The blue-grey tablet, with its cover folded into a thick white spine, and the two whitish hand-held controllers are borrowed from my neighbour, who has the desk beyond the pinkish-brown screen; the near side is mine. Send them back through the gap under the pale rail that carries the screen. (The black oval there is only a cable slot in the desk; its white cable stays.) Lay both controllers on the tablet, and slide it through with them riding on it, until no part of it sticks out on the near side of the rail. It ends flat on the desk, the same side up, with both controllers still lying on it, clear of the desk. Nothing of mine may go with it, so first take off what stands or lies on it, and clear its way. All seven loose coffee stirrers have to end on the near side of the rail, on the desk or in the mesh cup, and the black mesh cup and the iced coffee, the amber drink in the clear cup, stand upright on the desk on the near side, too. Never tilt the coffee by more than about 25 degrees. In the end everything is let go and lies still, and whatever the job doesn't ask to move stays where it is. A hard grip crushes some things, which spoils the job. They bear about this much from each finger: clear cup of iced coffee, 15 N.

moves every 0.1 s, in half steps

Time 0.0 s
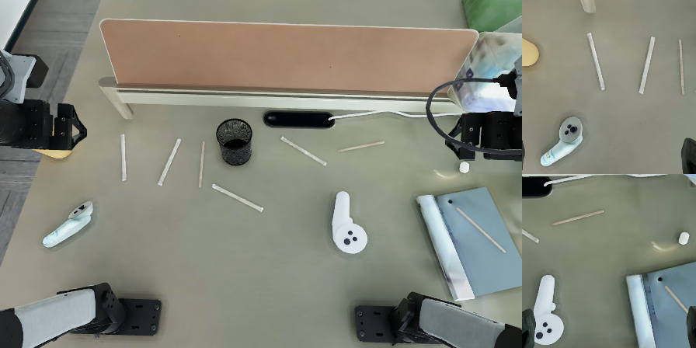C564 R595605318502587549600499498098 L417606322500589545600502496098

L524508511500516500460
L546516524502532500460
L586538534496556503460
L615558542492572503480
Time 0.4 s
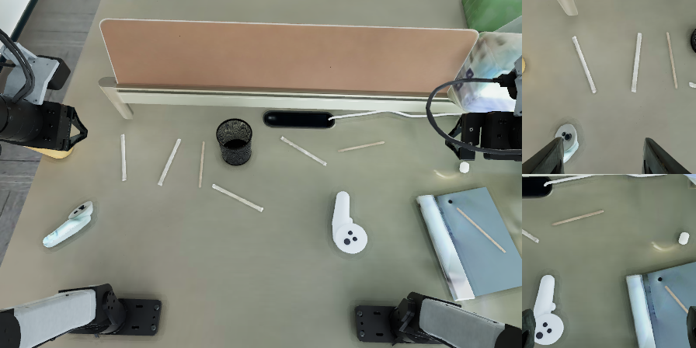C564 R595605318502587549600499498098 L424609325506590543598504479045

L634570545488584504490
L635574543488588504500
L633570542489588506500
L635570539489590506500
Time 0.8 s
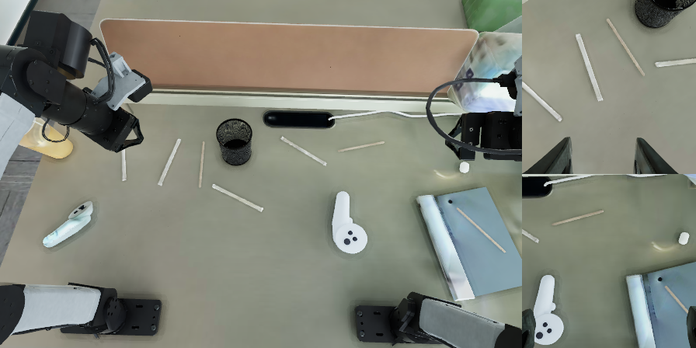C564 R595605318502587549600499498098 L445622331518594528579503439040

L634570535489592508500
L635562537493592507500
L632556536495590507500
L632556534495590507500
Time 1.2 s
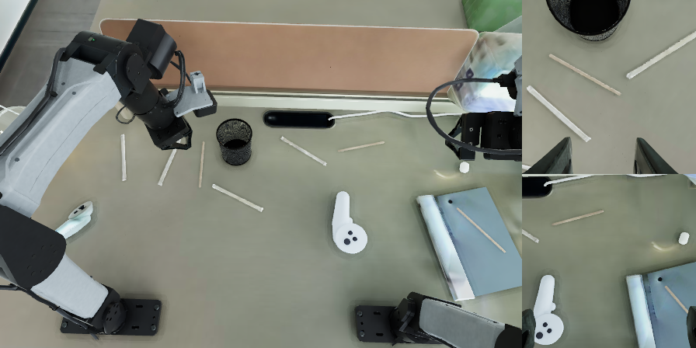C564 R595605318502587549600499498098 L466635338521597511544501410040

L624554533495582507500
L615552528495576507500
L589538518497558505500
L564526511496544503500
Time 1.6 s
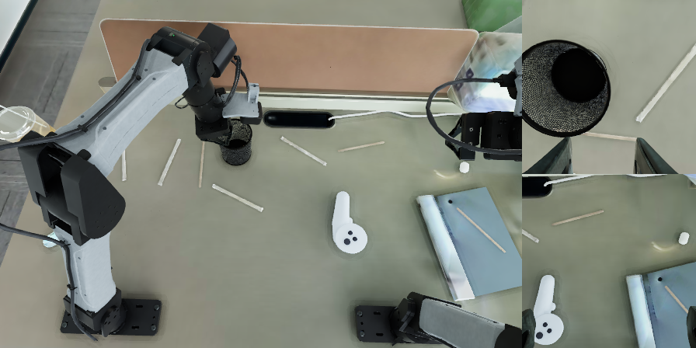C564 R595605318502587549600499498098 L485643345520598504509503400040

L532510497496528503500
L513502494496516501500
L502502488494508501500
L502502488494506501500
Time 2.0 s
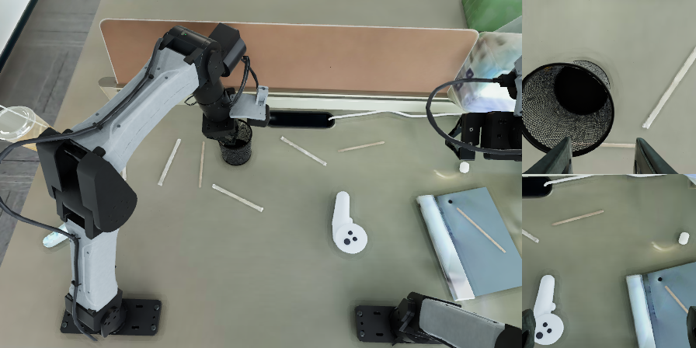C564 R595605318502587549600499498098 L488644346520598504502503400040

L502502488494504501500
L502502488494504501500
L503502490494504501500
L505502493
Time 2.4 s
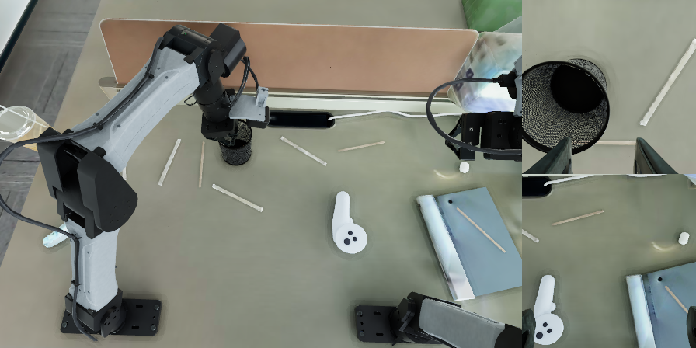C564 R595605318502587549600499498098 L488644346519598502501502400040

L503504495
L503502495
hold
hold
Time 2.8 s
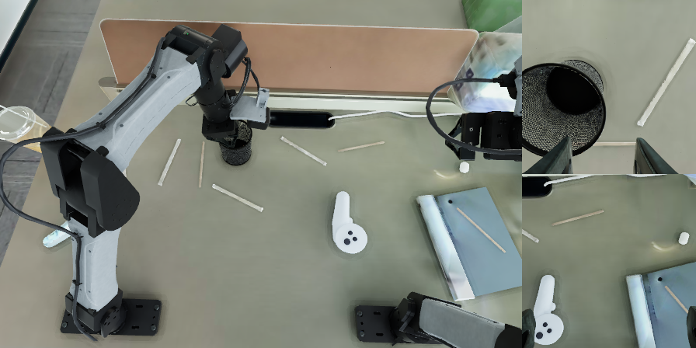C564 R595605318502587549600499498098 L488644345519598500500501400040

hold
hold
hold
L508522511506498497500
L515542520509498495500
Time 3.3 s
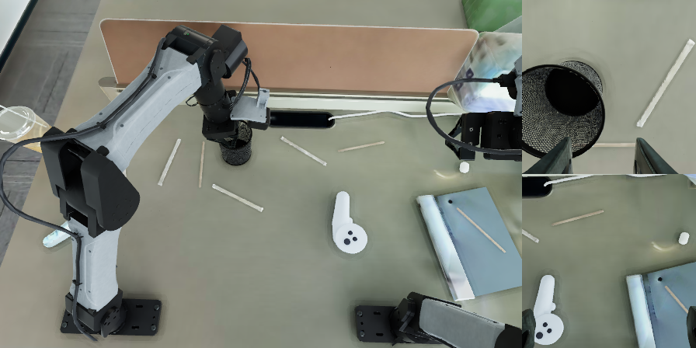C564 R595605318502587549600499498098 L488646345519598500500500400040

L512562514507498495500
L509558509506498497500
L508540511507498495500
L508524513509498495500
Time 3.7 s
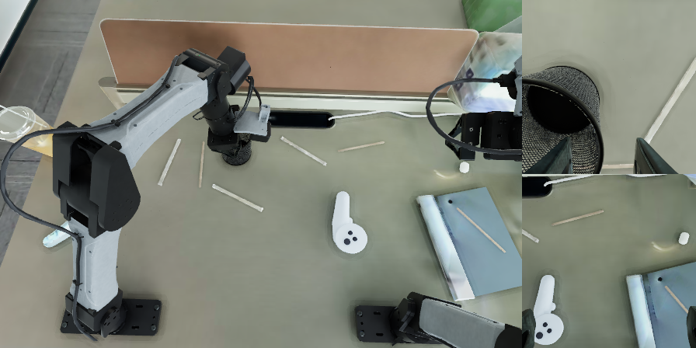C564 R595605318502587549600499498098 L489657345519598499499499400040

L506522511507498495500
L503522506506498497500
L500522500
L495522495502498500500
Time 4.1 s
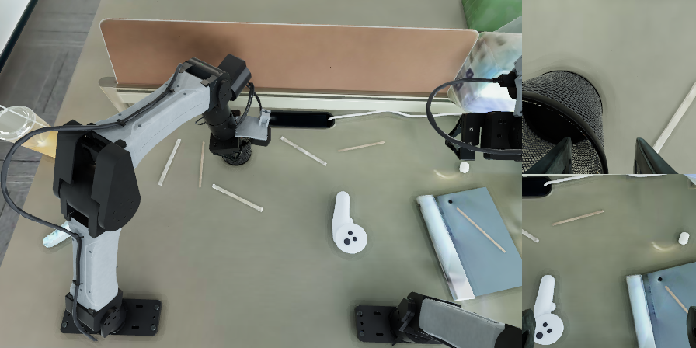C564 R595605318502587549600499498098 L489662345519598499499499400040

L497512496
hold
L501492504
L498492502
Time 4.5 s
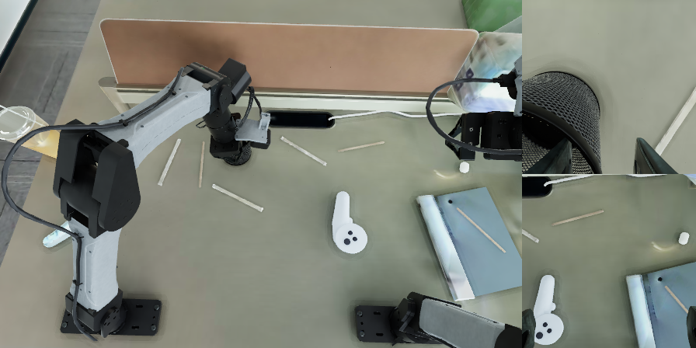C564 R595605318502587549600499498098 L489663345519598499499499400040

L498492500
L498492500
L498490500
L498486502
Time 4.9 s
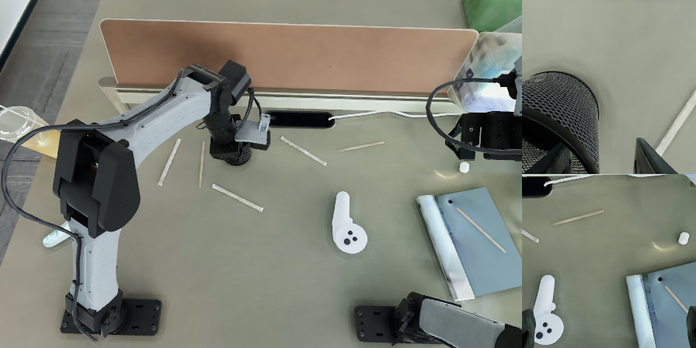C564 R595605318502587549600499498098 L489664345519598499499499400040

L498486502
L498490502
hold
hold
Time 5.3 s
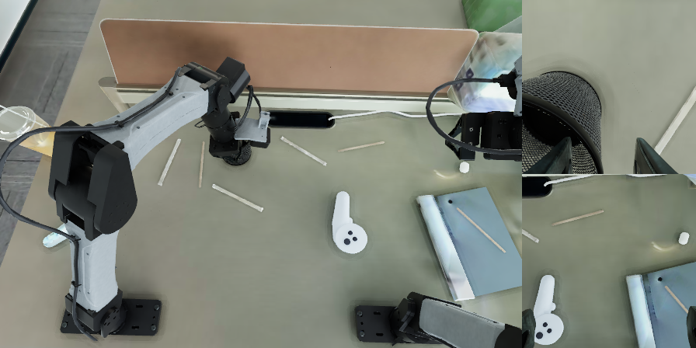C564 R595605318502587549600499498098 L489662345520598501500501400040

L498504500
L498504500
L498504500
L498504500
L498504500
L498504500
L498504500
L498504500
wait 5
L500504500498500500460
L500502500498500500460
L500502500498500500483
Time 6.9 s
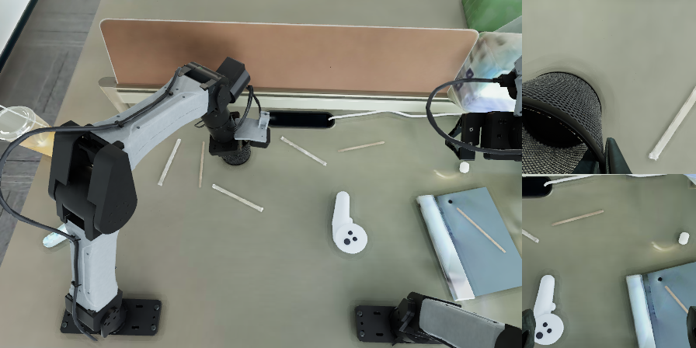C564 R595605318502587549600499498098 L489662345520598501500501400005

hold
hold
hold
hold
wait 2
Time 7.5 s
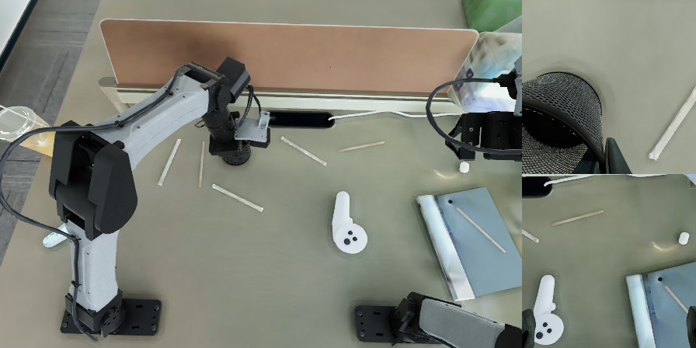C564 R595605318502587549600499498098 L489662345520598501500501400005

hold
hold
hold
L498482498
L493464495498498500496
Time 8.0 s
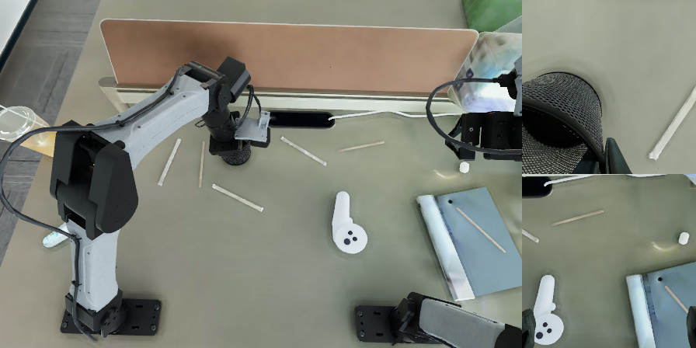C564 R595605318502587549600499498098 L489662345519598500500500400005

L472448500504492497496
L452440505507486495496
L404450494506474497496
L370452480506468497496
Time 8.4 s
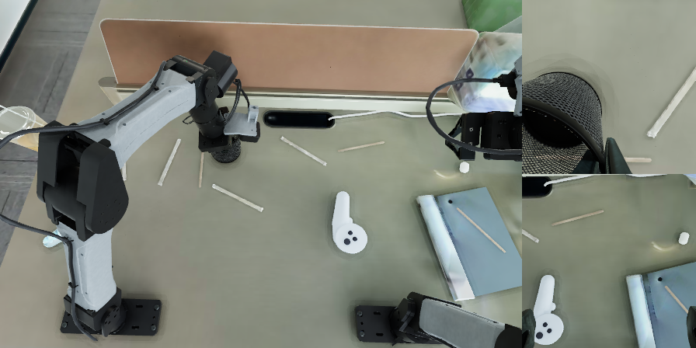C564 R595605318502587549600499498098 L480659345519598500508499400005

L355456472506464497496
L357464476508464497496
L362472481510466497496
L364478479508466497496
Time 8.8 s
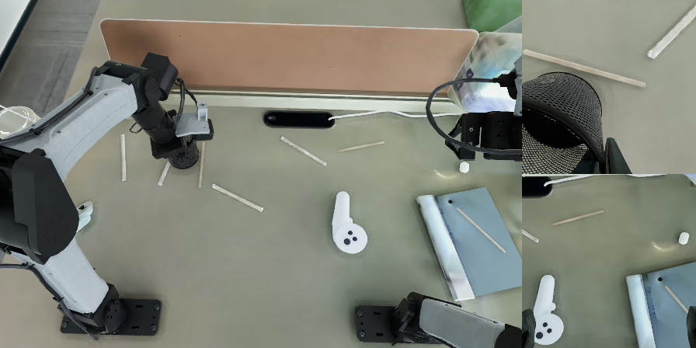C564 R595605318502587549600499498098 L455656340518598502529497404005

L364478479508468497496
L366476479510470499496
L367478477510472499496
L369480474508472499496
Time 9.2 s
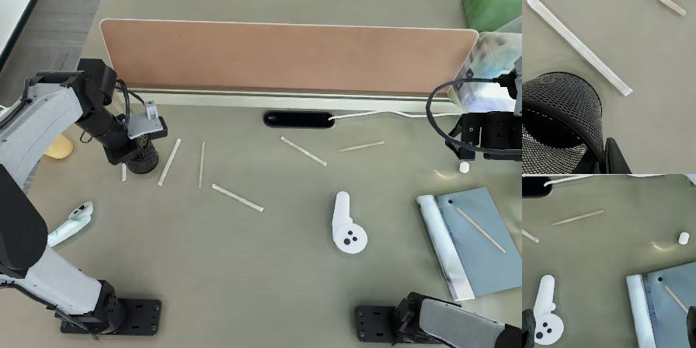C564 R595605318502587549600499498098 L431656337516598506550497413005

L369480476508472499496
L369482476508472499496
L370484484514472502496
L372484494517474504496
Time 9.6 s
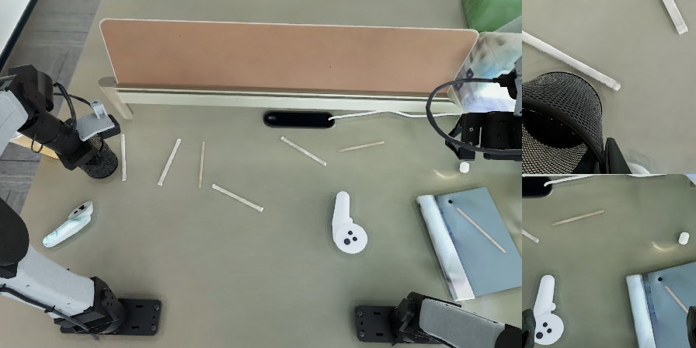C564 R595605318502587549600499498098 L407656335514598511567499426005

L416508494512484502496
L459530494508494501496
L497540492504504499496
L512544486497506496496
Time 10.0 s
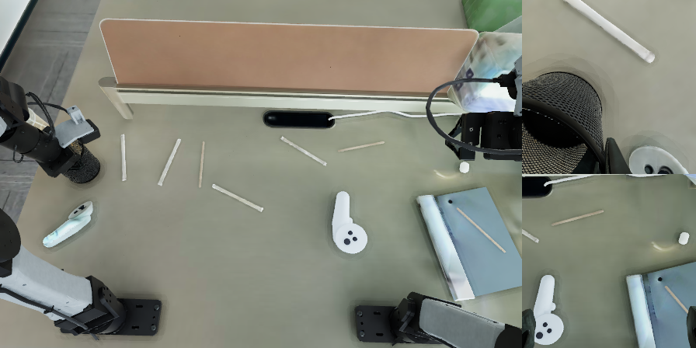C564 R595605318502587549600499498098 L398660333512598514572501431005

L509524493
L506510499
L506502499504504499496
L506500497
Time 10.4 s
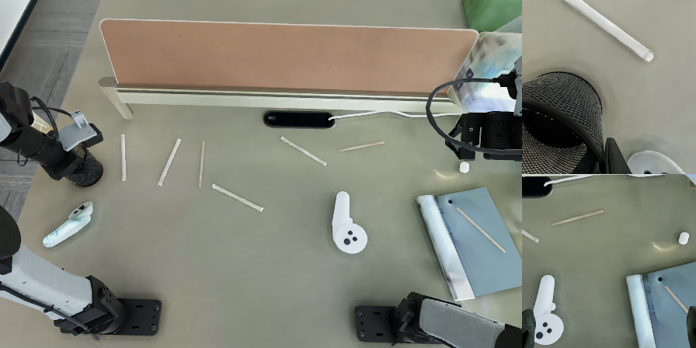C564 R595605318502587549600499498098 L398662333513598513572500431005

L508500497
L507500495
L507500495
L507500495
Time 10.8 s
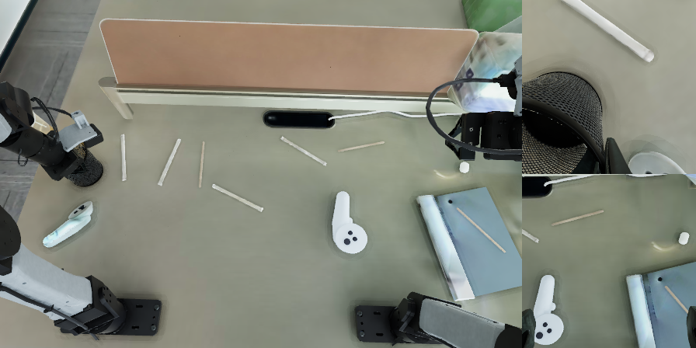C564 R595605318502587549600499498098 L398662333513598514571501430005

L507500495
L506500497
L506500499
L504500499
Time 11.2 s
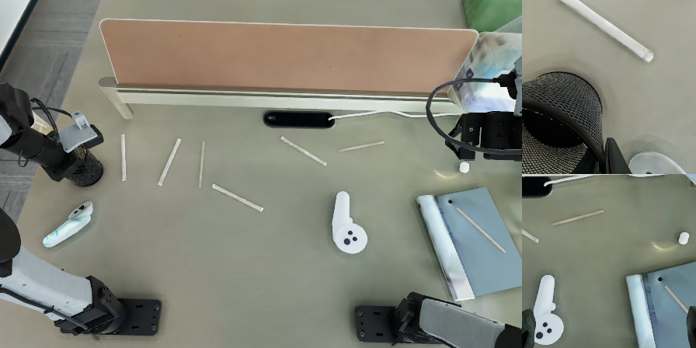C564 R595605318502587549600499498098 L398662333513598515571501430005

L504500499
hold
hold
hold
hold
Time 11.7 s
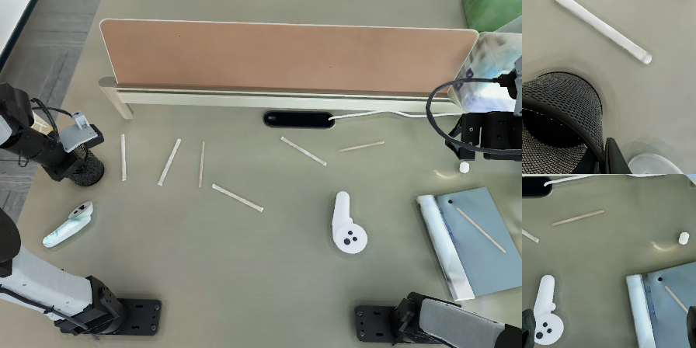C564 R595605318502587549600499498098 L399662333513598515571501429005

hold
L505500489496500499522
L509500480492500497522
L507482481492500497516
L500460488494500499500
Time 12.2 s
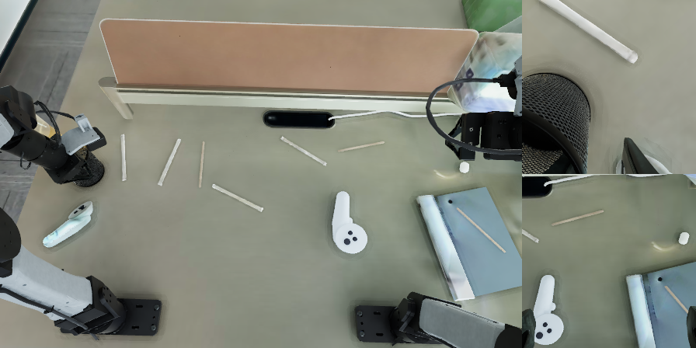C564 R595605318502587549600499498098 L401662330516598511570496429025

L492438499499496504500
L484420512505494507500
L493424519506486511500
L505430520506480511500
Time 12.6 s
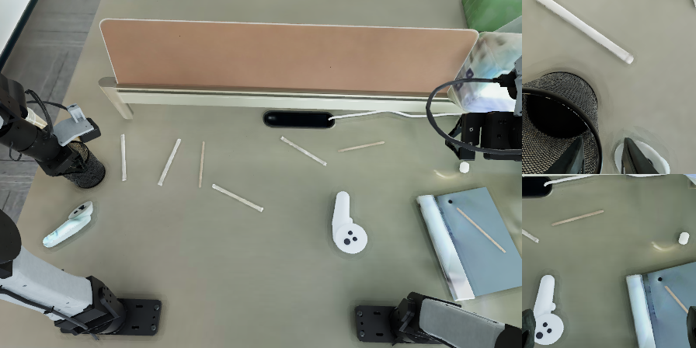C564 R595605318502587549600499498098 L402655332516598512571497430025

L529446516500470512500
L542458514496464515500
L557464516494454517500
L561464519495448519500
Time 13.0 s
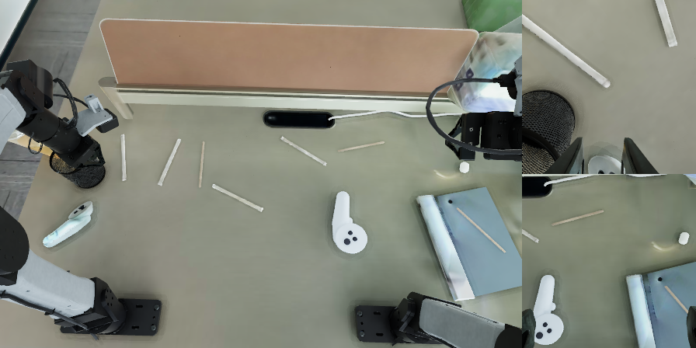C564 R595605318502587549600499498098 L413651334513599509578496438025

L575466530497440519500
L585468540499434518500
L604486548500430516500
L617510552496426513500
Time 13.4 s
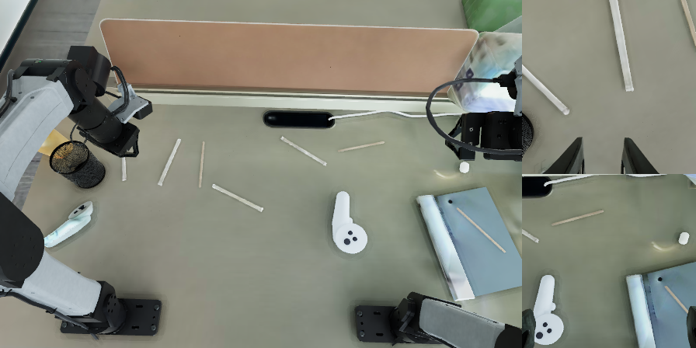C564 R595605318502587549600499498098 L434648338507599509590497456025

L616546548492426511500
L614564546490426512500
L599566544492432513500
L592560549496440513500
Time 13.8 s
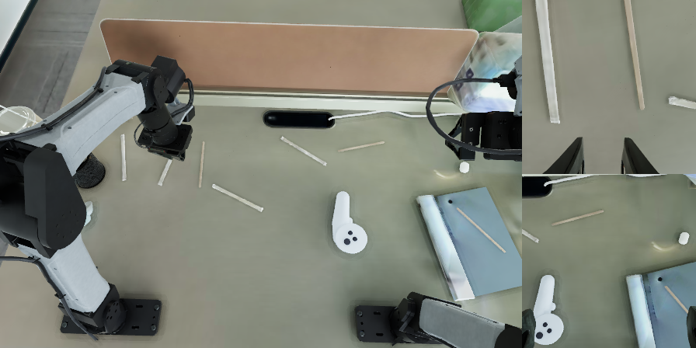C564 R595605318502587549600499498098 L456660340504600497598496480025

L566542551504452512500
L543530546506462511500
L514512538507472509500
L497500535509480509500
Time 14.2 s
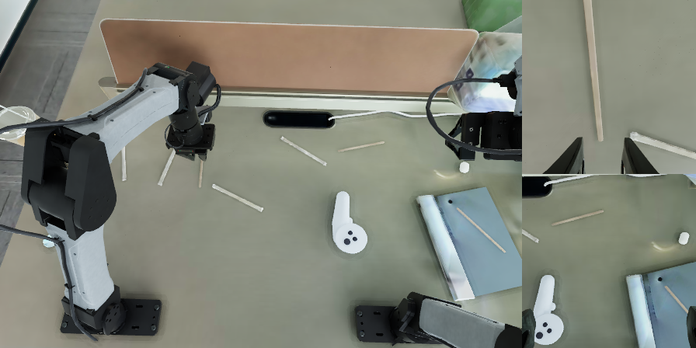C564 R595605318502587549600499498098 L466666343503600495600497494025

L488496528509486509500
L488496526509490509500
L488496526509492509500
L488496526509494509500
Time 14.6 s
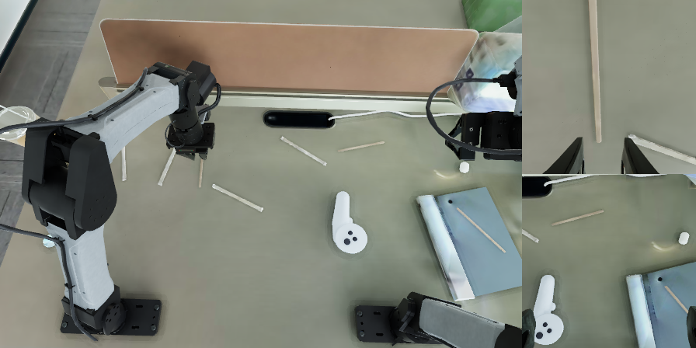C564 R595605318502587549600499498098 L466665344502600496600498498025

L487498524509496509500
L490500518505498507500
L491502509
L495502505
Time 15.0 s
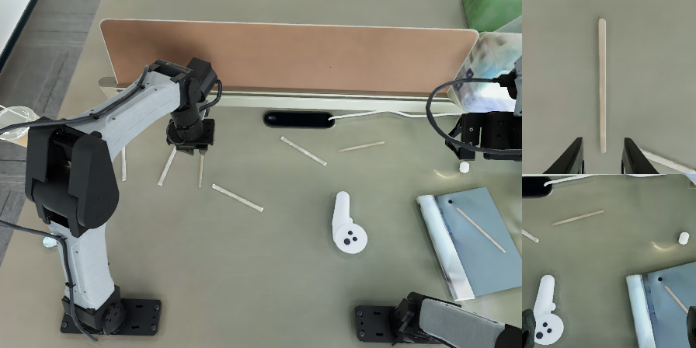C564 R595605318502587549600499498098 L465665347499600500600501499025

hold
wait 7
L505522507504500497500
L509542519509500495500
L504566514505500495500
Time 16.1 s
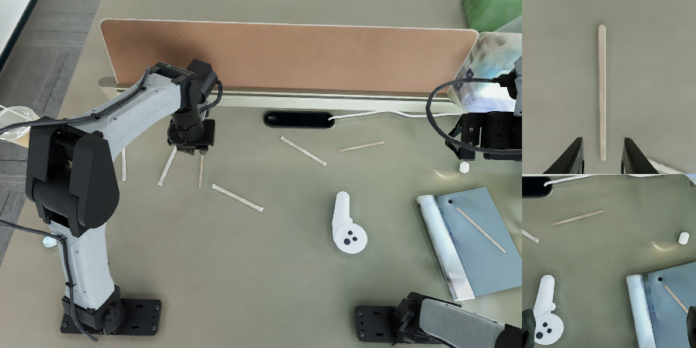C564 R595605318502587549600499498098 L465668347499600501600501499025

L500580502500500498500
L500572502
L500556502
L500540502502500498500
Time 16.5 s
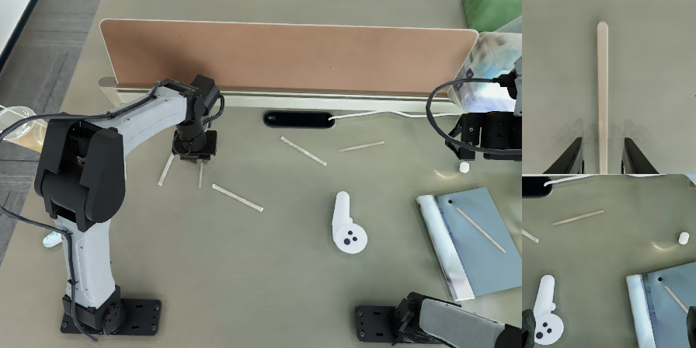C564 R595605318502587549600499498098 L464677347498600499600502499025

L498534500
L498528498
L497522496
L498516498
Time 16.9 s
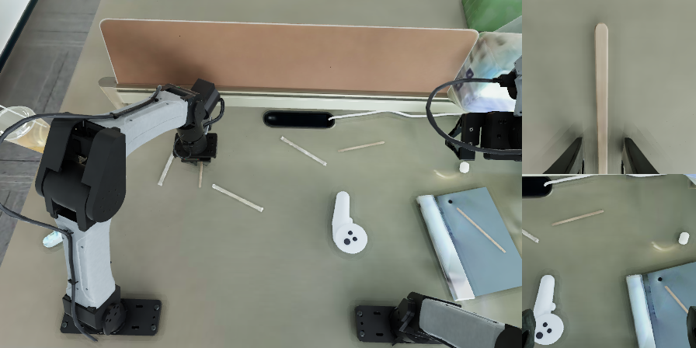C564 R595605318502587549600499498098 L464680347499600500600501499025

L498512498
L497512496
L497512496
L497512494
L497510492
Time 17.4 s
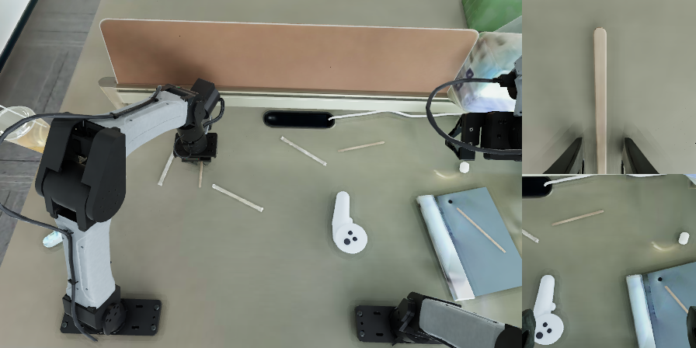C564 R595605318502587549600499498098 L465680347499600501600501499025

L497512492496500501474
L497512492496500501474
L497512492496500501491
L497510494
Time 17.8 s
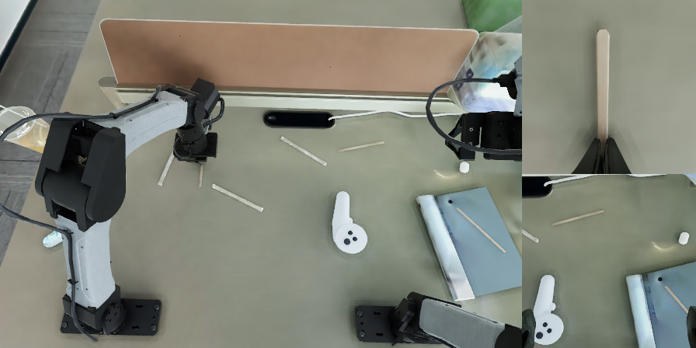C564 R595605318502587549600499498098 L465680347499600501600501499004

L497510494
L497510494
L497510494
L497510494
L497510494
L497510494
L497510494
L497510494
L497510494
L497510494
L492484483492506503496
L484458472486510504496
L455428484492520503496
L432398506502530498496
L392404522514536496496
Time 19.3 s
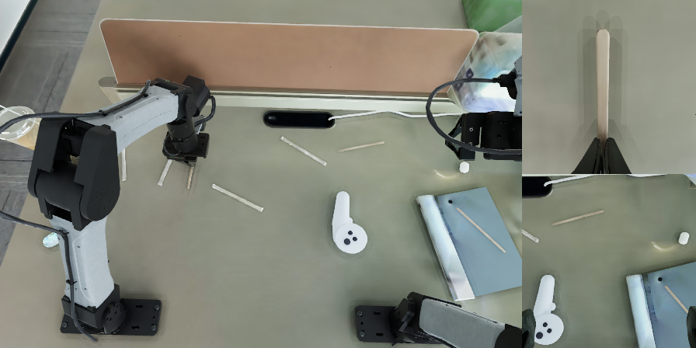C564 R595605318502587549600499498098 L457676345497600495600502492004

L365414527519540493496
L363458516518536495496
L375502504512534498496
L429534498506528499496
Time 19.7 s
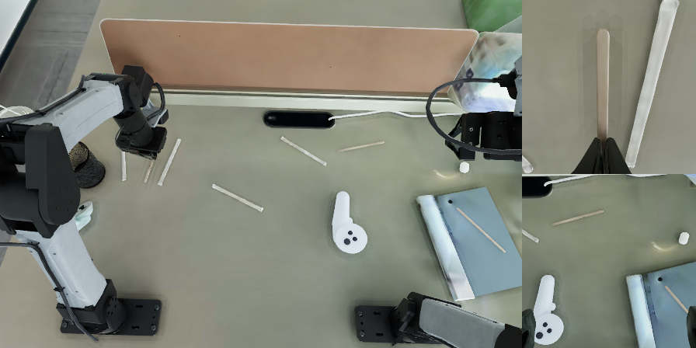C564 R595605318502587549600499498098 L433673346499600499598501482004

L472542500506522499496
L501532506506518499496
L507530503504512499496
L507518505502508500496
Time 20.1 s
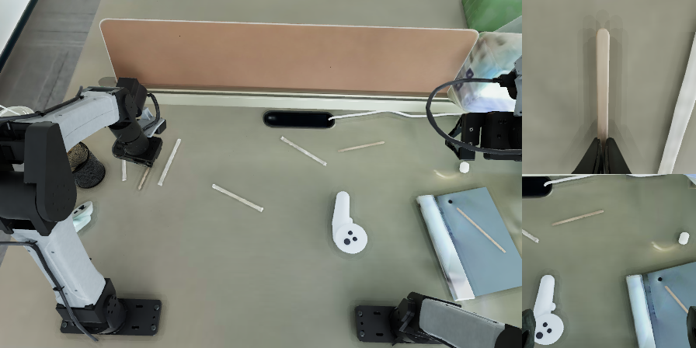C564 R595605318502587549600499498098 L430679344499600498597501476004

L505506505502506502496
L505500507
L507500507
L507498505
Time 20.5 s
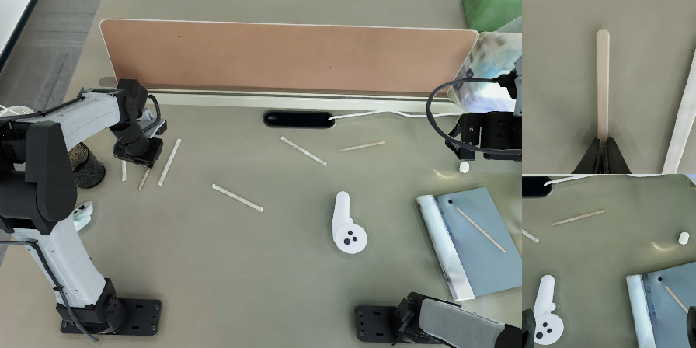C564 R595605318502587549600499498098 L430680345499600499597501475004

L507498505
L507498505
L505498503
L505498503
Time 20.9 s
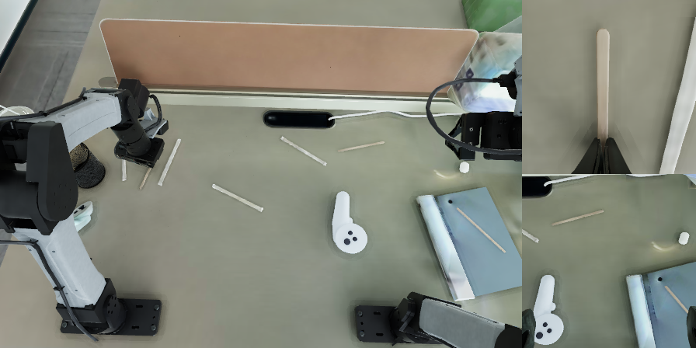C564 R595605318502587549600499498098 L431680345499600499597501474004

hold
hold
hold
hold
L499498490496500499514
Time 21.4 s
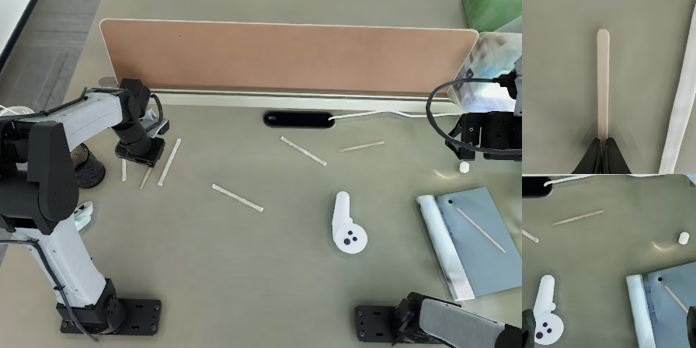C564 R595605318502587549600499498098 L431680345498600499596501473005

L497498478490498499513
L497474482492492499510
L497450490496484501500
L525434494504462499513
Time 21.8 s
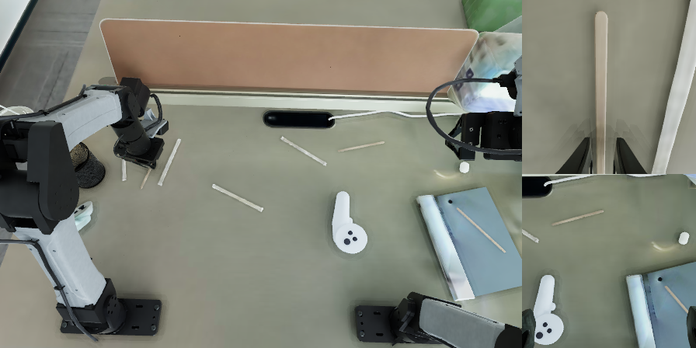C564 R595605318502587549600499498098 L431678344498600496597501476019

L553426490508444501513
L585434472508426501507
L604442461508414501500
L606454452506404501500
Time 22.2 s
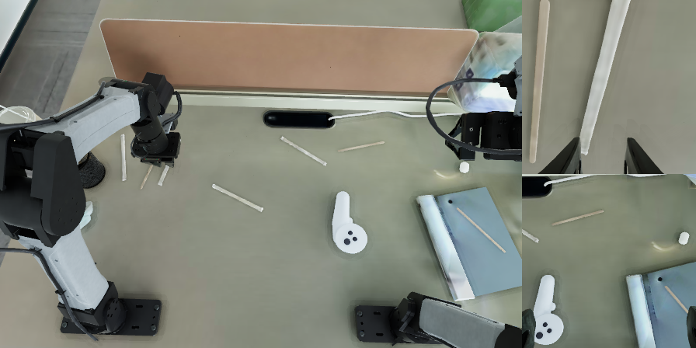C564 R595605318502587549600499498098 L446671341498600498600502502028

L603466445504398499500
L598474439500394500500
L596474440500392500500
L597472442502392500500
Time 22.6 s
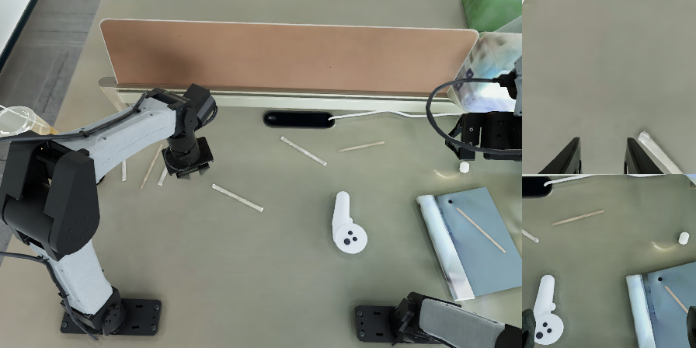C564 R595605318502587549600499498098 L465670332498600497591504542028

L597470446502392502500
L600468453504398499500
L603468459506404499500
L580478466504420499500
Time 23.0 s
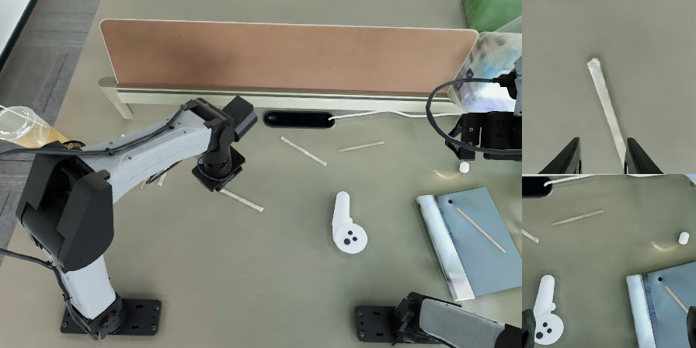C564 R595605318502587549600499498098 L484666324500600500567500574028

L559490471498436500500
L522496483496454503500
L501496492496468503500
L489496493496478503500
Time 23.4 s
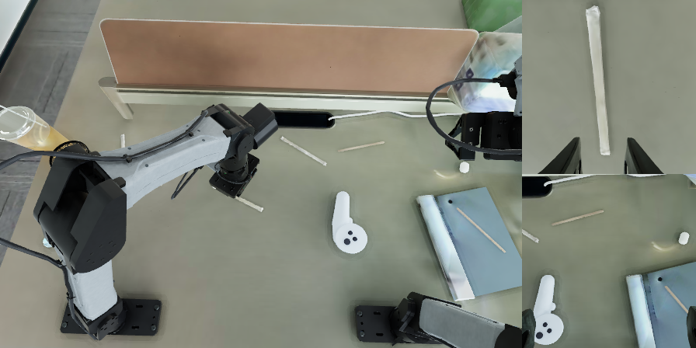C564 R595605318502587549600499498098 L491666322500600500552500585028

L487496496498486502500
L490496497498488502500
L490496497498490502500
L489496495498494502500
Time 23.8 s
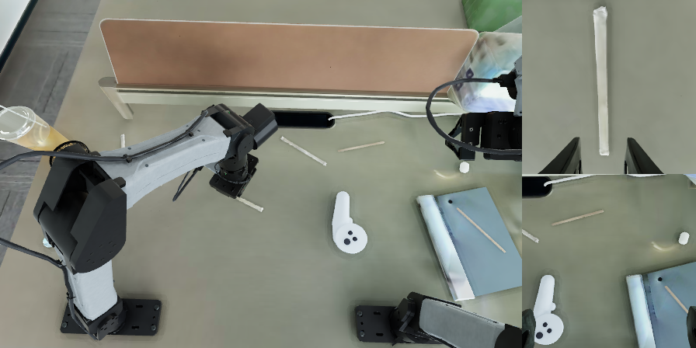C564 R595605318502587549600499498098 L490666321499600499549501587028

L492496497
L494496499
L494496501
L496496501
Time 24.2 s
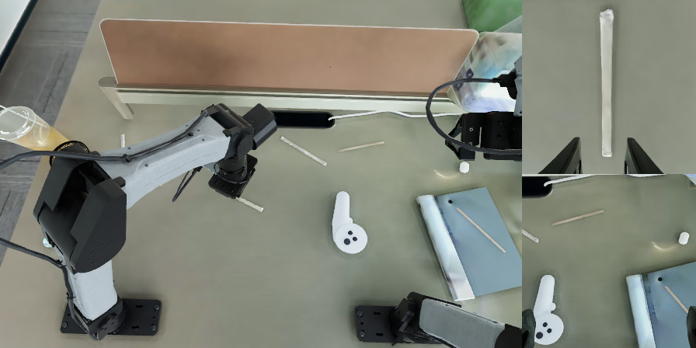C564 R595605318502587549600499498098 L489666321499600498548502588028

L498496500
L500496500
L500496500
L500496500
L500496500
hold
L500496500
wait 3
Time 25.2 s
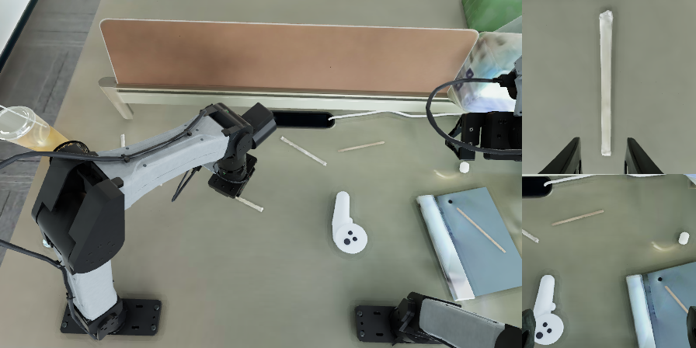C564 R595605318502587549600499498098 L489665321499600499548502588028

hold
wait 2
L505522509504500497500
L513544518507500493500
L510564515505500495500
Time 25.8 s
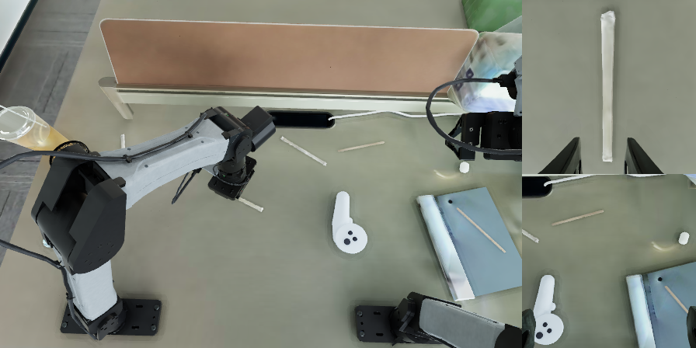C564 R595605318502587549600499498098 L489668321499600499548501588028

L508572513504500497500
L508566513
L506564511
L503560508498500502500
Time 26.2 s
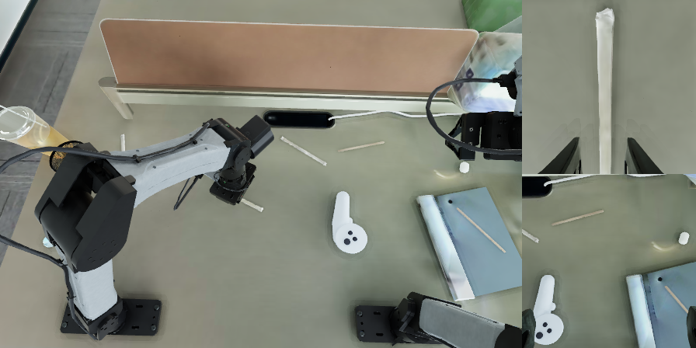C564 R595605318502587549600499498098 L489675321501600500548499588028

L499556504496500503500
L499546504
L498536502
L501530504
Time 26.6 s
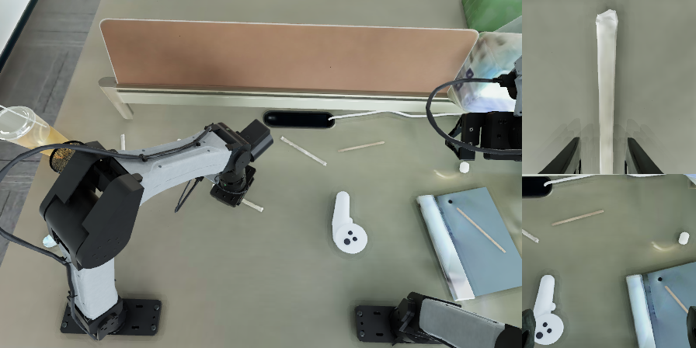C564 R595605318502587549600499498098 L489677321500600500547500588028

L501528504
L500528502
L500528502
L500524502
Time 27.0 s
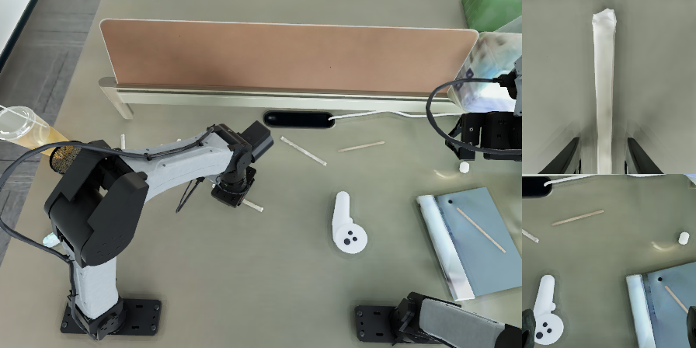C564 R595605318502587549600499498098 L489680321500600500547501588028

L500514502
L500508502
L500508502
L500508502498500500471
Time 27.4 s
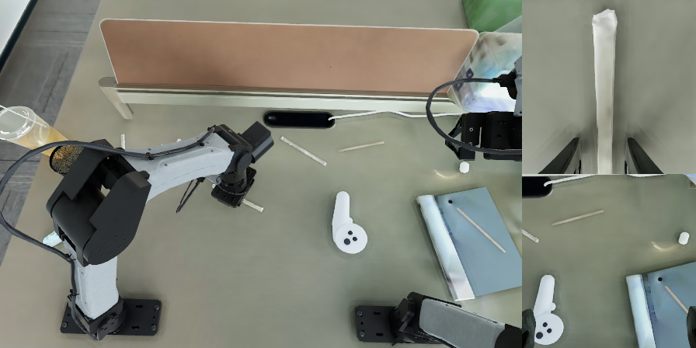C564 R595605318502587549600499498098 L489680322500600499548501588020

L500508502498500500471
L500508500498500500489
L500508498498500502493
L500508498498500502493
L500508498498500502493
L500506498
L500506498
L500506498
L500506498
L500506498
L500508498
L500506498
L500508498
L495482497
L491456495498504502493
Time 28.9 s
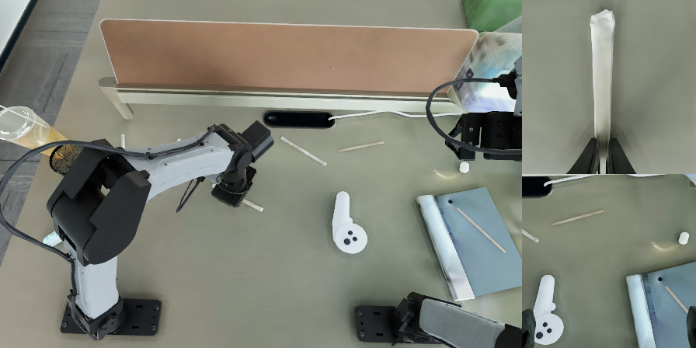C564 R595605318502587549600499498098 L489680322499600499548501588008

L453440484500504500493
L418426475504506497493
L373430458504506497493
L350442443504506497493
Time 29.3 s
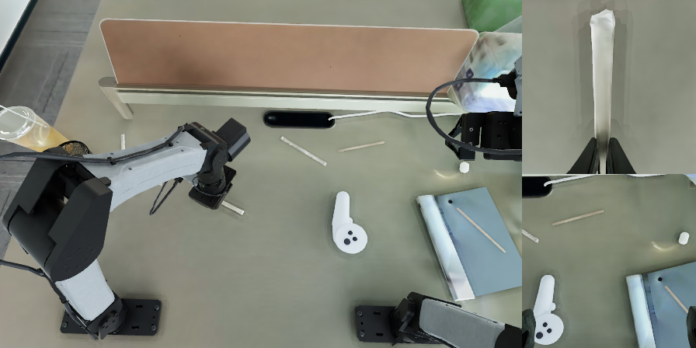C564 R595605318502587549600499498098 L474674317498600498548503588008

L343462436502510498493
L343476434500512500493
L350478443504514497493
L353478448505514495493
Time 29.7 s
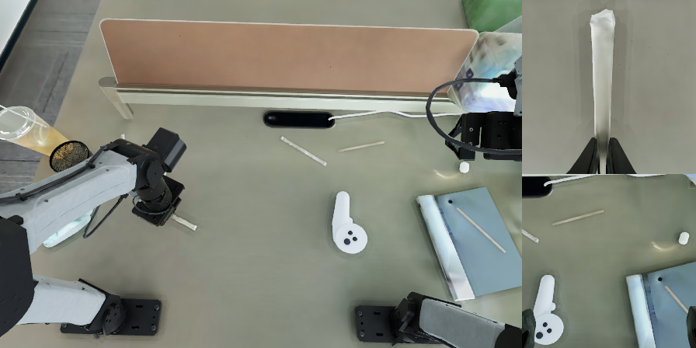C564 R595605318502587549600499498098 L447672307498600496546504589008

L366482467514508496492
L378488483520504497492
L426516488514508498492
L464538489506512499492
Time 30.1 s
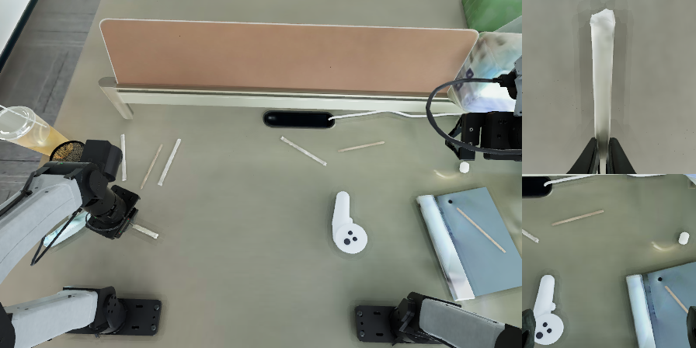C564 R595605318502587549600499498098 L427674301500600499542501591008

L495542491502514500493
L501534494500510500493
L503514506504506499493
L504500512508504499493
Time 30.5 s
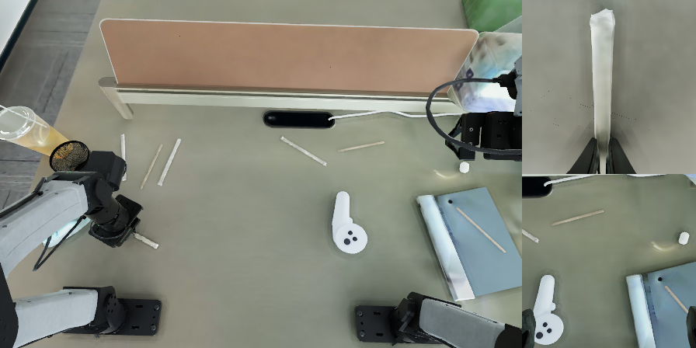C564 R595605318502587549600499498098 L427680298499600495546504589008

L504496512508502499493
L504496512508502499493
L503494510508502499493
L503494508506502499493
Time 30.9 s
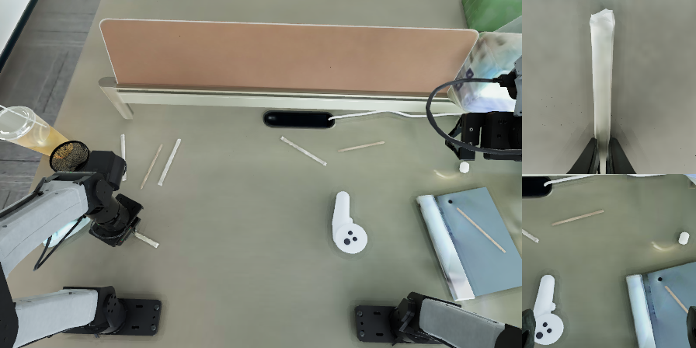C564 R595605318502587549600499498098 L427680299499600497547503588008

L503494506
L503494506
L503494504
L502496502
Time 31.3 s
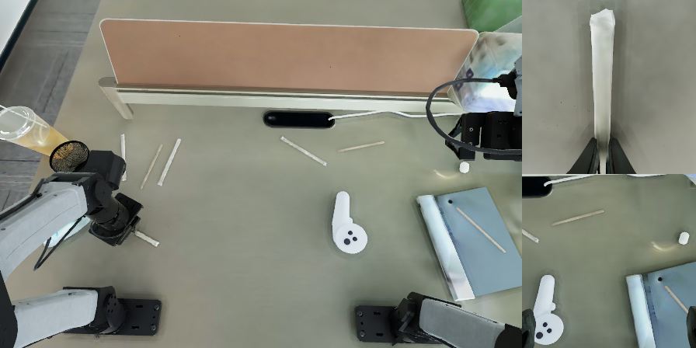C564 R595605318502587549600499498098 L427679300499600499547501588008

hold
hold
hold
R510518497498484498460 L502500484492500499514
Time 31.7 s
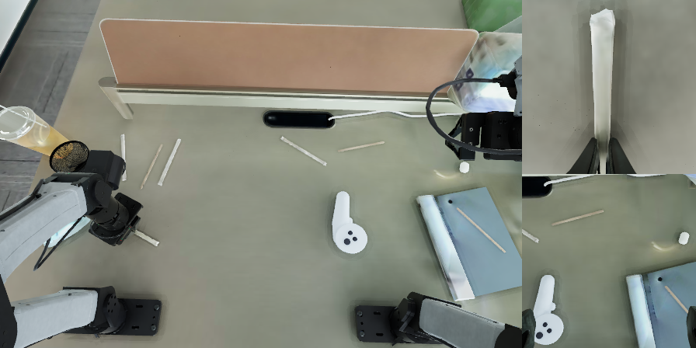C564 R595605318501587549600499498089 L427679300500600499547501588008

R519536493494468499460 L500498470486500500514
R554576482483458494460 L500476472486506500511
R579600475479452491467 L499454478490514499500
R597620472472448488475 L489436492500532500500
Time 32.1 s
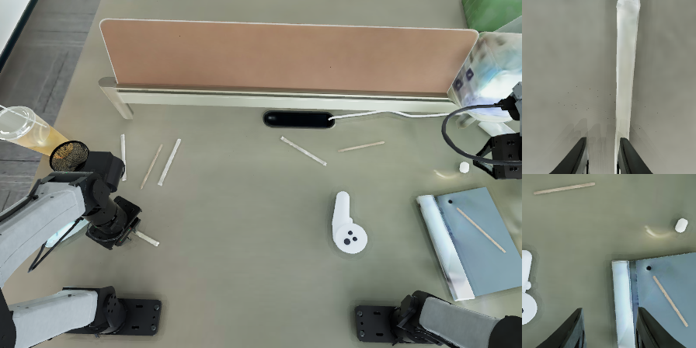C564 R606617313498592538599498510030 L427676297500600495550505586020

R601626473470444486491 L478428501508550499500
R602622475471440484500 L464446485504566499500
R605622473473440482500 L453466468498578500500
R606624467473442480500 L450480461496586501500
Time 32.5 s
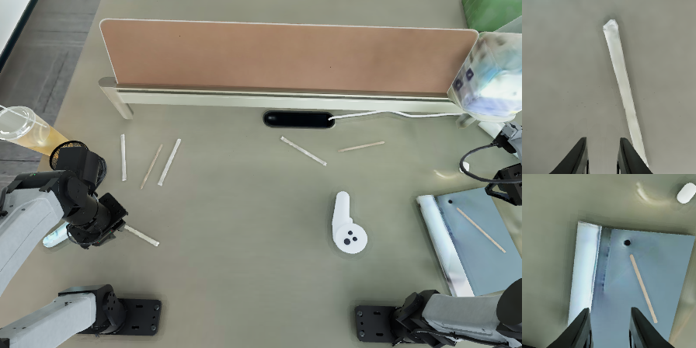C564 R622638309495598521594498533026 L421669295500600500572500570020

R606624465471442478500 L450484461496590501500
R592618463471448484500 L450488463496594501500
R579612462472452488500 L450492465496594501500
R554586466479462493500 L450492473496596501500
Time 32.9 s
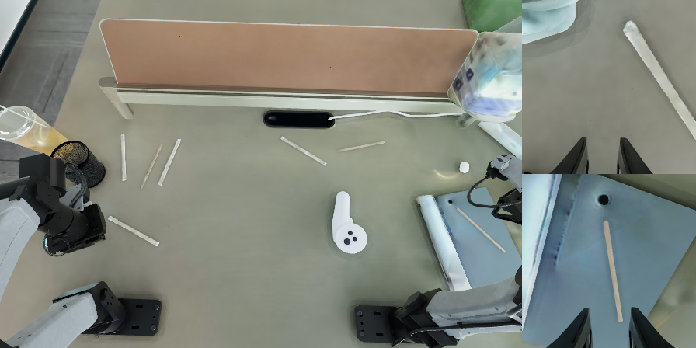C564 R636656303498600506585498553026 L413666291499600501593500537020

R534566471482470499500 L449492479496596501500
R515536480490480499500 L446490490498598500500
R506520487492488501500 L443486498500600502500
R496512488494492503500 L437482511500604502500
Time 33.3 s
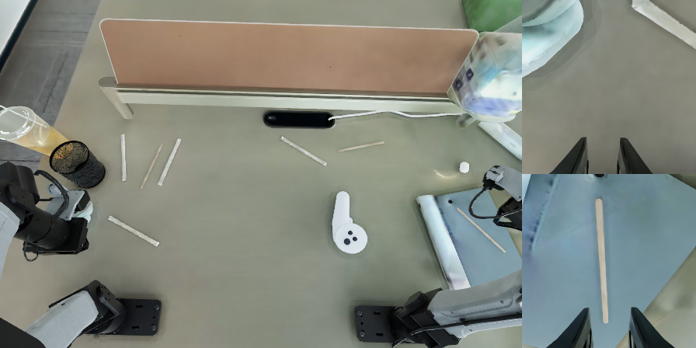C564 R640661302500600503580498561026 L405666288500600500600500495020

R494510487494496503500 L432480520502606502500
R492510487495498505500 L427482529500608502500
R492510485493498505500 L424482533500608502500
R492508487495500505500 L425482539502602502500
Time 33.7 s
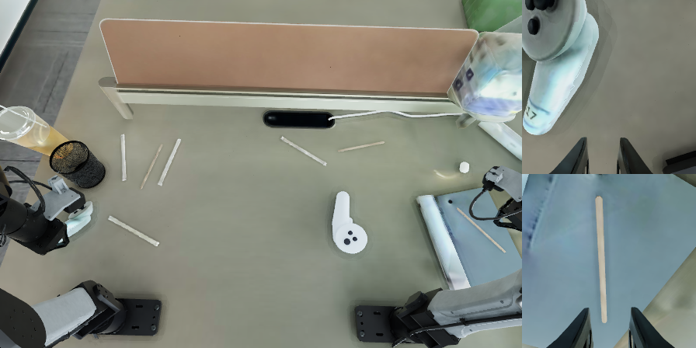C564 R641662302501600502579498562026 L395664291500600499586499449020

R492506489495500505500 L425484539502594502500
R491504491495500505500 L440486531502572502500
R493502495 L453490523502554502500
R495502497 L472492514502534502500
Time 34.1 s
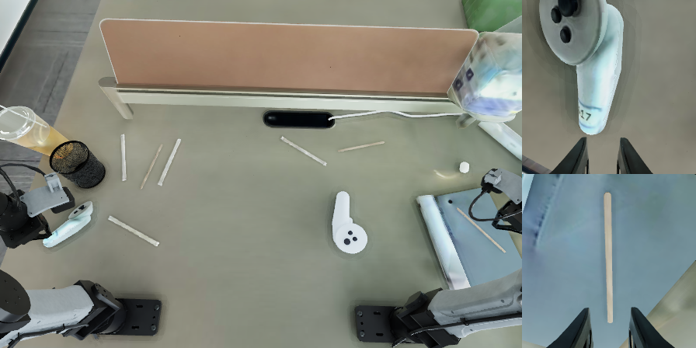C564 R640663301499600500579501562026 L387662295500600499564500423020

L481496509502520502500
L487496508500510502500
L487496508
L487496506
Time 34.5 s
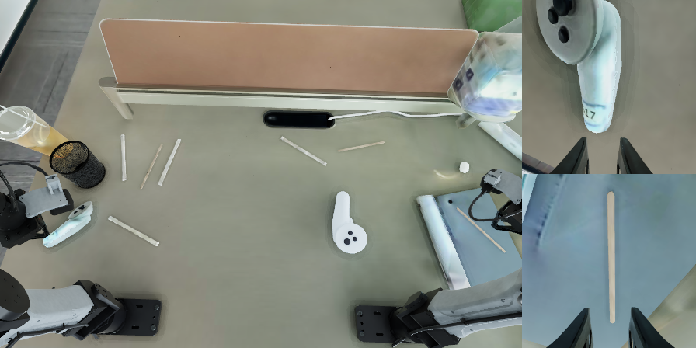C564 R639663300498600500579502562026 L386662295500600500559500419020

L489496508
L491498505
L494500503
hold
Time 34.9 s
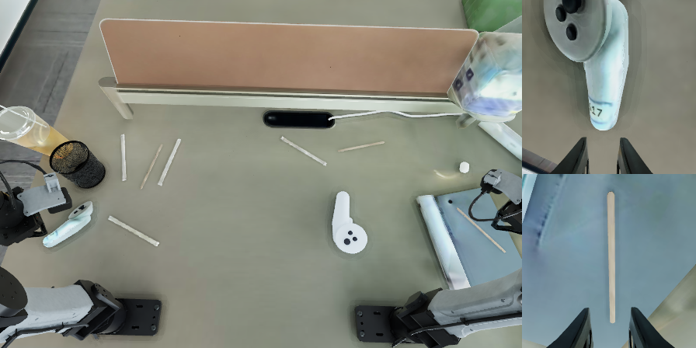C564 R639663300498600500579502562026 L385662296499600500559500419020

hold
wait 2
R511520508505500495500
R523540517509500491500
R516562512505500493500
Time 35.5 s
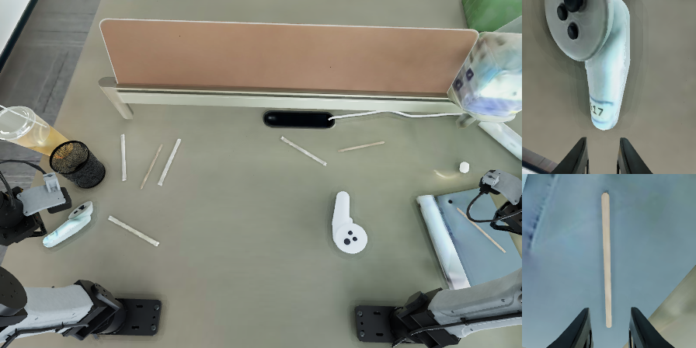C564 R640666301499600501579500562026 L385662296499600500559500419020

R507574503502500498500
R506564501
R508548503
R509534505504500497500
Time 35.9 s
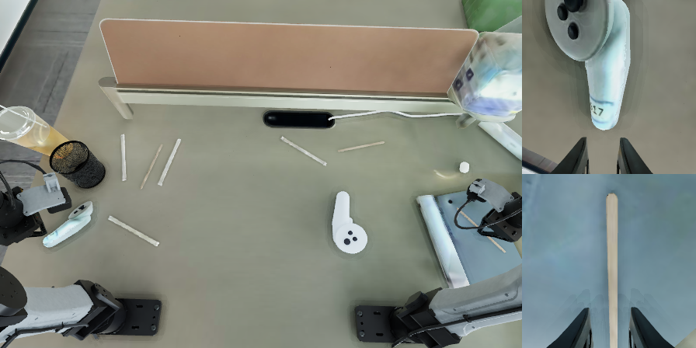C564 R640675300498600499579502561026 L385662296499600500559500419020

R504530501
R500524502
R500516500
R503508504
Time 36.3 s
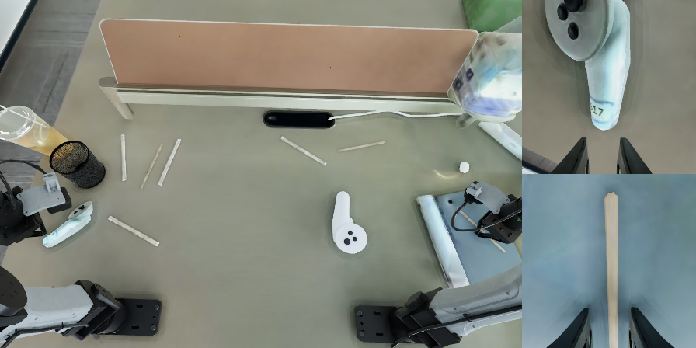C564 R640678300498600499579502561026 L385662296499600500559500419020

R503506504
R503506504
R503506504
R503506504
R500506502
R500506502502500500474
R500506502502500500474
R496506499498500502490
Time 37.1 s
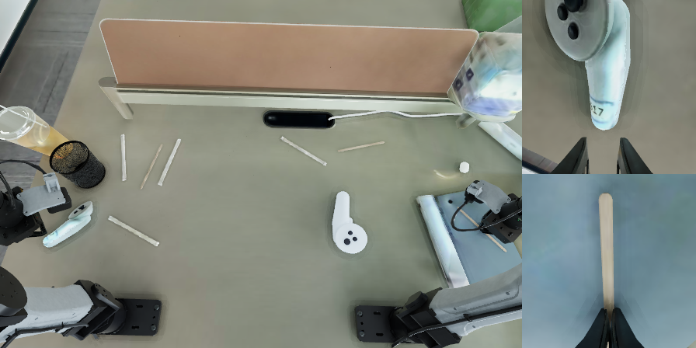C564 R641678301500600501579500561004 L385662296499600500559500419020

R495506497
R495506497
R495506497
R495506497
R495506497
R495506497
R495506497
R495506497
R495506497
R495506497
R495506497
R480484487493502507496
R466460475488504514496
R451426481490506512496
R445394494497508505496
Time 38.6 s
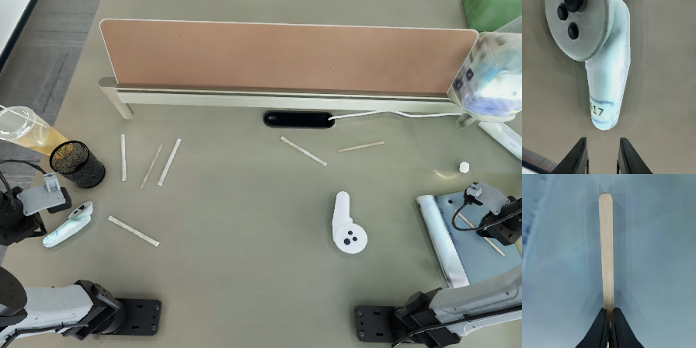C564 R637675298495600496579507561004 L385662296499600500559500419020

R419382516503508495496
R393388525507508491496
R364424524505510495496
R351456515504514499496
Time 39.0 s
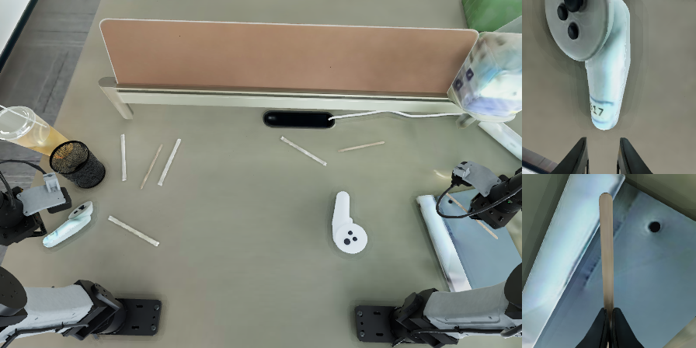C564 R621660304500600501578499563004 L385662296499600500559500419020

R347486516504516501496
R352498527510516501496
R361522530512514500496
R369544529512514500496
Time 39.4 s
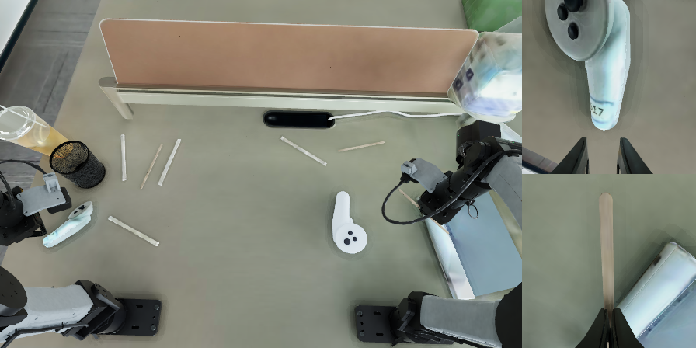C564 R596663307500600501576500565004 L385662296499600500559500419020

R396560521510512501496
R422566519508512501496
R460562514506514501496
R481558511504512501496
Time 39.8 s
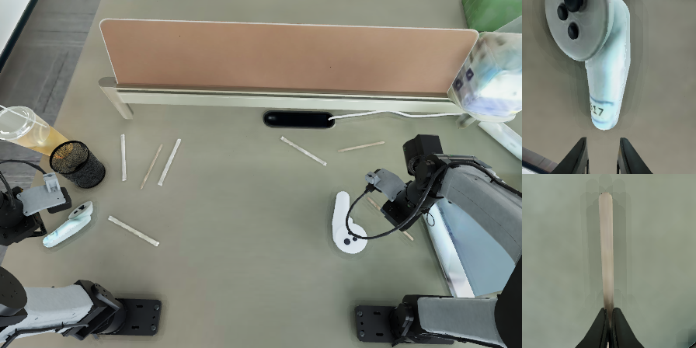C564 R584675306500600499577501564004 L385662296499600500559500419020

R493542507504510501496
R495528507502506500496
R495514509504504499496
R495504509
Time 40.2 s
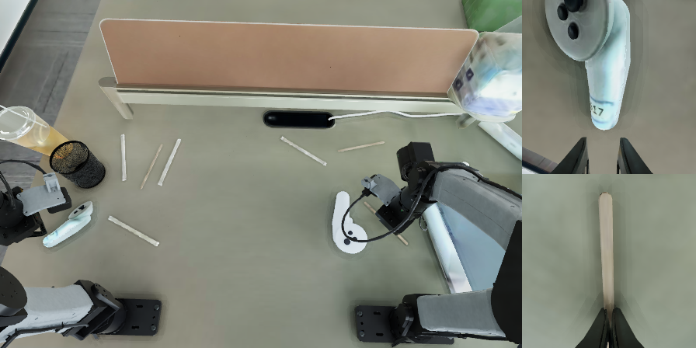C564 R583680305500600498578502562004 L385662296499600500559500419020

R495498509
R495496507
R495496507
R497496505
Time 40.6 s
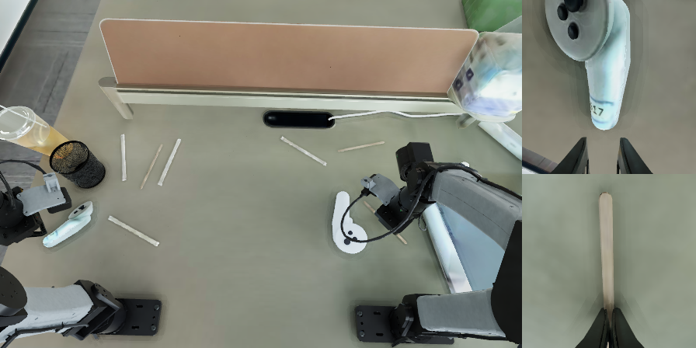C564 R583681306500600499578501562004 L385662296499600500559500419020

R499496504
R499496504
R498496502
R500496502
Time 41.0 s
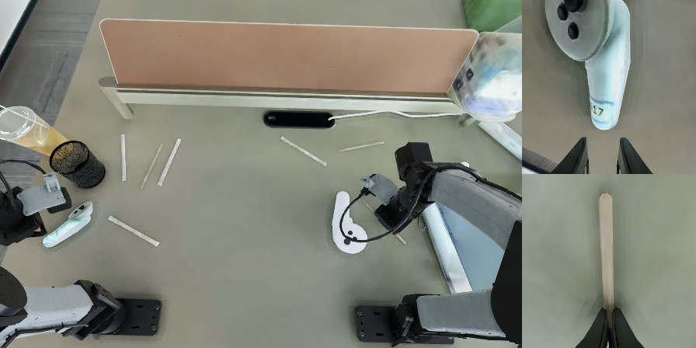C564 R583681306500600499579501562004 L385662296499600500559500419020

R500496502
R501496504
R500496502
R500496502
R500496502
R500496502
hold
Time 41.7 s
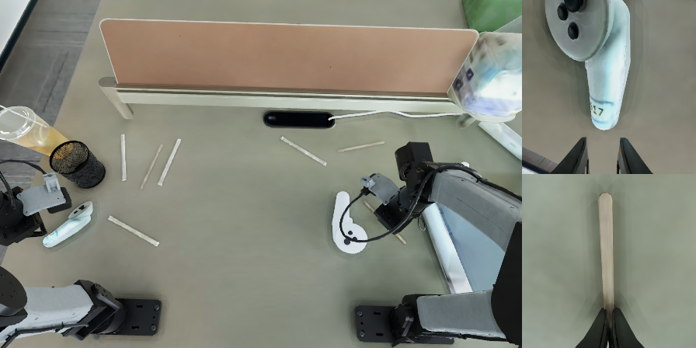C564 R583680306500600500579501562004 L385662296499600500559500419020

hold
hold
R500500488494500501514
R500498474488500502513
R500476470486506500510
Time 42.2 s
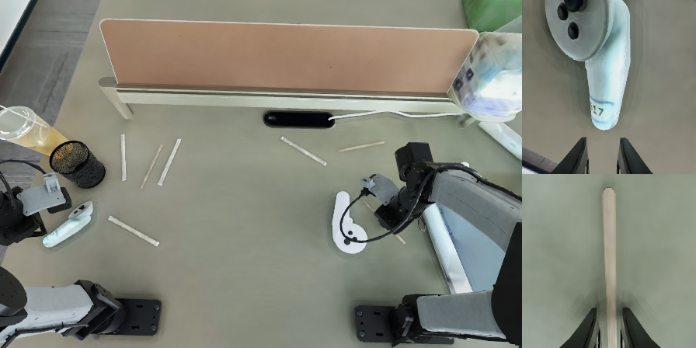C564 R583680305500600498579502561016 L385662296499600500559500419020

R500454470486512500500
R488424504494532499540
R475406536498548498540
R453410565502568498527
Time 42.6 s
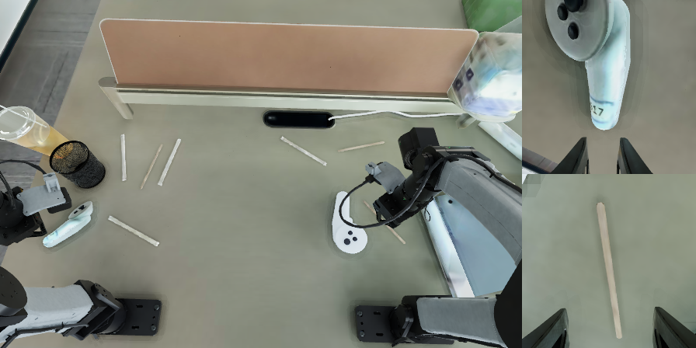C564 R580667309500600500586500550056 L385662296499600500559500419020

R438424578500582500506
R426460549494590503500
R421486524492596503500
R418510479490590503500
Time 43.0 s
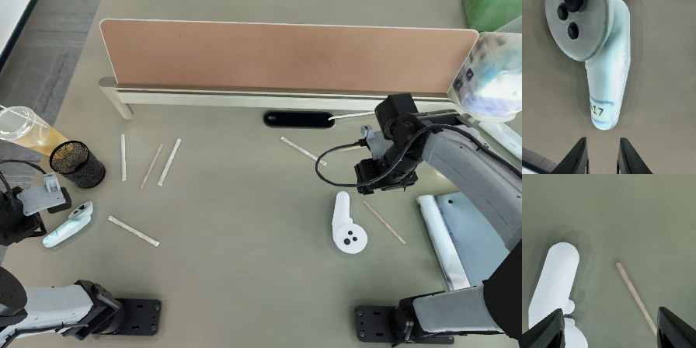C564 R567658319499600505599500515060 L385662296499600500559500419020

R417520459490584501500
R435526457490568499500
R454526458490554499500
R478520477494536499500
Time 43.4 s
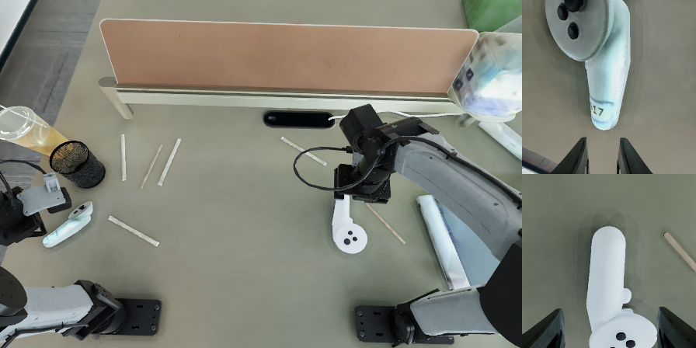C564 R556660313500600501599500487060 L385662296499600500559500419020

R492514489496524501500
R499510496498514500500
R499510496498508500500
R499510496
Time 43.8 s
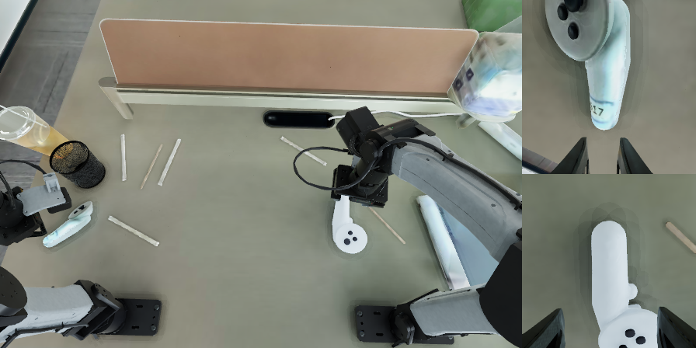C564 R555661312500600501598500480060 L385662296499600500559500419020

R499508496
R500506498
R498504500
R498504500
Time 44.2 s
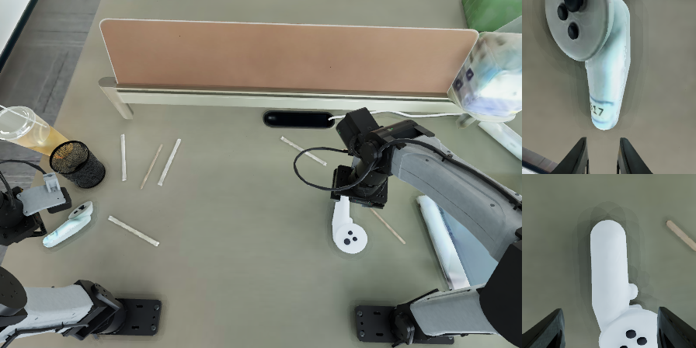C564 R555661312500600501598500479060 L385662296499600500559500419020

R500504498
hold
hold
hold
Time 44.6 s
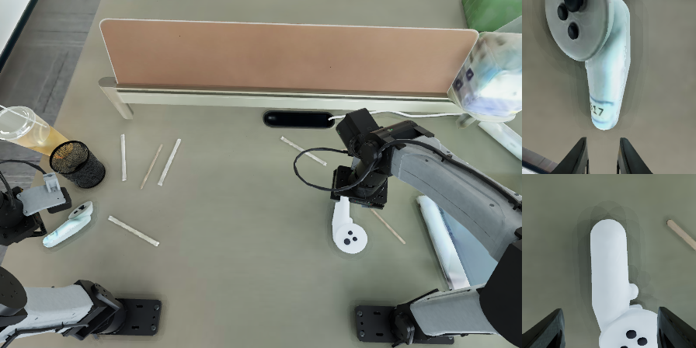C564 R555662312500600501598500479060 L385662296499600500559500419020

hold
R494520515505500503500
R488540532513500504500
R491568521507500503500
R497582510502500500500
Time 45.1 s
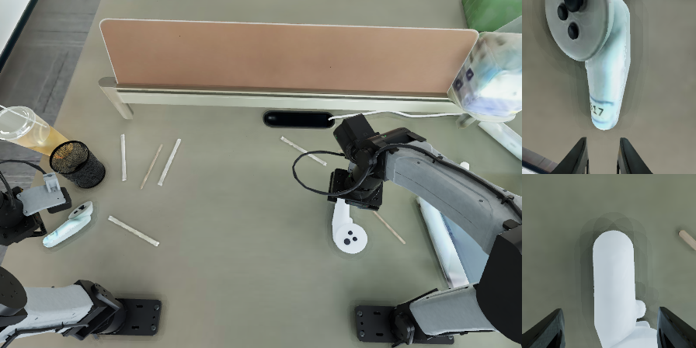C564 R555669313499600502598501479060 L385662296499600500559500419020

R499572504
R499554506502500500500
R497536510502500502500
R499530506500500500500
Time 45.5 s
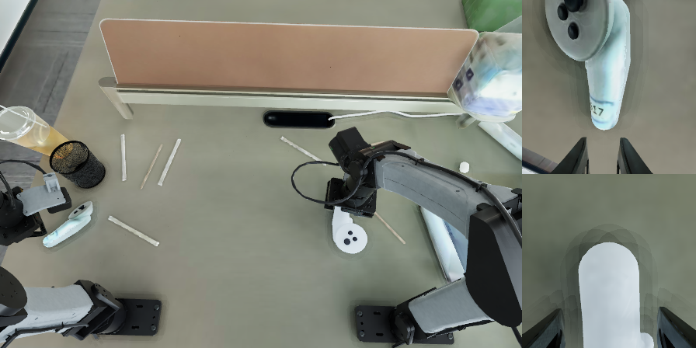C564 R555677312500600500598500479060 L385662296499600500559500419020

R500520502
R502512500
R500506502
R500504502
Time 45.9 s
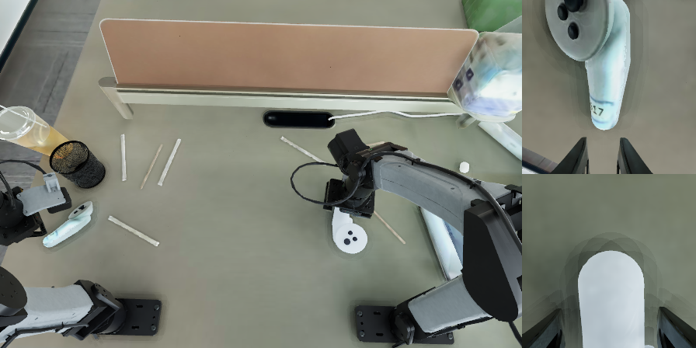C564 R555679312500600500598500479060 L385662296499600500559500419020

R500504502
R502504500
hold
hold
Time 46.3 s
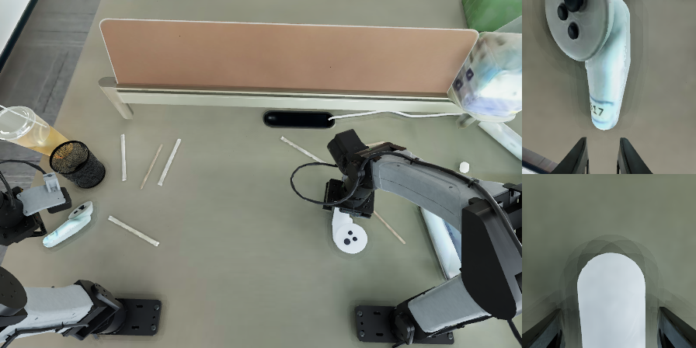C564 R555679312500600500598500479060 L385662296499600500559500419020

hold
R502500500500500500494
R502500500500500500494
R500500500500500500488
R500500500500500500488
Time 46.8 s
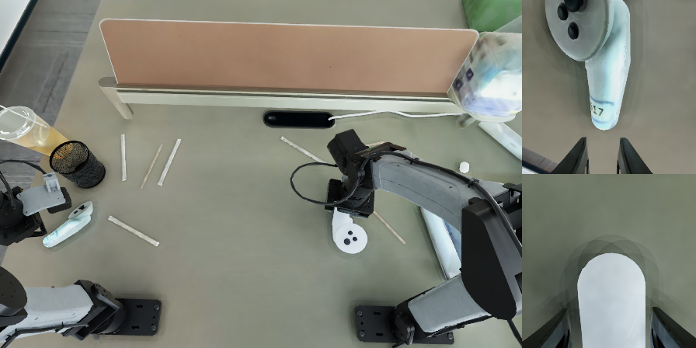C564 R555679312500600500598500479049 L385662296499600500559500419020

R500500500500500500488
R500500500500500500488
R500500500500500500488
R500500500500500500488
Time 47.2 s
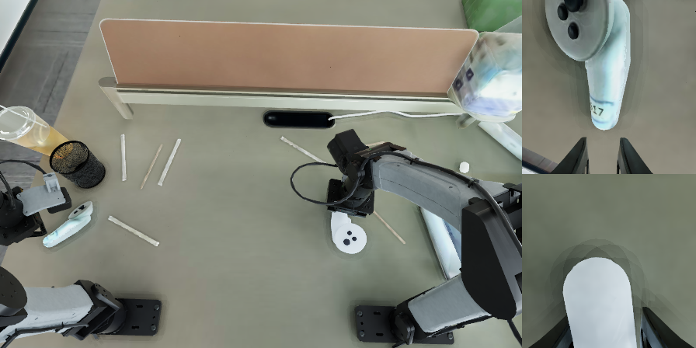C564 R555679312500600500598500479040 L385662296499600500559500419020

R500500500500500500494
R502500500500500500494
R502500500500500500494
R500500500500500500504
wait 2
R508476487496498499500
R514452474489496495500
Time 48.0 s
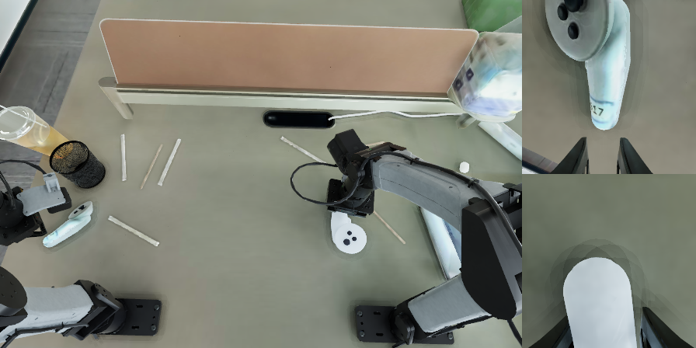C564 R555679312500600499598499479040 L385662296499600500559500419020

R539428476493500497500
R559402488502504502500
R598408490508510503500
R624428478507514503500
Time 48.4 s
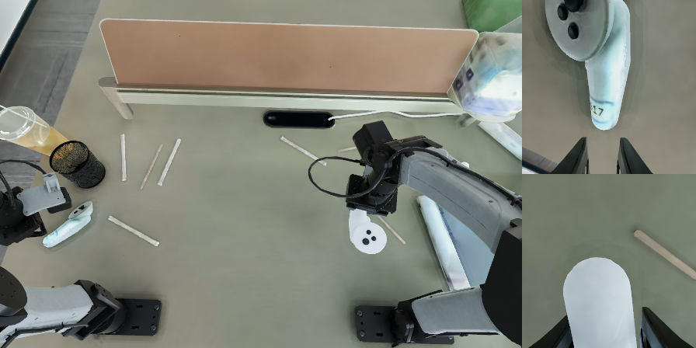C564 R567669311500600500596500472040 L385662296499600500559500419020

R640452464500514500500
R645468453496514501500
R643474453496512501500
R642476460500510500500
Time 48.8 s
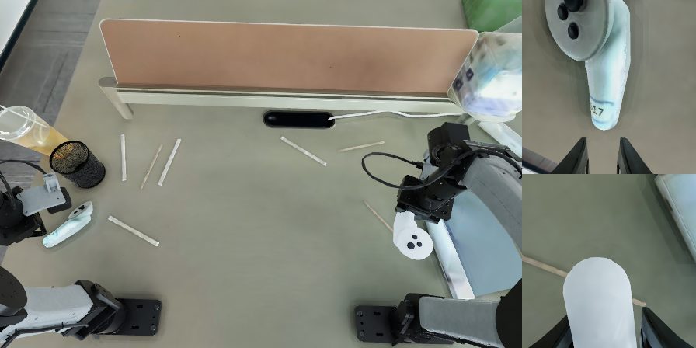C564 R592665306499600500590500456040 L385662296499600500559500419020

R640480462502510500500
R640480464504510497500
R641482470504510497500
R644486475502510498500
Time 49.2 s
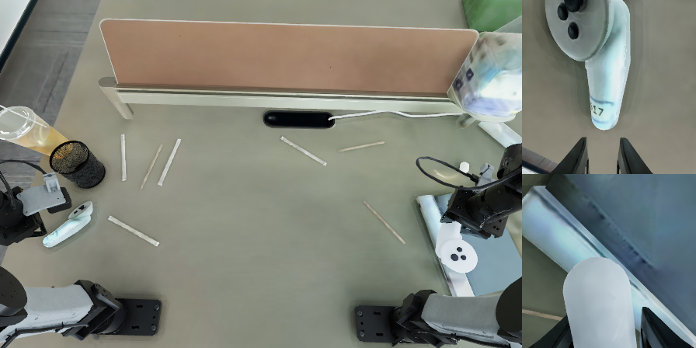C564 R616665299499600500582501443040 L385662296499600500559500419020

R651492480503512495500
R656492486505514493500
R634506493507510491500
R611518500507506491500
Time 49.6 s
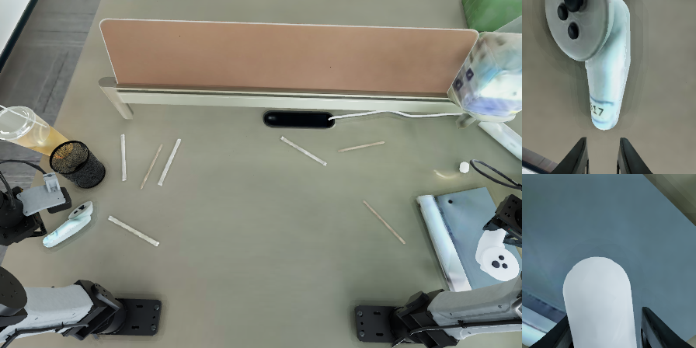C564 R639667295500600501574501432040 L385662296499600500559500419020

R561534501503500493500
R527542502502496498500
R507536503502496498500
R498534498498496502500
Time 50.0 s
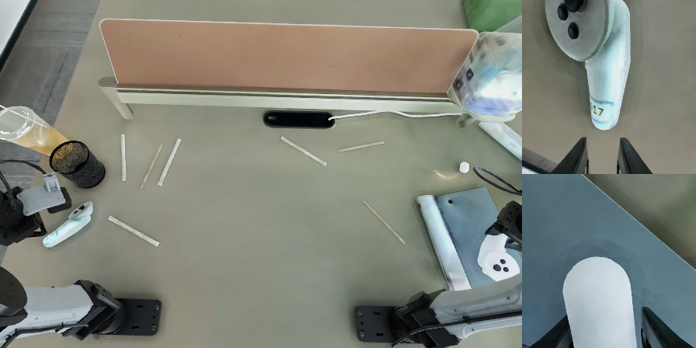C564 R643674294499600501573501432040 L385662296499600500559500419020

R498520500
R502506502
R504498501
R502496502
R502496502
R502496502
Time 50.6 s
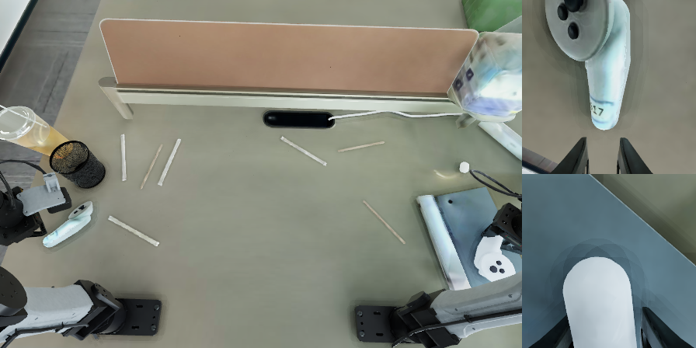C564 R643676294498600500574501433040 L385662296499600500559500419020

R502496502
R502496502
R502496502
R502496502
R502496502
R502496502
R502496502
R502496502
R502496502
R502496502
R502496502
R502496502
R502496502
hold
R502496502
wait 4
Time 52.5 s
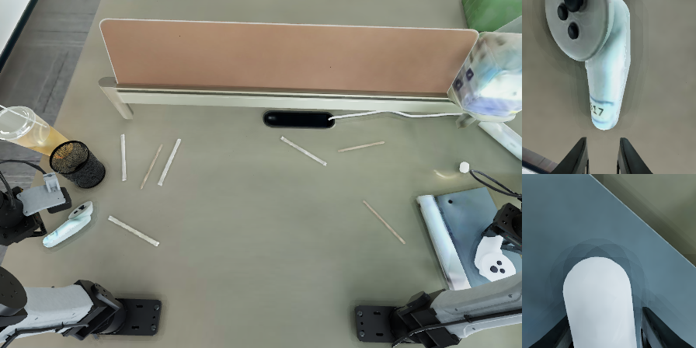C564 R643676294499600500574501433040 L385662296499600500559500419020

R491498493498500502514
R482498486495500507513
R473476480492500511510
R466458473488498516500
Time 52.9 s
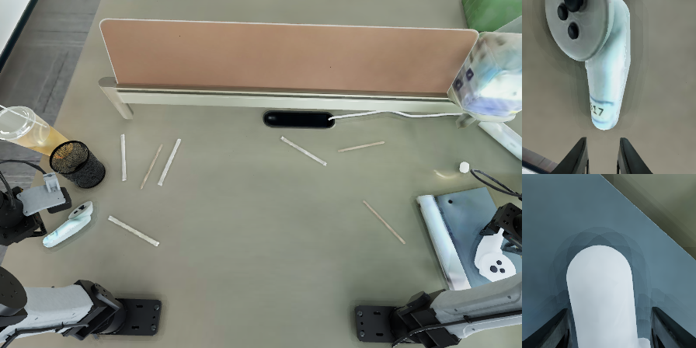C564 R642674293497600499574501433052 L385662296499600500559500419020

R467424480488486512508
R468402488489474508508
R441414494483448508500
R409438497476426514500
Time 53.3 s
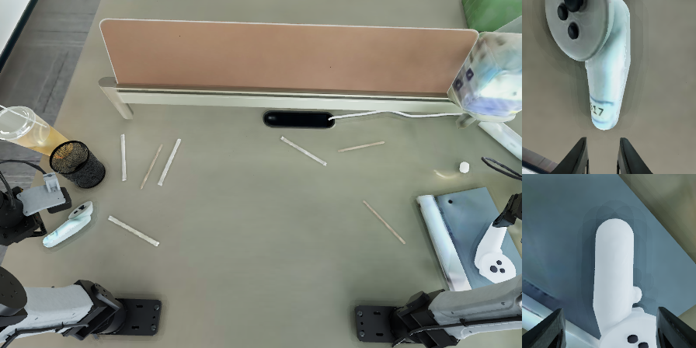C564 R639659295499600497583499445059 L385662296499600500559500419020

R383470499468414517500
R381484499466410515500
R391494497467414511500
R398502494469420508500
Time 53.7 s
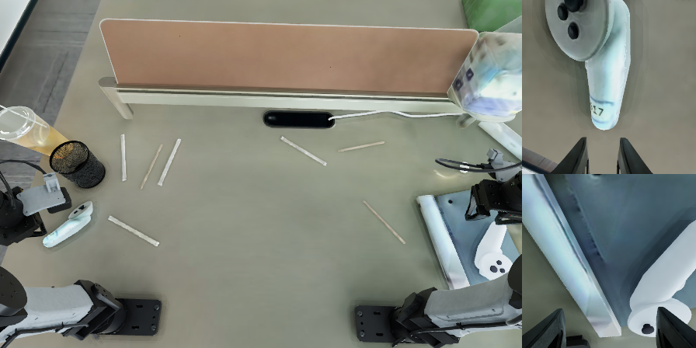C564 R622655300500599486599498488059 L385662296499600500559500419020

R417510486473438508500
R437514481477454505500
R464512477480476505500
R480510475484488504500
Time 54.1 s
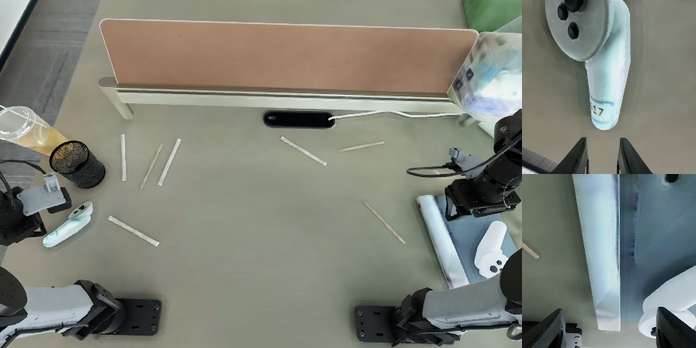C564 R614655301504598480599499512059 L385662296499600500559500419020

R490510475486494504500
R490510475486496504500
R491510477488498504500
R491510477488498504500
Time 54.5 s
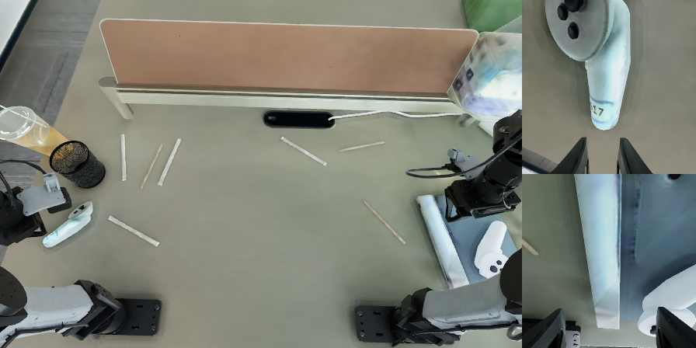C564 R614655300504598479599499513059 L385662296499600500559500419020

R491510479488498504500
R494506485492498503500
R495504493
R498504498
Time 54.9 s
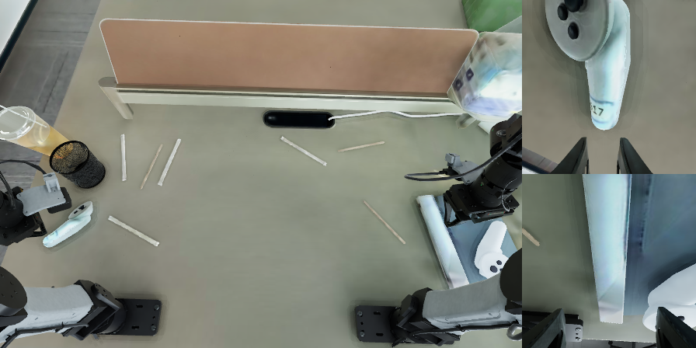C564 R613656298503597475599501513059 L385662296499600500559500419020

hold
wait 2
R508530515508500497500
R518556530515500492500
R515584518511500494500
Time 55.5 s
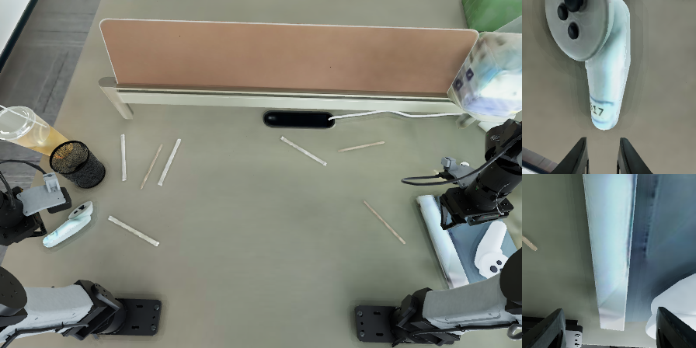C564 R613660298503597476599500514059 L385662296499600500559500419020

R513598508506500497500
R511588505
R511574507504502497500
R512550512506502497500
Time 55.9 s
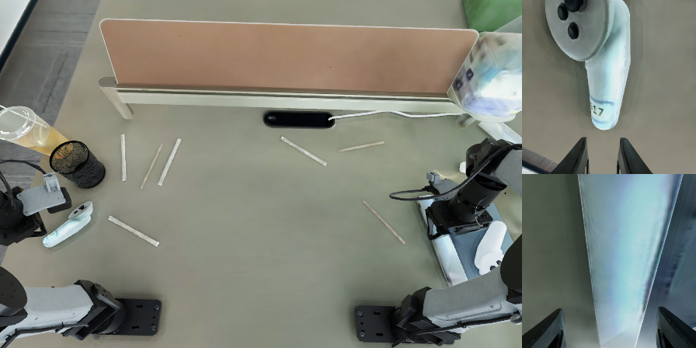C564 R612673295502596473599502515059 L385662296499600500559500419020

R512538510
R509526509
R509516507
R511510508
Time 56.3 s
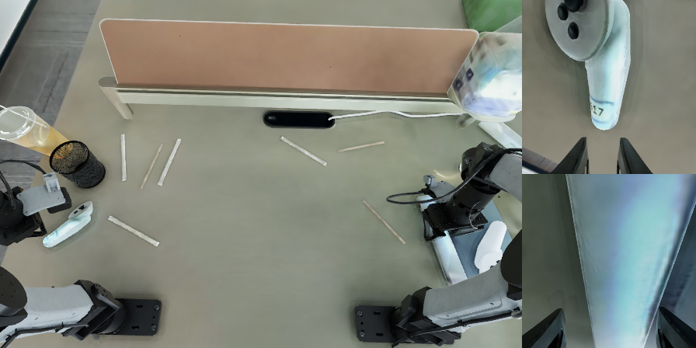C564 R612676296502596474599502515059 L385662296499600500559500419020

R509508509
R509506507
R509506507
R507506505
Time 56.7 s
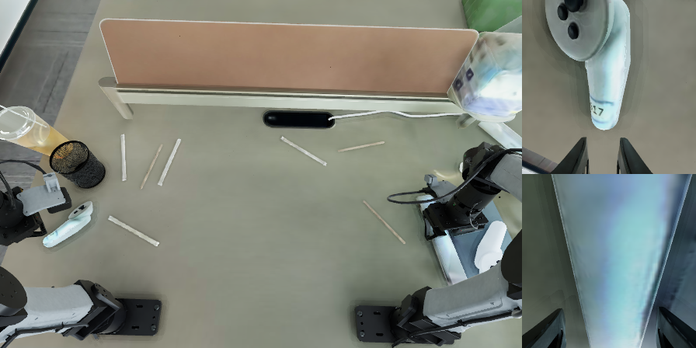C564 R612677296503597475599501514059 L385662296499600500559500419020

R505504503
hold
hold
hold
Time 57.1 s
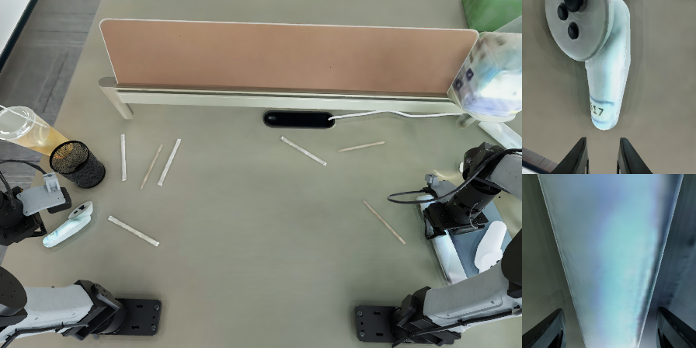C564 R613677297503597476599501514059 L385662296499600500559500419020

hold
R500500500498500500492
R500500500498500500492
R500500500498500500484
R498500500498500502484
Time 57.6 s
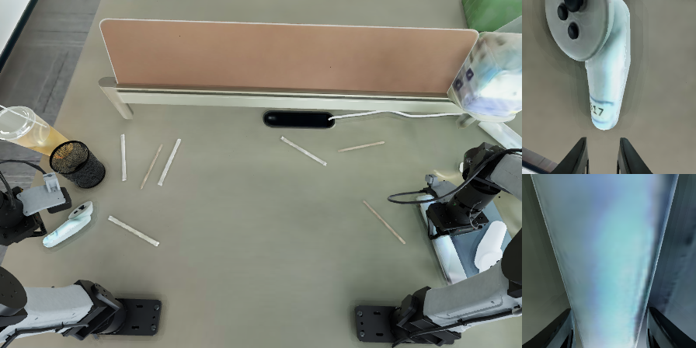C564 R613677296504597475599500514043 L385662296499600500559500419020

R498500500500500502484
R496500501500500502484
R498500502500500502484
R498500502500500502492
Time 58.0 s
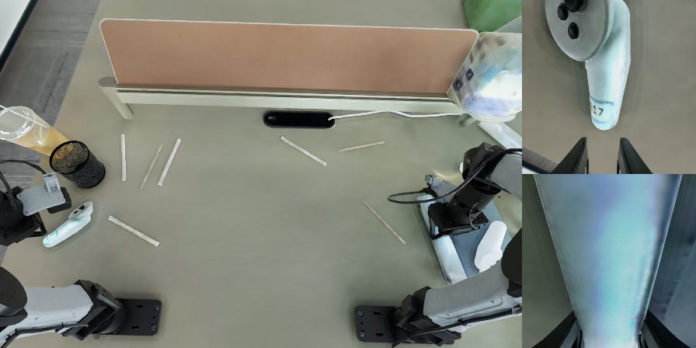C564 R613677296503597475599500514037 L385662296499600500559500419020

R498500502500500500492
R500500502500500500492
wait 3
R495482493496500503490
R490466483493500505490
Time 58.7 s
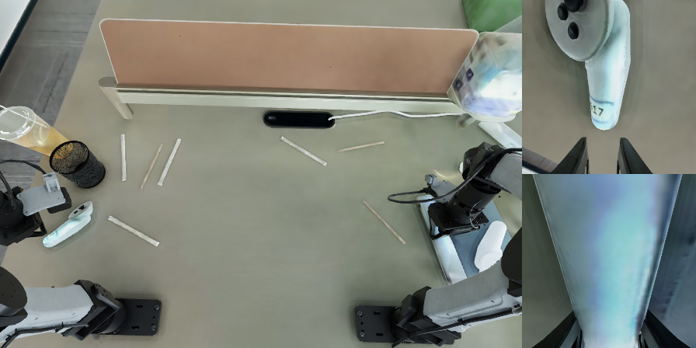C564 R613677296503597474599501514037 L385662296499600500559500419020

R492450489494500503490
R497434492498500500490
R504434497
R510434499503500492490
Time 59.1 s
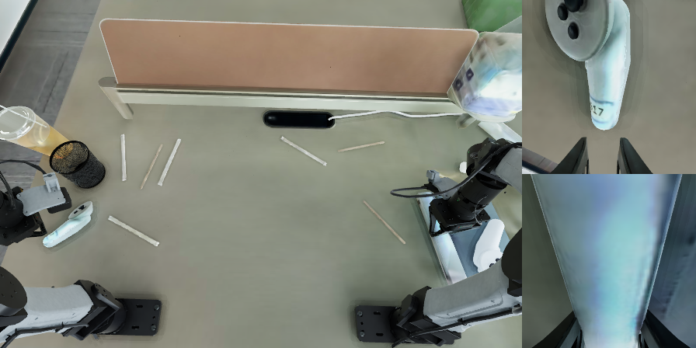C564 R611674298497597474599507514037 L385662296499600500559500419020

R513442494502500488490
R514450488500500488490
R514454486500500488490
R514456488500500486490
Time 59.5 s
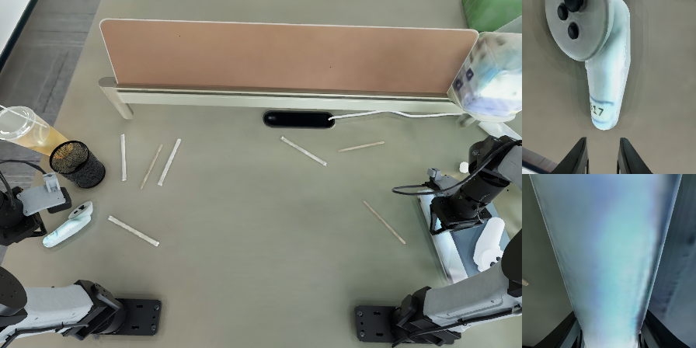C564 R611672298496597474599508514037 L385662296499600500559500419020

R517456490500500486490
R517456492502500484490
R517460492502500486490
R517470490500500486490
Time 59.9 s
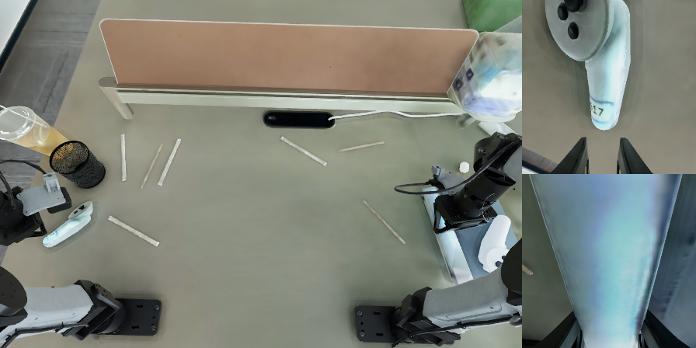C564 R611668298499597477599505515037 L385662296499600500559500419020

R515486490497500490490
R509498495495500493490
R506502499
R505504503
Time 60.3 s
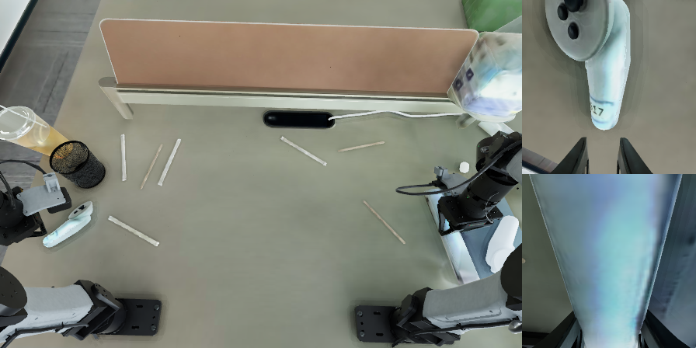C564 R613666296502597474599502515037 L385662296499600500559500419020

R505504503
R503504504
R501504504
R496498501501490496490
R491492495501480490490
R474488490500464486490
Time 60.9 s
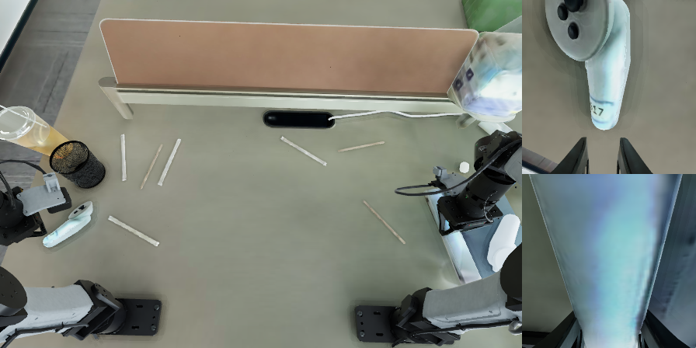C564 R612666296506596474598499518037 L385662296499600500559500419020

R459484482500452486490
R442490478499444490490
R438498477497442494490
R436504477495442497490
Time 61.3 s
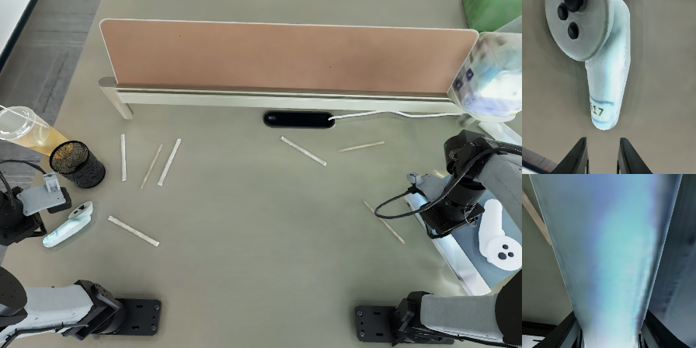C564 R603664295517596479590494544037 L385662296499600500559500419020

R436506477496442499490
R437504481498442498490
R439504482498440498490
R439506486497440496490
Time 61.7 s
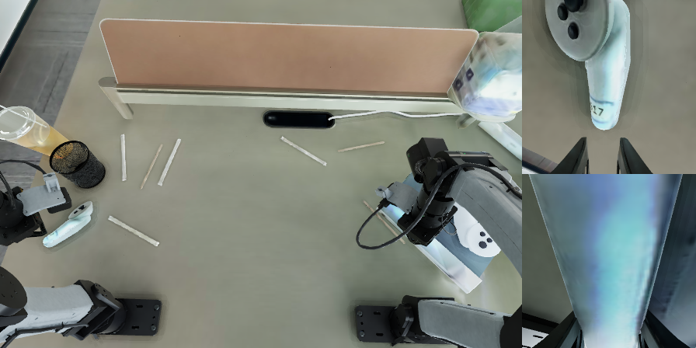C564 R591663293523596485572494569037 L385662296499600500559500419020

R441508486497442496490
R444508490499442496490
R444506492500442498490
R445506498502442498490
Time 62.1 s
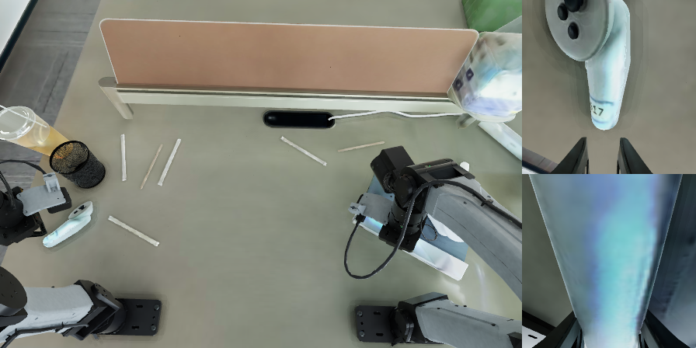C564 R580663292526596492548494587037 L385662296499600500559500419020

R444506502501440496490
R442506506501440496490
R441506512504440497490
R438506519504440499490
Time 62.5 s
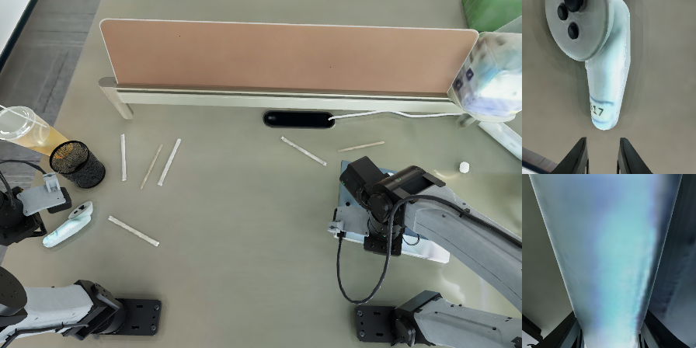C564 R571663291528596499519495598037 L385662296499600500559500419020

R433506528506440499490
R426504537506440499490
R420502546508438501490
R415500553510438503490
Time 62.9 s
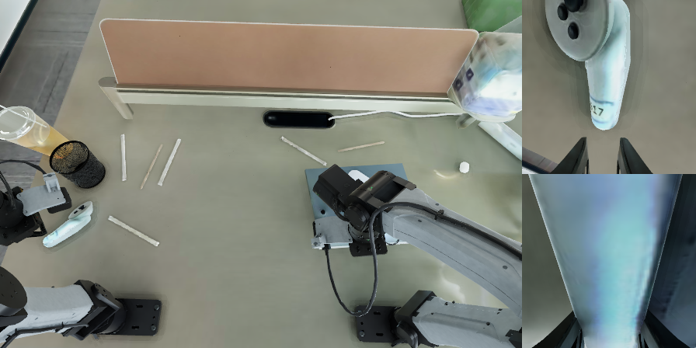C564 R561663293529596507490496599037 L385662296499600500559500419020

R411500553511438505490
R407500556511438505490
R401498557511436505490
R396496561511436507490
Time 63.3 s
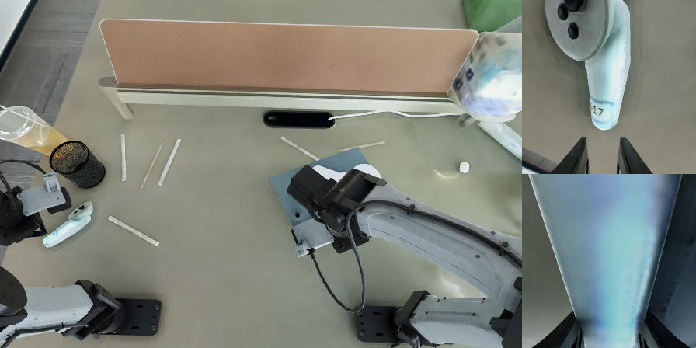C564 R549663298526596514461497592037 L385662296499600500559500419020

R390494564511436507490
R382494567511436508490
R379492570513434508490
R371492571514436510490
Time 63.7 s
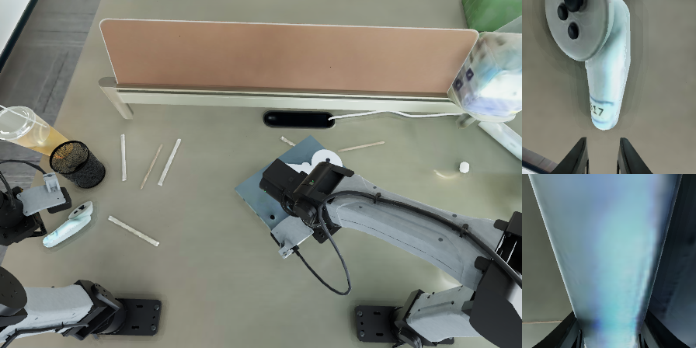C564 R535662304522595520436498577037 L385662296499600500559500419020

R367488572512436512490
R363486572512438512490
R361486572512440514490
R358484569512442514490
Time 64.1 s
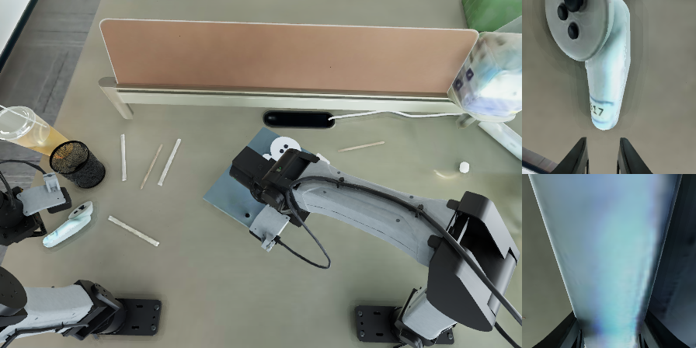C564 R520662312517595525418499557037 L385662296499600500559500419020

R356484567510444515490
R356480565510448517490
R355478561511450519490
R355476561513456522490
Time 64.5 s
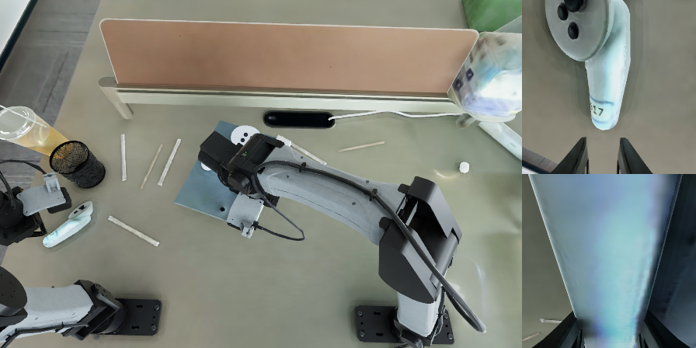C564 R504661321511595529407499537037 L385662296499600500559500419020

R353476561514460528490
R376496548514468528490
R400512537510476527490
R424524521507482523490
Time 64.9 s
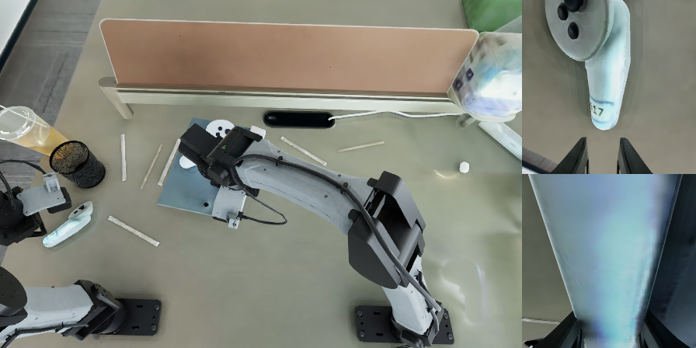C564 R494663326507595532403499526037 L385662296499600500559500419020

R432528518505488523490
R444542506501490520490
R459558494494490515490
R471566482487490508490
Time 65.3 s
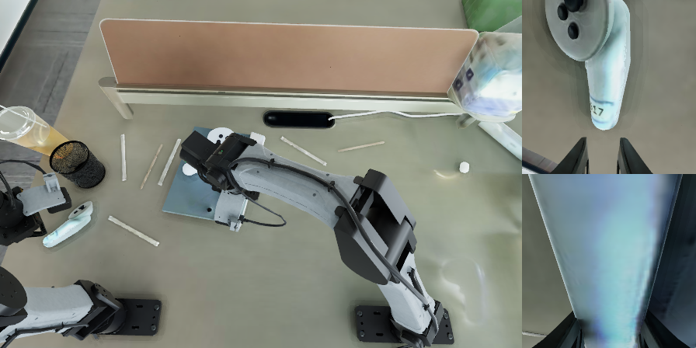C564 R495670325511595529403504524037 L385662296499600500559500419020

R480570473482488505490
R471548480487490510490
R465526485492492515490
R466522487492490515490
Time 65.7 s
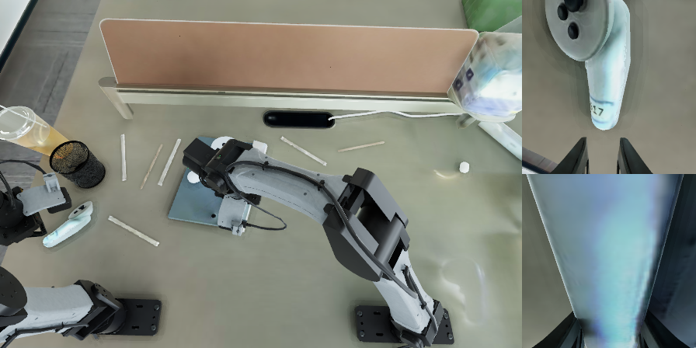C564 R496674324514596526403507524037 L385662296499600500559500419020

R466522487492490515490
R466522487492490515490
R466522487492490515490
R468520486492492513490
R474514486492492511490
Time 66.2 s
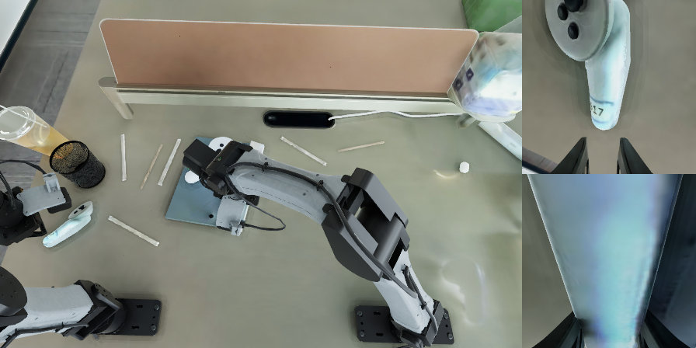C564 R494676324510596526403504522037 L385662296499600500559500419020

R480510487493494507490
R484508488495494505490
R491506491494496503490
R495504495
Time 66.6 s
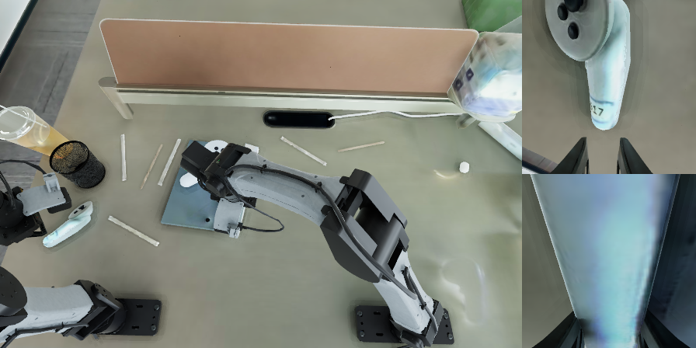C564 R492677323506597524402502519037 L385662296499600500559500419020

hold
R504502501
R504502501
R504502501
R504502501
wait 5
R510500497497502496516 L500500500500500500536
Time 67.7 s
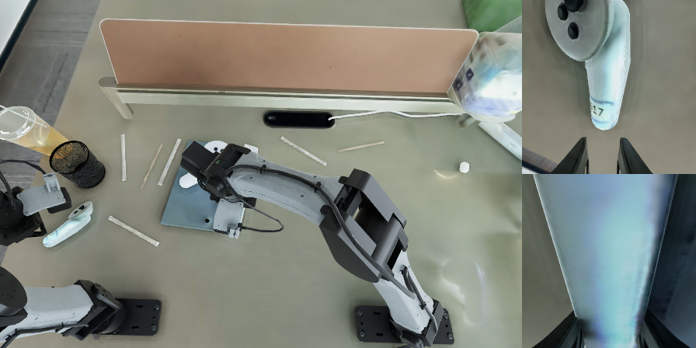C564 R492677323506597523402502519038 L385662296499600500559500419028

R519500489495502493516 L500500500500500500536
R524478484493504491513 L500500500500500500519
R535460477490506485500
R538426482493522495500
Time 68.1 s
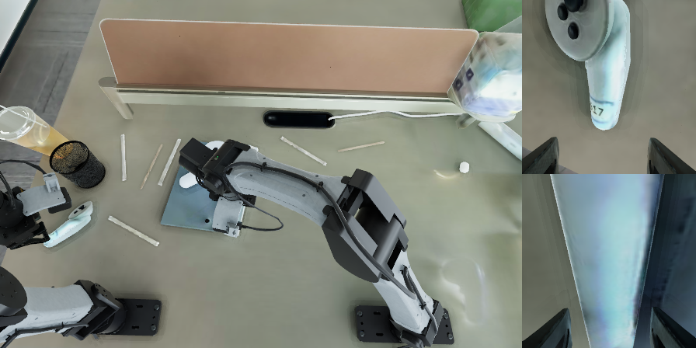C564 R492673322507597522402503519052 L385662296499600500559500419056

R537398489497538505500
R582412480491566507500
R622424475487588508500
R659448465483602507500
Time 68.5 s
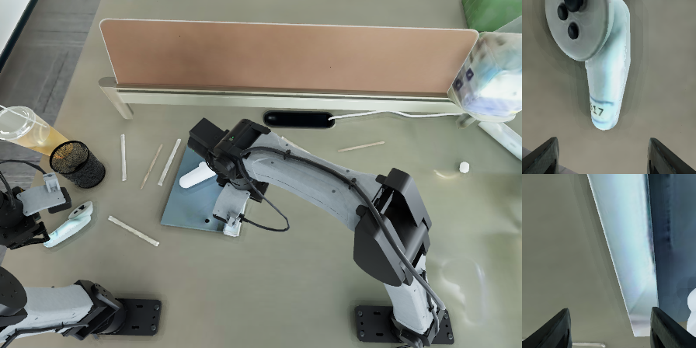C564 R501661322506598518411497546052 L385662296499600500559500419056

R670468459480608505500
R663476454481610507500 L491498507505500503500
R653476454481610509500 L484498516509500507500
R651474454484610512500 L483518521509500509500
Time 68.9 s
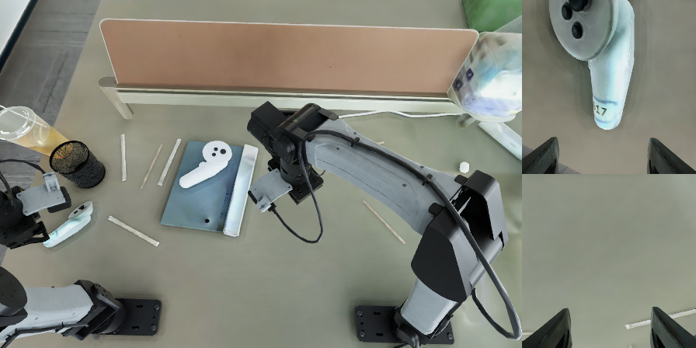C564 R527656319507600506447499585052 L384662297498600501559502419056

R649476454486608512500 L483538521509500509500
R649476452488608514500 L495566509505500503500
R645478451490606514500 L506582501500500498500
R643480451492606515500 L504572501
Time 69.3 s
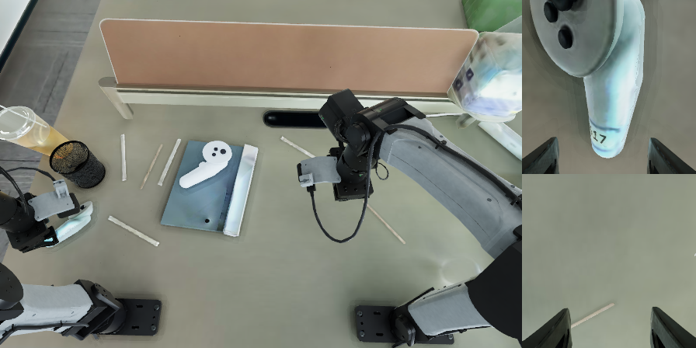C564 R551651316500600502498498600052 L385672296499600500559501419056

R641482452492604515500 L501556506502500500500
R633484455496598515500 L497538508502500502500
R625488456498592512500 L501532506502500500500
R593494458497572510500 L503522504
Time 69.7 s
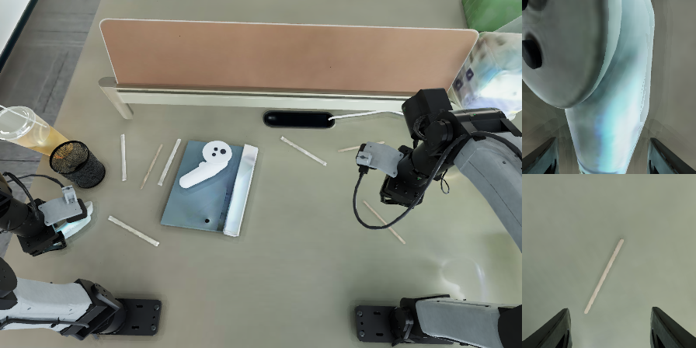C564 R575647313494600506548497588052 L385678296499600500559500419056

R565498462495554509500 L503514504
R528506468493530505500 L501506504
R506510473493516505500 L503506504
R496512474492508503500 L502506502
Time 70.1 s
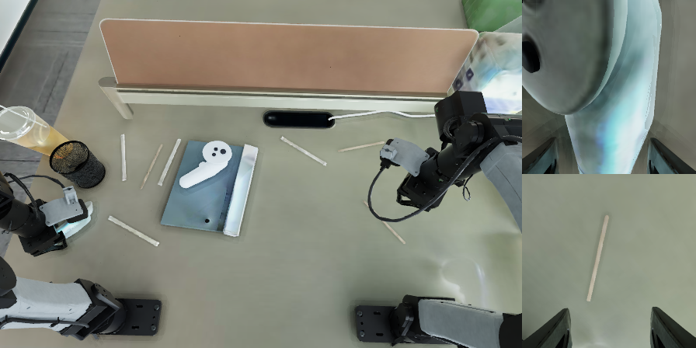C564 R581646312493599508561497579052 L385678296499600500559501419056

R496510474492508503500 L504506501
R496510474492508503500 L504504501
R496510474492508501500 L504504501
R497508478494506501500
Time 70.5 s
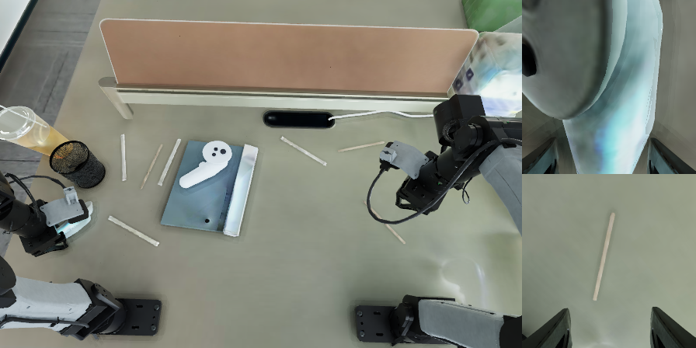C564 R581647310493600506563500578052 L385679296499600500559501419056

R498504488
R499502494
hold
hold
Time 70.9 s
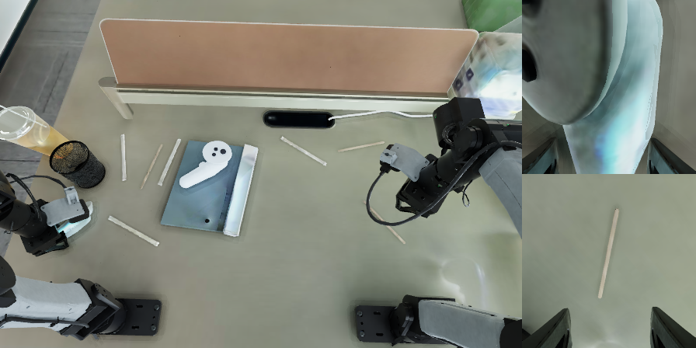C564 R581647308493600505564501577052 L385679296499600500559501419056

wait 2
L500500500500500500494
L500500500500500500494
L500500500500500500488
L500500500500500500488
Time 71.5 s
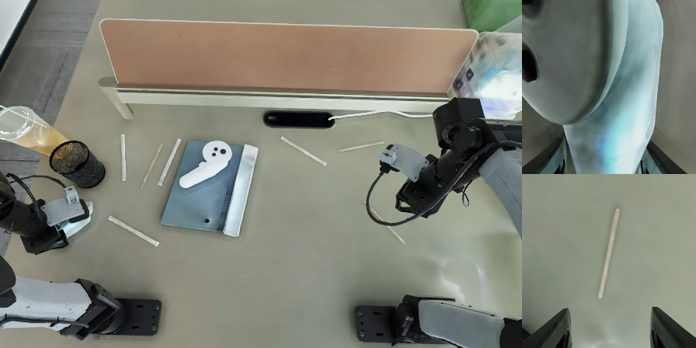C564 R581647308493600505564501577052 L385679296499600500559501419043

L500500500500500500488
L500500500500500500488
L500500500500500500488
L500500500500500500488
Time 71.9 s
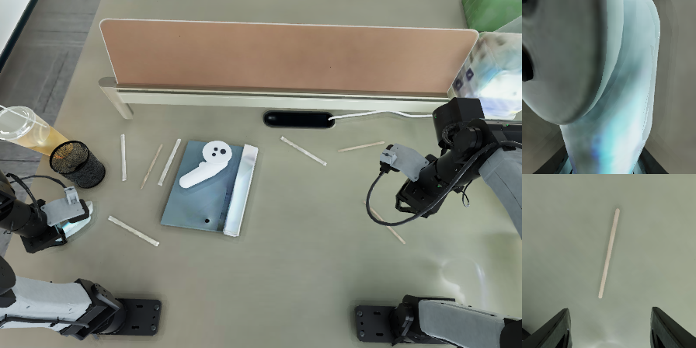C564 R581647308493600505564501577052 L385679296499600500559501419032

L500500500500500500494
L500500500500500500494
L500500500500500500494
L500500500500500500504
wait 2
L514474486493500495500
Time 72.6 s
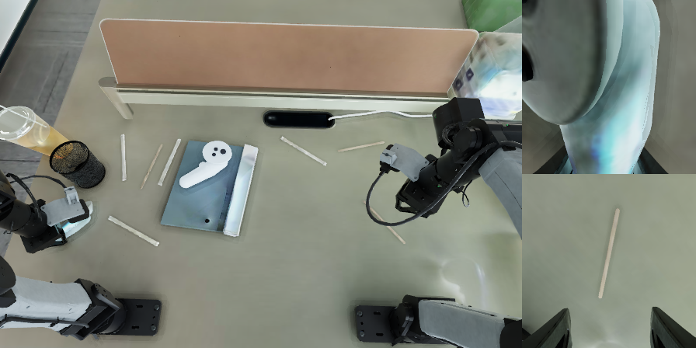C564 R581647308493600505564501577052 L385679296500600500559501419032

L526450472488500490500
L548422469491502491500
L557396476498504498500
L586404478505510505500
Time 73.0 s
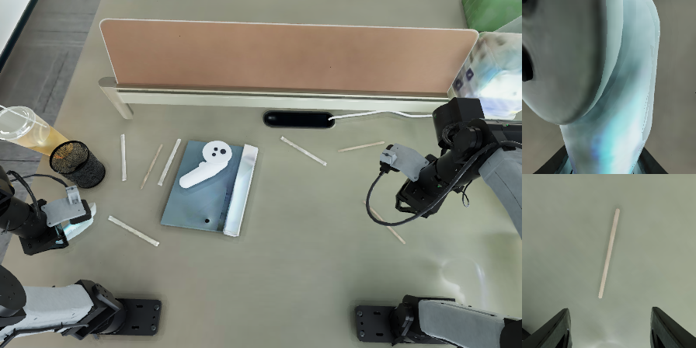C564 R581647308493600505564501577052 L392670293502600497557497418032

L611422470505512505500
L626452476504514501500
L629472482500512500500
L619484501500510498500
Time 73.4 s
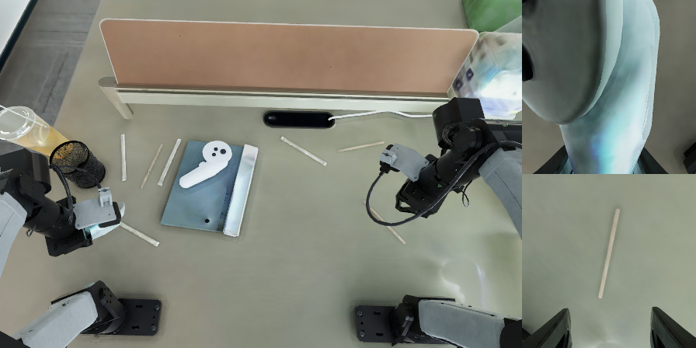C564 R581647308493600505564501577052 L413663293499600501543502410032

L611488514502508500500
L609492525504506499500
L612492534508508499500
L622492551508512497500
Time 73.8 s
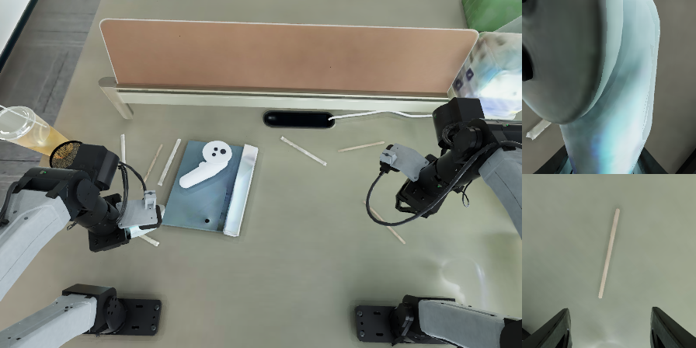C564 R581647308493600505564501577052 L432664294499600499529499404032

L632490572510516497500
L632488606516516496500
L629492625517516493500
L606506622517510492500
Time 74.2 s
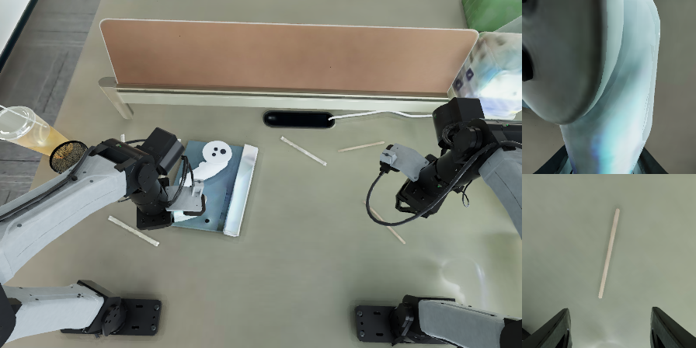C564 R581647308493600505564501577052 L453665306498600498515498401032

L587520611517508492500
L550534566513504494500
L523542535510502497500
L506534515506500499500
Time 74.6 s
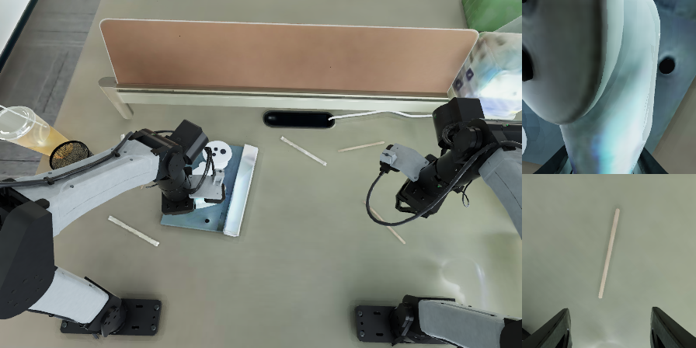C564 R581647308493600505564501577052 L460673314499600500513500401032

L497532505502500502500
L499518506
L501504510
L502498514506500499500
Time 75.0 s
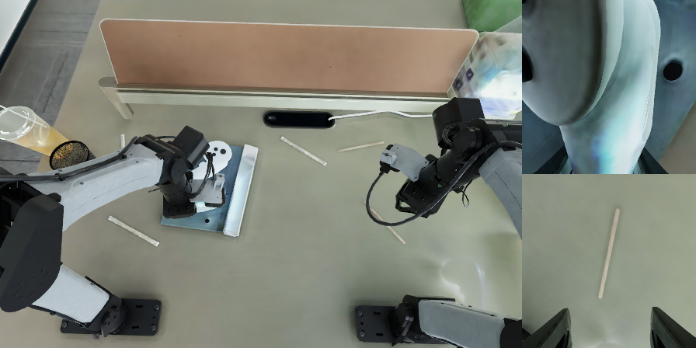C564 R581647308493600505564501577052 L459676313499600499513499401032

L502496512
L501496510
L501496510
L501496510
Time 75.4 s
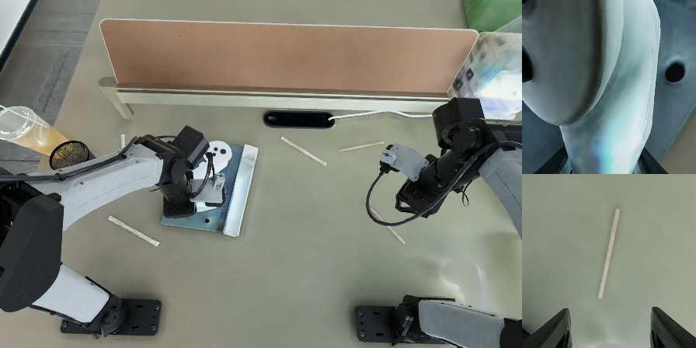C564 R581647308493600505564501577052 L460676314499600499513499401032

L499496508
L499496508
L499496506
L499496506
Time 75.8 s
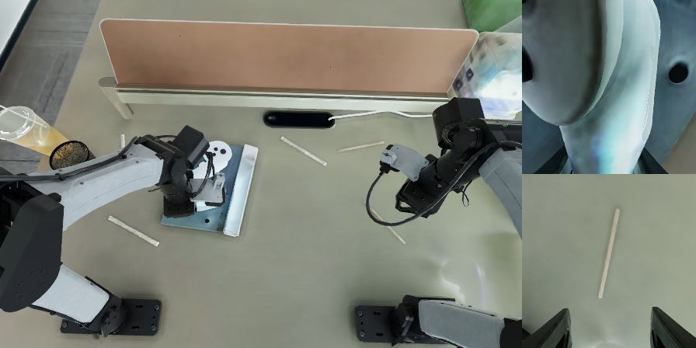C564 R581647308493600505564501577052 L459676314499600500513500401032

L501496504
L501496504
L501496504
L503496504
L503496504
L503496504
L503496504
hold
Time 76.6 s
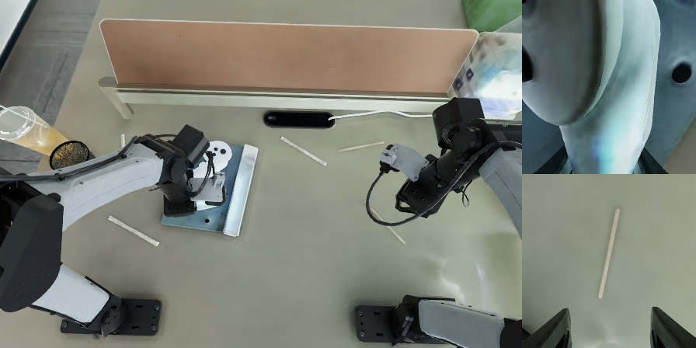C564 R581647308493600505564501577052 L460676315499600500513501401032

hold
hold
hold
L494500489496500503514
L487500478490500503514
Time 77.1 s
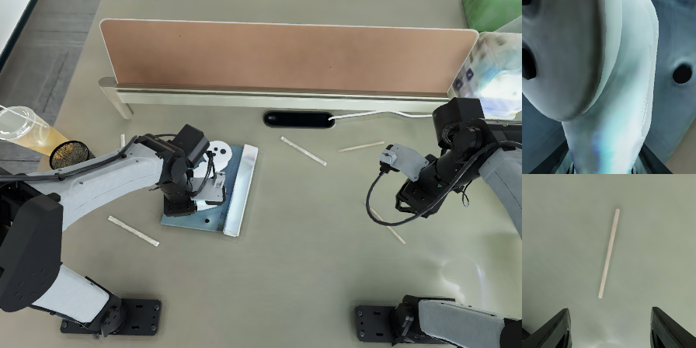C564 R581647308493600505564501577052 L460676315499600500513501401040

L492478475488498502510
L496454474488496500500
L521420495501484482534
L538398513513472466534
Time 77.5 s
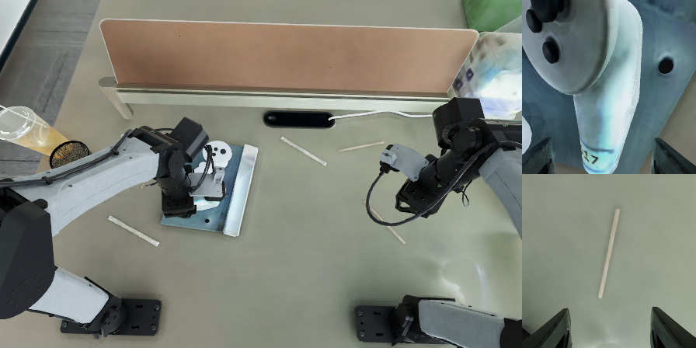C564 R581647308493600505564501577052 L461668315502600502516501401070

L532416497518450453518
L519444479517434449500
L503474461517422449500
L498490458521418450500
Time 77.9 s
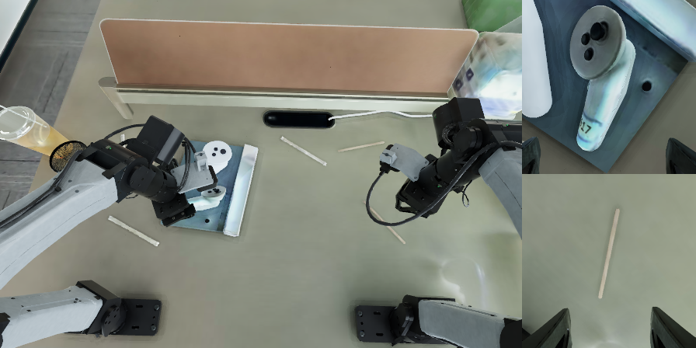C564 R581647308493600505564501577052 L462657311521596519545507411079

L498494470530414453500
L495494480538412456500
L499498482541418460500
L498502484541422462500
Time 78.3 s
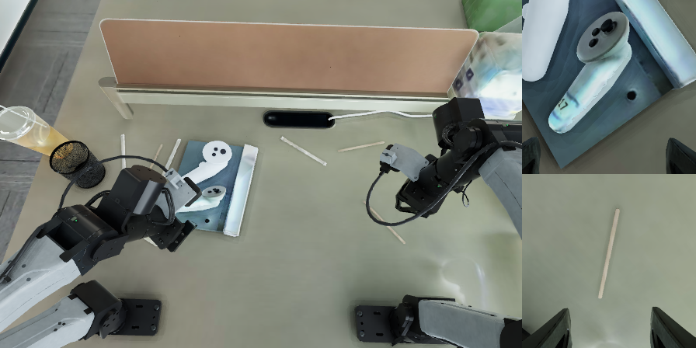C564 R581647308493600505564501577052 L461657303530585544575509434079

L497504490538428466500
L494504499536432469500
L490502503536436473500
L489502506537438475500
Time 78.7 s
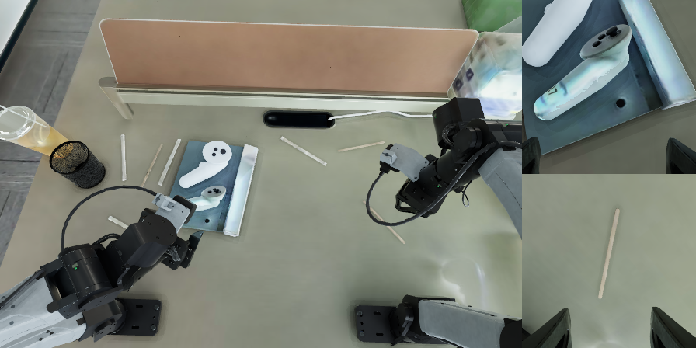C564 R581647308493600505564501577052 L463658297528572563589507454079

L484500504537440477500
L482500505537442477500
L486506498536448481500
L488516490532454485500
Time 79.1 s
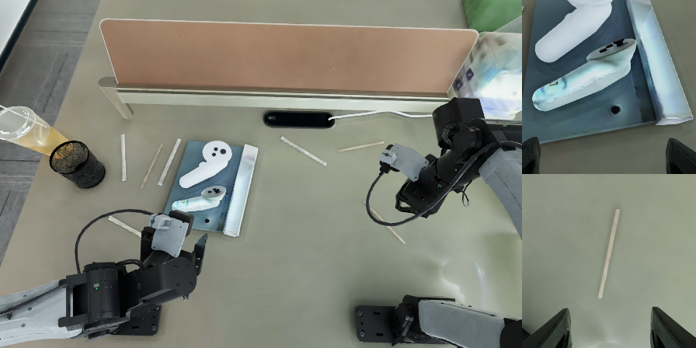C564 R581647308493600505564501577052 L466659293521561576596504471079

L494518487527462488500
L498516488523468491500
L494502499517476490500
L495488507514482488500
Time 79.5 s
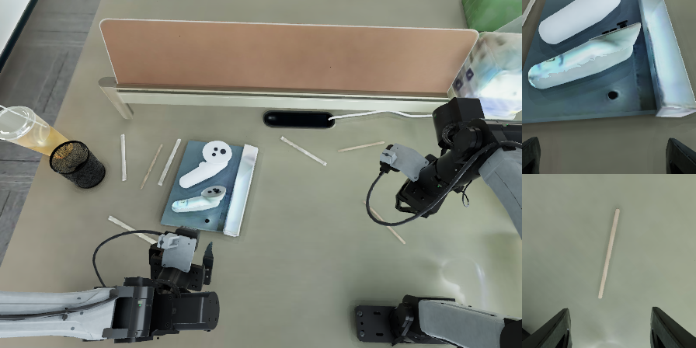C564 R581647308493600505564501577052 L467664290512557582598505482079

L490484512513488490500
L487490510512492496500
L489492510510494501500
L489492508510496503500
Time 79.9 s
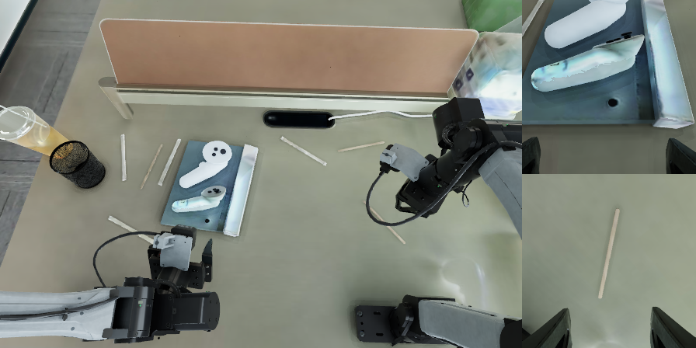C564 R581647308493600505564501577052 L467663291512554583599500486079

L491496505508498503500
L492498503505500503500
L492502503
L494504501
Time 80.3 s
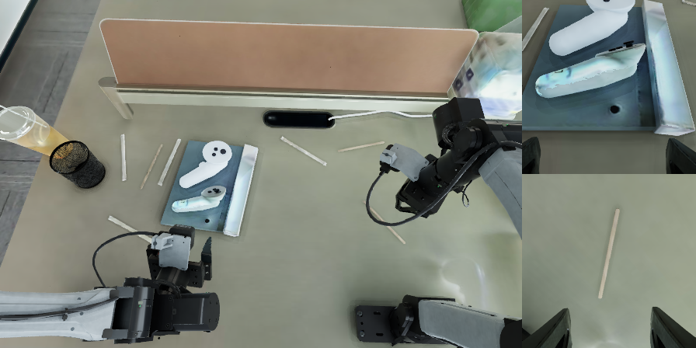C564 R581647308493600505564501577052 L467661291511552585599500487079

L494506501
L494506501
L496504501
hold
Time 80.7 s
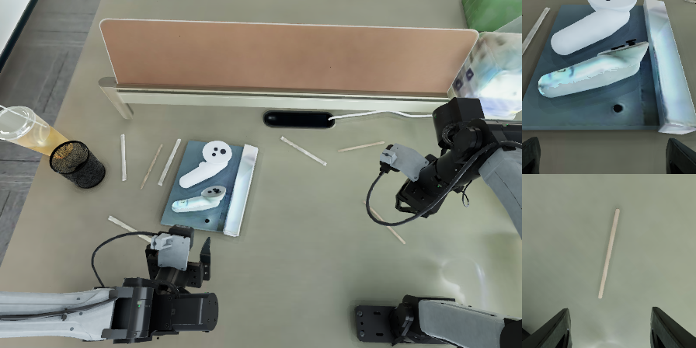C564 R581647308493600505564501577052 L466662291511552585599502486079

hold
hold
L523514507500500486500
L548528513500502472500
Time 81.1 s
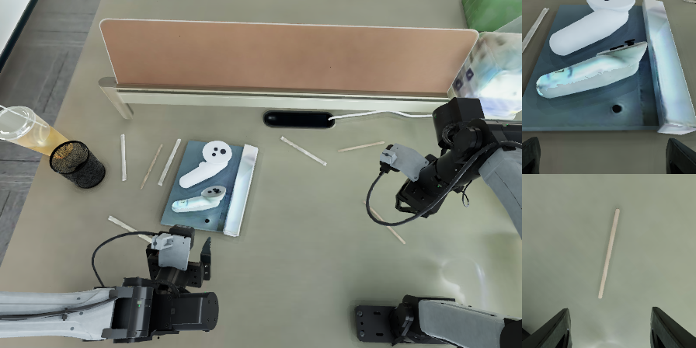C564 R581647308493600505564501577052 L466663292512551585599501486079

L533554521499500482500
L517568522499500494500
L514558516
L519546507499502492500
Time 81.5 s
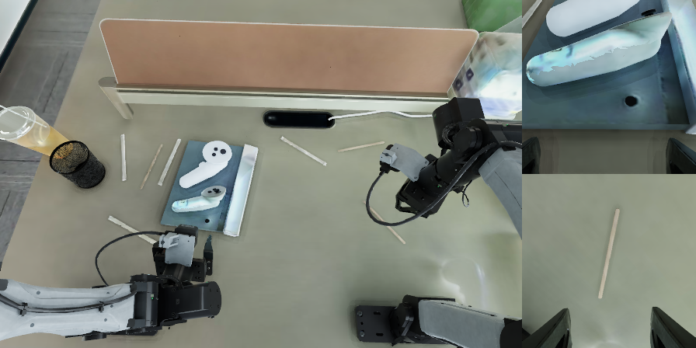C564 R581647308493600505564501577052 L465674295508550586599504488079

L520534501497504492500
L512534498495502497500
L508524499
L508514499495502495500
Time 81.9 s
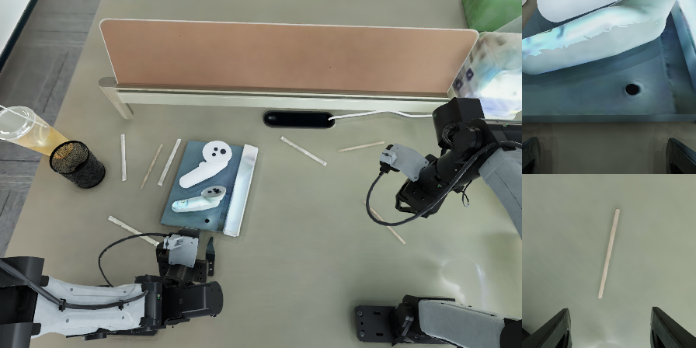C564 R581647308493600505564501577052 L465678295508551586599505488079

L512506498497502492500
L510506497495502495500
L510506497495502495500
L508506497
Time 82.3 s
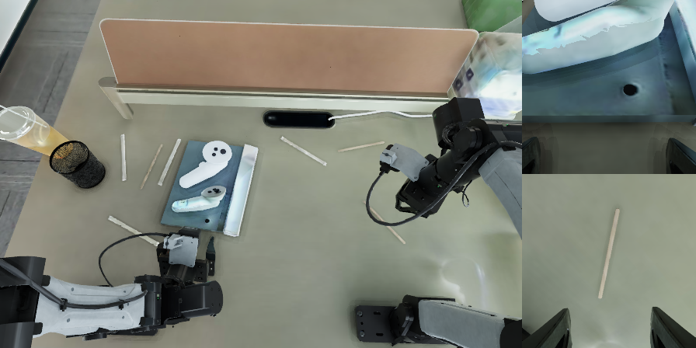C564 R581647308493600505564501577052 L466678295509551586599504487079

L508506497
L504504497
L502504500
hold
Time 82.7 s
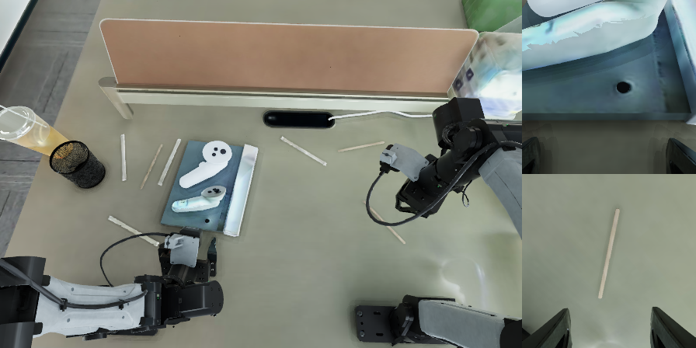C564 R581647308493600505564501577052 L467678295511552585599502487079

hold
hold
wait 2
L505498505
L512496512501502496500
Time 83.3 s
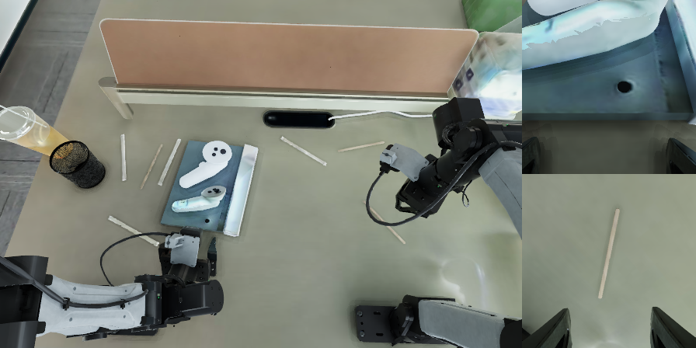C564 R581647308493600505564501577052 L467679296510552585599502487079

L512496516
L515494518
L515496518
L515494518
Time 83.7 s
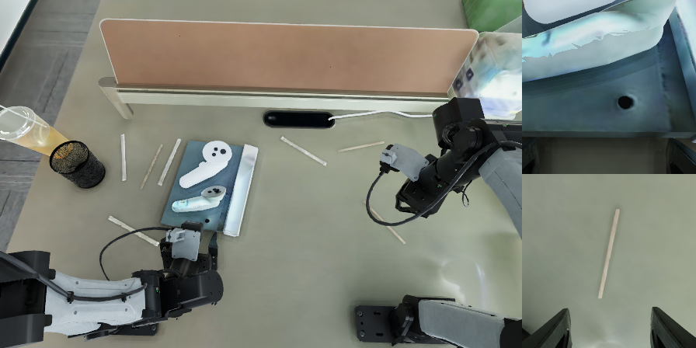C564 R581647308493600505564501577052 L467679299510552585599501488079

L513496518502502498500
L513496520
L513496520504502497500
L513496520
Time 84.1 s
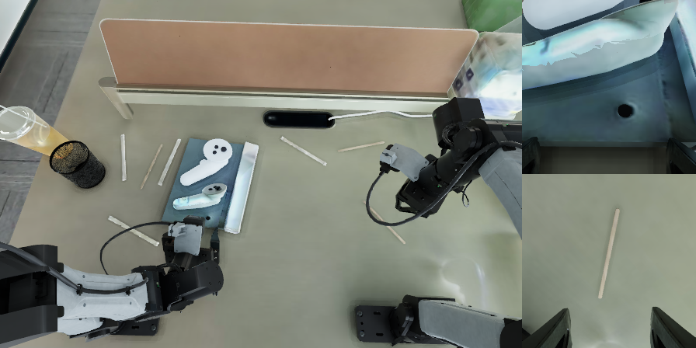C564 R581647308493600505564501577052 L468678302510551586599501488079

L513498520
L511498521502502498500
L511498521
L511500521502502498500
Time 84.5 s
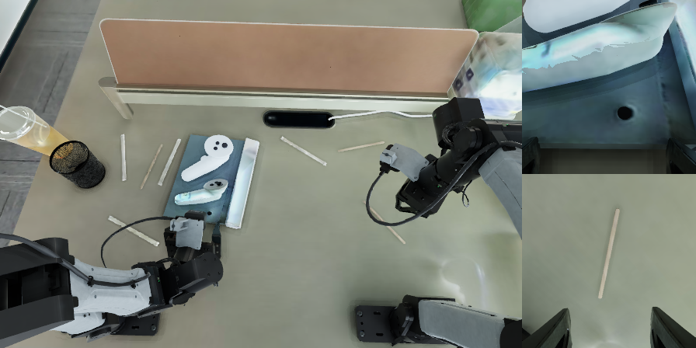C564 R581647308493600505564501577052 L468678305510549587599501489079

L511500521
L513498520504502497500
L513498522
L514498524
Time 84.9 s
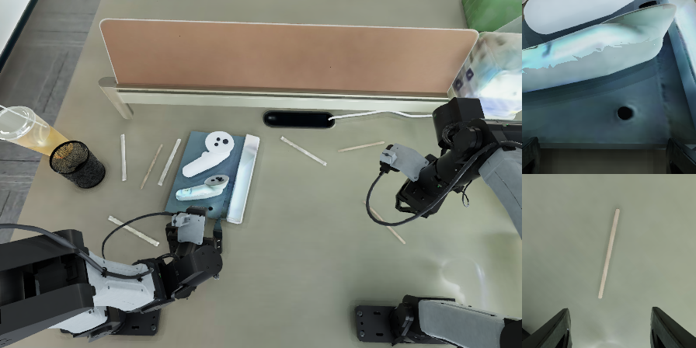C564 R581647308493600505564501577052 L469678308509548587599501489079

L514498528502502500500
L514498530504502499500
L515498532
L515498532504502499500
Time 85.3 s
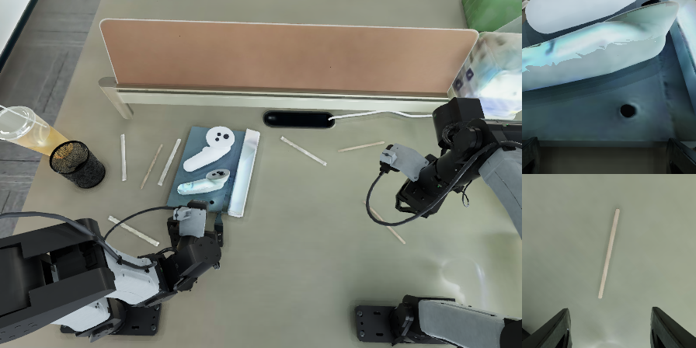C564 R581647308493600505564501577052 L469678312509546588599501490079

L519494534
L521494533504502497500
L522494537506502497500
L520494542506500497500
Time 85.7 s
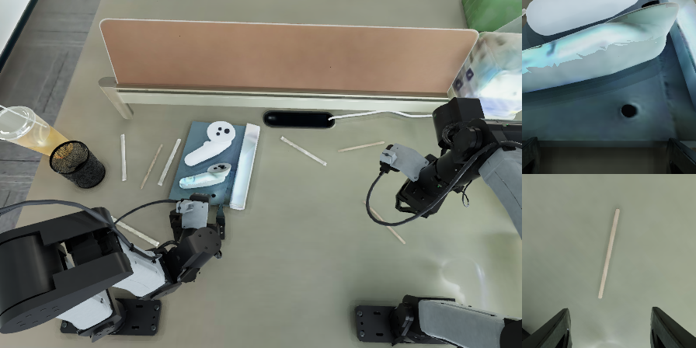C564 R581647308493600505564501577052 L470679317508545589600502491079

L521494546506500497500
L519492550506500497500
L520494552508502497500
L520494552508502499500
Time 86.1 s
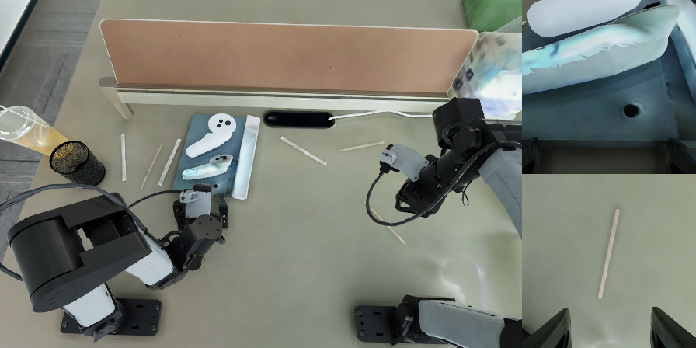C564 R581647308493600505564501577052 L470679323506543590600502493079

L520494556508502499500
L520492558508500499500
L519492562508500499500
L519494562508500499500
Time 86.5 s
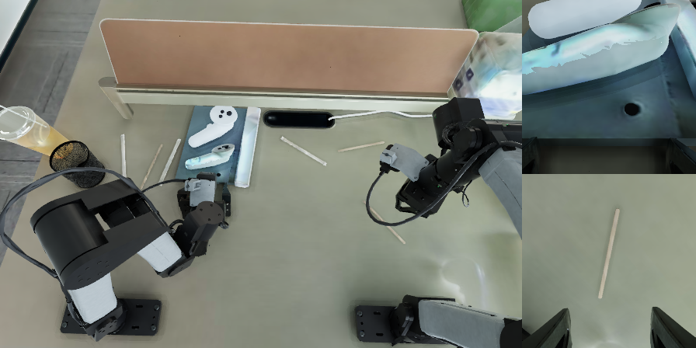C564 R581647308493600505564501577052 L472679331504540591600503494079

L517494562508500499500
L517494562508500499500
L515496563508500499500
L515498561508502499500
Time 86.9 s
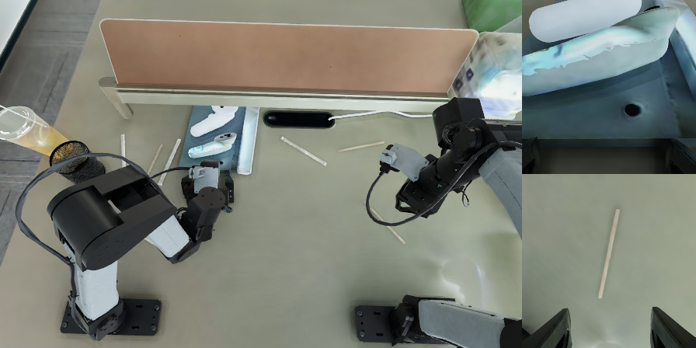C564 R581647308493600505564501577052 L473679340503537593600503496079

L515500561506502499500
L514502559
L512504559
L512506559
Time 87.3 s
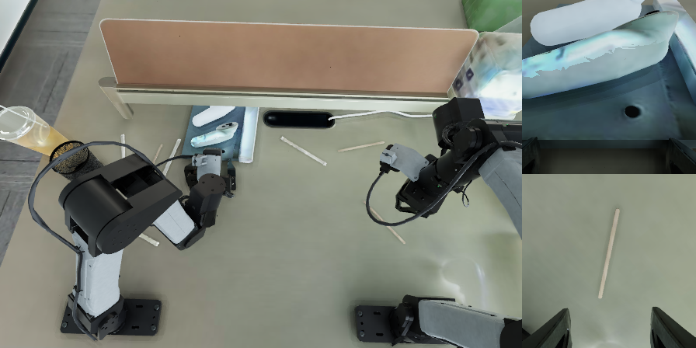C564 R581647308493600505564501577052 L473679349502534594600502497079

L510506559
L510506559498504502500
L508508557
L508508557
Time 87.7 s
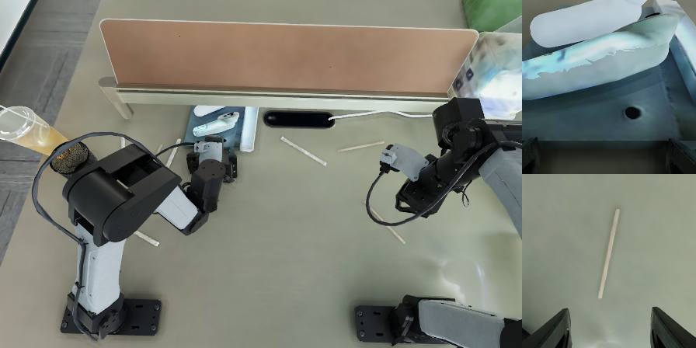C564 R581647308493600505564501577052 L474678358502534594600502497079

L508508557
L508508557
L506508542
L505508523
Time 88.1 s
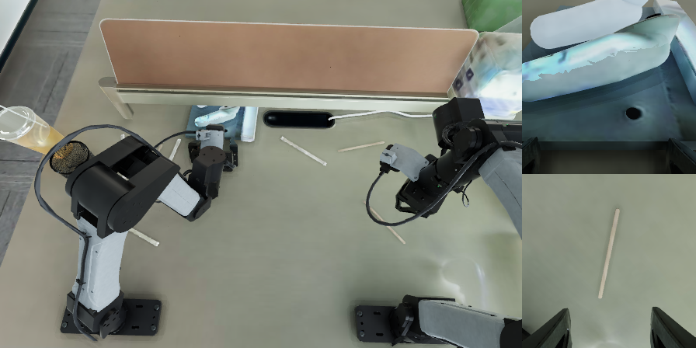C564 R581647308493600505564501577052 L474678365502534594600502497079

L505510509
L507510507
L507508507
L505508507
L507508507
L507508507
L505508523
L505508538498500500500
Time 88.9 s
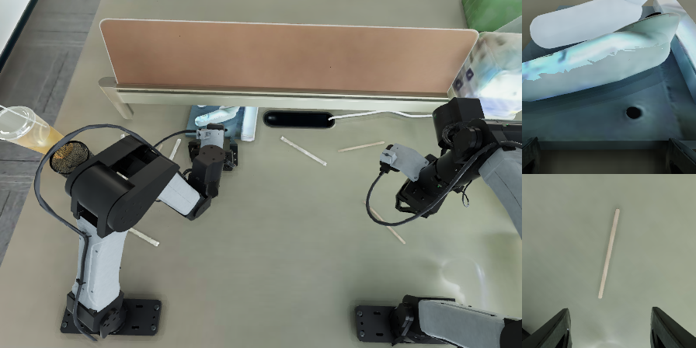C564 R581647308493600505564501577052 L474678366502534594600502497079

L505508552
L504508558
L504508556
L504506554
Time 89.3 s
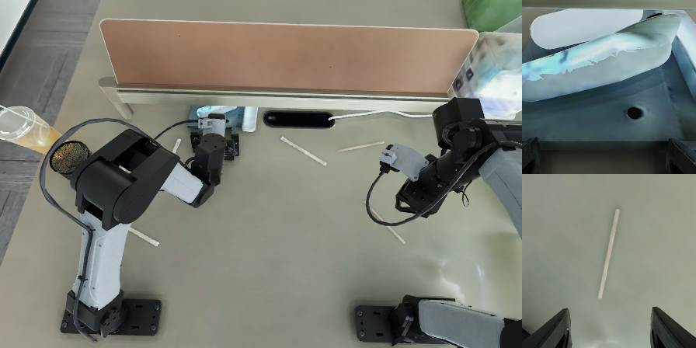C564 R581647308493600505564501577052 L475678374502534594600502497079

L503506550
L503504548
L504504542500500500500
L503504536
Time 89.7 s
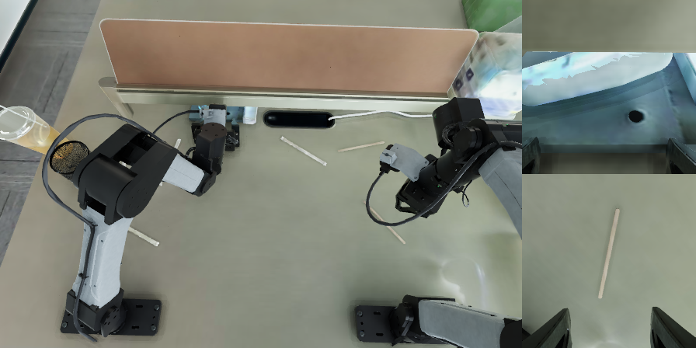C564 R581647308493600505564501577052 L475678380502534594600502498079

L501504524
L500506516
L502506512
L501506510
L501506510
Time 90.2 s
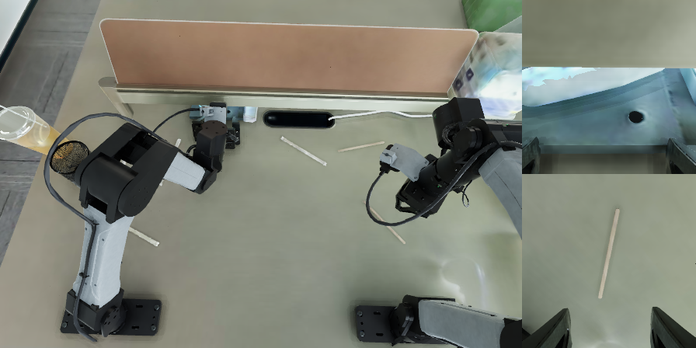C564 R581647308493600505564501577052 L475678381501533594600502498079

L501506510
L501506510
L501506508
L501506506
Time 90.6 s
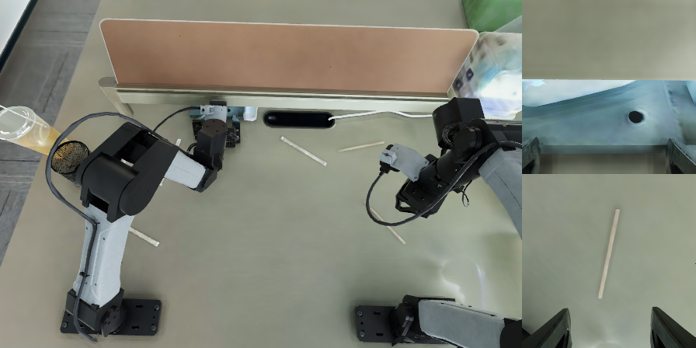C564 R581647308493600505564501577052 L475678383501533594600502498079

L500506502
L500504500
hold
hold
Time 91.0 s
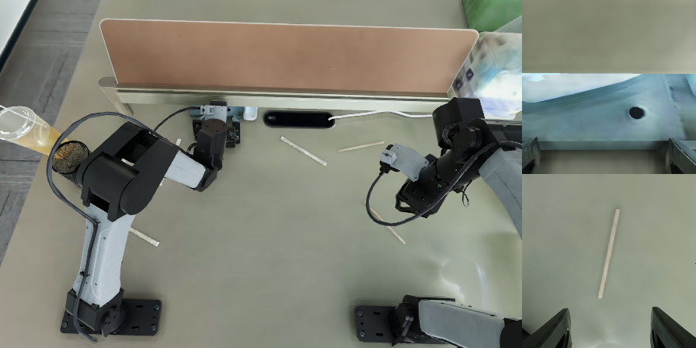C564 R581647308493600505564501577052 L475678383502534594600502498079

hold
L495488479504496499500
L490478457506492497500
L488472419506492499500
L486466389502492500500
L500460371502498502500
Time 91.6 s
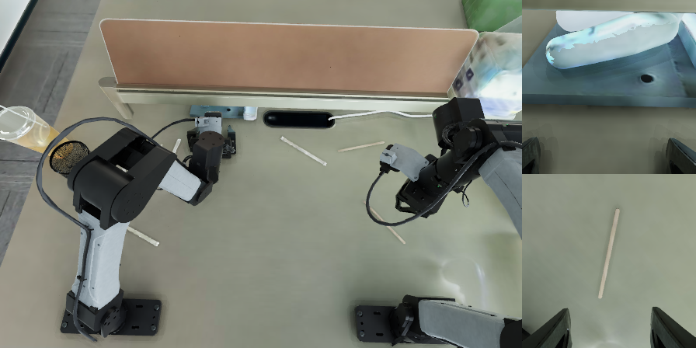C564 R581647308493600505564501577052 L472679371499535593600503500079

L508454370504502499500
L510450398508502497500
L509450424509500493500
L507450463511498490500
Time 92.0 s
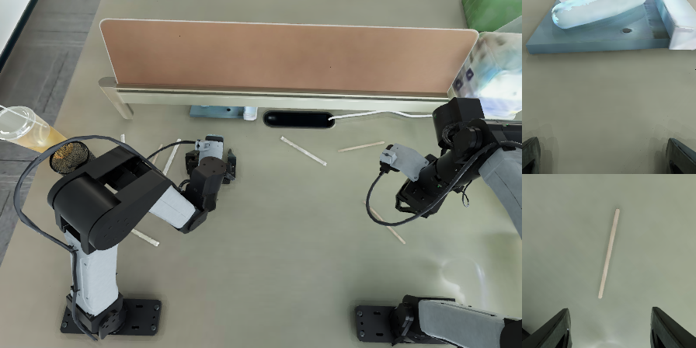C564 R581647308493600505564501577052 L473678354501539592600507496079

L504450483512496488500
L503454495512494488500
L503458495511496490500
L503460495511496490500
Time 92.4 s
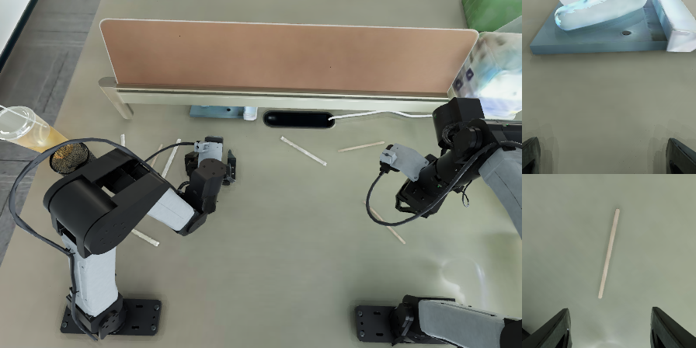C564 R581647308493600505564501577052 L473677354501538592600506496079

L503460495511496490500
L503464495511498492500
L504476497507498495500
L502488500505498495500
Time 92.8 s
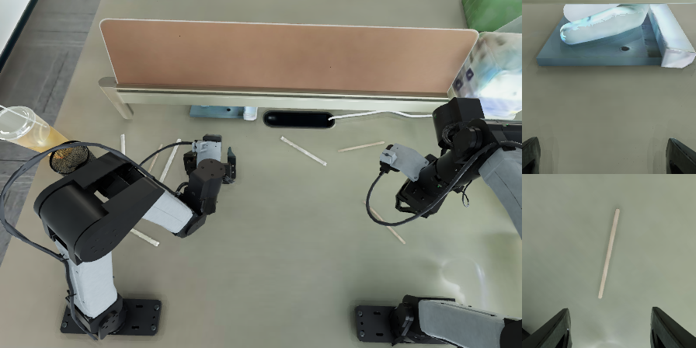C564 R581647308493600505564501577052 L473672353501535594600504498079

L502494502
hold
hold
hold
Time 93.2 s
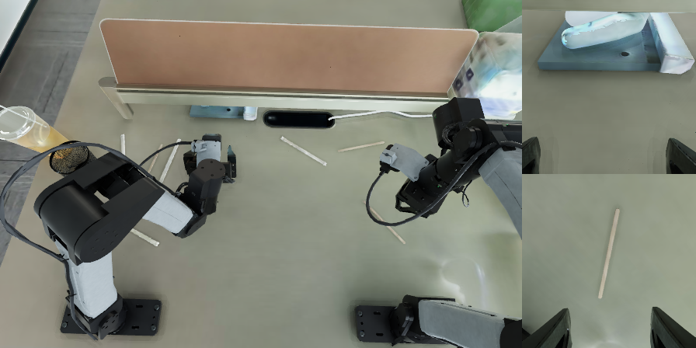C564 R581647308493600505564501577052 L474672353501533594600502499079

hold
hold
L500504500
hold
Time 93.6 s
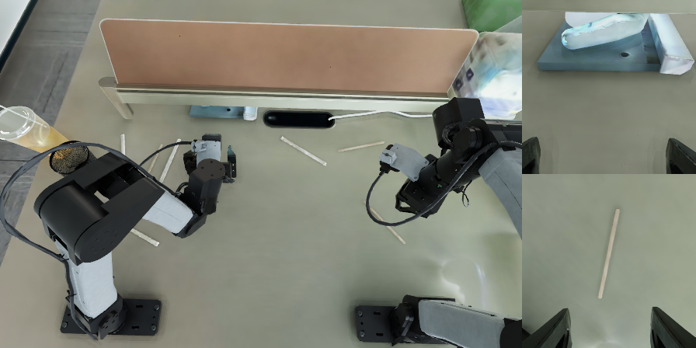C564 R581647308493600505564501577052 L474671353501533594600502499079

L500504500
L500504500
L500504498
hold
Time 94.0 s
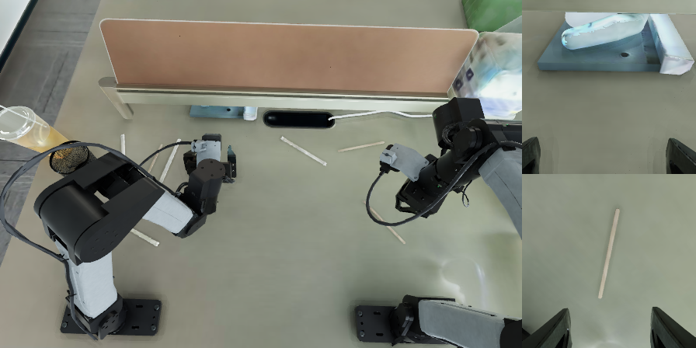C564 R581647308493600505564501577052 L474671353501533594600502499079

L500504500
L500504500
L500504500
L500504498
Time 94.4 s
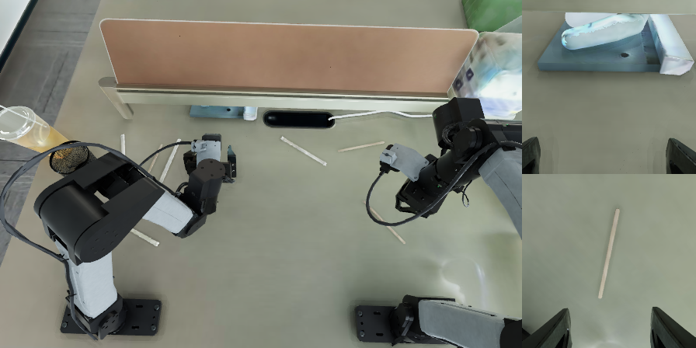C564 R581647308493600505564501577052 L474671353501533594600502499079

L500504498
L500504498
done
